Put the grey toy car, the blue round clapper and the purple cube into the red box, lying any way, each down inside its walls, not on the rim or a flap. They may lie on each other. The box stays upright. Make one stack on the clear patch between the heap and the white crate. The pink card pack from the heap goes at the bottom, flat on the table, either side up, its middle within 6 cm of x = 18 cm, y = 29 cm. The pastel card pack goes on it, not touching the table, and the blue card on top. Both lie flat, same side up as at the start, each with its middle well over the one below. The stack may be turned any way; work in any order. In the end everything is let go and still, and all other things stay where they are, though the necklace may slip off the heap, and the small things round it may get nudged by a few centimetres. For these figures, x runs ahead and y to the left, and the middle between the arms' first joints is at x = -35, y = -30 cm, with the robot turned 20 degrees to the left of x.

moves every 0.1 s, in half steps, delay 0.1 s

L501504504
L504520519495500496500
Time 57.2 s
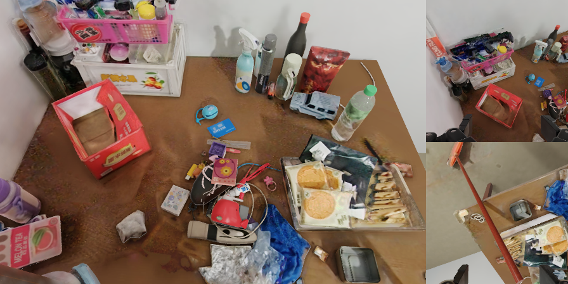C557 R596592245522588542410501545087 L393514339519586547590503457087

L509542545490498492500
L519572574483496490500
L535610604477494487500
L558648630470494484500
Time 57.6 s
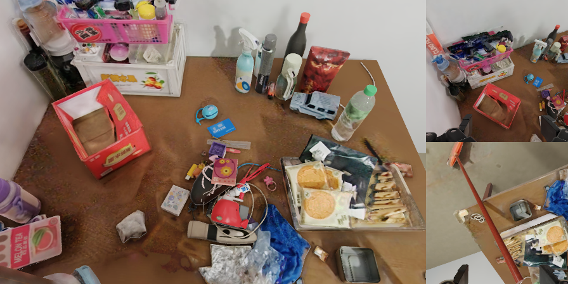C557 R596592245522588542410501545087 L394519345522588543591498458087

L590688649464492483500
L580658620469494487500
L612688624466492489500
L650722623461490493500
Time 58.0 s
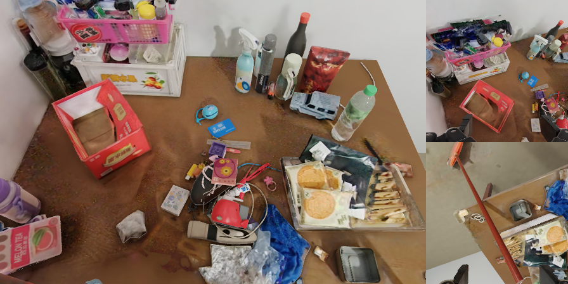C557 R596592245522588542410501545087 L405542363527592530591486462087

L628684594469492494500
L671724589464490498500
L633670559473494499500
L676716551468492503500
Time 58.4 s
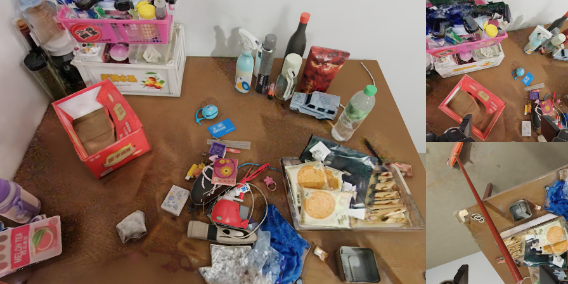C557 R596592245522588542410501545087 L420563374528594519592480467087

L638666534476494504500
L683718519471492508500
L645670509477494506500
L690720486474492511500
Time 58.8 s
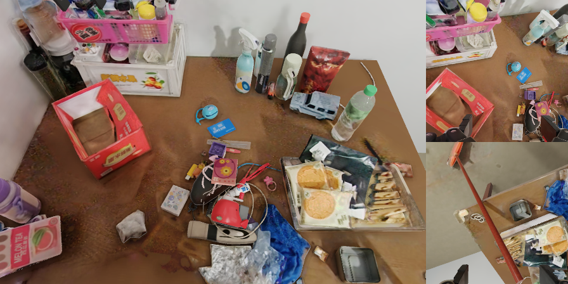C557 R596592245522588542410501545087 L439586378526596509593478472087

L648670483480494509500
L687718454476492514500
L644668459482492512500
L675710426480492516500
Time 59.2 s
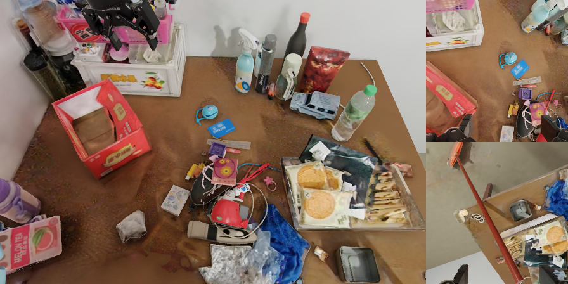C557 R596592245522588542410501545087 L459609375521598501595479477087

L634662437485494513500
L657698404483492517500
L618650421487494514500
L635680390487492516500
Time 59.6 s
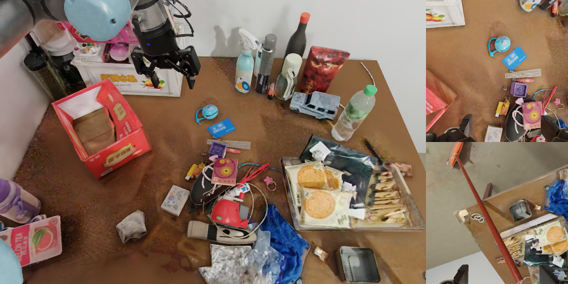C557 R596592245522588542410501545087 L477631366515599494597484482087

L638694366488492521500
L610658385490494517500
L606662371491494518500
L591648372492494517500
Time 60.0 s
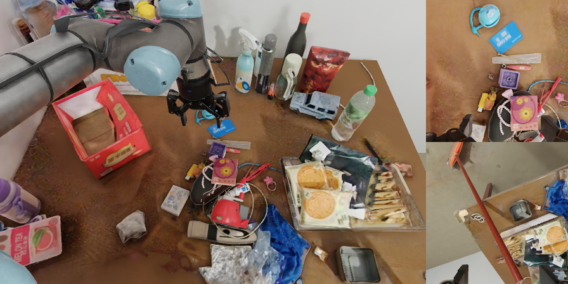C557 R596592245522588542410501545087 L492651353509599490598490485087

L577634376494496516500
L561608398496496512500
L539572430498498508500
L521544456
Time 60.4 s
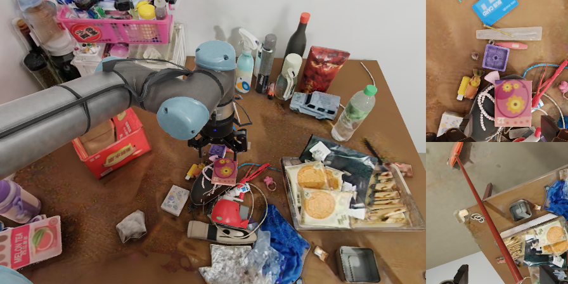C557 R596592245522588542410501545087 L501666339503599488599496487087

L511524478
L505512489
L503506493
L501504497
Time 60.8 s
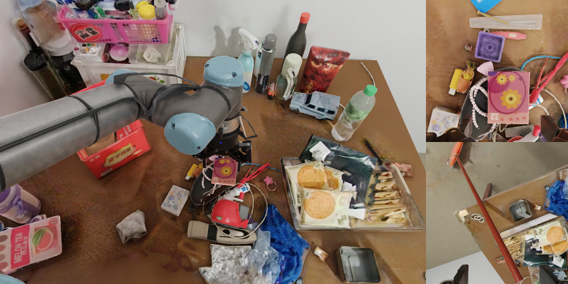C557 R596592245522588542410501545087 L502668336502599488599497487087

hold
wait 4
L503508508
L507518514501500497500
L509524520
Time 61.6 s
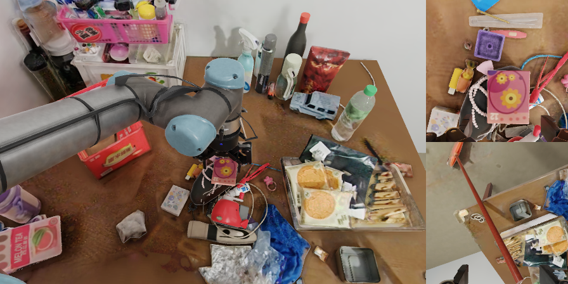C557 R596592245522588542410501545087 L502670336502599488599497487087

L510530522502500496500
L512534521
L511536519502498496500
L509530513
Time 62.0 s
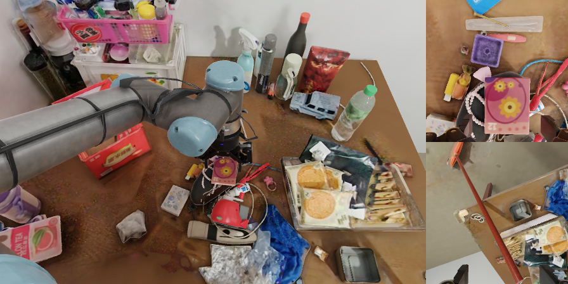C557 R596592245522588542410501545087 L504674339503599488599496487087

L507530510502498496500
L505528507
L503524505
L502522503
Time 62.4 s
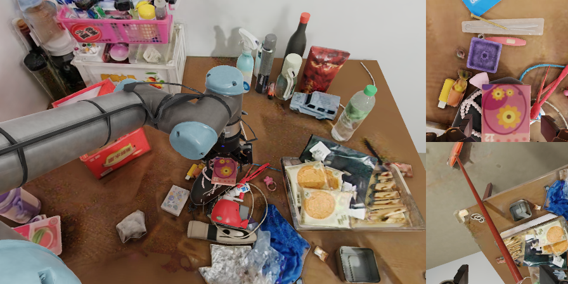C557 R596592245522588542410501545087 L504677340504599489599495488087

L503520501
L502518499
L502514499
L502510499
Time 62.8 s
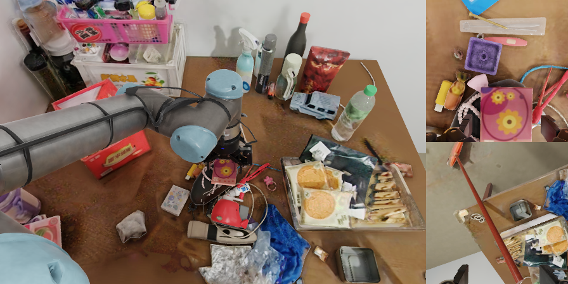C557 R596592245522588542410501545087 L504679340504599489599494488087

L500506500
L500504500499500498460
L500502500499500498460
L500500500499500498460
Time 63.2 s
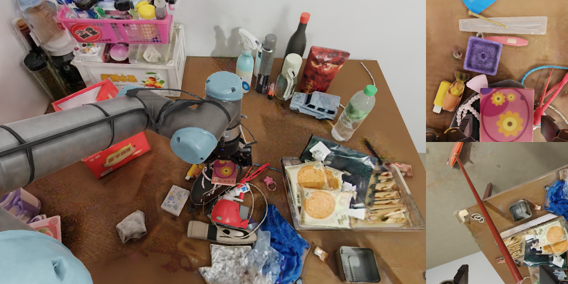C557 R596592245522588542410501545087 L505680340505599489599494488087

hold
L500498500500500500460
L500498500500500500460
L500498500500500500460
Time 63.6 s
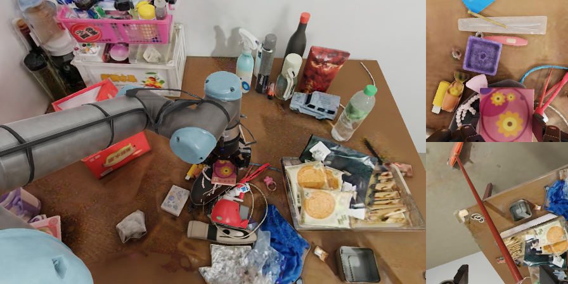C557 R596592245522588542410501545087 L505680340505599489599493488067

L500498500500500500460
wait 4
L500486500
L501476502
L501464502
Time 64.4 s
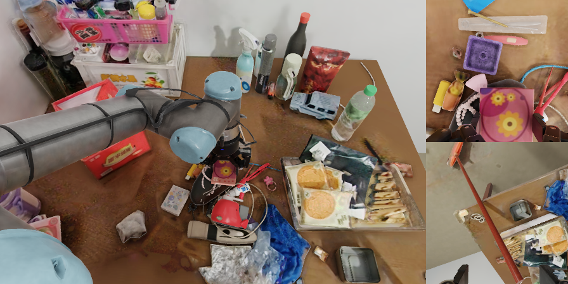C557 R596592245522588542410501545087 L505679340505599489599493488067

L501458502
L500464500
L500474500
L500484500
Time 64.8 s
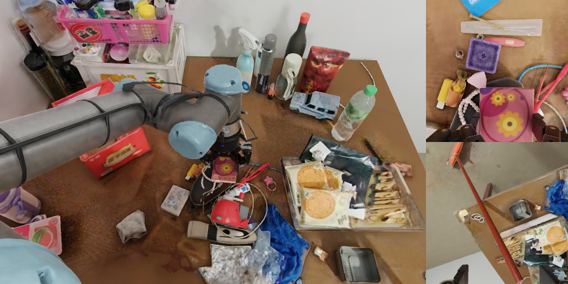C557 R596592245522588542410501545087 L505675340505599489599493488067

L500492500
L500496500
hold
hold
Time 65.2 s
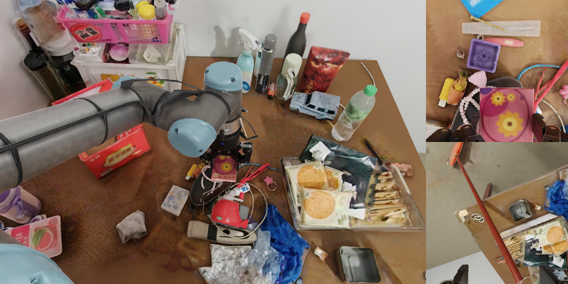C557 R596592245522588542410501545087 L505674340505599489599493488067

L497502507501502502490
L489504522503508501490
L475510544504516499490
L458516573506526498490
L438524601508536497490
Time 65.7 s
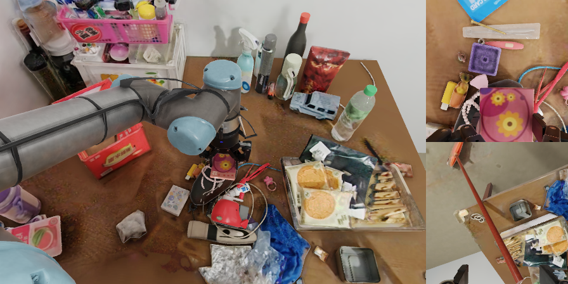C557 R596592245522588542410501545087 L503674343505599490598493484067

L420530623509544499490
L402534643511552498490
L385540654512558499490
L370542660510562500490
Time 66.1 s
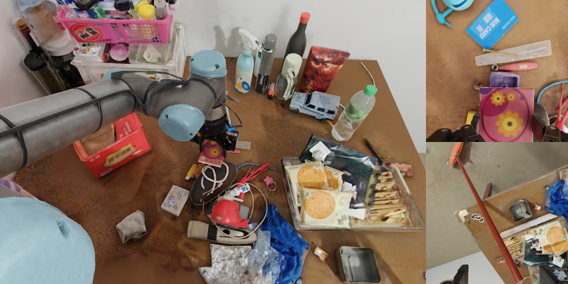C557 R596592245522588542410501545087 L493677358505600493594493465067

L360544660511564502490
L354544654509564503490
L351544644509560503490
L358542629508556504490
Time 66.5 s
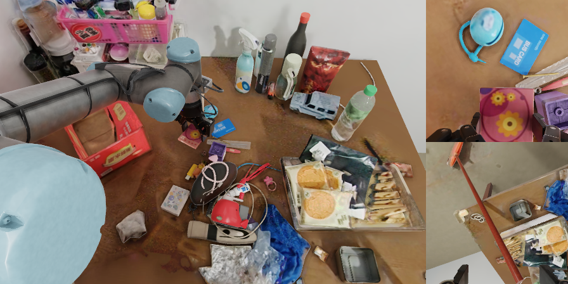C557 R596592245522588542410501545087 L477681377503600497581496442067

L369538610508550504490
L389534589505540504490
L416526565505530504490
L445520540502520503490
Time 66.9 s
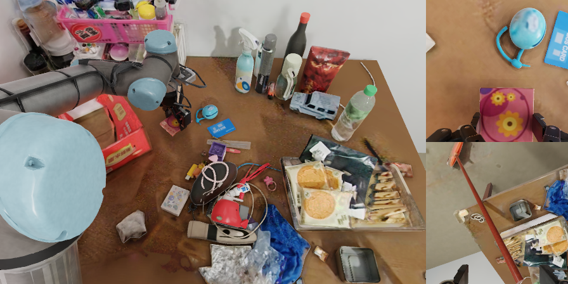C557 R596592245522588542410501545087 L462685390501600499568499427067

L467514523501512502490
L484510511
L492506506
L495506503
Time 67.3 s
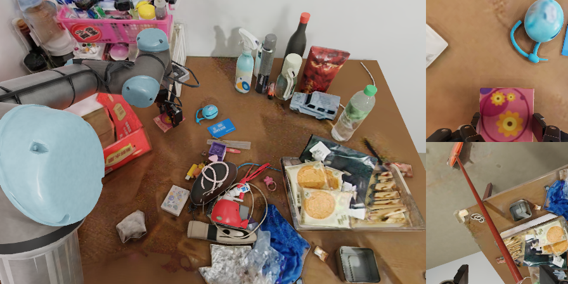C557 R596592245522588542410501545087 L458686393500600500565500424067

L497506502
L498504501
hold
hold
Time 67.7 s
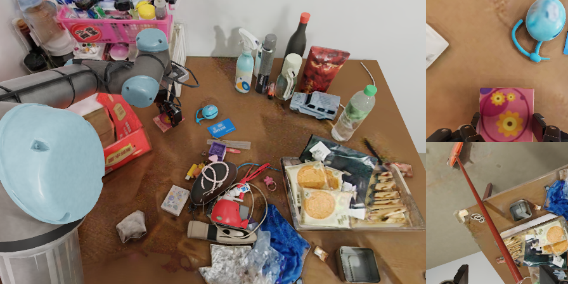C557 R596592245522588542410501545087 L458687393500600500564500423067

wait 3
L499512498
L499524498
L498534497
L497540495
L498536497
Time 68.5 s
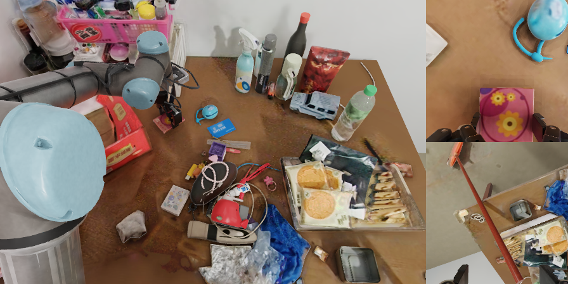C557 R596592245522588542410501545087 L458690393500600500564500423067

L498532497
L499526498
L499520498
L499514498500500500520
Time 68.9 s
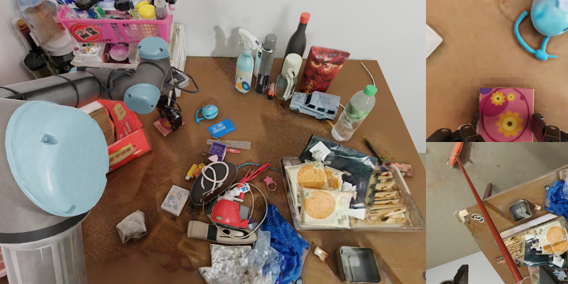C557 R596592245522588542410501545087 L458693393500600500564500423067

L499508498500500500520
L501506497500500500520
L501504497500500500520
L501502497500500500518
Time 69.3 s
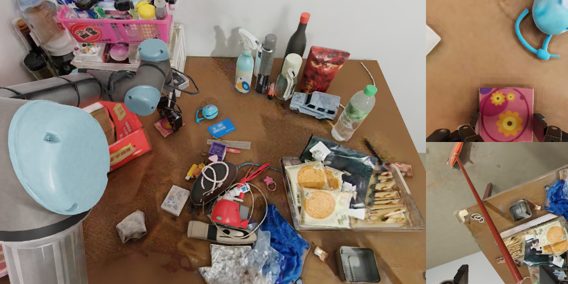C557 R596592245522588542410501545087 L458694393500600500564500423086

hold
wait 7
L500488500
L498476501
L498464501
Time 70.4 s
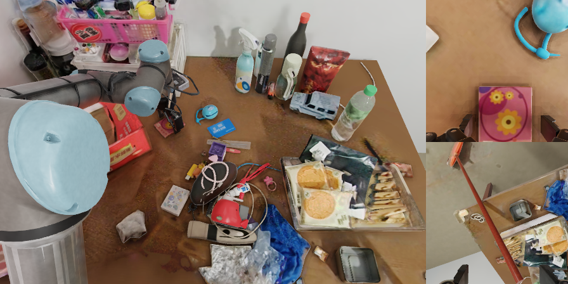C557 R596592245522588542410501545087 L458694392500600500564500423087

L499454503
L499450503
L498448501
L498452501
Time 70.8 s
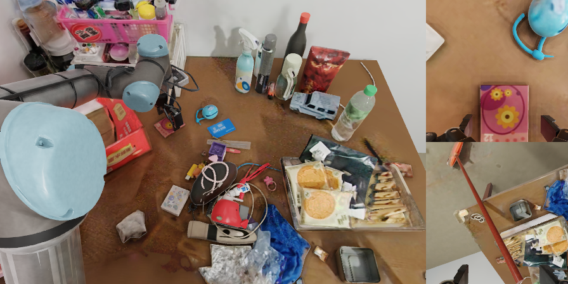C557 R596592245522588542410501545087 L458689392500600500564500423087

L500464500
L500476500
L498486501
L498492501
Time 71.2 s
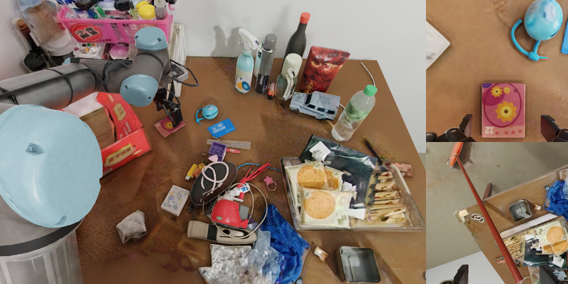C557 R596592245522588542410501545087 L458685392500600500564500423087

L498496501
hold
hold
L518496509500498500500
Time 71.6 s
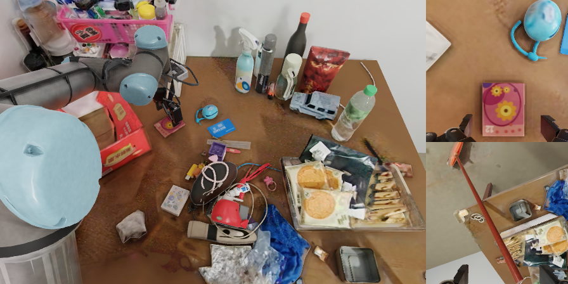C557 R596592245522588542410501545087 L458684393500600500565500424087

L565488531500494500500
L627476551500490500500
L687470560498486501500
L714466557498484501500
L695472543498486501500
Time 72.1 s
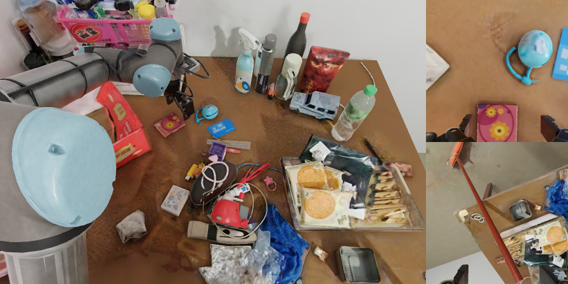C557 R596592245522588542410501545087 L477680400500600500568500427087

L642482526498490501500
L590492514500494500500
L548500506
L524504500
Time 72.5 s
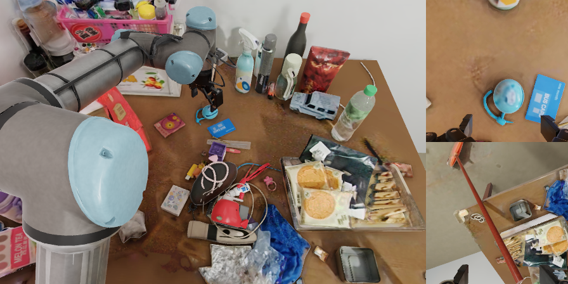C557 R596592245522588542410501545087 L489677402500600500571500429087

L512506499
L506506498
L503506498
L502504499
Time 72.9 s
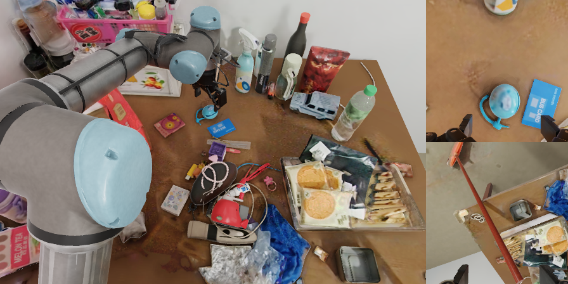C557 R596592245522588542410501545087 L491678402500600500571500429087

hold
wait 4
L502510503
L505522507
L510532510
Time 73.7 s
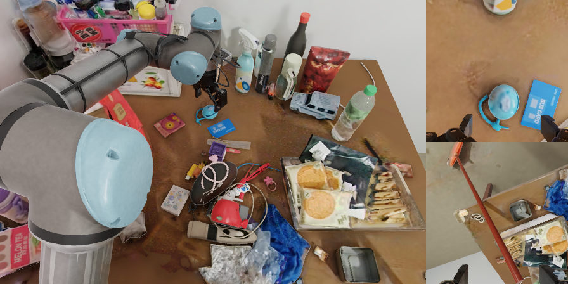C557 R596592245522588542410501545087 L491679402500600500571500429087

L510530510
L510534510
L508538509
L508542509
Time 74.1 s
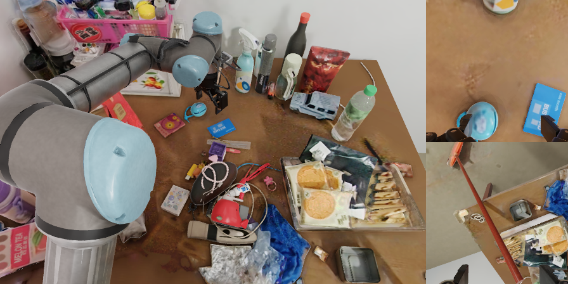C557 R596592245522588542410501545087 L492683404500600500571500429087

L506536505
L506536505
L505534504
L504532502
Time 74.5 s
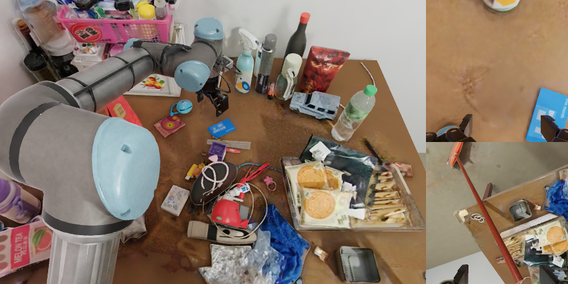C557 R596592245522588542410501545087 L493687404500600500571500429087

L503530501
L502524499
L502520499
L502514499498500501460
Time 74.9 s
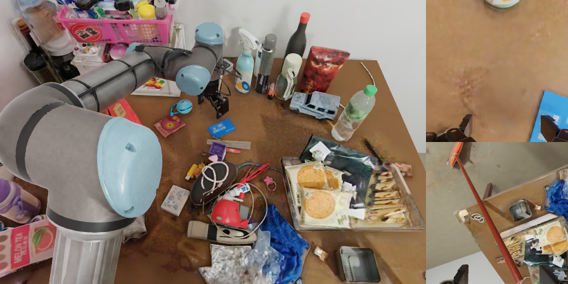C557 R596592245522588542410501545087 L493690405500600500571500429087

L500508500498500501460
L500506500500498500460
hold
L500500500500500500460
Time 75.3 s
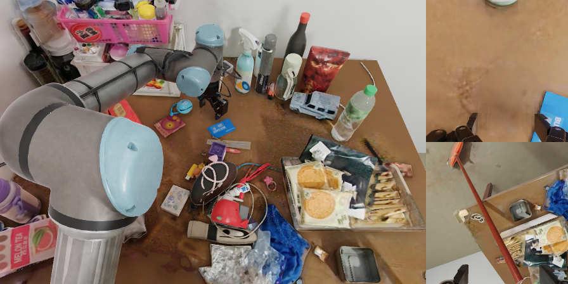C557 R596592245522588542410501545087 L493691405500600500571500429061

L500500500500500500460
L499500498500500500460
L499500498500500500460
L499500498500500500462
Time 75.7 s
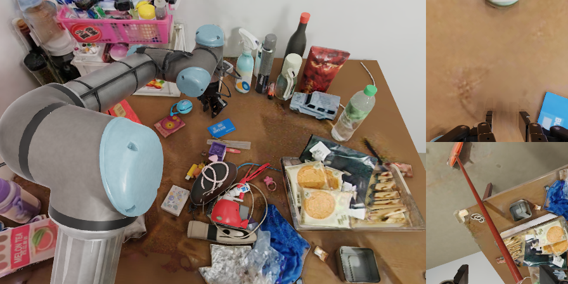C557 R596592245522588542410501545087 L493691405500600500571500430024

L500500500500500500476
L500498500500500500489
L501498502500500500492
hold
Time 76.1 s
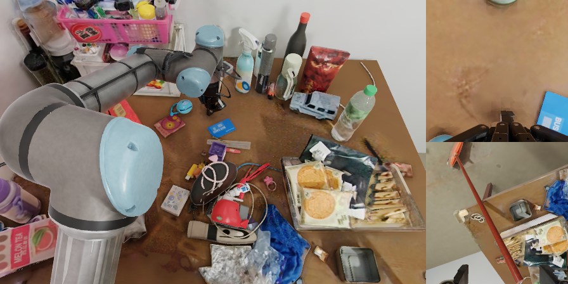C557 R596592245522588542410501545087 L493692404500600500571500430000

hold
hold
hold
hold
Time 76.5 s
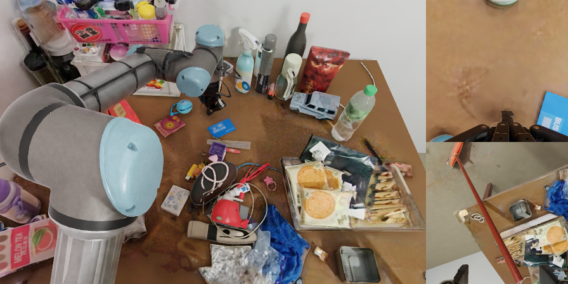C557 R596592245522588542410501545087 L493691405500600500571500430000

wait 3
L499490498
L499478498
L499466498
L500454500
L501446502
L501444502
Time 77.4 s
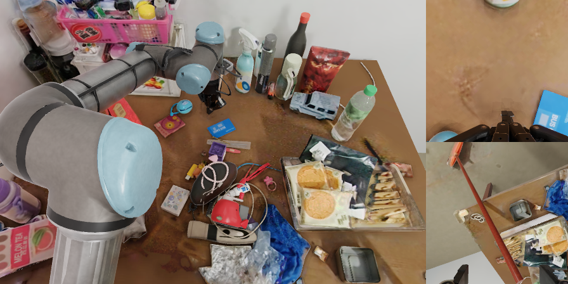C557 R596592245522588542410501545087 L493687404500600500571500430000

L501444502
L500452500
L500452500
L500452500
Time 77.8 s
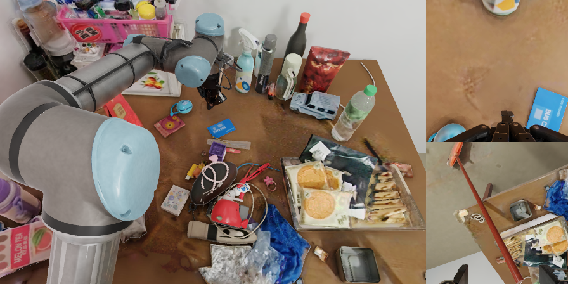C557 R596592245522588542410501545087 L493682404500600500571500430000

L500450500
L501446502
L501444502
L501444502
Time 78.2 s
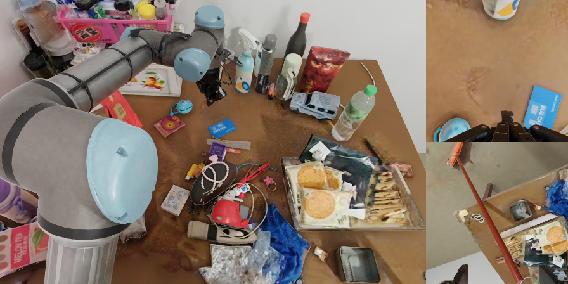C557 R596592245522588542410501545087 L493677404500600500571500430000

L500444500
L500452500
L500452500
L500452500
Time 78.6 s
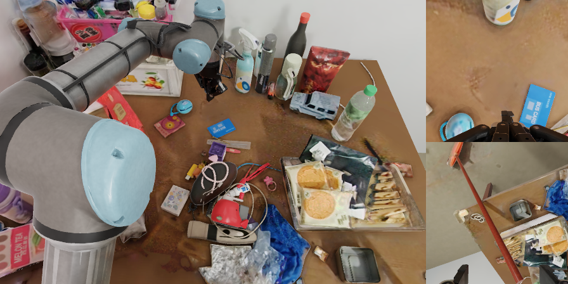C557 R596592245522588542410501545087 L493671404500600500571500430000

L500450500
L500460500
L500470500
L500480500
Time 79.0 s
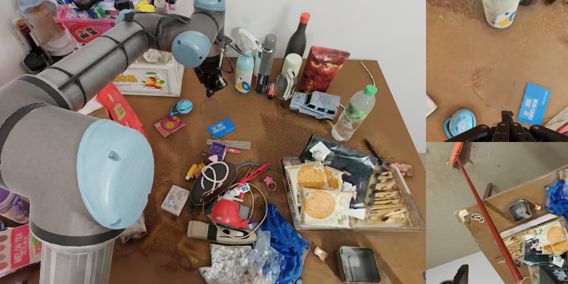C557 R596592245522588542410501545087 L493667404500600500571500430000

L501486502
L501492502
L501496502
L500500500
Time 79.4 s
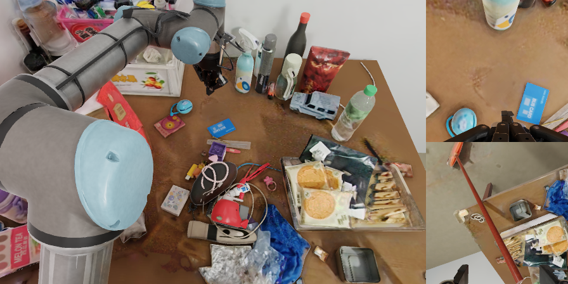C557 R596592245522588542410501545087 L493665404500600500571500430000

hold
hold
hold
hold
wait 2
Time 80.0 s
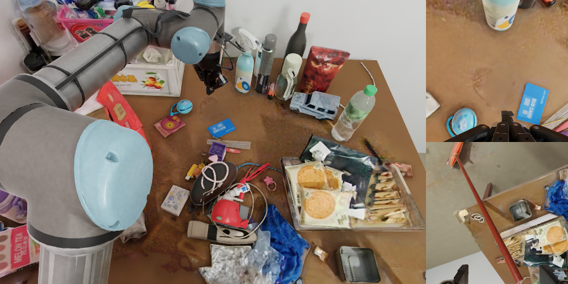C557 R596592245522588542410501545087 L493665404500600500571500430000

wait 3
L488502501502494499540
L477504501504486499540
L465504502509480499540
L468502503509482499540
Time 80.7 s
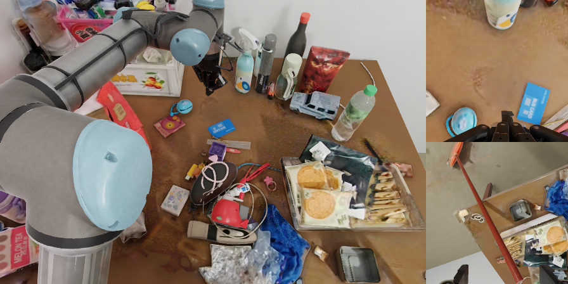C557 R596592245522588542410501545087 L492666404500600501573501432012

L462504502509480499540
L460506501510480500540
L457508501512476499540
L464506501509480499540
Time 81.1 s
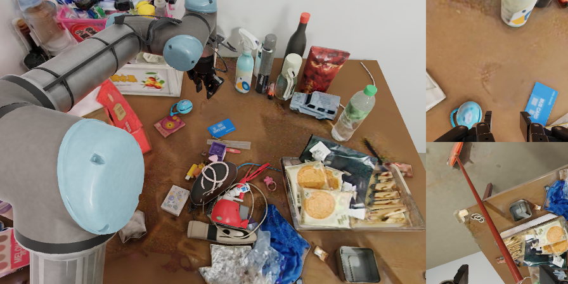C557 R596592245522588542410501545087 L487667404500600505579503438049

L464508501509480499538
L462508502509478499524
L458510502512476499511
L465508502509480499507
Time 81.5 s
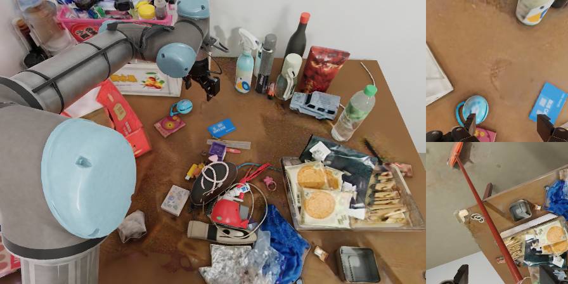C557 R596592245522588542410501545087 L483668404500600509584505446086

L464510501509482499500
L467512501507484500500
L466514499507486500500
L467514501507486500500
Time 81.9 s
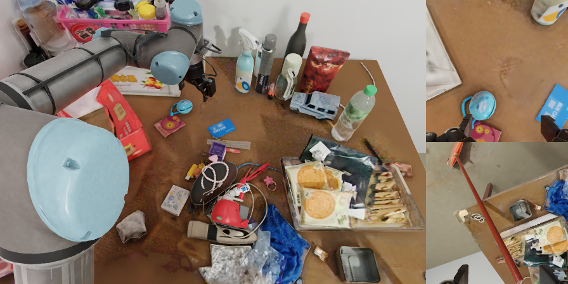C557 R596592245522588542410501545087 L479669404500599512588506452087

L467514501506488501500
L470512502504488499500
L474510501504490499500
L477510501503492501500
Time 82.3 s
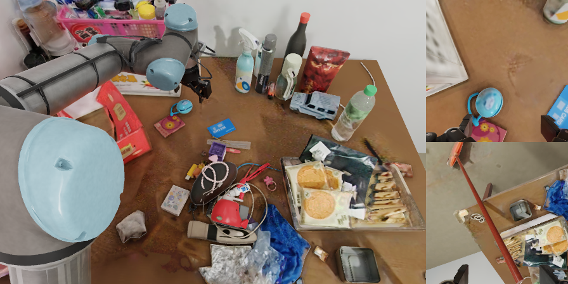C557 R596592245522588542410501545087 L475671404499599514590507457087

L478510500
L481510501
L483510500
L484508501
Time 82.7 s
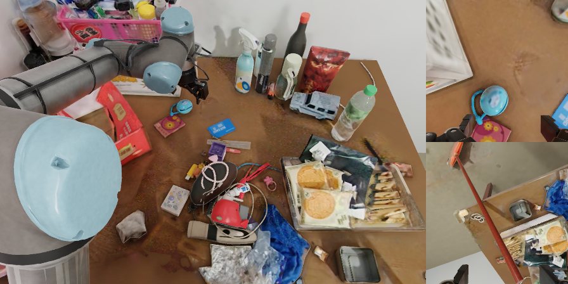C557 R596592245522588542410501545087 L473673404498599515591508459087

L486508500
L487508502
L488506501
L488506501
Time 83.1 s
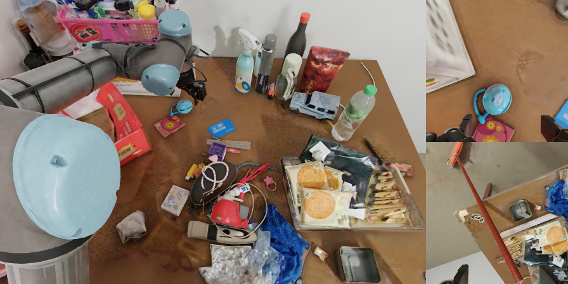C557 R596592245522588542410501545087 L472674404498599515591508459087

L490504500
L491504501
L493502500
L494502502
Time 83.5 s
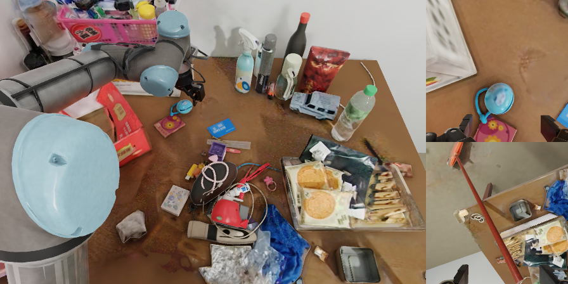C557 R596592245522588542410501545087 L471675404498599515591508459087

L493504500
L493504500
L493504500
L493504500
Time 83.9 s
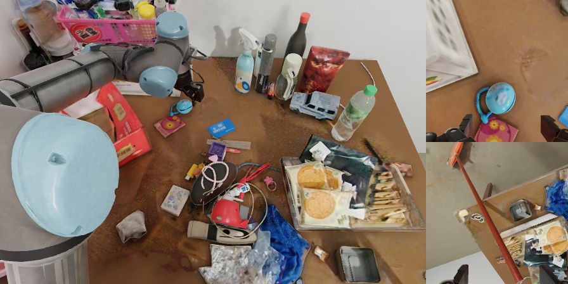C557 R596592245522588542410501545087 L470675404498599515591508459087

L494504502
L494504502
L494504502
L496504501
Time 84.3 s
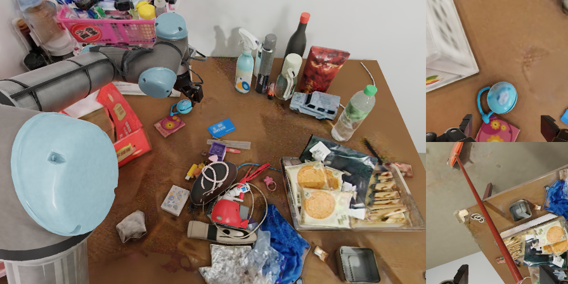C557 R596592245522588542410501545087 L469676404498599515591508459087

L496504501
L497502499
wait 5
L502510506
L504520512
L505530518
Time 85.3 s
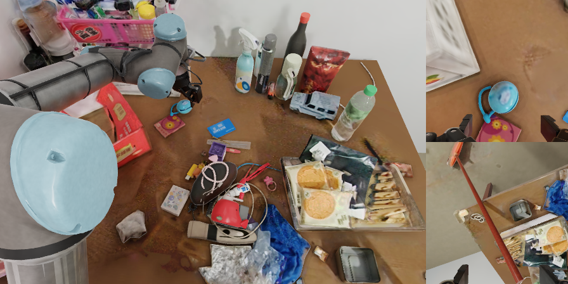C557 R596592245522588542410501545087 L469677405498599515591508459087

L509538523
L508534522
L506538520
L507540517
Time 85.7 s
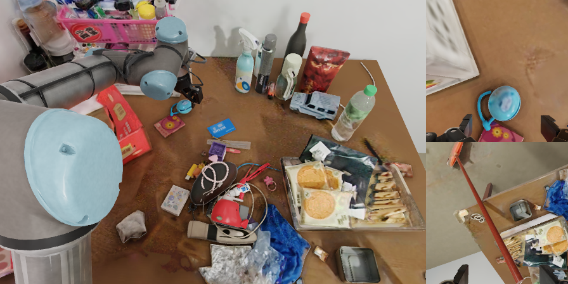C557 R596592245522588542410501545087 L469681407498599515591508459087

L506544515
L506546515
L505538514
L505536511
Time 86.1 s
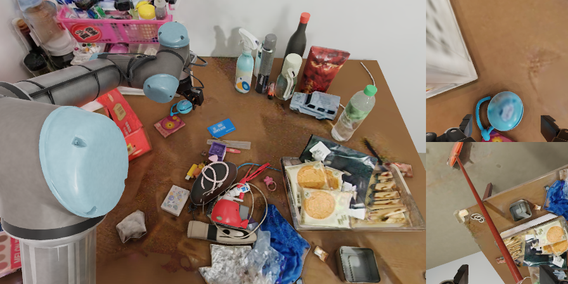C557 R596592245522588542410501545087 L470686409498599515591508459087

L504534509
L503532508
L502530506
L503524505
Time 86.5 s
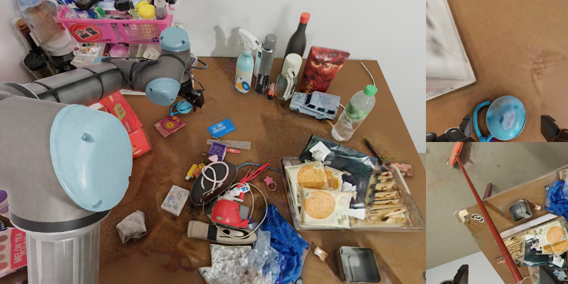C557 R596592245522588542410501545087 L470689410498599515591508459087

L502520503
L502514503500500500460
L501510502500500500460
L501506502500500500460
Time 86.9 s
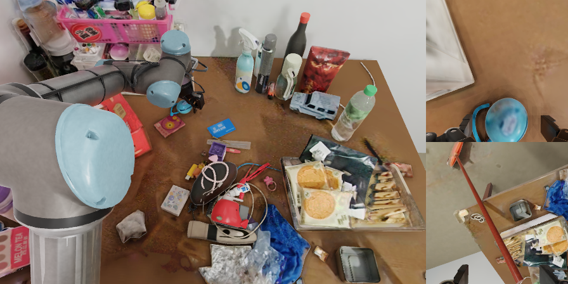C557 R596592245522588542410501545087 L470691410498599515591508459081

L501504502
L501502502500500500460
L503502501500500500460
L502502499500500500460
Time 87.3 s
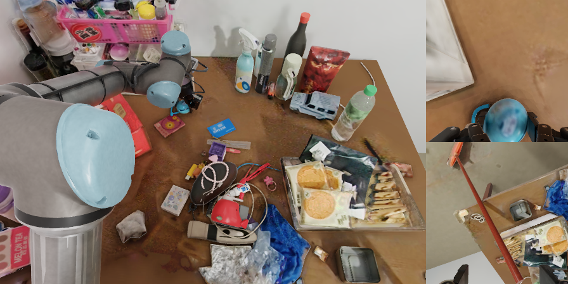C557 R596592245522588542410501545087 L470691411498599515591508459054

L502502499500500500460
L502502499500500500460
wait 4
L507496500
L514490503
L517480503
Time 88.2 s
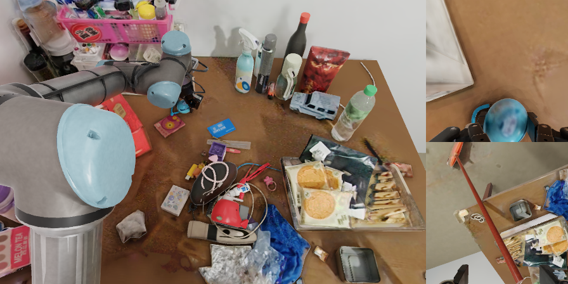C557 R596592245522588542410501545087 L471691411498599515591508459054

L521470505
L519460506
L515464504
L511458505
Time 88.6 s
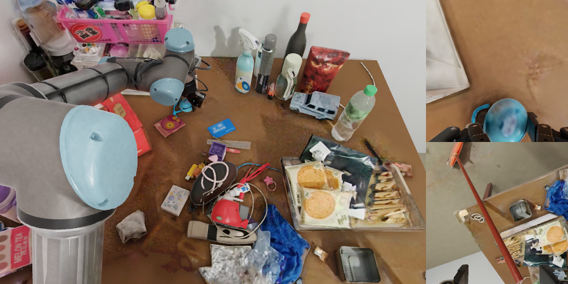C557 R596592245522588542410501545087 L473689411498599515591508459054

L509454506
L508450504
L508446504
L508444504
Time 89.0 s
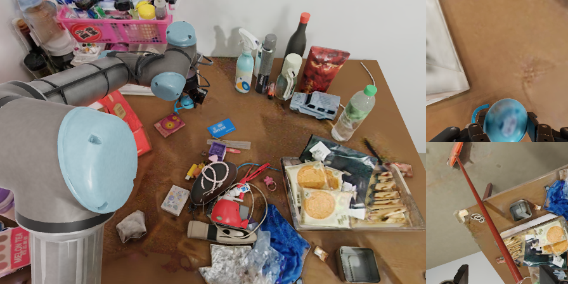C557 R596592245522588542410501545087 L474685411498599515591508459054

L508442504
L505452504
L504452502
L504450502
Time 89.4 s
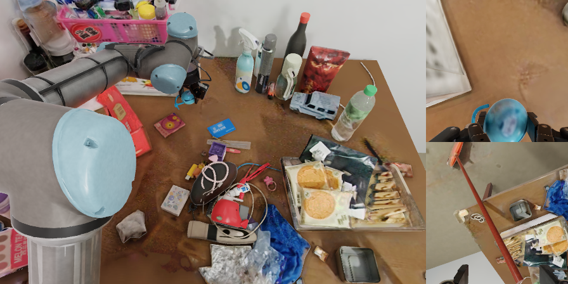C557 R596592245522588542410501545087 L475679412498599515591508459054

L502448503
L502444503
L501442502
L501442502
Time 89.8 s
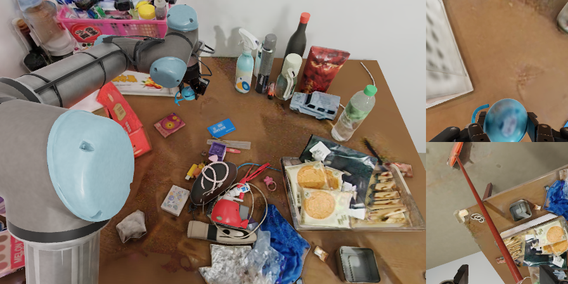C557 R596592245522588542410501545087 L476673412498599515591508459054

L501440502
L501444502
L501446502
L501448502
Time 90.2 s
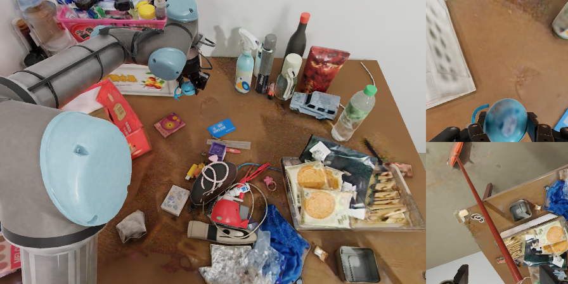C557 R596592245522588542410501545087 L476668412498599515591508459054

L501460502
L500470500
L500480500
L498486501
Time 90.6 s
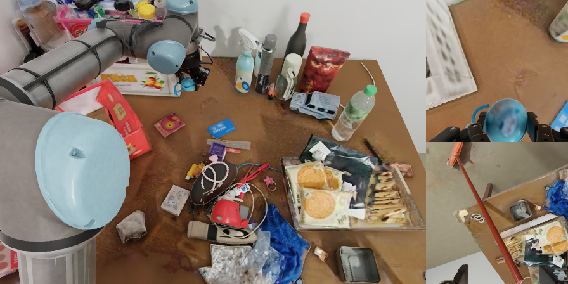C557 R596592245522588542410501545087 L476665412498599515591508459054

L498488501
L498490501
L498490501
L498494501
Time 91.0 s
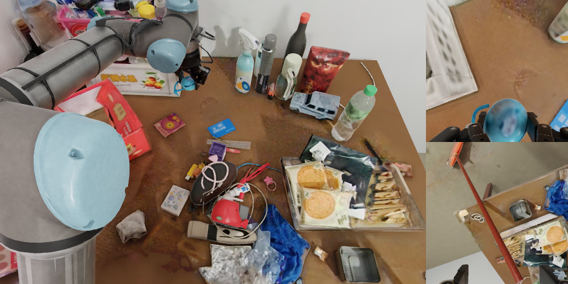C557 R596592245522588542410501545087 L476664412498599515591508459054

hold
hold
hold
hold
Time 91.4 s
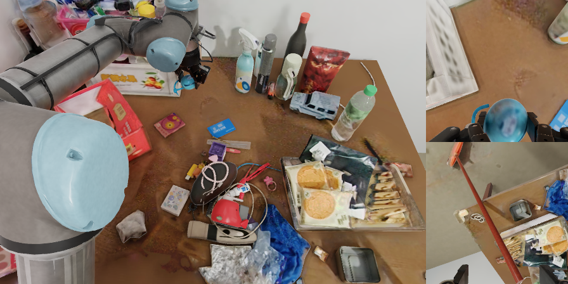C557 R596592245522588542410501545087 L476663412498599515591508459054

hold
L475498493496502501490
L414488470484502499490
L329472428468502495490
L248452375452502490490
L282458385457500491490
L253444339450500481490
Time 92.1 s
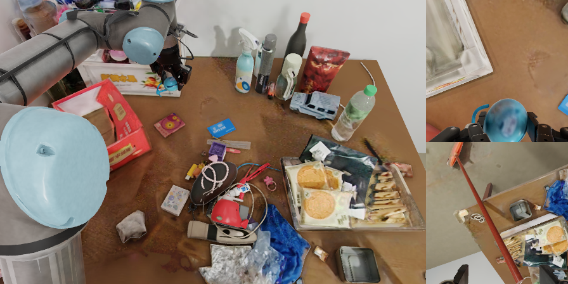C557 R596592245522588542410501545087 L451658402501600499591499458054

L322458372463498484490
L307444332457498476490
L313436306457496469490
L354446338465496473490
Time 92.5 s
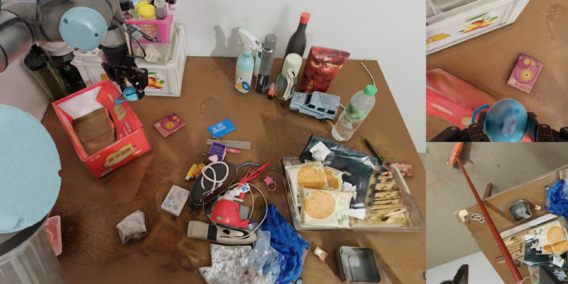C557 R596592245522588542410501545087 L430653386508598484590486459054

L372444335467494469490
L410456365475494474490
L441468404482496481490
L465480439489498488490
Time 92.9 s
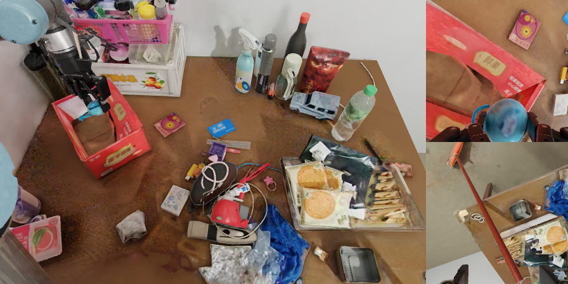C557 R596592245522588542410501545087 L415646368519594472589471464054

L483490465495498493490
L493496483
L497498492
L499500496
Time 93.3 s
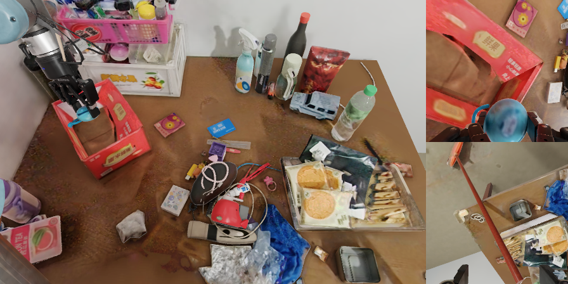C557 R596592245522588542410501545087 L413645364522593470588468465054

hold
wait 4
L501512502
L501524502
L501536502
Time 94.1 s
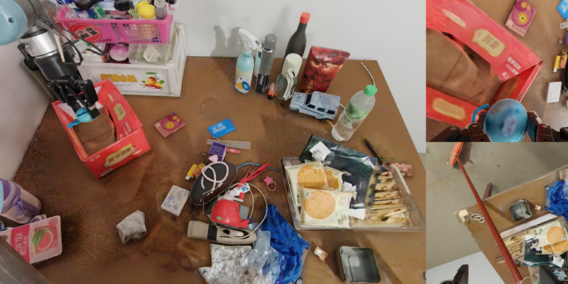C557 R596592245522588542410501545087 L413646363522593470588468465054

L500546500
L502550499
L502552499
L502552499
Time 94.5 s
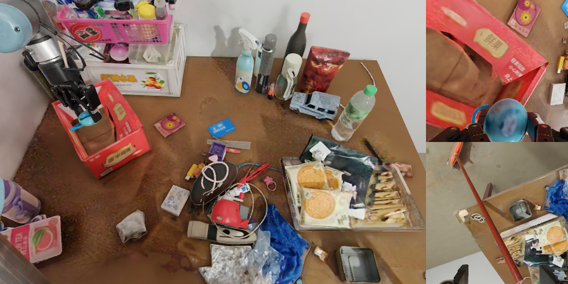C557 R596592245522588542410501545087 L413651363522593470588468465054

L500546500
L502546499
L502546499
L502548499
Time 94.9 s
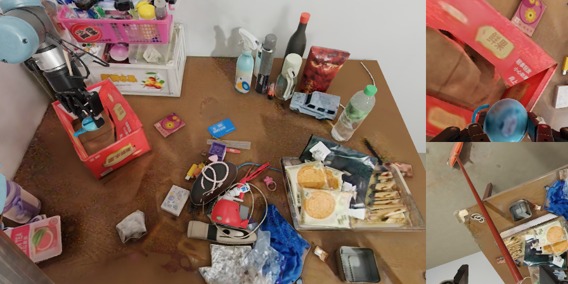C557 R596592245522588542410501545087 L413656363522593470588468465054

L502550499
L502552499
L503552498
L503552498
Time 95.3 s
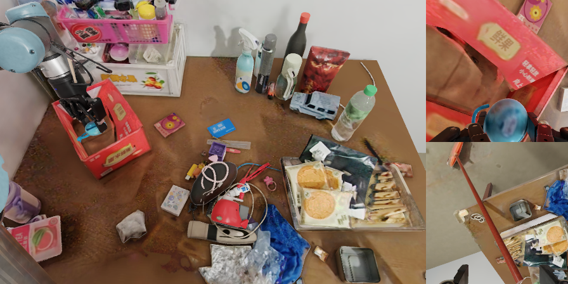C557 R596592245522588542410501545087 L413662363522593470588468465054

L503546498
L503546498
L503546498
L502548496
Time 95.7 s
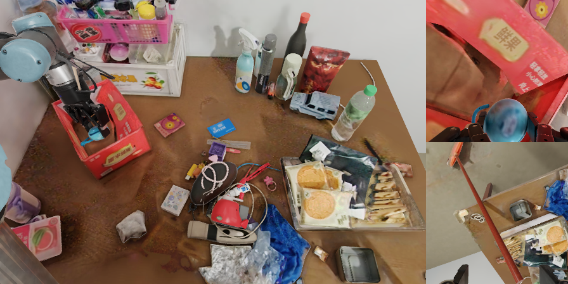C557 R596592245522588542410501545087 L414668363522593470588468465054

L504550495
L504552495
L504552495
L504552495
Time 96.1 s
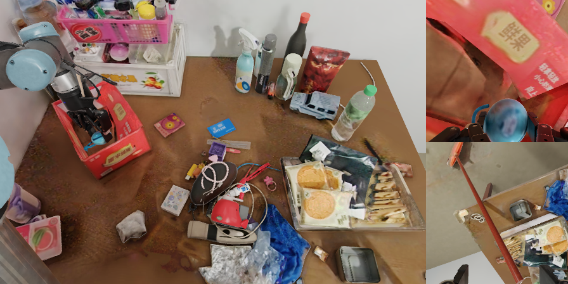C557 R596592245522588542410501545087 L414673362522593470588468465054

L505546497
L505542497
L505540497
L504536495
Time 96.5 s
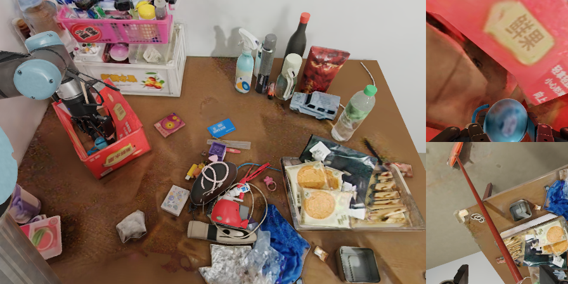C557 R596592245522588542410501545087 L414678362522593470588468465054

L504532495
L502526496
L503520498
L502514499499500498514
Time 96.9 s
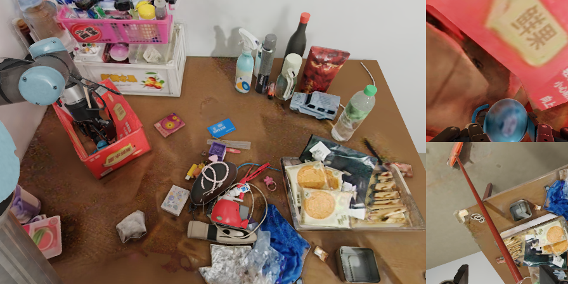C557 R596592245522588542410501545087 L415682361522593470588468465054

L502508499499500498510
L502506499499500498510
L500504500500502500510
L500504500498500501508
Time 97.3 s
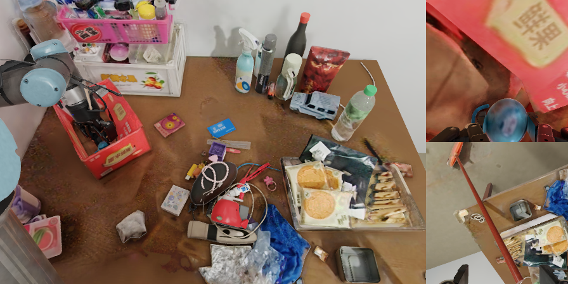C557 R596592245522588542410501545087 L415682361523593470588467465065

hold
hold
hold
hold
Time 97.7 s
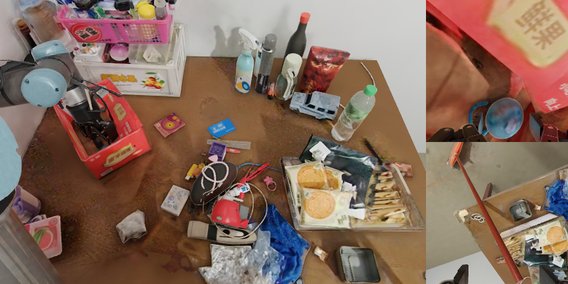C557 R596592245522588542410501545087 L415683361522593470588467466064

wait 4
L498486501
L497476502
L498464504
L496454505
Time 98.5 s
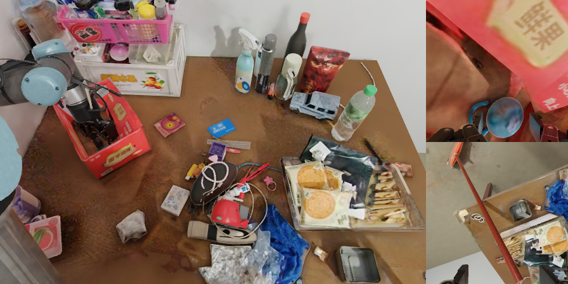C557 R596592245522588542410501545087 L415681361522593469588468466064

L495450506
L495450506
L495448506
L495454503
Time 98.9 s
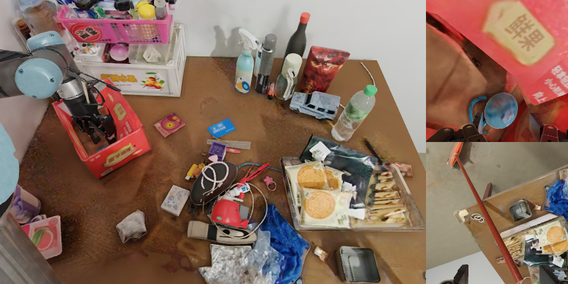C557 R596592245522588542410501545087 L414676362522593469588468466064

L495454503
L495454503
L495452503
L495450503
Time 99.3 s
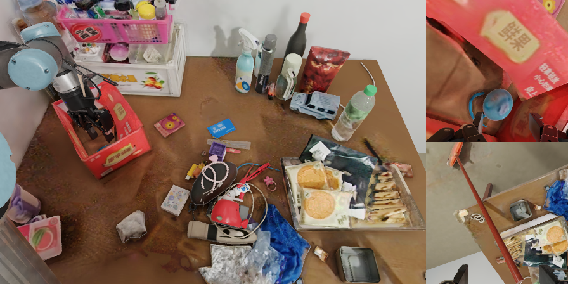C557 R596592245522588542410501545087 L414670362522593469588468466064

L495448503
L497448502
L497448502
L497454502
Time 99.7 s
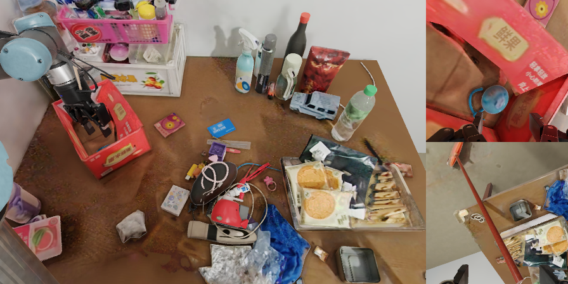C557 R596592245522588542410501545087 L414665363522593469588468466064

L497454502
L497452502
L497450502
L497450502
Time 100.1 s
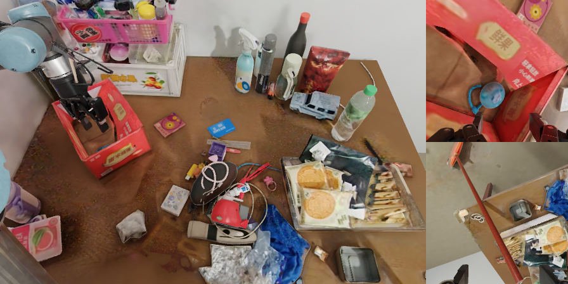C557 R596592245522588542410501545087 L414659363522593469588468466064

L497448502
L498448501
L498448501
L498454501
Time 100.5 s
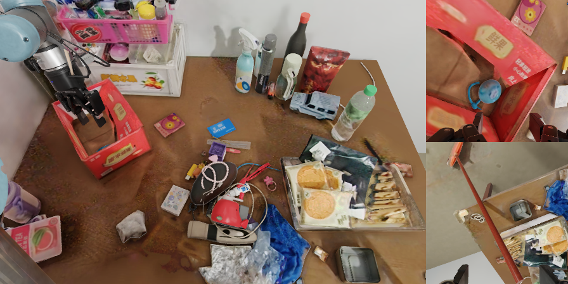C557 R596592245522588542410501545087 L413653363522593469588468466064

L497454499
L497454499
L497452499
L497450499
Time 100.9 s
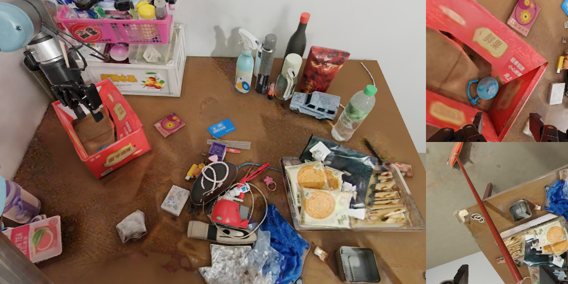C557 R596592245522588542410501545087 L413648363522593469588468466064

L498448501
L498448501
L498448501
L498454501
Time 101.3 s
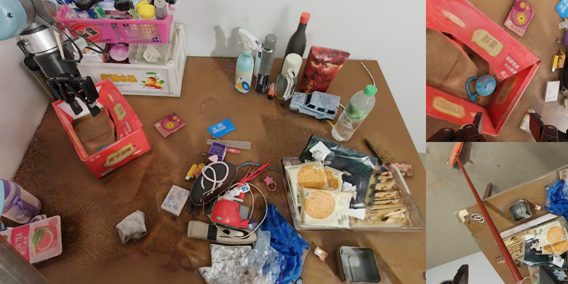C557 R596592245522588542410501545087 L413642363522593469588468466064

L497466499
L499476498
L499486498
L499492498
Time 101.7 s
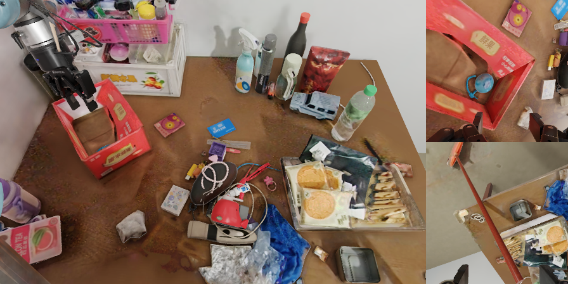C557 R596592245522588542410501545087 L413638363522593469588468466064

L497494499
L498496501
hold
hold
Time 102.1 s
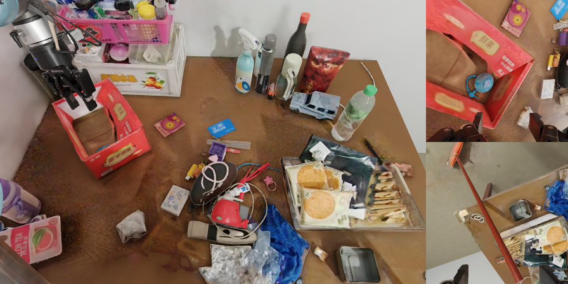C557 R596592245522588542410501545087 L413638363522593470588468466064

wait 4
L508506497
L526520492502502503500
L556540483506502508500
L593564470509504513500
L626586454514504520500
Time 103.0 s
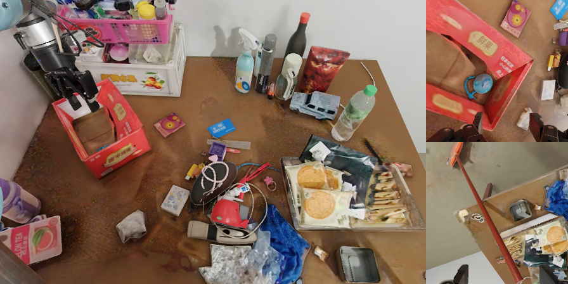C557 R596592245522588542410501545087 L417640362520593471589470465064

L653606433516502523500
L673620410520502525500
L684630386524502525500
L643602404520502518500
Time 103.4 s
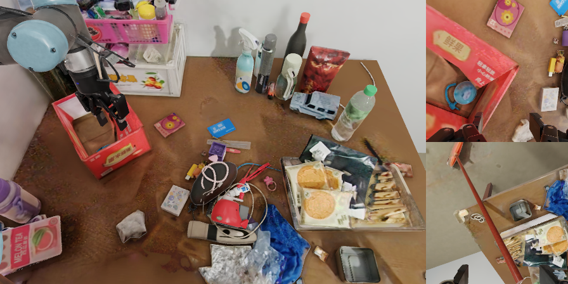C557 R596592245522588542410501545087 L435653354511597477591481462064

L640602389523500516500
L632598375525500515500
L631600359526500513500
L621598348527500511500
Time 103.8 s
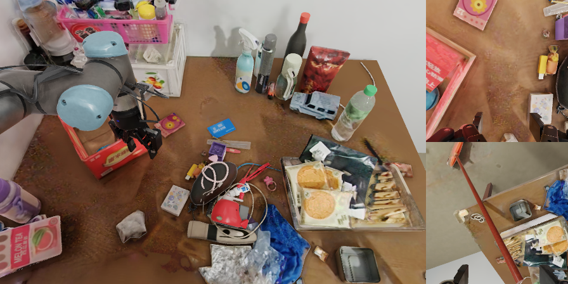C557 R596592245522588542410501545087 L453665341504599487591491460064

L604588351526498509500
L582574368522498504500
L558554397517498503500
L536534432511500502500
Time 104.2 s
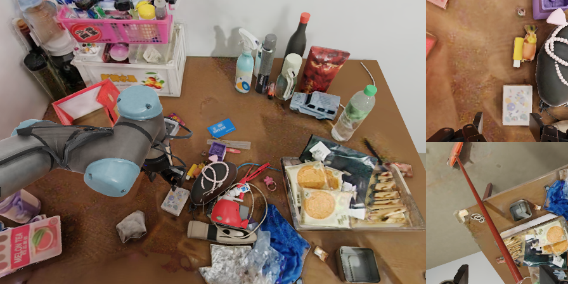C557 R596592245522588542410501545087 L465676323500600498592499460064

L520520459507500500500
L510510479
L505506489
L503504493
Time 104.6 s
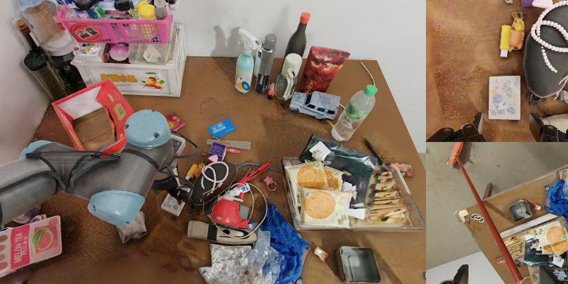C557 R596592245522588542410501545087 L467678320500600500592500460064

L502502496
hold
hold
hold
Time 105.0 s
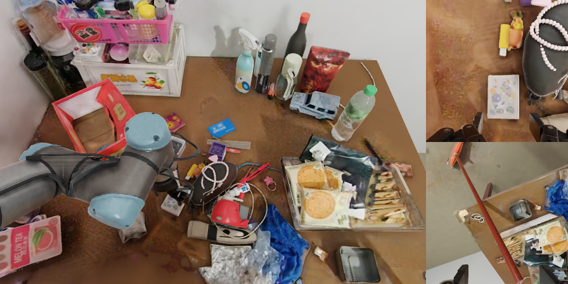C557 R596592245522588542410501545087 L467678319500600500592500460064

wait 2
L500512500498500501506
L499524498498500501506
L499536498498500501506
L497544499500502500506
L497548499
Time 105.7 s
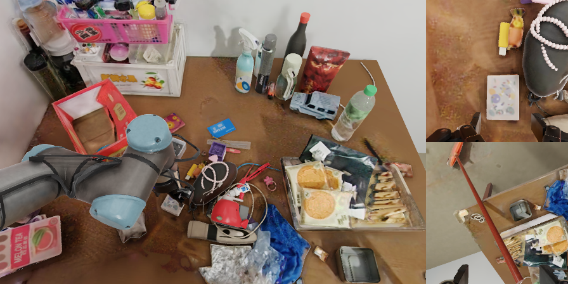C557 R596592245522588542410501545087 L467681319500600500592500460069

L497550499
L497552499
L497546499
L497542499
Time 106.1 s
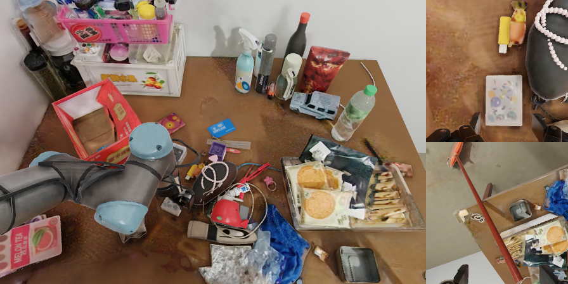C557 R596592245522588542410501545087 L467686319500600500591500459069

L499540498
L499536498
L499532498
L499524498
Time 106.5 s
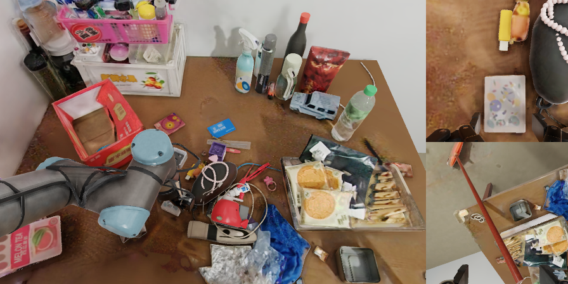C557 R596592245522588542410501545087 L467691319500600500591500459069

L497520499
L498512501498500501460
L498508501498500501460
L498506501498500501460
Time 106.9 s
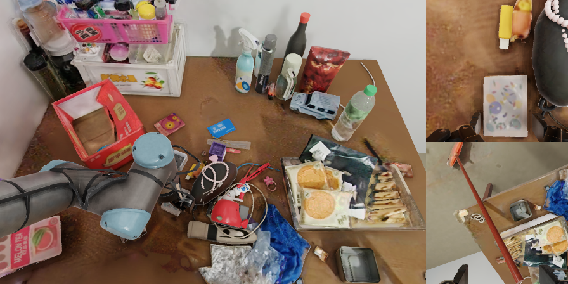C557 R596592245522588542410501545087 L467693318500600500591500459069

hold
L498502501500500500460
L498502501500500500460
L500502500500500500460
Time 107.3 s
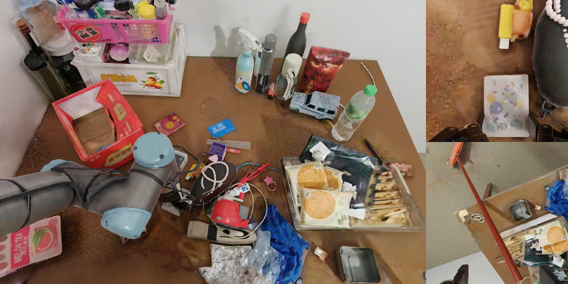C557 R596592245522588542410501545087 L467693319500600500591500459056

L500502500500500500460
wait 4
L499490498
L499478498
L499466498
L498456501
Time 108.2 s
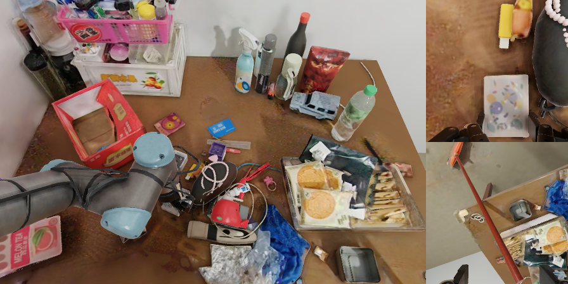C557 R596592245522588542410501545087 L467692318500600500591500459056

L498450501
L498448501
L498448501
L499454503
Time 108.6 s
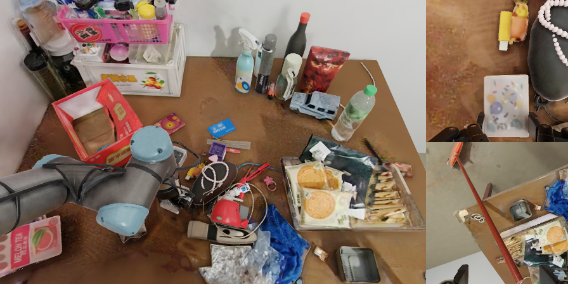C557 R596592245522588542410501545087 L467686318500600500591500459056

L499456503
L501454502
L500452500
L500450500
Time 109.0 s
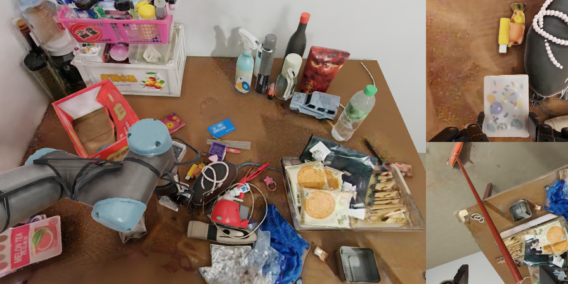C557 R596592245522588542410501545087 L467681319500600500591500459056

L500450500
L500448500
L500448500
L500454500
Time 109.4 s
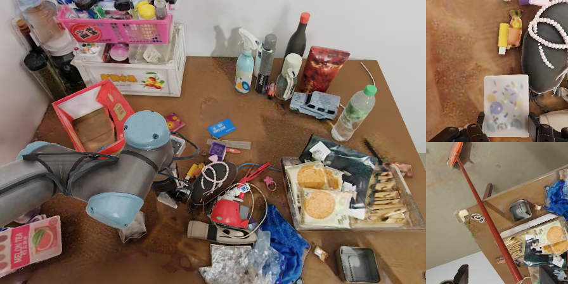C557 R596592245522588542410501545087 L467675318500600500591500459056

L500454500
L501454502
L499452503
L501450502
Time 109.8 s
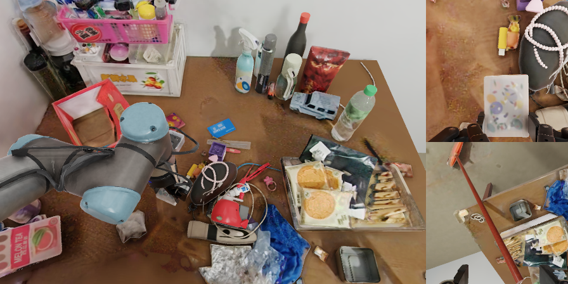C557 R596592245522588542410501545087 L467669319500600500591500459056

L500450500
L500450500
L500462500
L500472500
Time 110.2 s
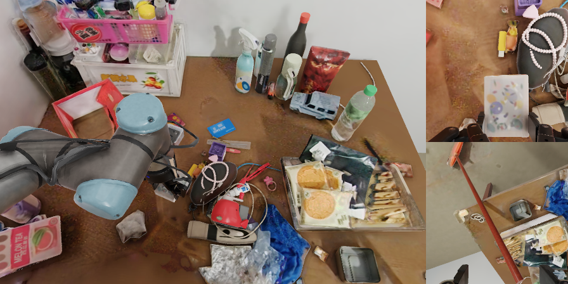C557 R596592245522588542410501545087 L467664319500600500591500459056

L500484500
L500490500
L500494500
hold
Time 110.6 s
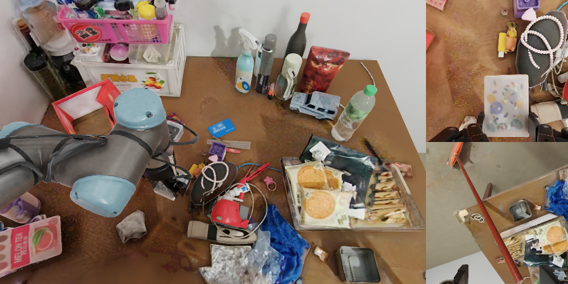C557 R596592245522588542410501545087 L467662318500600500591500459056

L500498517500504500490
L500502563500510500490
L498510628500522500490
L489526699500534500490
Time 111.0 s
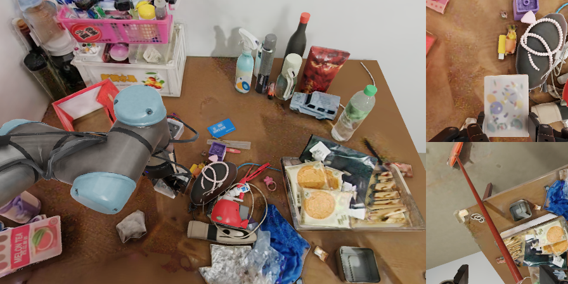C557 R596592245522588542410501545087 L467662322500600500590500457056

L477546763500546500490
L478544722500538500490
L463566746500544500490
L447588755500546500490
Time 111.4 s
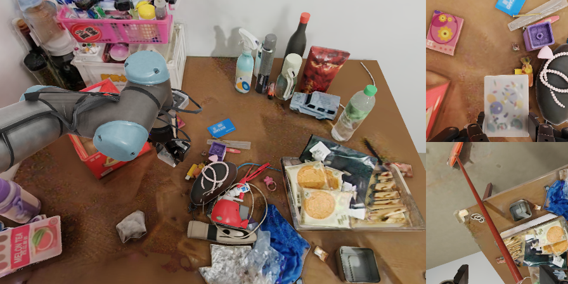C557 R596592245522588542410501545087 L465666350500600500582500443056

L453576703500536500490
L443590707500538500490
L440592685500534500490
L447582653500528500490
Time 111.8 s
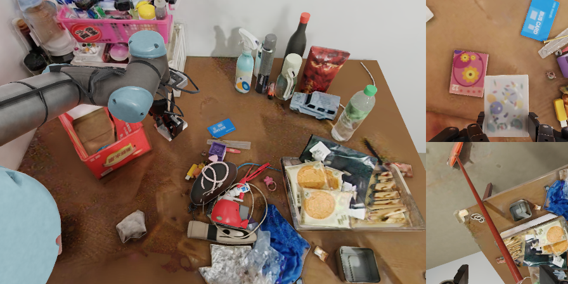C557 R596592245522588542410501545087 L459675376500600500571500430056

L460564608500520500490
L474542564500512500490
L485526535500506500490
L492514517
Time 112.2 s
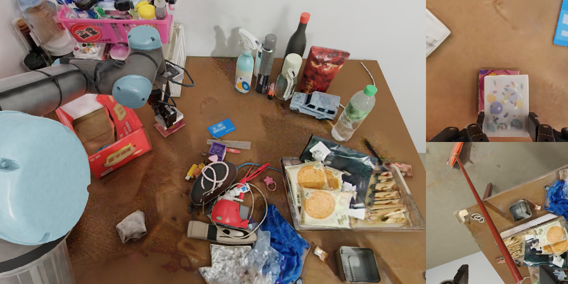C557 R596592245522588542410501545087 L455682388500600500566500424056

L496510508
L498506504
L498504501
hold
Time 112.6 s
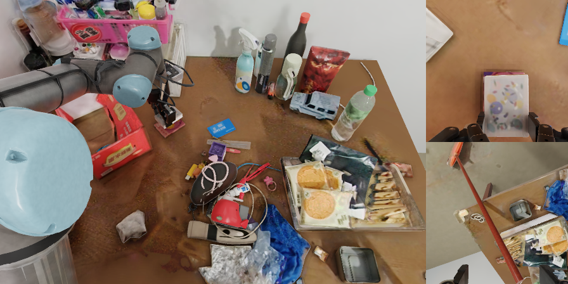C557 R596592245522588542410501545087 L454683390500600500565500424056

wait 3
L499512498
L499524498
L498534497
L498540497
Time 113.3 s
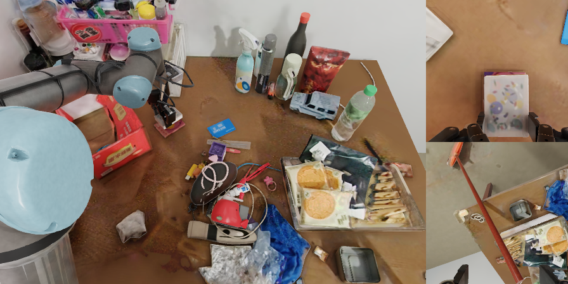C557 R596592245522588542410501545087 L454685390500600500565500424056

L498532497
L499528498
L499526498
L499520498
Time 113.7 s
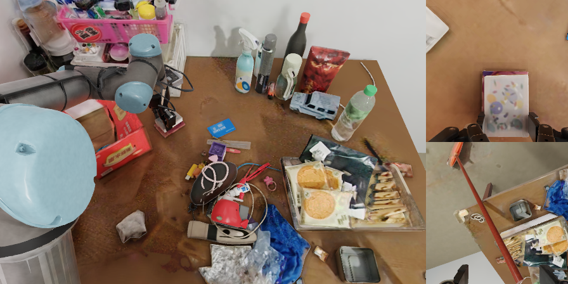C557 R596592245522588542410501545087 L454689389500600500565500424056

L499516498
L500512500500500500514
L500508500500500500509
L500504500500500500509
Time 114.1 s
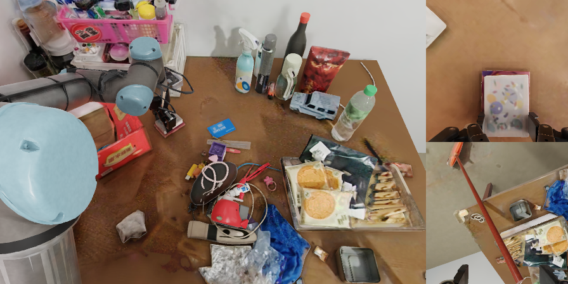C557 R596592245522588542410501545087 L454690389500600500565500424056

L500502500500500500509
L500502500500500500507
hold
hold
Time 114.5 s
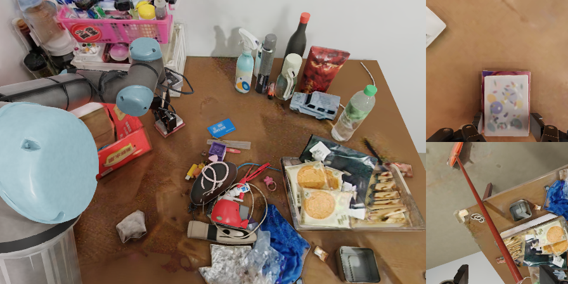C557 R596592245522588542410501545087 L454691389500600500565500424065

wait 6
L500488500
L500476500
L500464500
L500452500
L500446500
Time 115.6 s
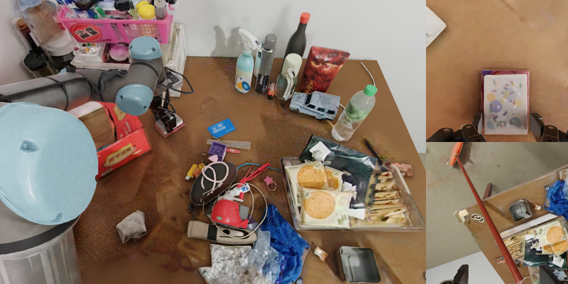C557 R596592245522588542410501545087 L454689389500600500565500424065

L500448500
L501458502
L501470502
L499480503
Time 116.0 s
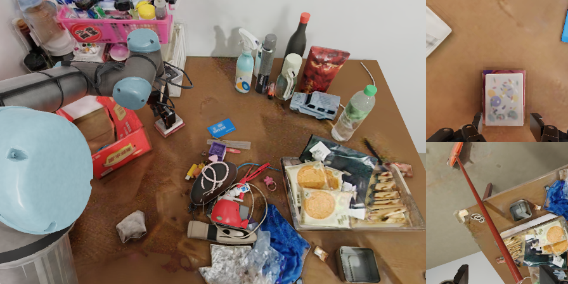C557 R596592245522588542410501545087 L454683389500600500565500424064

L501488502
L501492502
L501494502
hold
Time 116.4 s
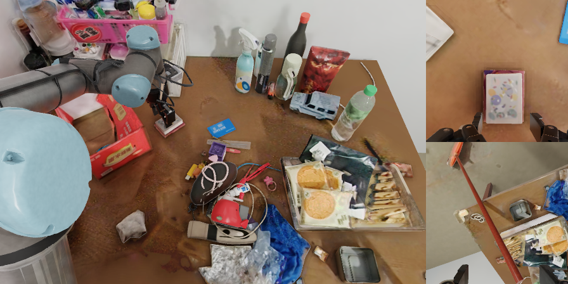C557 R596592245522588542410501545087 L454682389500600500565500424065

hold
hold
hold
L553506503500508500500
L674516502500524500500
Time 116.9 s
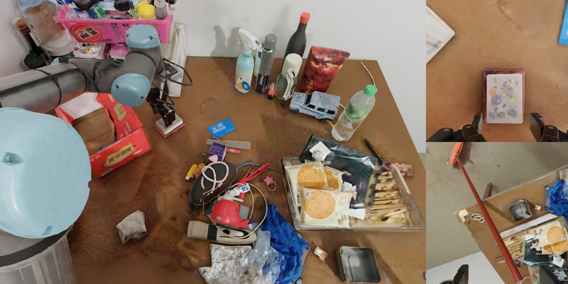C557 R596592245522588542410501545087 L454682389500600500565500424064

L793528488500538500500
L769530485498536501500
L707524484498526501500
L680524473498524501500
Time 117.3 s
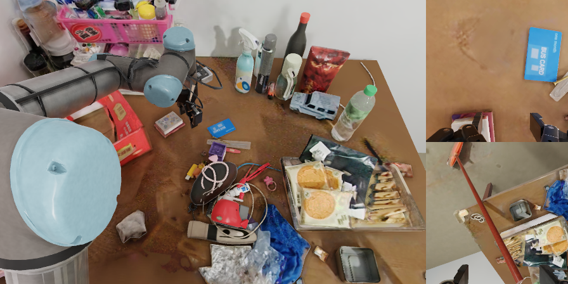C557 R596592245522588542410501545087 L483684389500600500554500416064

L619518479498516501500
L581514483500510500500
L546510490500506500500
L523508494
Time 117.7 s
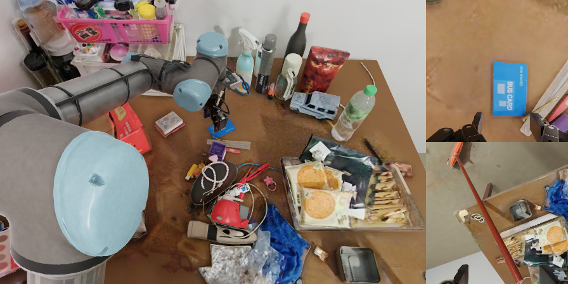C557 R596592245522588542410501545087 L497685387500600500549500413064

L511506498
L504506499
L502504499
hold
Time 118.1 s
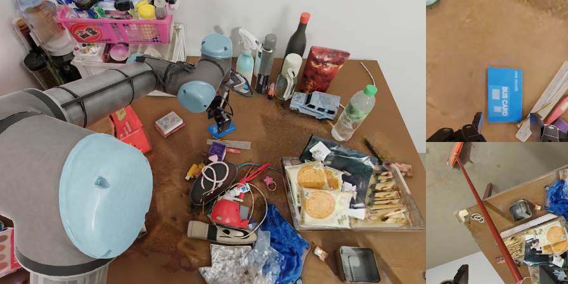C557 R596592245522588542410501545087 L498686386500600500549500413064

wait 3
L508506504
L517512510
L525516515
L530522516
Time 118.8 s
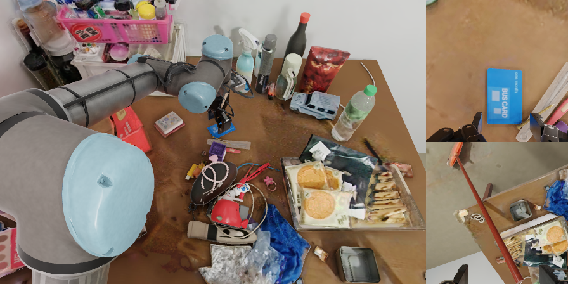C557 R596592245522588542410501545087 L499687387500600500549500413064

L531526517
L530528516
L526528513
L522530511
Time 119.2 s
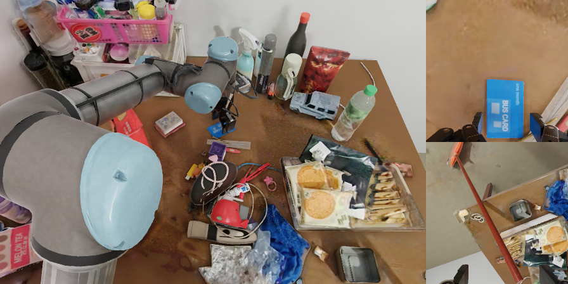C557 R596592245522588542410501545087 L502690389500600500549500413064

L518528509
L512526506
L508520504
L505516504
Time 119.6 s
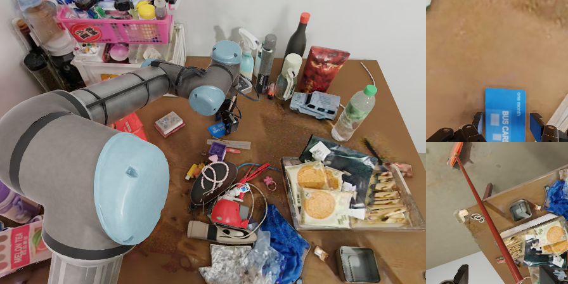C557 R596592245522588542410501545087 L504693390500600500549500413064

L504510502
L503504501
L501502502500500500494
L501500502500500500494
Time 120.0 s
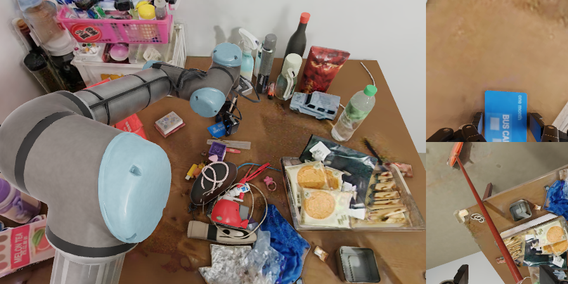C557 R596592245522588542410501545087 L505695390500600500549500413064

L501500502500500500494
hold
hold
hold
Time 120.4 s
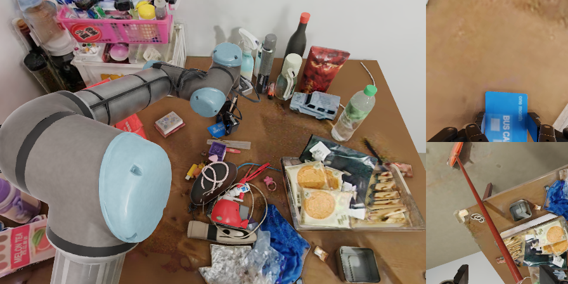C557 R596592245522588542410501545087 L505695390500600500549500413058

hold
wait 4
L500500500500500500487
L500500500500500500487
L500500500500500500487
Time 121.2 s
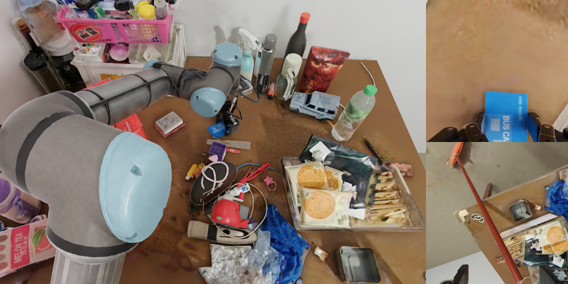C557 R596592245522588542410501545087 L505695390500600500549500413058

hold
L499500498500500500492
L499500498500500500492
L499500498500500500492
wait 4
L502498506
L505496511
L506494515
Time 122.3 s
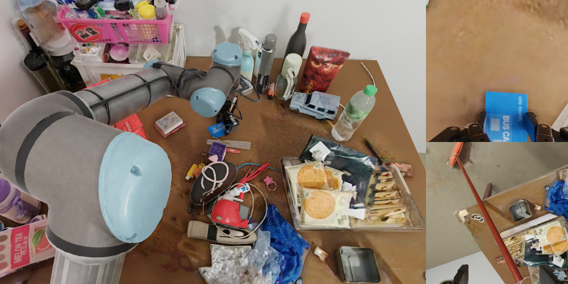C557 R596592245522588542410501545087 L505694391500600500549500413054

L509490523
L511484526
L511478526
L511474526
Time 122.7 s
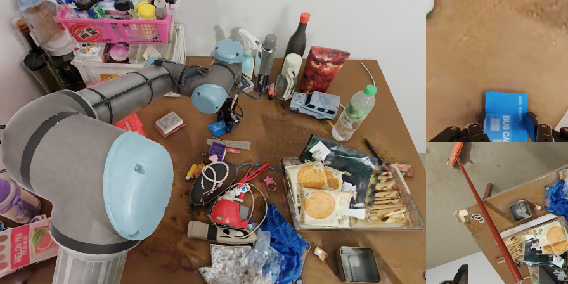C557 R596592245522588542410501545087 L506693393500600500549500413054

L509470523
L506466520
L505472514
L504480509
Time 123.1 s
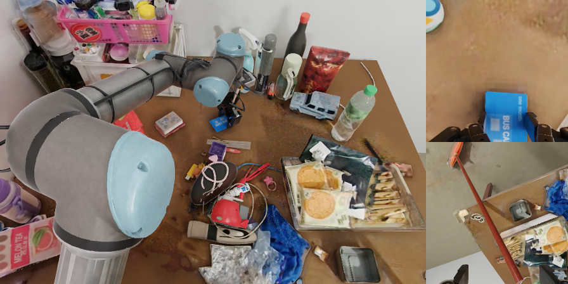C557 R596592245522588542410501545087 L507690395500600500549500413054

L502488506
L501492504
L499496503
L499496503
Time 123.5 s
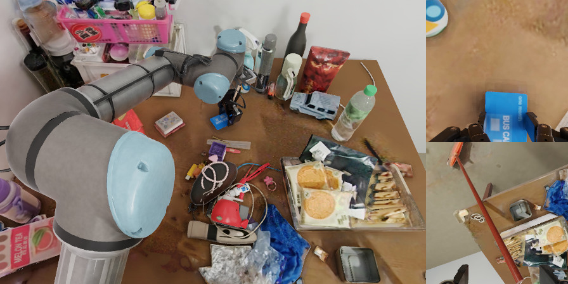C557 R596592245522588542410501545087 L507689396500600500549500413054

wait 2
L469492504500496500490
L395482509500488500490
L300466506500476500490
L219456494500468500490
L259462491500472500490
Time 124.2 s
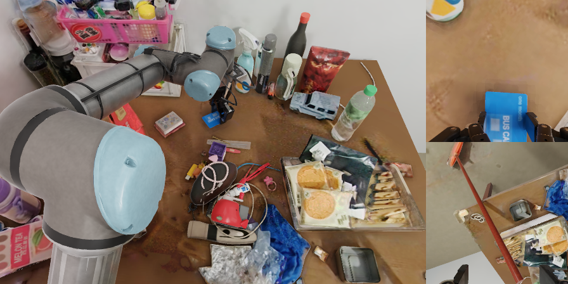C557 R596592245522588542410501545087 L492686397500600500554500416054

L253464473500472500490
L300474467500476500490
L356482471500482500490
L408488479500488500490
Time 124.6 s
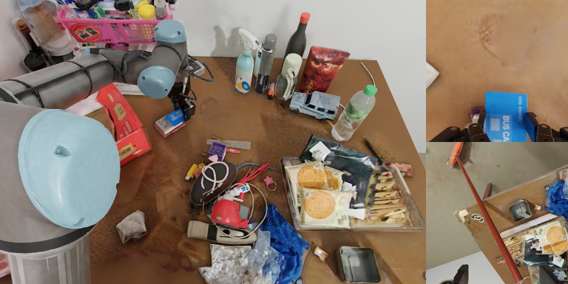C557 R596592245522588542410501545087 L464682395500600500563500423054

L449494486500494500490
L475496493
L489498495
L496498498
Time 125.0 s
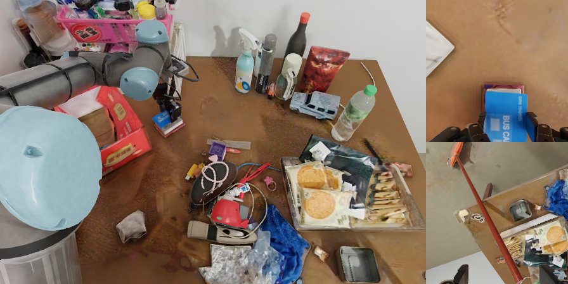C557 R596592245522588542410501545087 L458681393500600499565500424054

hold
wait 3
L505510504
L506518505
L509526506
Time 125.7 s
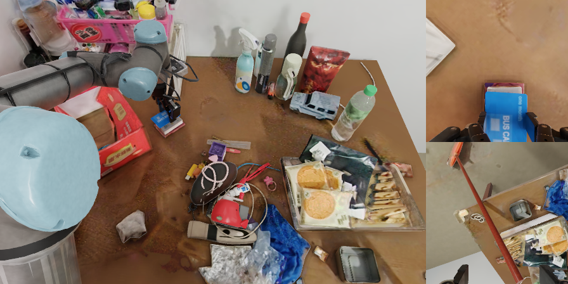C557 R596592245522588542410501545087 L458681393500600500565500424054

L509532506
L506528505
L505528504
L504526502
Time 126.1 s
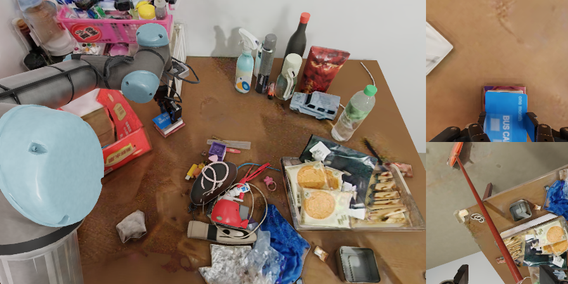C557 R596592245522588542410501545087 L459684394500600500565500424054

L504522502
L503520501
L502516499500500500534
L502512499500500500534
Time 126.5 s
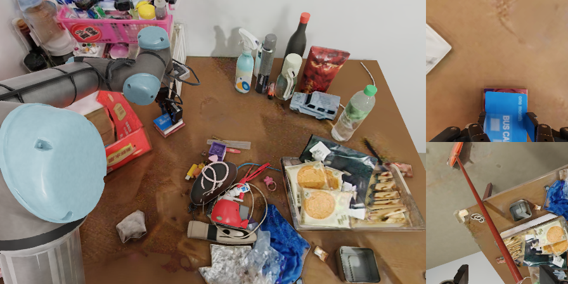C557 R596592245522588542410501545087 L459686394500600500565500424054

L502508499500500500534
L502506499500500500534
L502506499500500500525
L502506499498500501510
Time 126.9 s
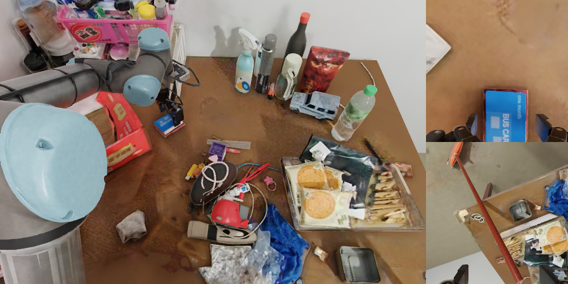C557 R596592245522588542410501545087 L459687394500600500565500424088

L502504499
hold
hold
hold
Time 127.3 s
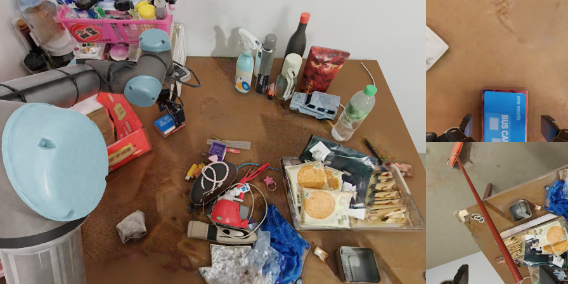C557 R596592245522588542410501545087 L459688394500600500565500424087

hold
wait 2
L498488501
L500476500
L500464500
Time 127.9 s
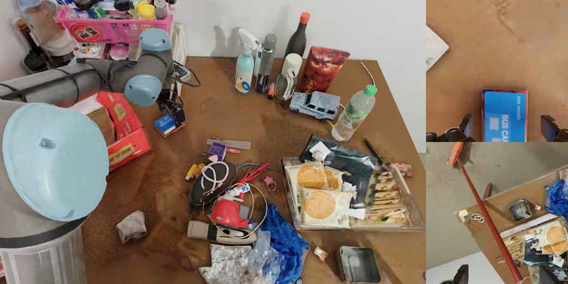C557 R596592245522588542410501545087 L459687394499600499565500424087

L498454501
L498458501
L498470501
L498480501
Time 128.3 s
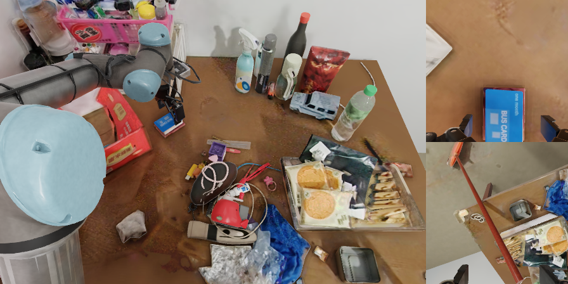C557 R596592245522588542410501545087 L459683394499600499565500424087

L500488500
L498492501
L498494501
L498496501
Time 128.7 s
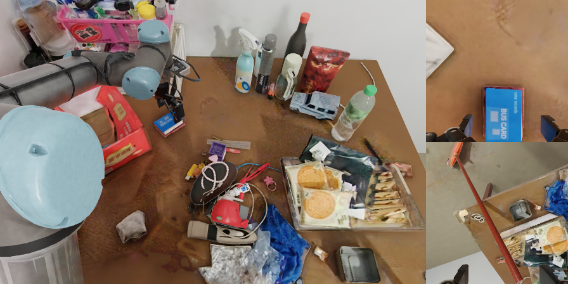C557 R596592245522588542410501545087 L459682394499600499565500424087

hold
hold
hold
L531496510505508497500
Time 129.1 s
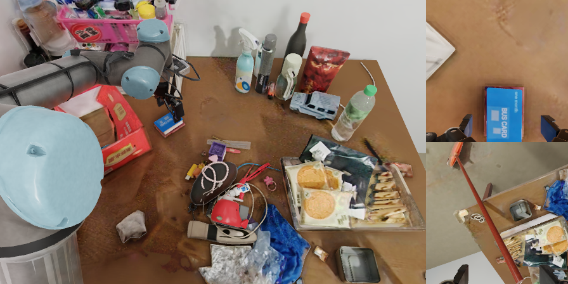C557 R596592245522588542410501545087 L459681394500600500565500424087

L610484533513530491500
L731466557526564482500
L718470552525560483500
L825452548537588477500
L759464531529570482500
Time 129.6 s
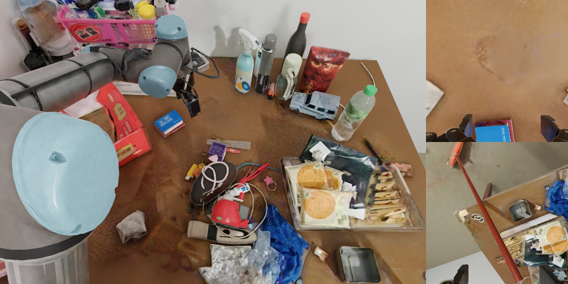C557 R596592245522588542410501545087 L482677400507599509547504412087

L858442509542594476500
L782456497534574482500
L716466492524556486500
L786450464534574482500
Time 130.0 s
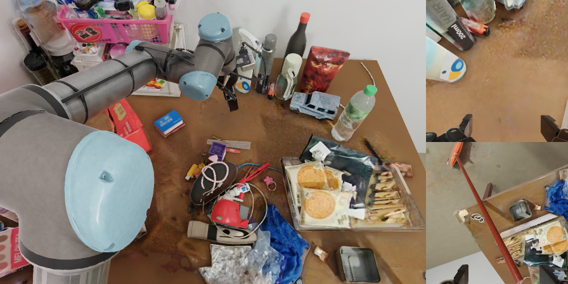C557 R596592245522588542410501545087 L518671402520596519516516403087

L722462466524558486500
L806442430535580481500
L740456436529562485500
L768448413534570482500
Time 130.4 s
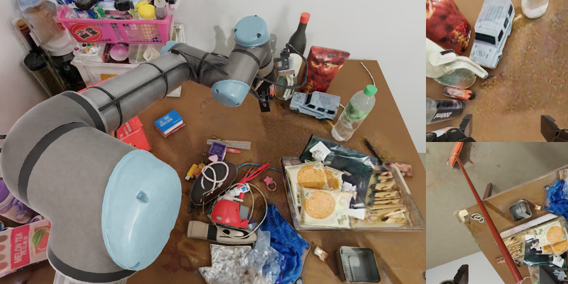C557 R596592245522588542410501545087 L548665398532592523491528404087

L696464428524552486500
L669468432521546488500
L614480451514530493500
L572490467509518496500
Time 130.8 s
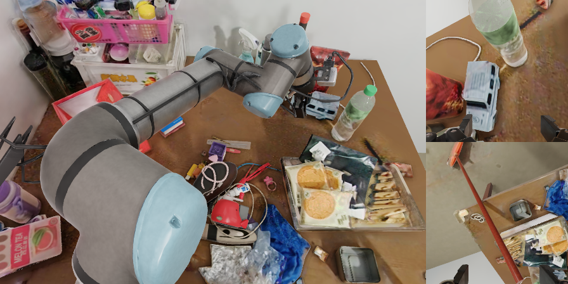C557 R596592245522588542410501545087 L571659389543587525473538412087

L541498479505510497500
L522502490
L511506495
L507506495
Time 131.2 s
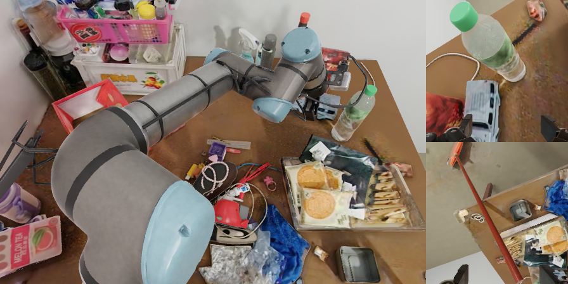C557 R596592245522588542410501545087 L576658387545586525470541414087

L503506498
L502504499
hold
hold
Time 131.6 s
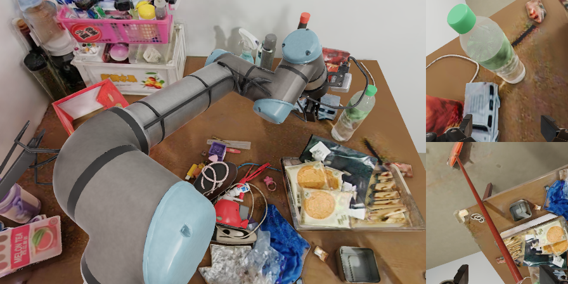C557 R596592245522588542410501545087 L577659387545586525470541414087

hold
L504504512
L517518542
L531536576
L540554604
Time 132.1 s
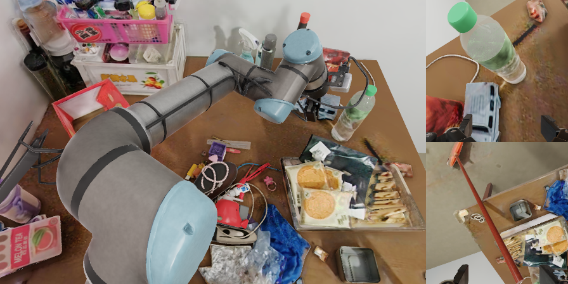C557 R596592245522588542410501545087 L578660389545586525469541414087

L541564613
L533560597
L522544567
L511528541
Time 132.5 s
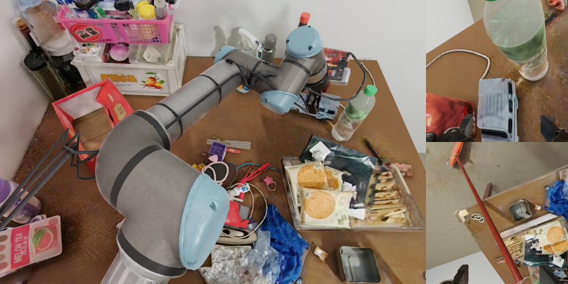C557 R596592245522588542410501545087 L583667402545586525470541414087

L506514523
L501506512
L499504506
L498502504
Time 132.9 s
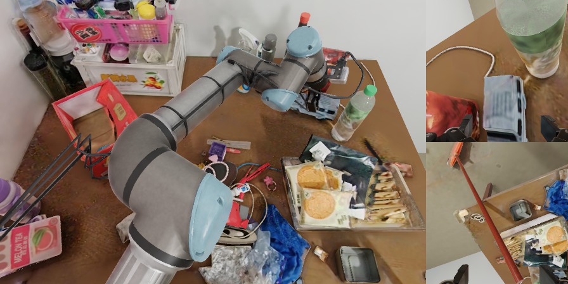C557 R596592245522588542410501545087 L584669404545586525470541414087

hold
hold
hold
hold
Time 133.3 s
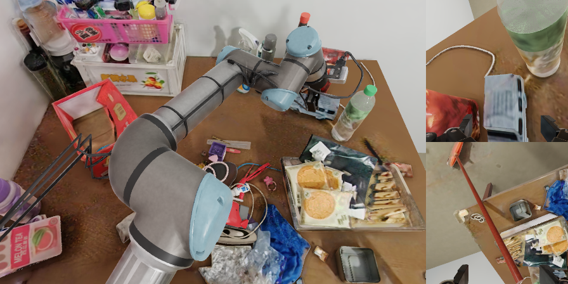C557 R596592245522588542410501545087 L583669405545586525470541414087

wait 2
L504510502
L507520507
L510532510
L514538513
L514542513
L515544514
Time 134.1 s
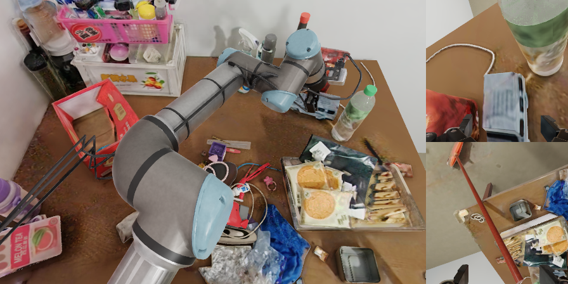C557 R596592245522588542410501545087 L584673406545586524470541414087

L515546514
L512536511
L512538511
L512538511
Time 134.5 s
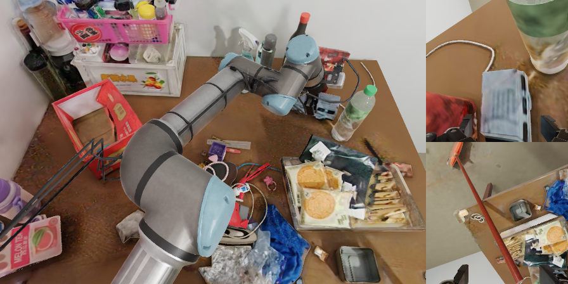C557 R596592245522588542410501545087 L586678408545586525470541414087

L514540513
L512536511
L511532509
L507524507
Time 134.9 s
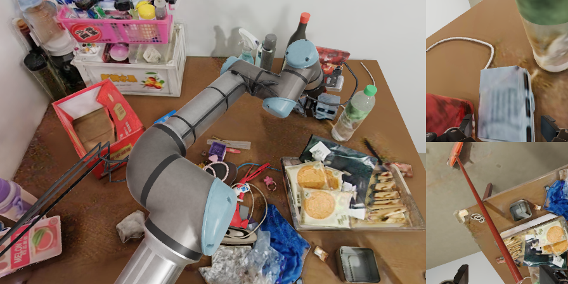C557 R596592245522588542410501545087 L587683409545586525470541414087

L506518505
L504512502500500500460
L504508502500500500460
L503504501500500500460
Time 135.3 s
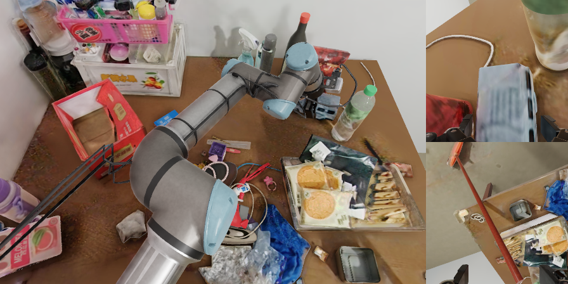C557 R596592245522588542410501545087 L588684410545586525470541414087

hold
L502502499500500500460
L502502499498500501460
L502502499498500501460
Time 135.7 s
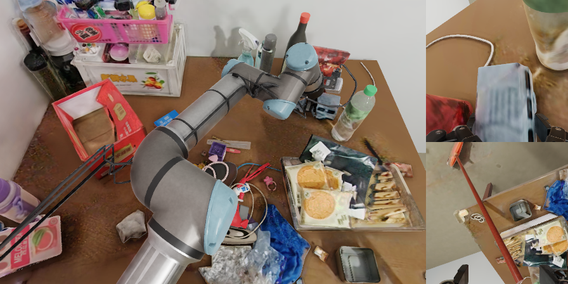C557 R596592245522588542410501545087 L588684410545586525470541414075

hold
hold
hold
hold
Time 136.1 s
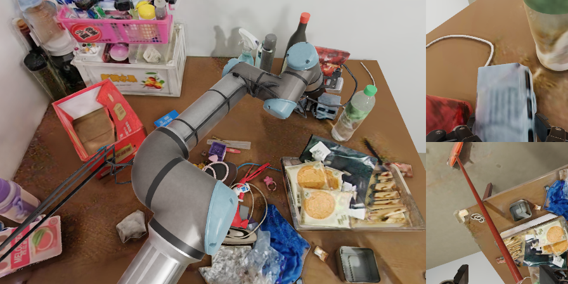C557 R596592245522588542410501545087 L588684410545586524469540414075

L504496495500490500490
L508492490500480500490
L509486484501470502490
L508482480501464502490
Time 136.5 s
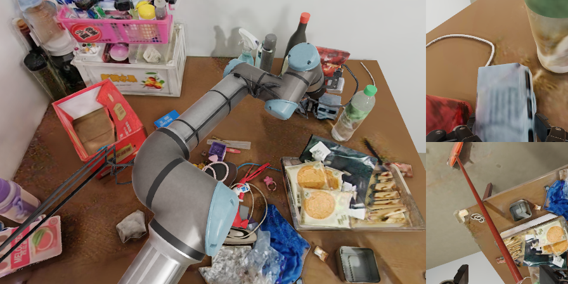C557 R596592245522588542410501545087 L589684409544586526474540412075

L500476478502460499490
L494472480502458499490
L484468484502458499490
L479466488503458498490
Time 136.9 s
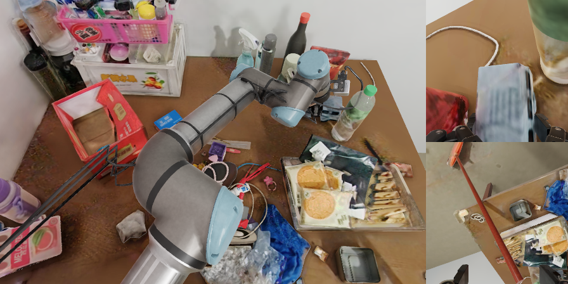C557 R596592245522588542410501545087 L588684406538587532488539409075

L474466491503458498490
L471468493503460498490
L478472496502468499490
L473470497502474499490
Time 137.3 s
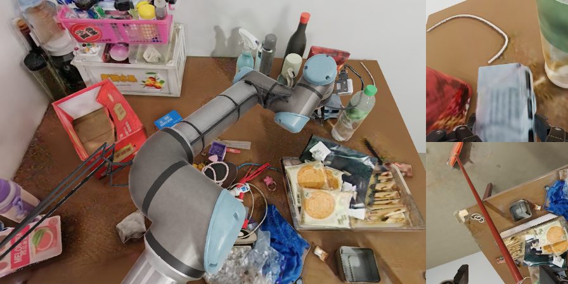C557 R596592245522588542410501545087 L585681405532586539504540408075

L471468496502480499490
L467466494502484499490
L461462493502486499490
L461462493502486499490
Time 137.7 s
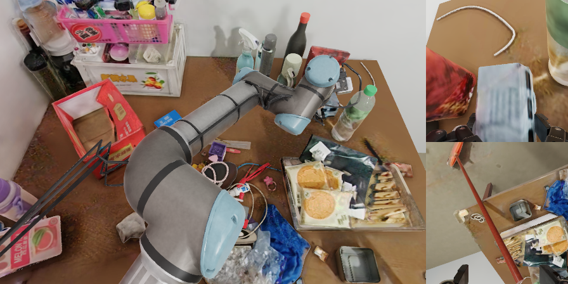C557 R596592245522588542410501545087 L582679404528587541511540409074

L461462493503486498490
L469468497503490498490
L480474499503494498490
L487480502
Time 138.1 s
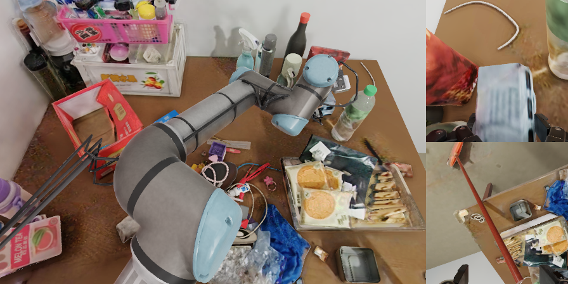C557 R596592245522588542410501545087 L578677403527586543516540410074

L492482503
L496484505
L498486504
L498486504
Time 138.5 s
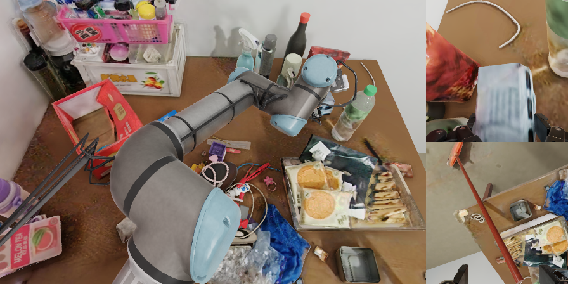C557 R596592245522588542410501545087 L577676403527586543516540410074

L499490503
L499494503
hold
hold
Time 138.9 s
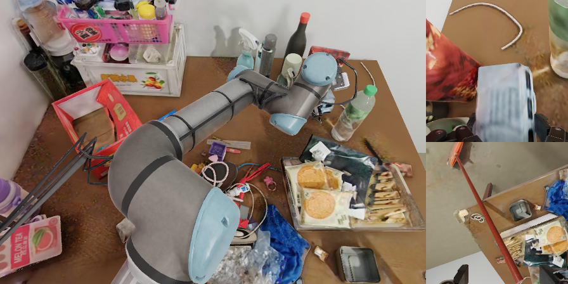C557 R596592245522588542410501545087 L577674403527586544516541410074

hold
L499474491
L493404468
L481318438
L467246403
L472282413
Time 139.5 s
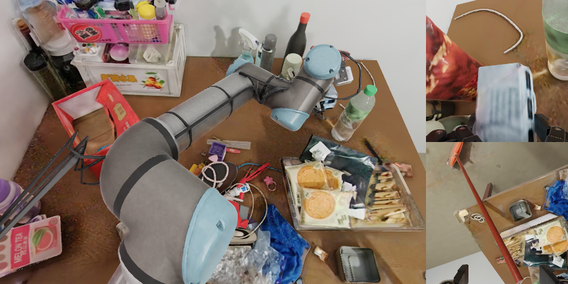C557 R596592245522588542410501545087 L576661400527586544516541410074

L462278402
L464320413
L472372434
L481418455
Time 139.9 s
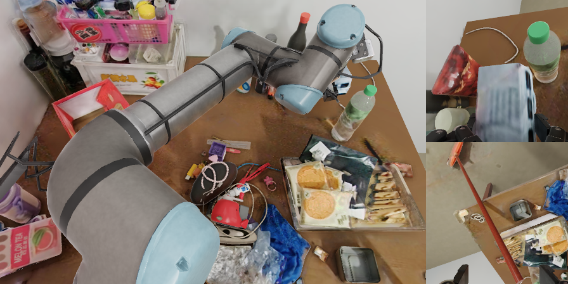C557 R596592245522588542410501545087 L571635389527586544516541410074

L489458474
L494482485
L497494492
hold
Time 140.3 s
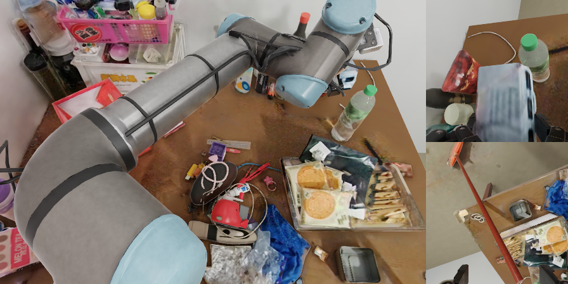C557 R596592245522588542410501545087 L570629385527586544516541410074

L502508503
L503510505
L503510505
L503508505
L503508505
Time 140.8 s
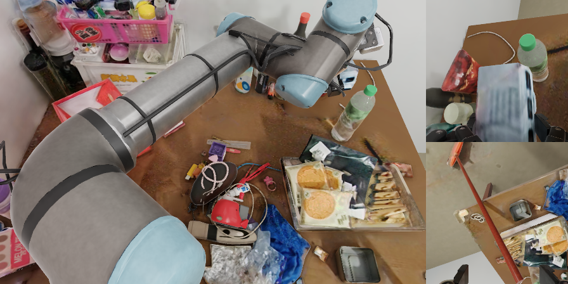C557 R596592245522588542410501545087 L570629385527586544516541410074

L502504503
hold
hold
hold
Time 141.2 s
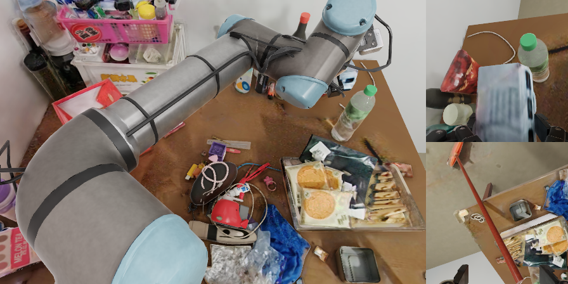C557 R596592245522588542410501545087 L570630386527586544516541410074

L485498506498496501490
L449504525496484501490
L394512554494466502490
L324520583491444501490
L250526606488422501490
L286522587491434501490
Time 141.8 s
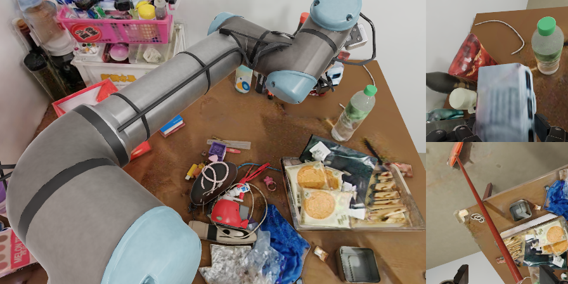C557 R596592245522588542410501545087 L556632393520587545530538413074

L233528592490418500490
L298520563493438500490
L235526566493420500490
L294520547494438502490
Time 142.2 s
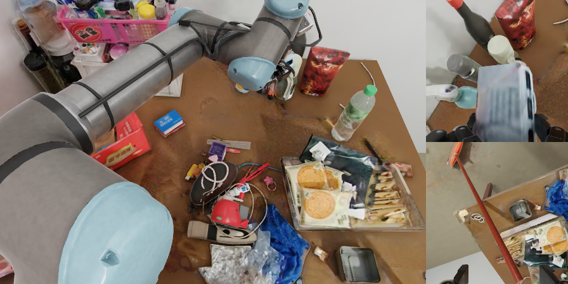C557 R596592245522588542410501545087 L528635403506589545555535424074

L223528545494418502490
L283520530496436501490
L214528522497416502490
L277520511497434502490
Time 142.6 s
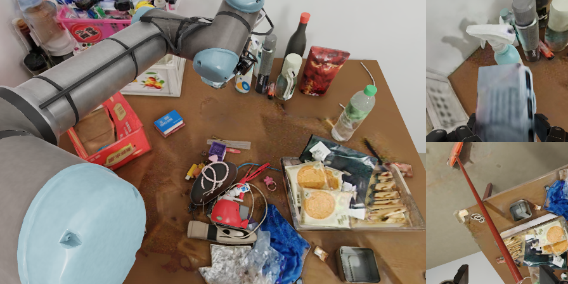C557 R596592245522588542410501545087 L499639409492590543575534443074

L213526496498414504490
L277520491499434503490
L221526471501414504490
L285518473499434503490
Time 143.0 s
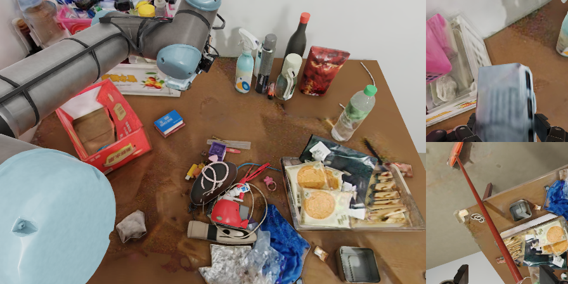C557 R596592245522588542410501545087 L465642409476590536590535473074

L236524451502418503490
L300518456502438503490
L259522433505424507490
L240524412506416508490
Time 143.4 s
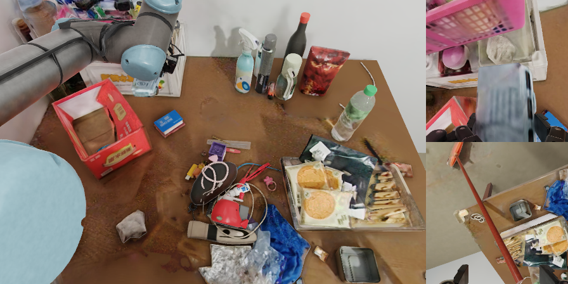C557 R596592245522588542410501545087 L440645405467590529593536497074

L290518424505430507490
L285518410506428508490
L303516405504432509490
L322516407504438509490
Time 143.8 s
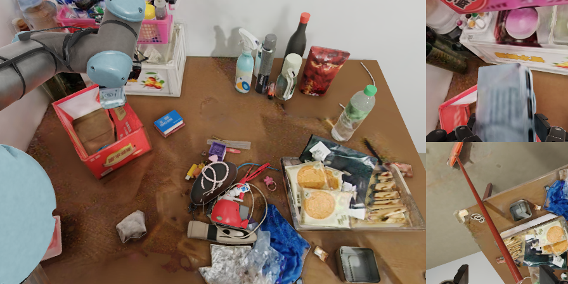C557 R596592245522588542410501545087 L413647395456588519588538527074

L358512421503450508490
L405508444502466506490
L443504464502480503490
L471500479501488502490
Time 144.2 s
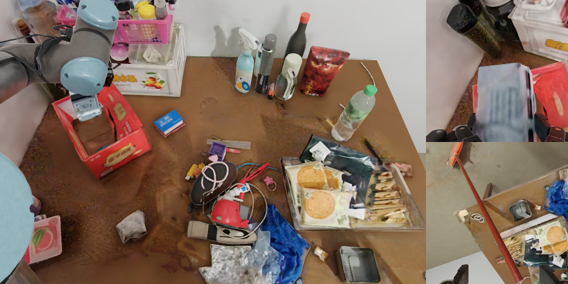C557 R596592245522588542410501545087 L398649387450586511580540544074

L486500487
L493498493
L497498495
L498498497
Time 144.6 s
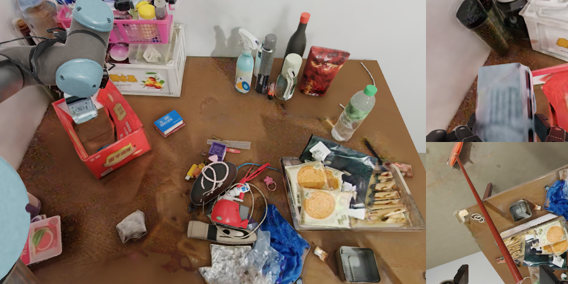C557 R596592245522588542410501545087 L396649385450586510579540546074

hold
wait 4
L501512502
L501524502
L501536502
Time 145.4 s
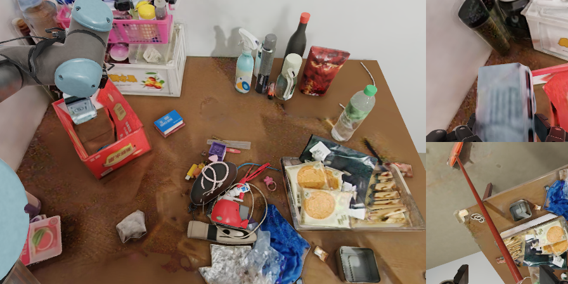C557 R596592245522588542410501545087 L396649385450586510579541546074

L500546500
L500550500
L500552500
L500554500
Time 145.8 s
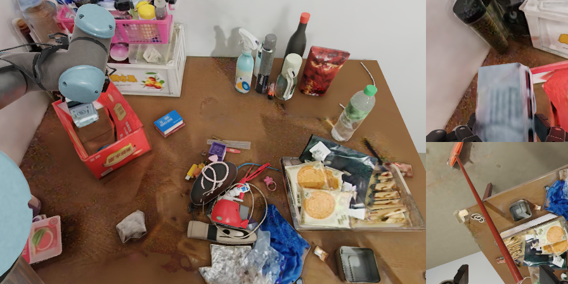C557 R596592245522588542410501545087 L396654385450586510579541546074

L500544500
L500546500
L500546500
L500548500
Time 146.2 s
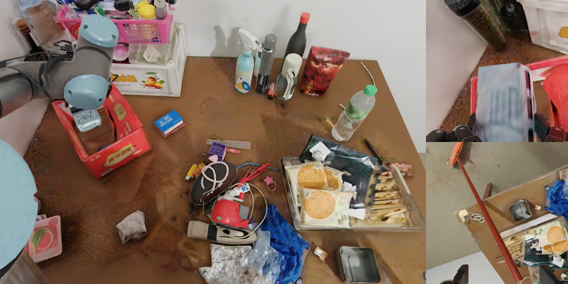C557 R596592245522588542410501545087 L396659385450586510579541546074

L500550500
L500552500
L500552500
L500554500
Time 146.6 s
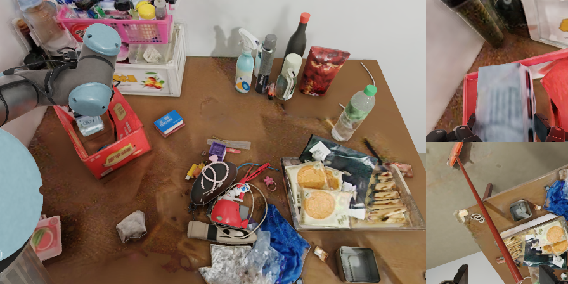C557 R596592245522588542410501545087 L396665385450586510579541546074

L500544500
L500546500
L499546498
L497548499
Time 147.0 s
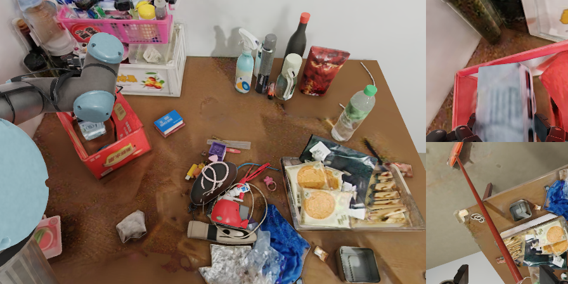C557 R596592245522588542410501545087 L396670385450586510579541546074

L497550499
L497544499
L496538498
L496532498
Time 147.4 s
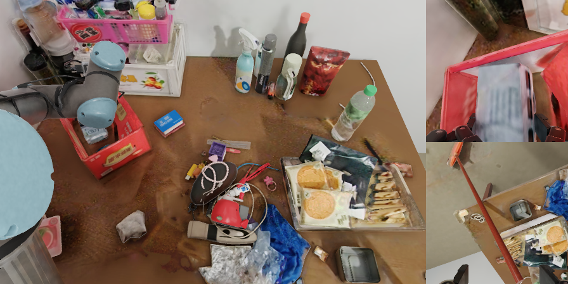C557 R596592245522588542410501545087 L395675385450586510579541546074

L495526496
L498520497
L498516497500502500514
L499510498500502500510
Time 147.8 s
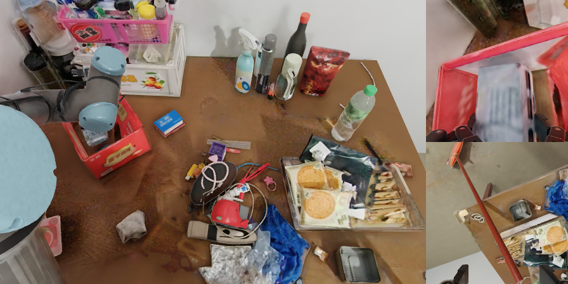C557 R596592245522588542410501545087 L395678384450586510579541546074

L499508498500500500510
L500506500500500500510
L500504500500500500509
L500504500
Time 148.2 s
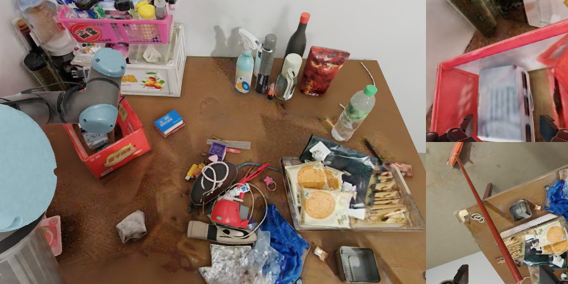C557 R596592245522588542410501545087 L395678384450586510579541546084

hold
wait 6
L500488500
L500476500
L500464500
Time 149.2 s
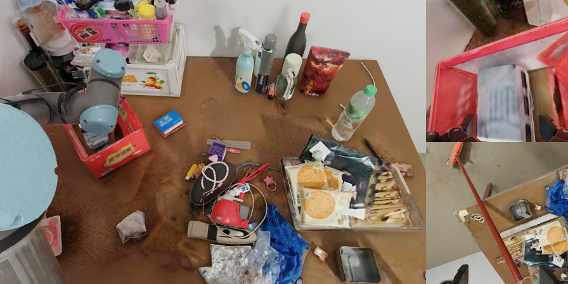C557 R596592245522588542410501545087 L395679384450586510579541546084

L501452502
L501448502
L501446502
L500446500
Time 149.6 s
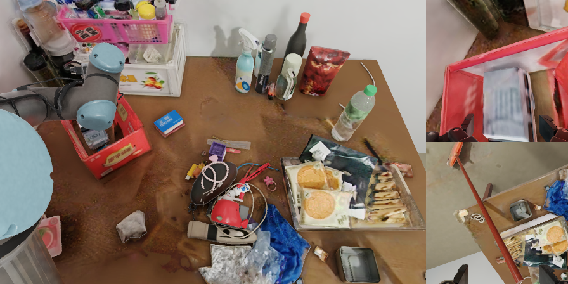C557 R596592245522588542410501545087 L395673384450586510579541546084

L500452500
L500452500
L501450502
L499448503
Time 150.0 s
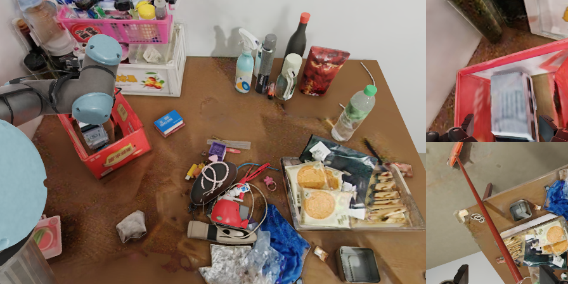C557 R596592245522588542410501545087 L395668384450586510579541546084

L499448503
L501446502
L500446500
L500446500
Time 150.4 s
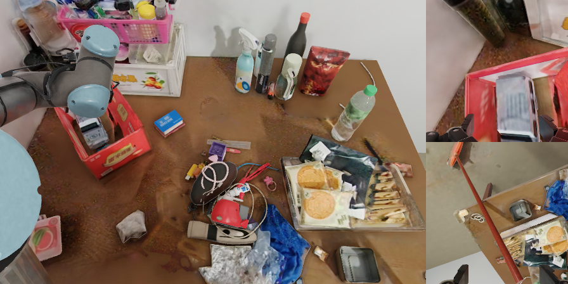C557 R596592245522588542410501545087 L395662384450586510579541546084

L500450500
L501450502
L501450502
L501450502
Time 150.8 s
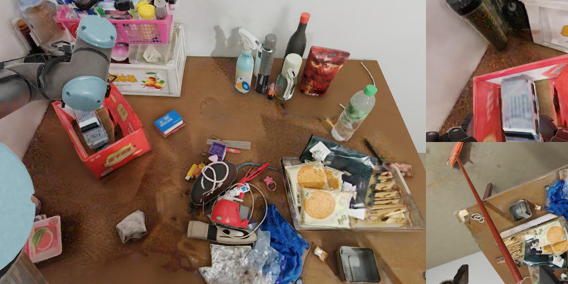C557 R596592245522588542410501545087 L395657384450586510579541546084

L500448500
L500446500
L500446500
L500446500
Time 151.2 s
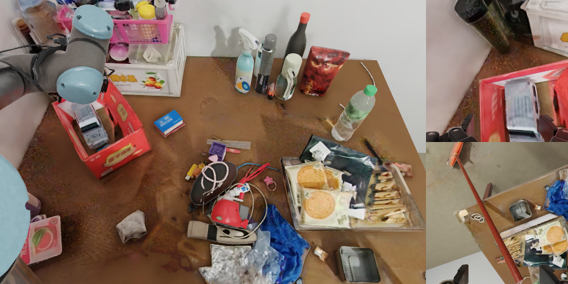C557 R596592245522588542410501545087 L395651384450586510579541546084

L501450502
L501454502
L501456502
L500466500
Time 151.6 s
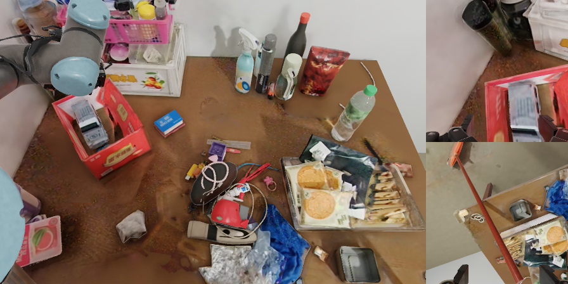C557 R596592245522588542410501545087 L395645384450586510579541546084

L500476500
L500484500
L500490500
L500494500
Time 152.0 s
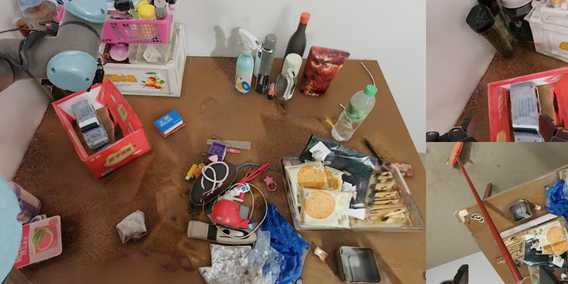C557 R596592245522588542410501545087 L395643384450586510579541546084

L500494500
L500496500
L500498500
hold
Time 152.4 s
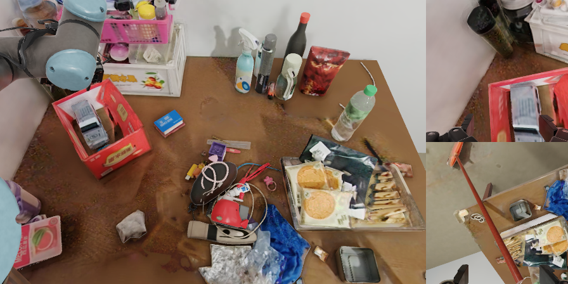C557 R596592245522588542410501545087 L395642384450586510579541546084

L529514504498506497500
L606544510493522486500
L720586509485544471500
L707582508483542473500
L801612489478560461500
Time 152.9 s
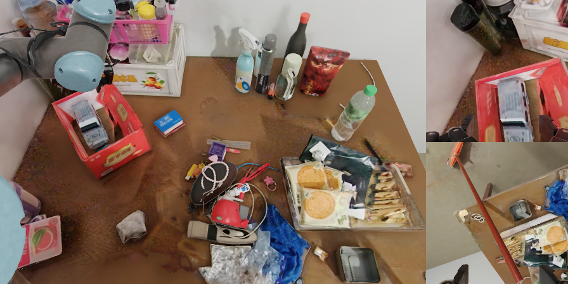C557 R596592245522588542410501545087 L413649386459590513587535534084

L738588486481548469500
L824612452474564459500
L753588455478550469500
L691566461484538477500
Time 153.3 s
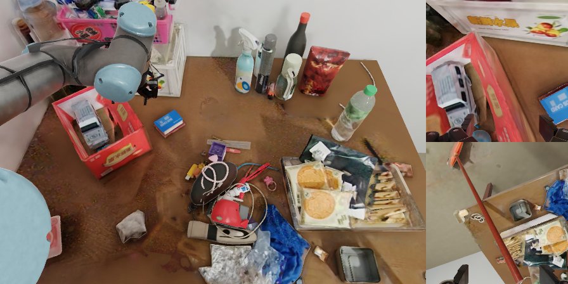C557 R596592245522588542410501545087 L442659383474596512596525512084

L748582426478550471500
L691564439482538478500
L760582398477552470500
L702564417481540476500
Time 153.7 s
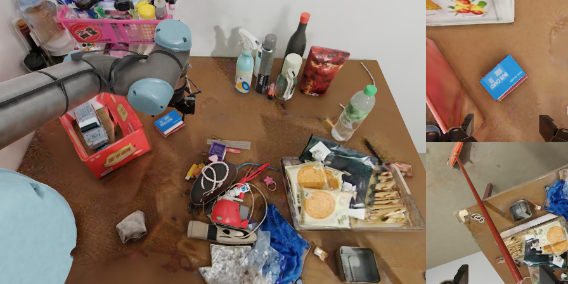C557 R596592245522588542410501545087 L468667376486599509599515493084

L723568393479546473500
L689556401481540476500
L641542422486530483500
L592528446489520488500
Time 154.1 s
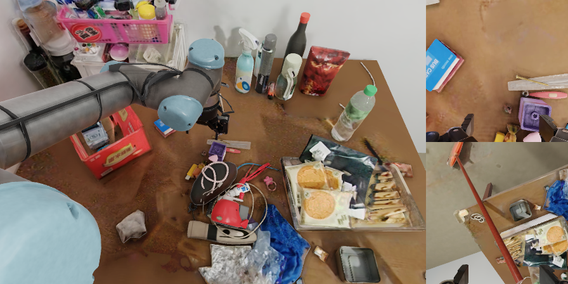C557 R596592245522588542410501545087 L494675364498600502597503474084

L550518470494510495500
L526512485498504497500
L512508492
L507506495
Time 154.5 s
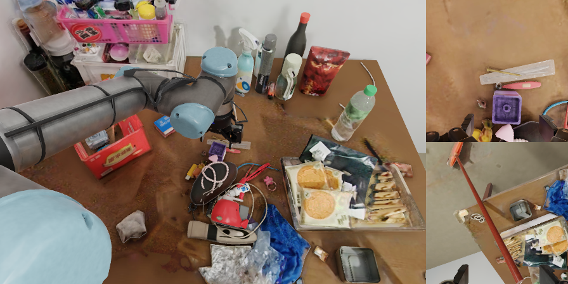C557 R596592245522588542410501545087 L499676361500600500596500471084

L503506498
L501506497
hold
hold
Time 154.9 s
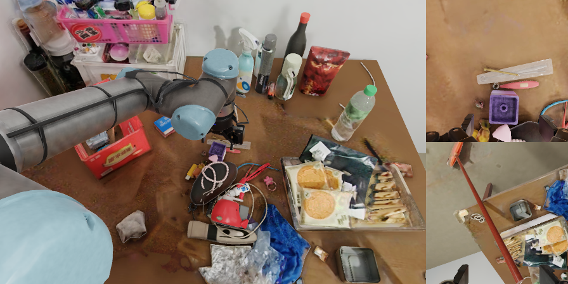C557 R596592245522588542410501545087 L499677361500600500596500471084

hold
hold
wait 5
L499510503500502500483
L501522504500504500483
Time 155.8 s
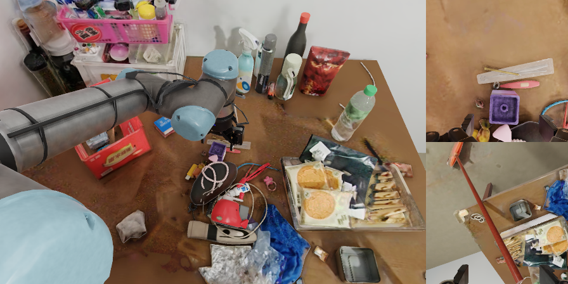C557 R596592245522588542410501545087 L499677361500600500596500471084

L502534506500504500483
L502544506500506500490
L502544506500506500495
L502544503
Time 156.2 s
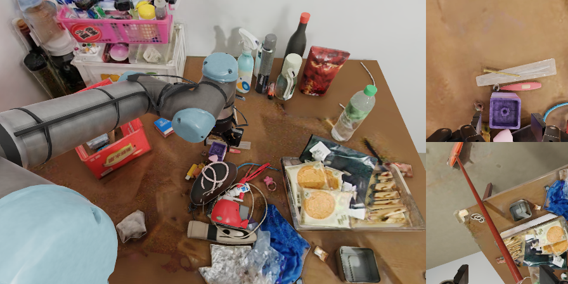C557 R596592245522588542410501545087 L499680361500600500595500469067

L502542503
L501538502
L500534500
L500528500
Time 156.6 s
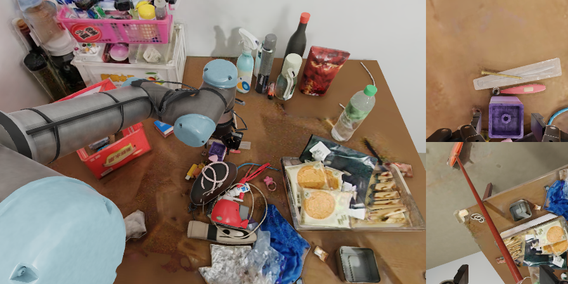C557 R596592245522588542410501545087 L499685362500600500595500468067

L500522500
L502514499498502501460
L502510499498502501460
L502506499500502500460
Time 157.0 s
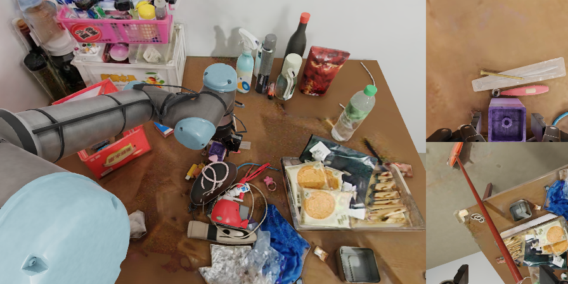C557 R596592245522588542410501545087 L499687362500600500595500468067

hold
L502502499500500500460
L501498497500500500460
L501498497500500500460
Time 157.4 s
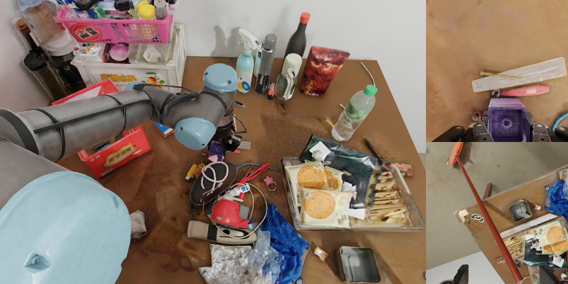C557 R596592245522588542410501545087 L499687362500600500595500467046

L501498497500500500460
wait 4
L502492503
L504484509
L506474513
L506462515
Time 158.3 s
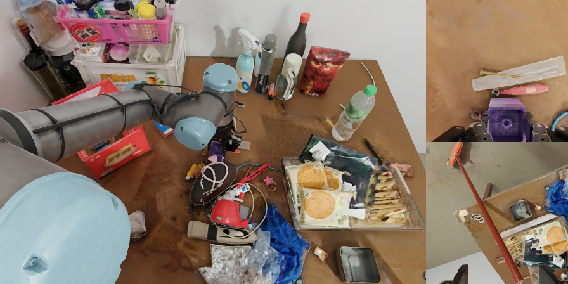C557 R596592245522588542410501545087 L500686362500600500595500467046

L505456514
L505462511
L504460509
L503460508
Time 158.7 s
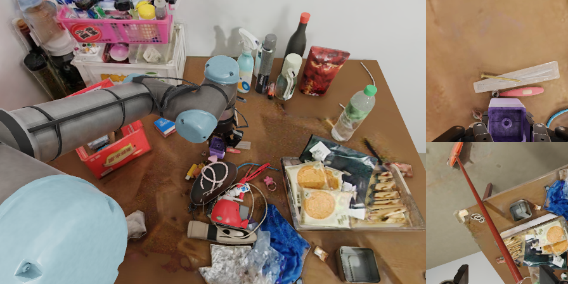C557 R596592245522588542410501545087 L500681363500600500595500467046

L502456506
L502452506
L502454506
L501464504
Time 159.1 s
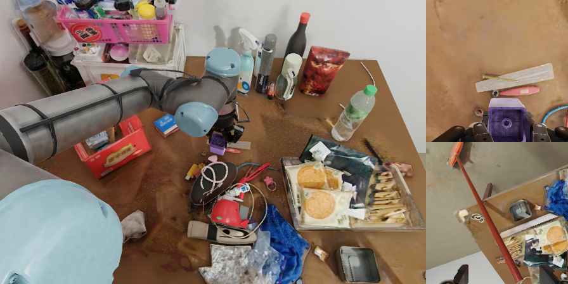C557 R596592245522588542410501545087 L500676364500600500595500467046

L501476504
L499486503
L499492503
L499496503
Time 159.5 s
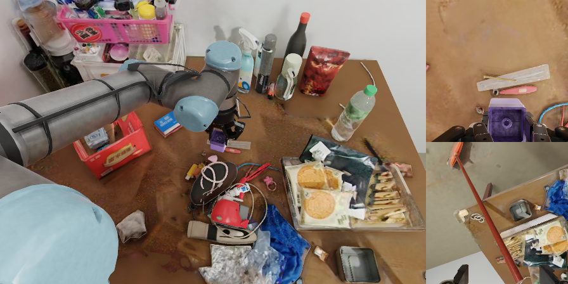C557 R596592245522588542410501545087 L500674364500600500595500467046

hold
hold
L479490512500494500490
L420464536502478499490
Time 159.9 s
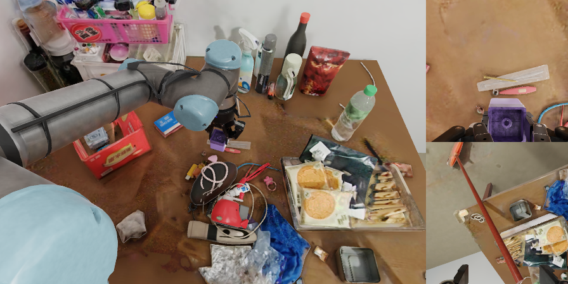C557 R596592245522588542410501545087 L500673364500600500595500468046

L333428564506456498490
L234388583510430500490
L263404568509440499490
L319428547507454500490
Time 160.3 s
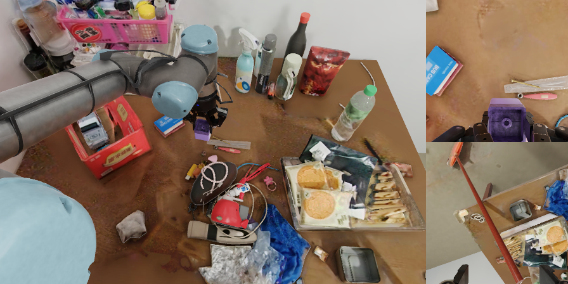C557 R596592245522588542410501545087 L476662374500600504599501489046

L273414537508442502490
L210394523511426502490
L246408515508434502490
L305430506508450502490
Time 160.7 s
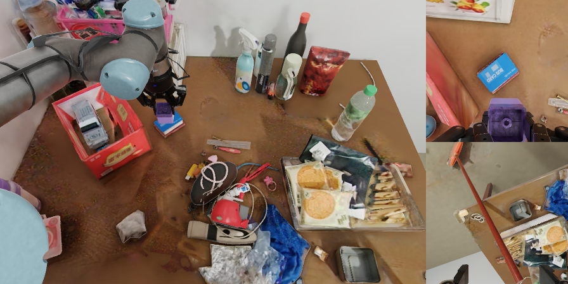C557 R596592245522588542410501545087 L451653378498600507599501511046

L281422488508442502490
L255416469511434502490
L293430470508444502490
L294430458508442502490
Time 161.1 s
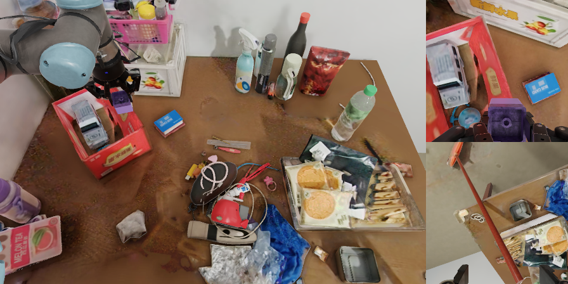C557 R596592245522588542410501545087 L424643376496599510594501535046

L338446459506454501490
L385464467504466502490
L428478477503478501490
L461490486501488502490
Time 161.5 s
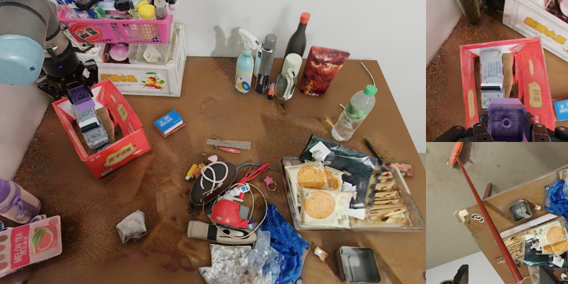C557 R596592245522588542410501545087 L406636372493599512586500551046

L483498492
L492500496
L498502497
hold
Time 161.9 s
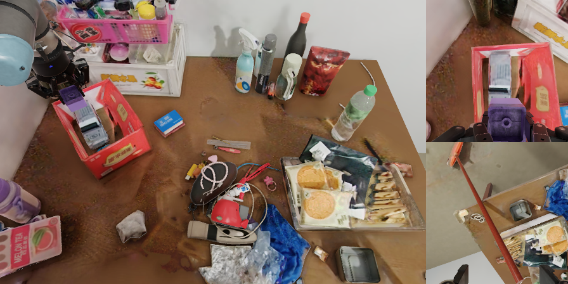C557 R596592245522588542410501545087 L404636371492599512585500553046

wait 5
L501512502
L501524502
L501536502
L501544504
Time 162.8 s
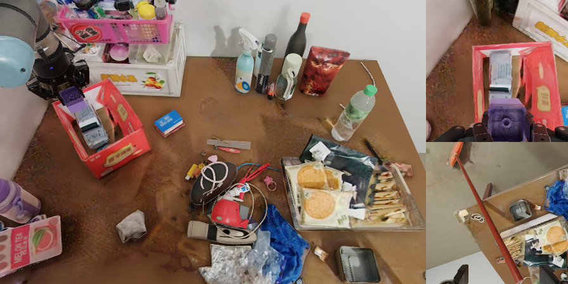C557 R596592245522588542410501545087 L404638371492599512585500553046

L501548504
L501550504
L502552503
L501544502
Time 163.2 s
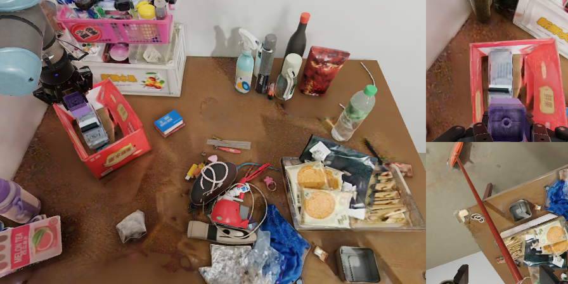C557 R596592245522588542410501545087 L404643371492599512585500553046

L501544502
L501544502
L501546502
L499548503
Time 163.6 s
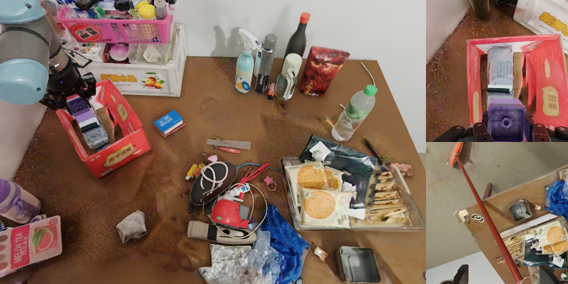C557 R596592245522588542410501545087 L404648372492599512585500553046

L499550503
L499552503
L501552502
L501544502
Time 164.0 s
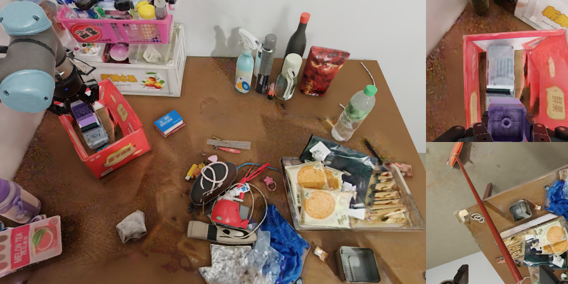C557 R596592245522588542410501545087 L404654372492599512585500553046

L501544502
L501544502
L501546502
L499548503
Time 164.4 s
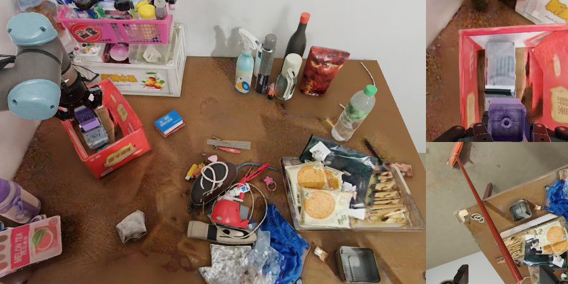C557 R596592245522588542410501545087 L404659372492599512585500553046

L498550501
L498552501
L500552500
L500544500
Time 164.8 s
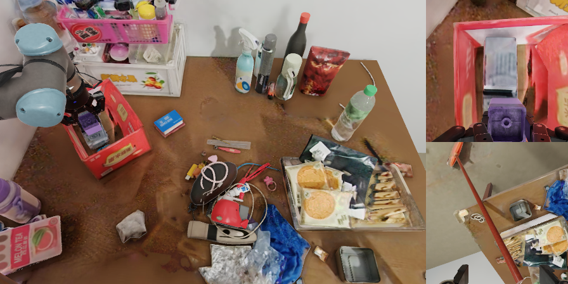C557 R596592245522588542410501545087 L404665372492599512585500553046

L500538500
L500530500
L498524501
L499518503
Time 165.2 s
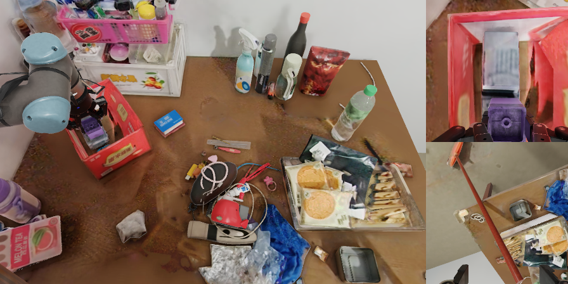C557 R596592245522588542410501545087 L404669372492599512585500553046

L499512503500500500514
L498508501500500500513
L500506500500500500514
L500504500500500500513
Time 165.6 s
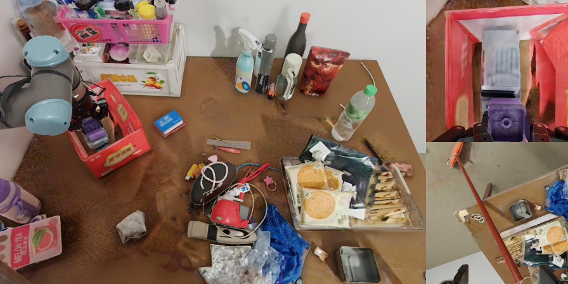C557 R596592245522588542410501545087 L404671372492599512585500553047

L500502500500500500512
hold
hold
hold
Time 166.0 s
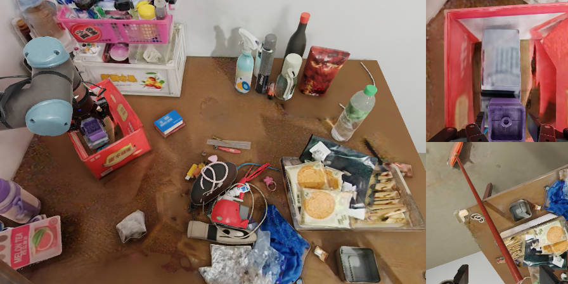C557 R596592245522588542410501545087 L404671372492599512585500553059

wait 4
L500488500
L500476500
L500464500
L499462503
L499458503500500500529
L499456503500500500529
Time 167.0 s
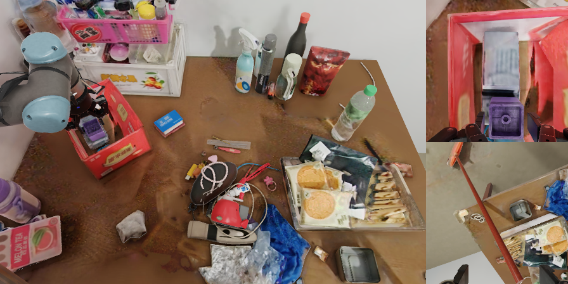C557 R596592245522588542410501545087 L404668372492599511585500553059

L500452500500500500529
L500450500502500499529
L500458500502500499516
L500468500
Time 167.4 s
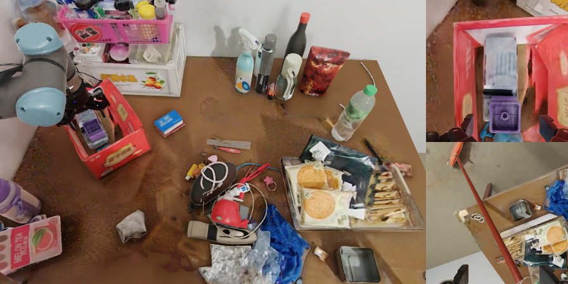C557 R596592245522588542410501545087 L404662372492599511585500553087

L498480501
L498488501
L499492503
L499496503
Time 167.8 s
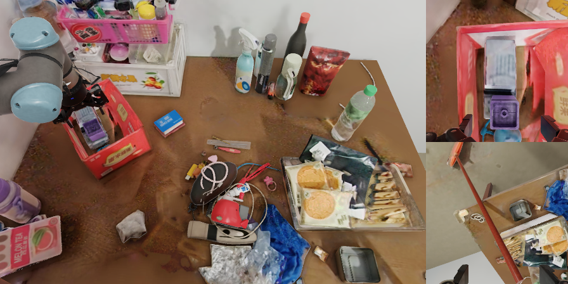C557 R596592245522588542410501545087 L404660372493599512585500553087

L501496502
hold
hold
L501490502497500499500
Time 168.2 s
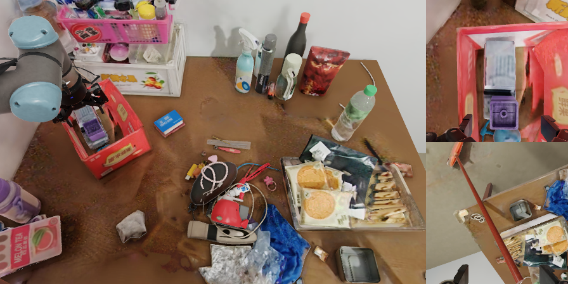C557 R596592245522588542410501545087 L404660372493599512585500553087

L506464505493500497500
L515428507488500494500
L523390506484500491500
L530362501482500488500
L532356493482500488500
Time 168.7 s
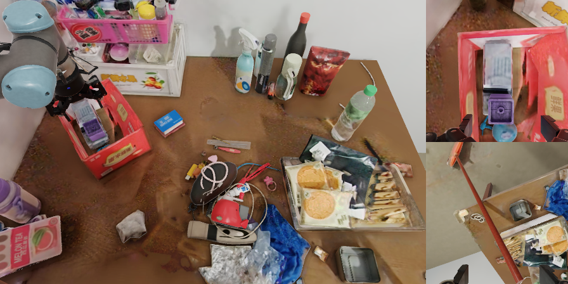C557 R596592245522588542410501545087 L406648373496600506585500553087

L529376490483500490500
L522412490488500494500
L514446493492500496500
L508472494
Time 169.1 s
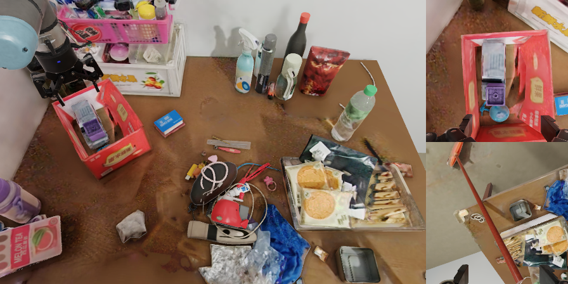C557 R596592245522588542410501545087 L409636372499600501585500553087

L503488498
L502496499
hold
hold
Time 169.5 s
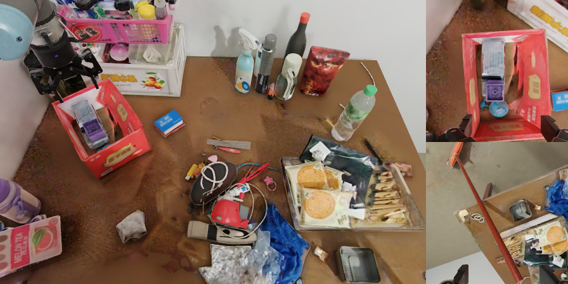C557 R596592245522588542410501545087 L409635372500600500585500553087

hold
hold
hold
hold
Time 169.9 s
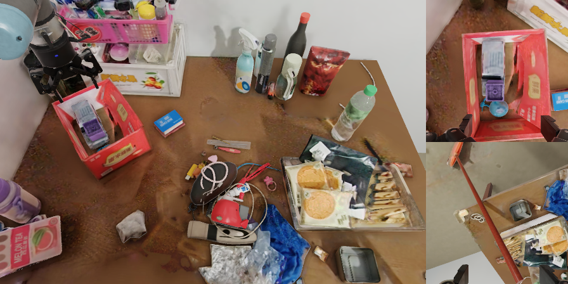C557 R596592245522588542410501545087 L409635372500600500585500553087

hold
hold
hold
hold
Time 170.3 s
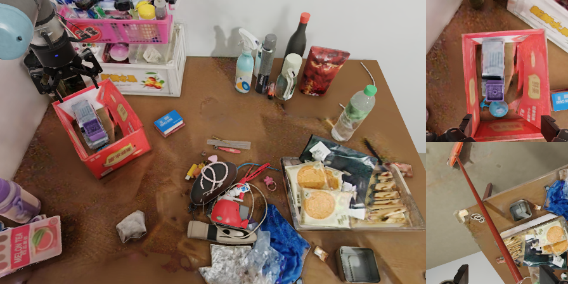C557 R596592245522588542410501545087 L409635372500600500585500553087

hold
hold
hold
hold
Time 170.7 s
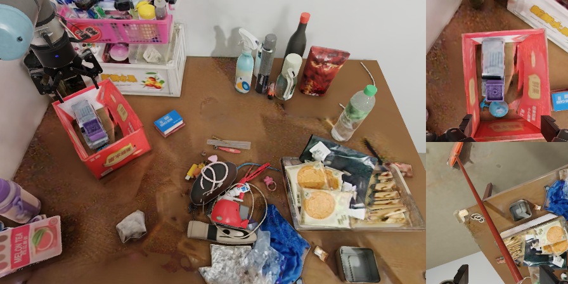C557 R596592245522588542410501545087 L409635372500600500585500553087

done
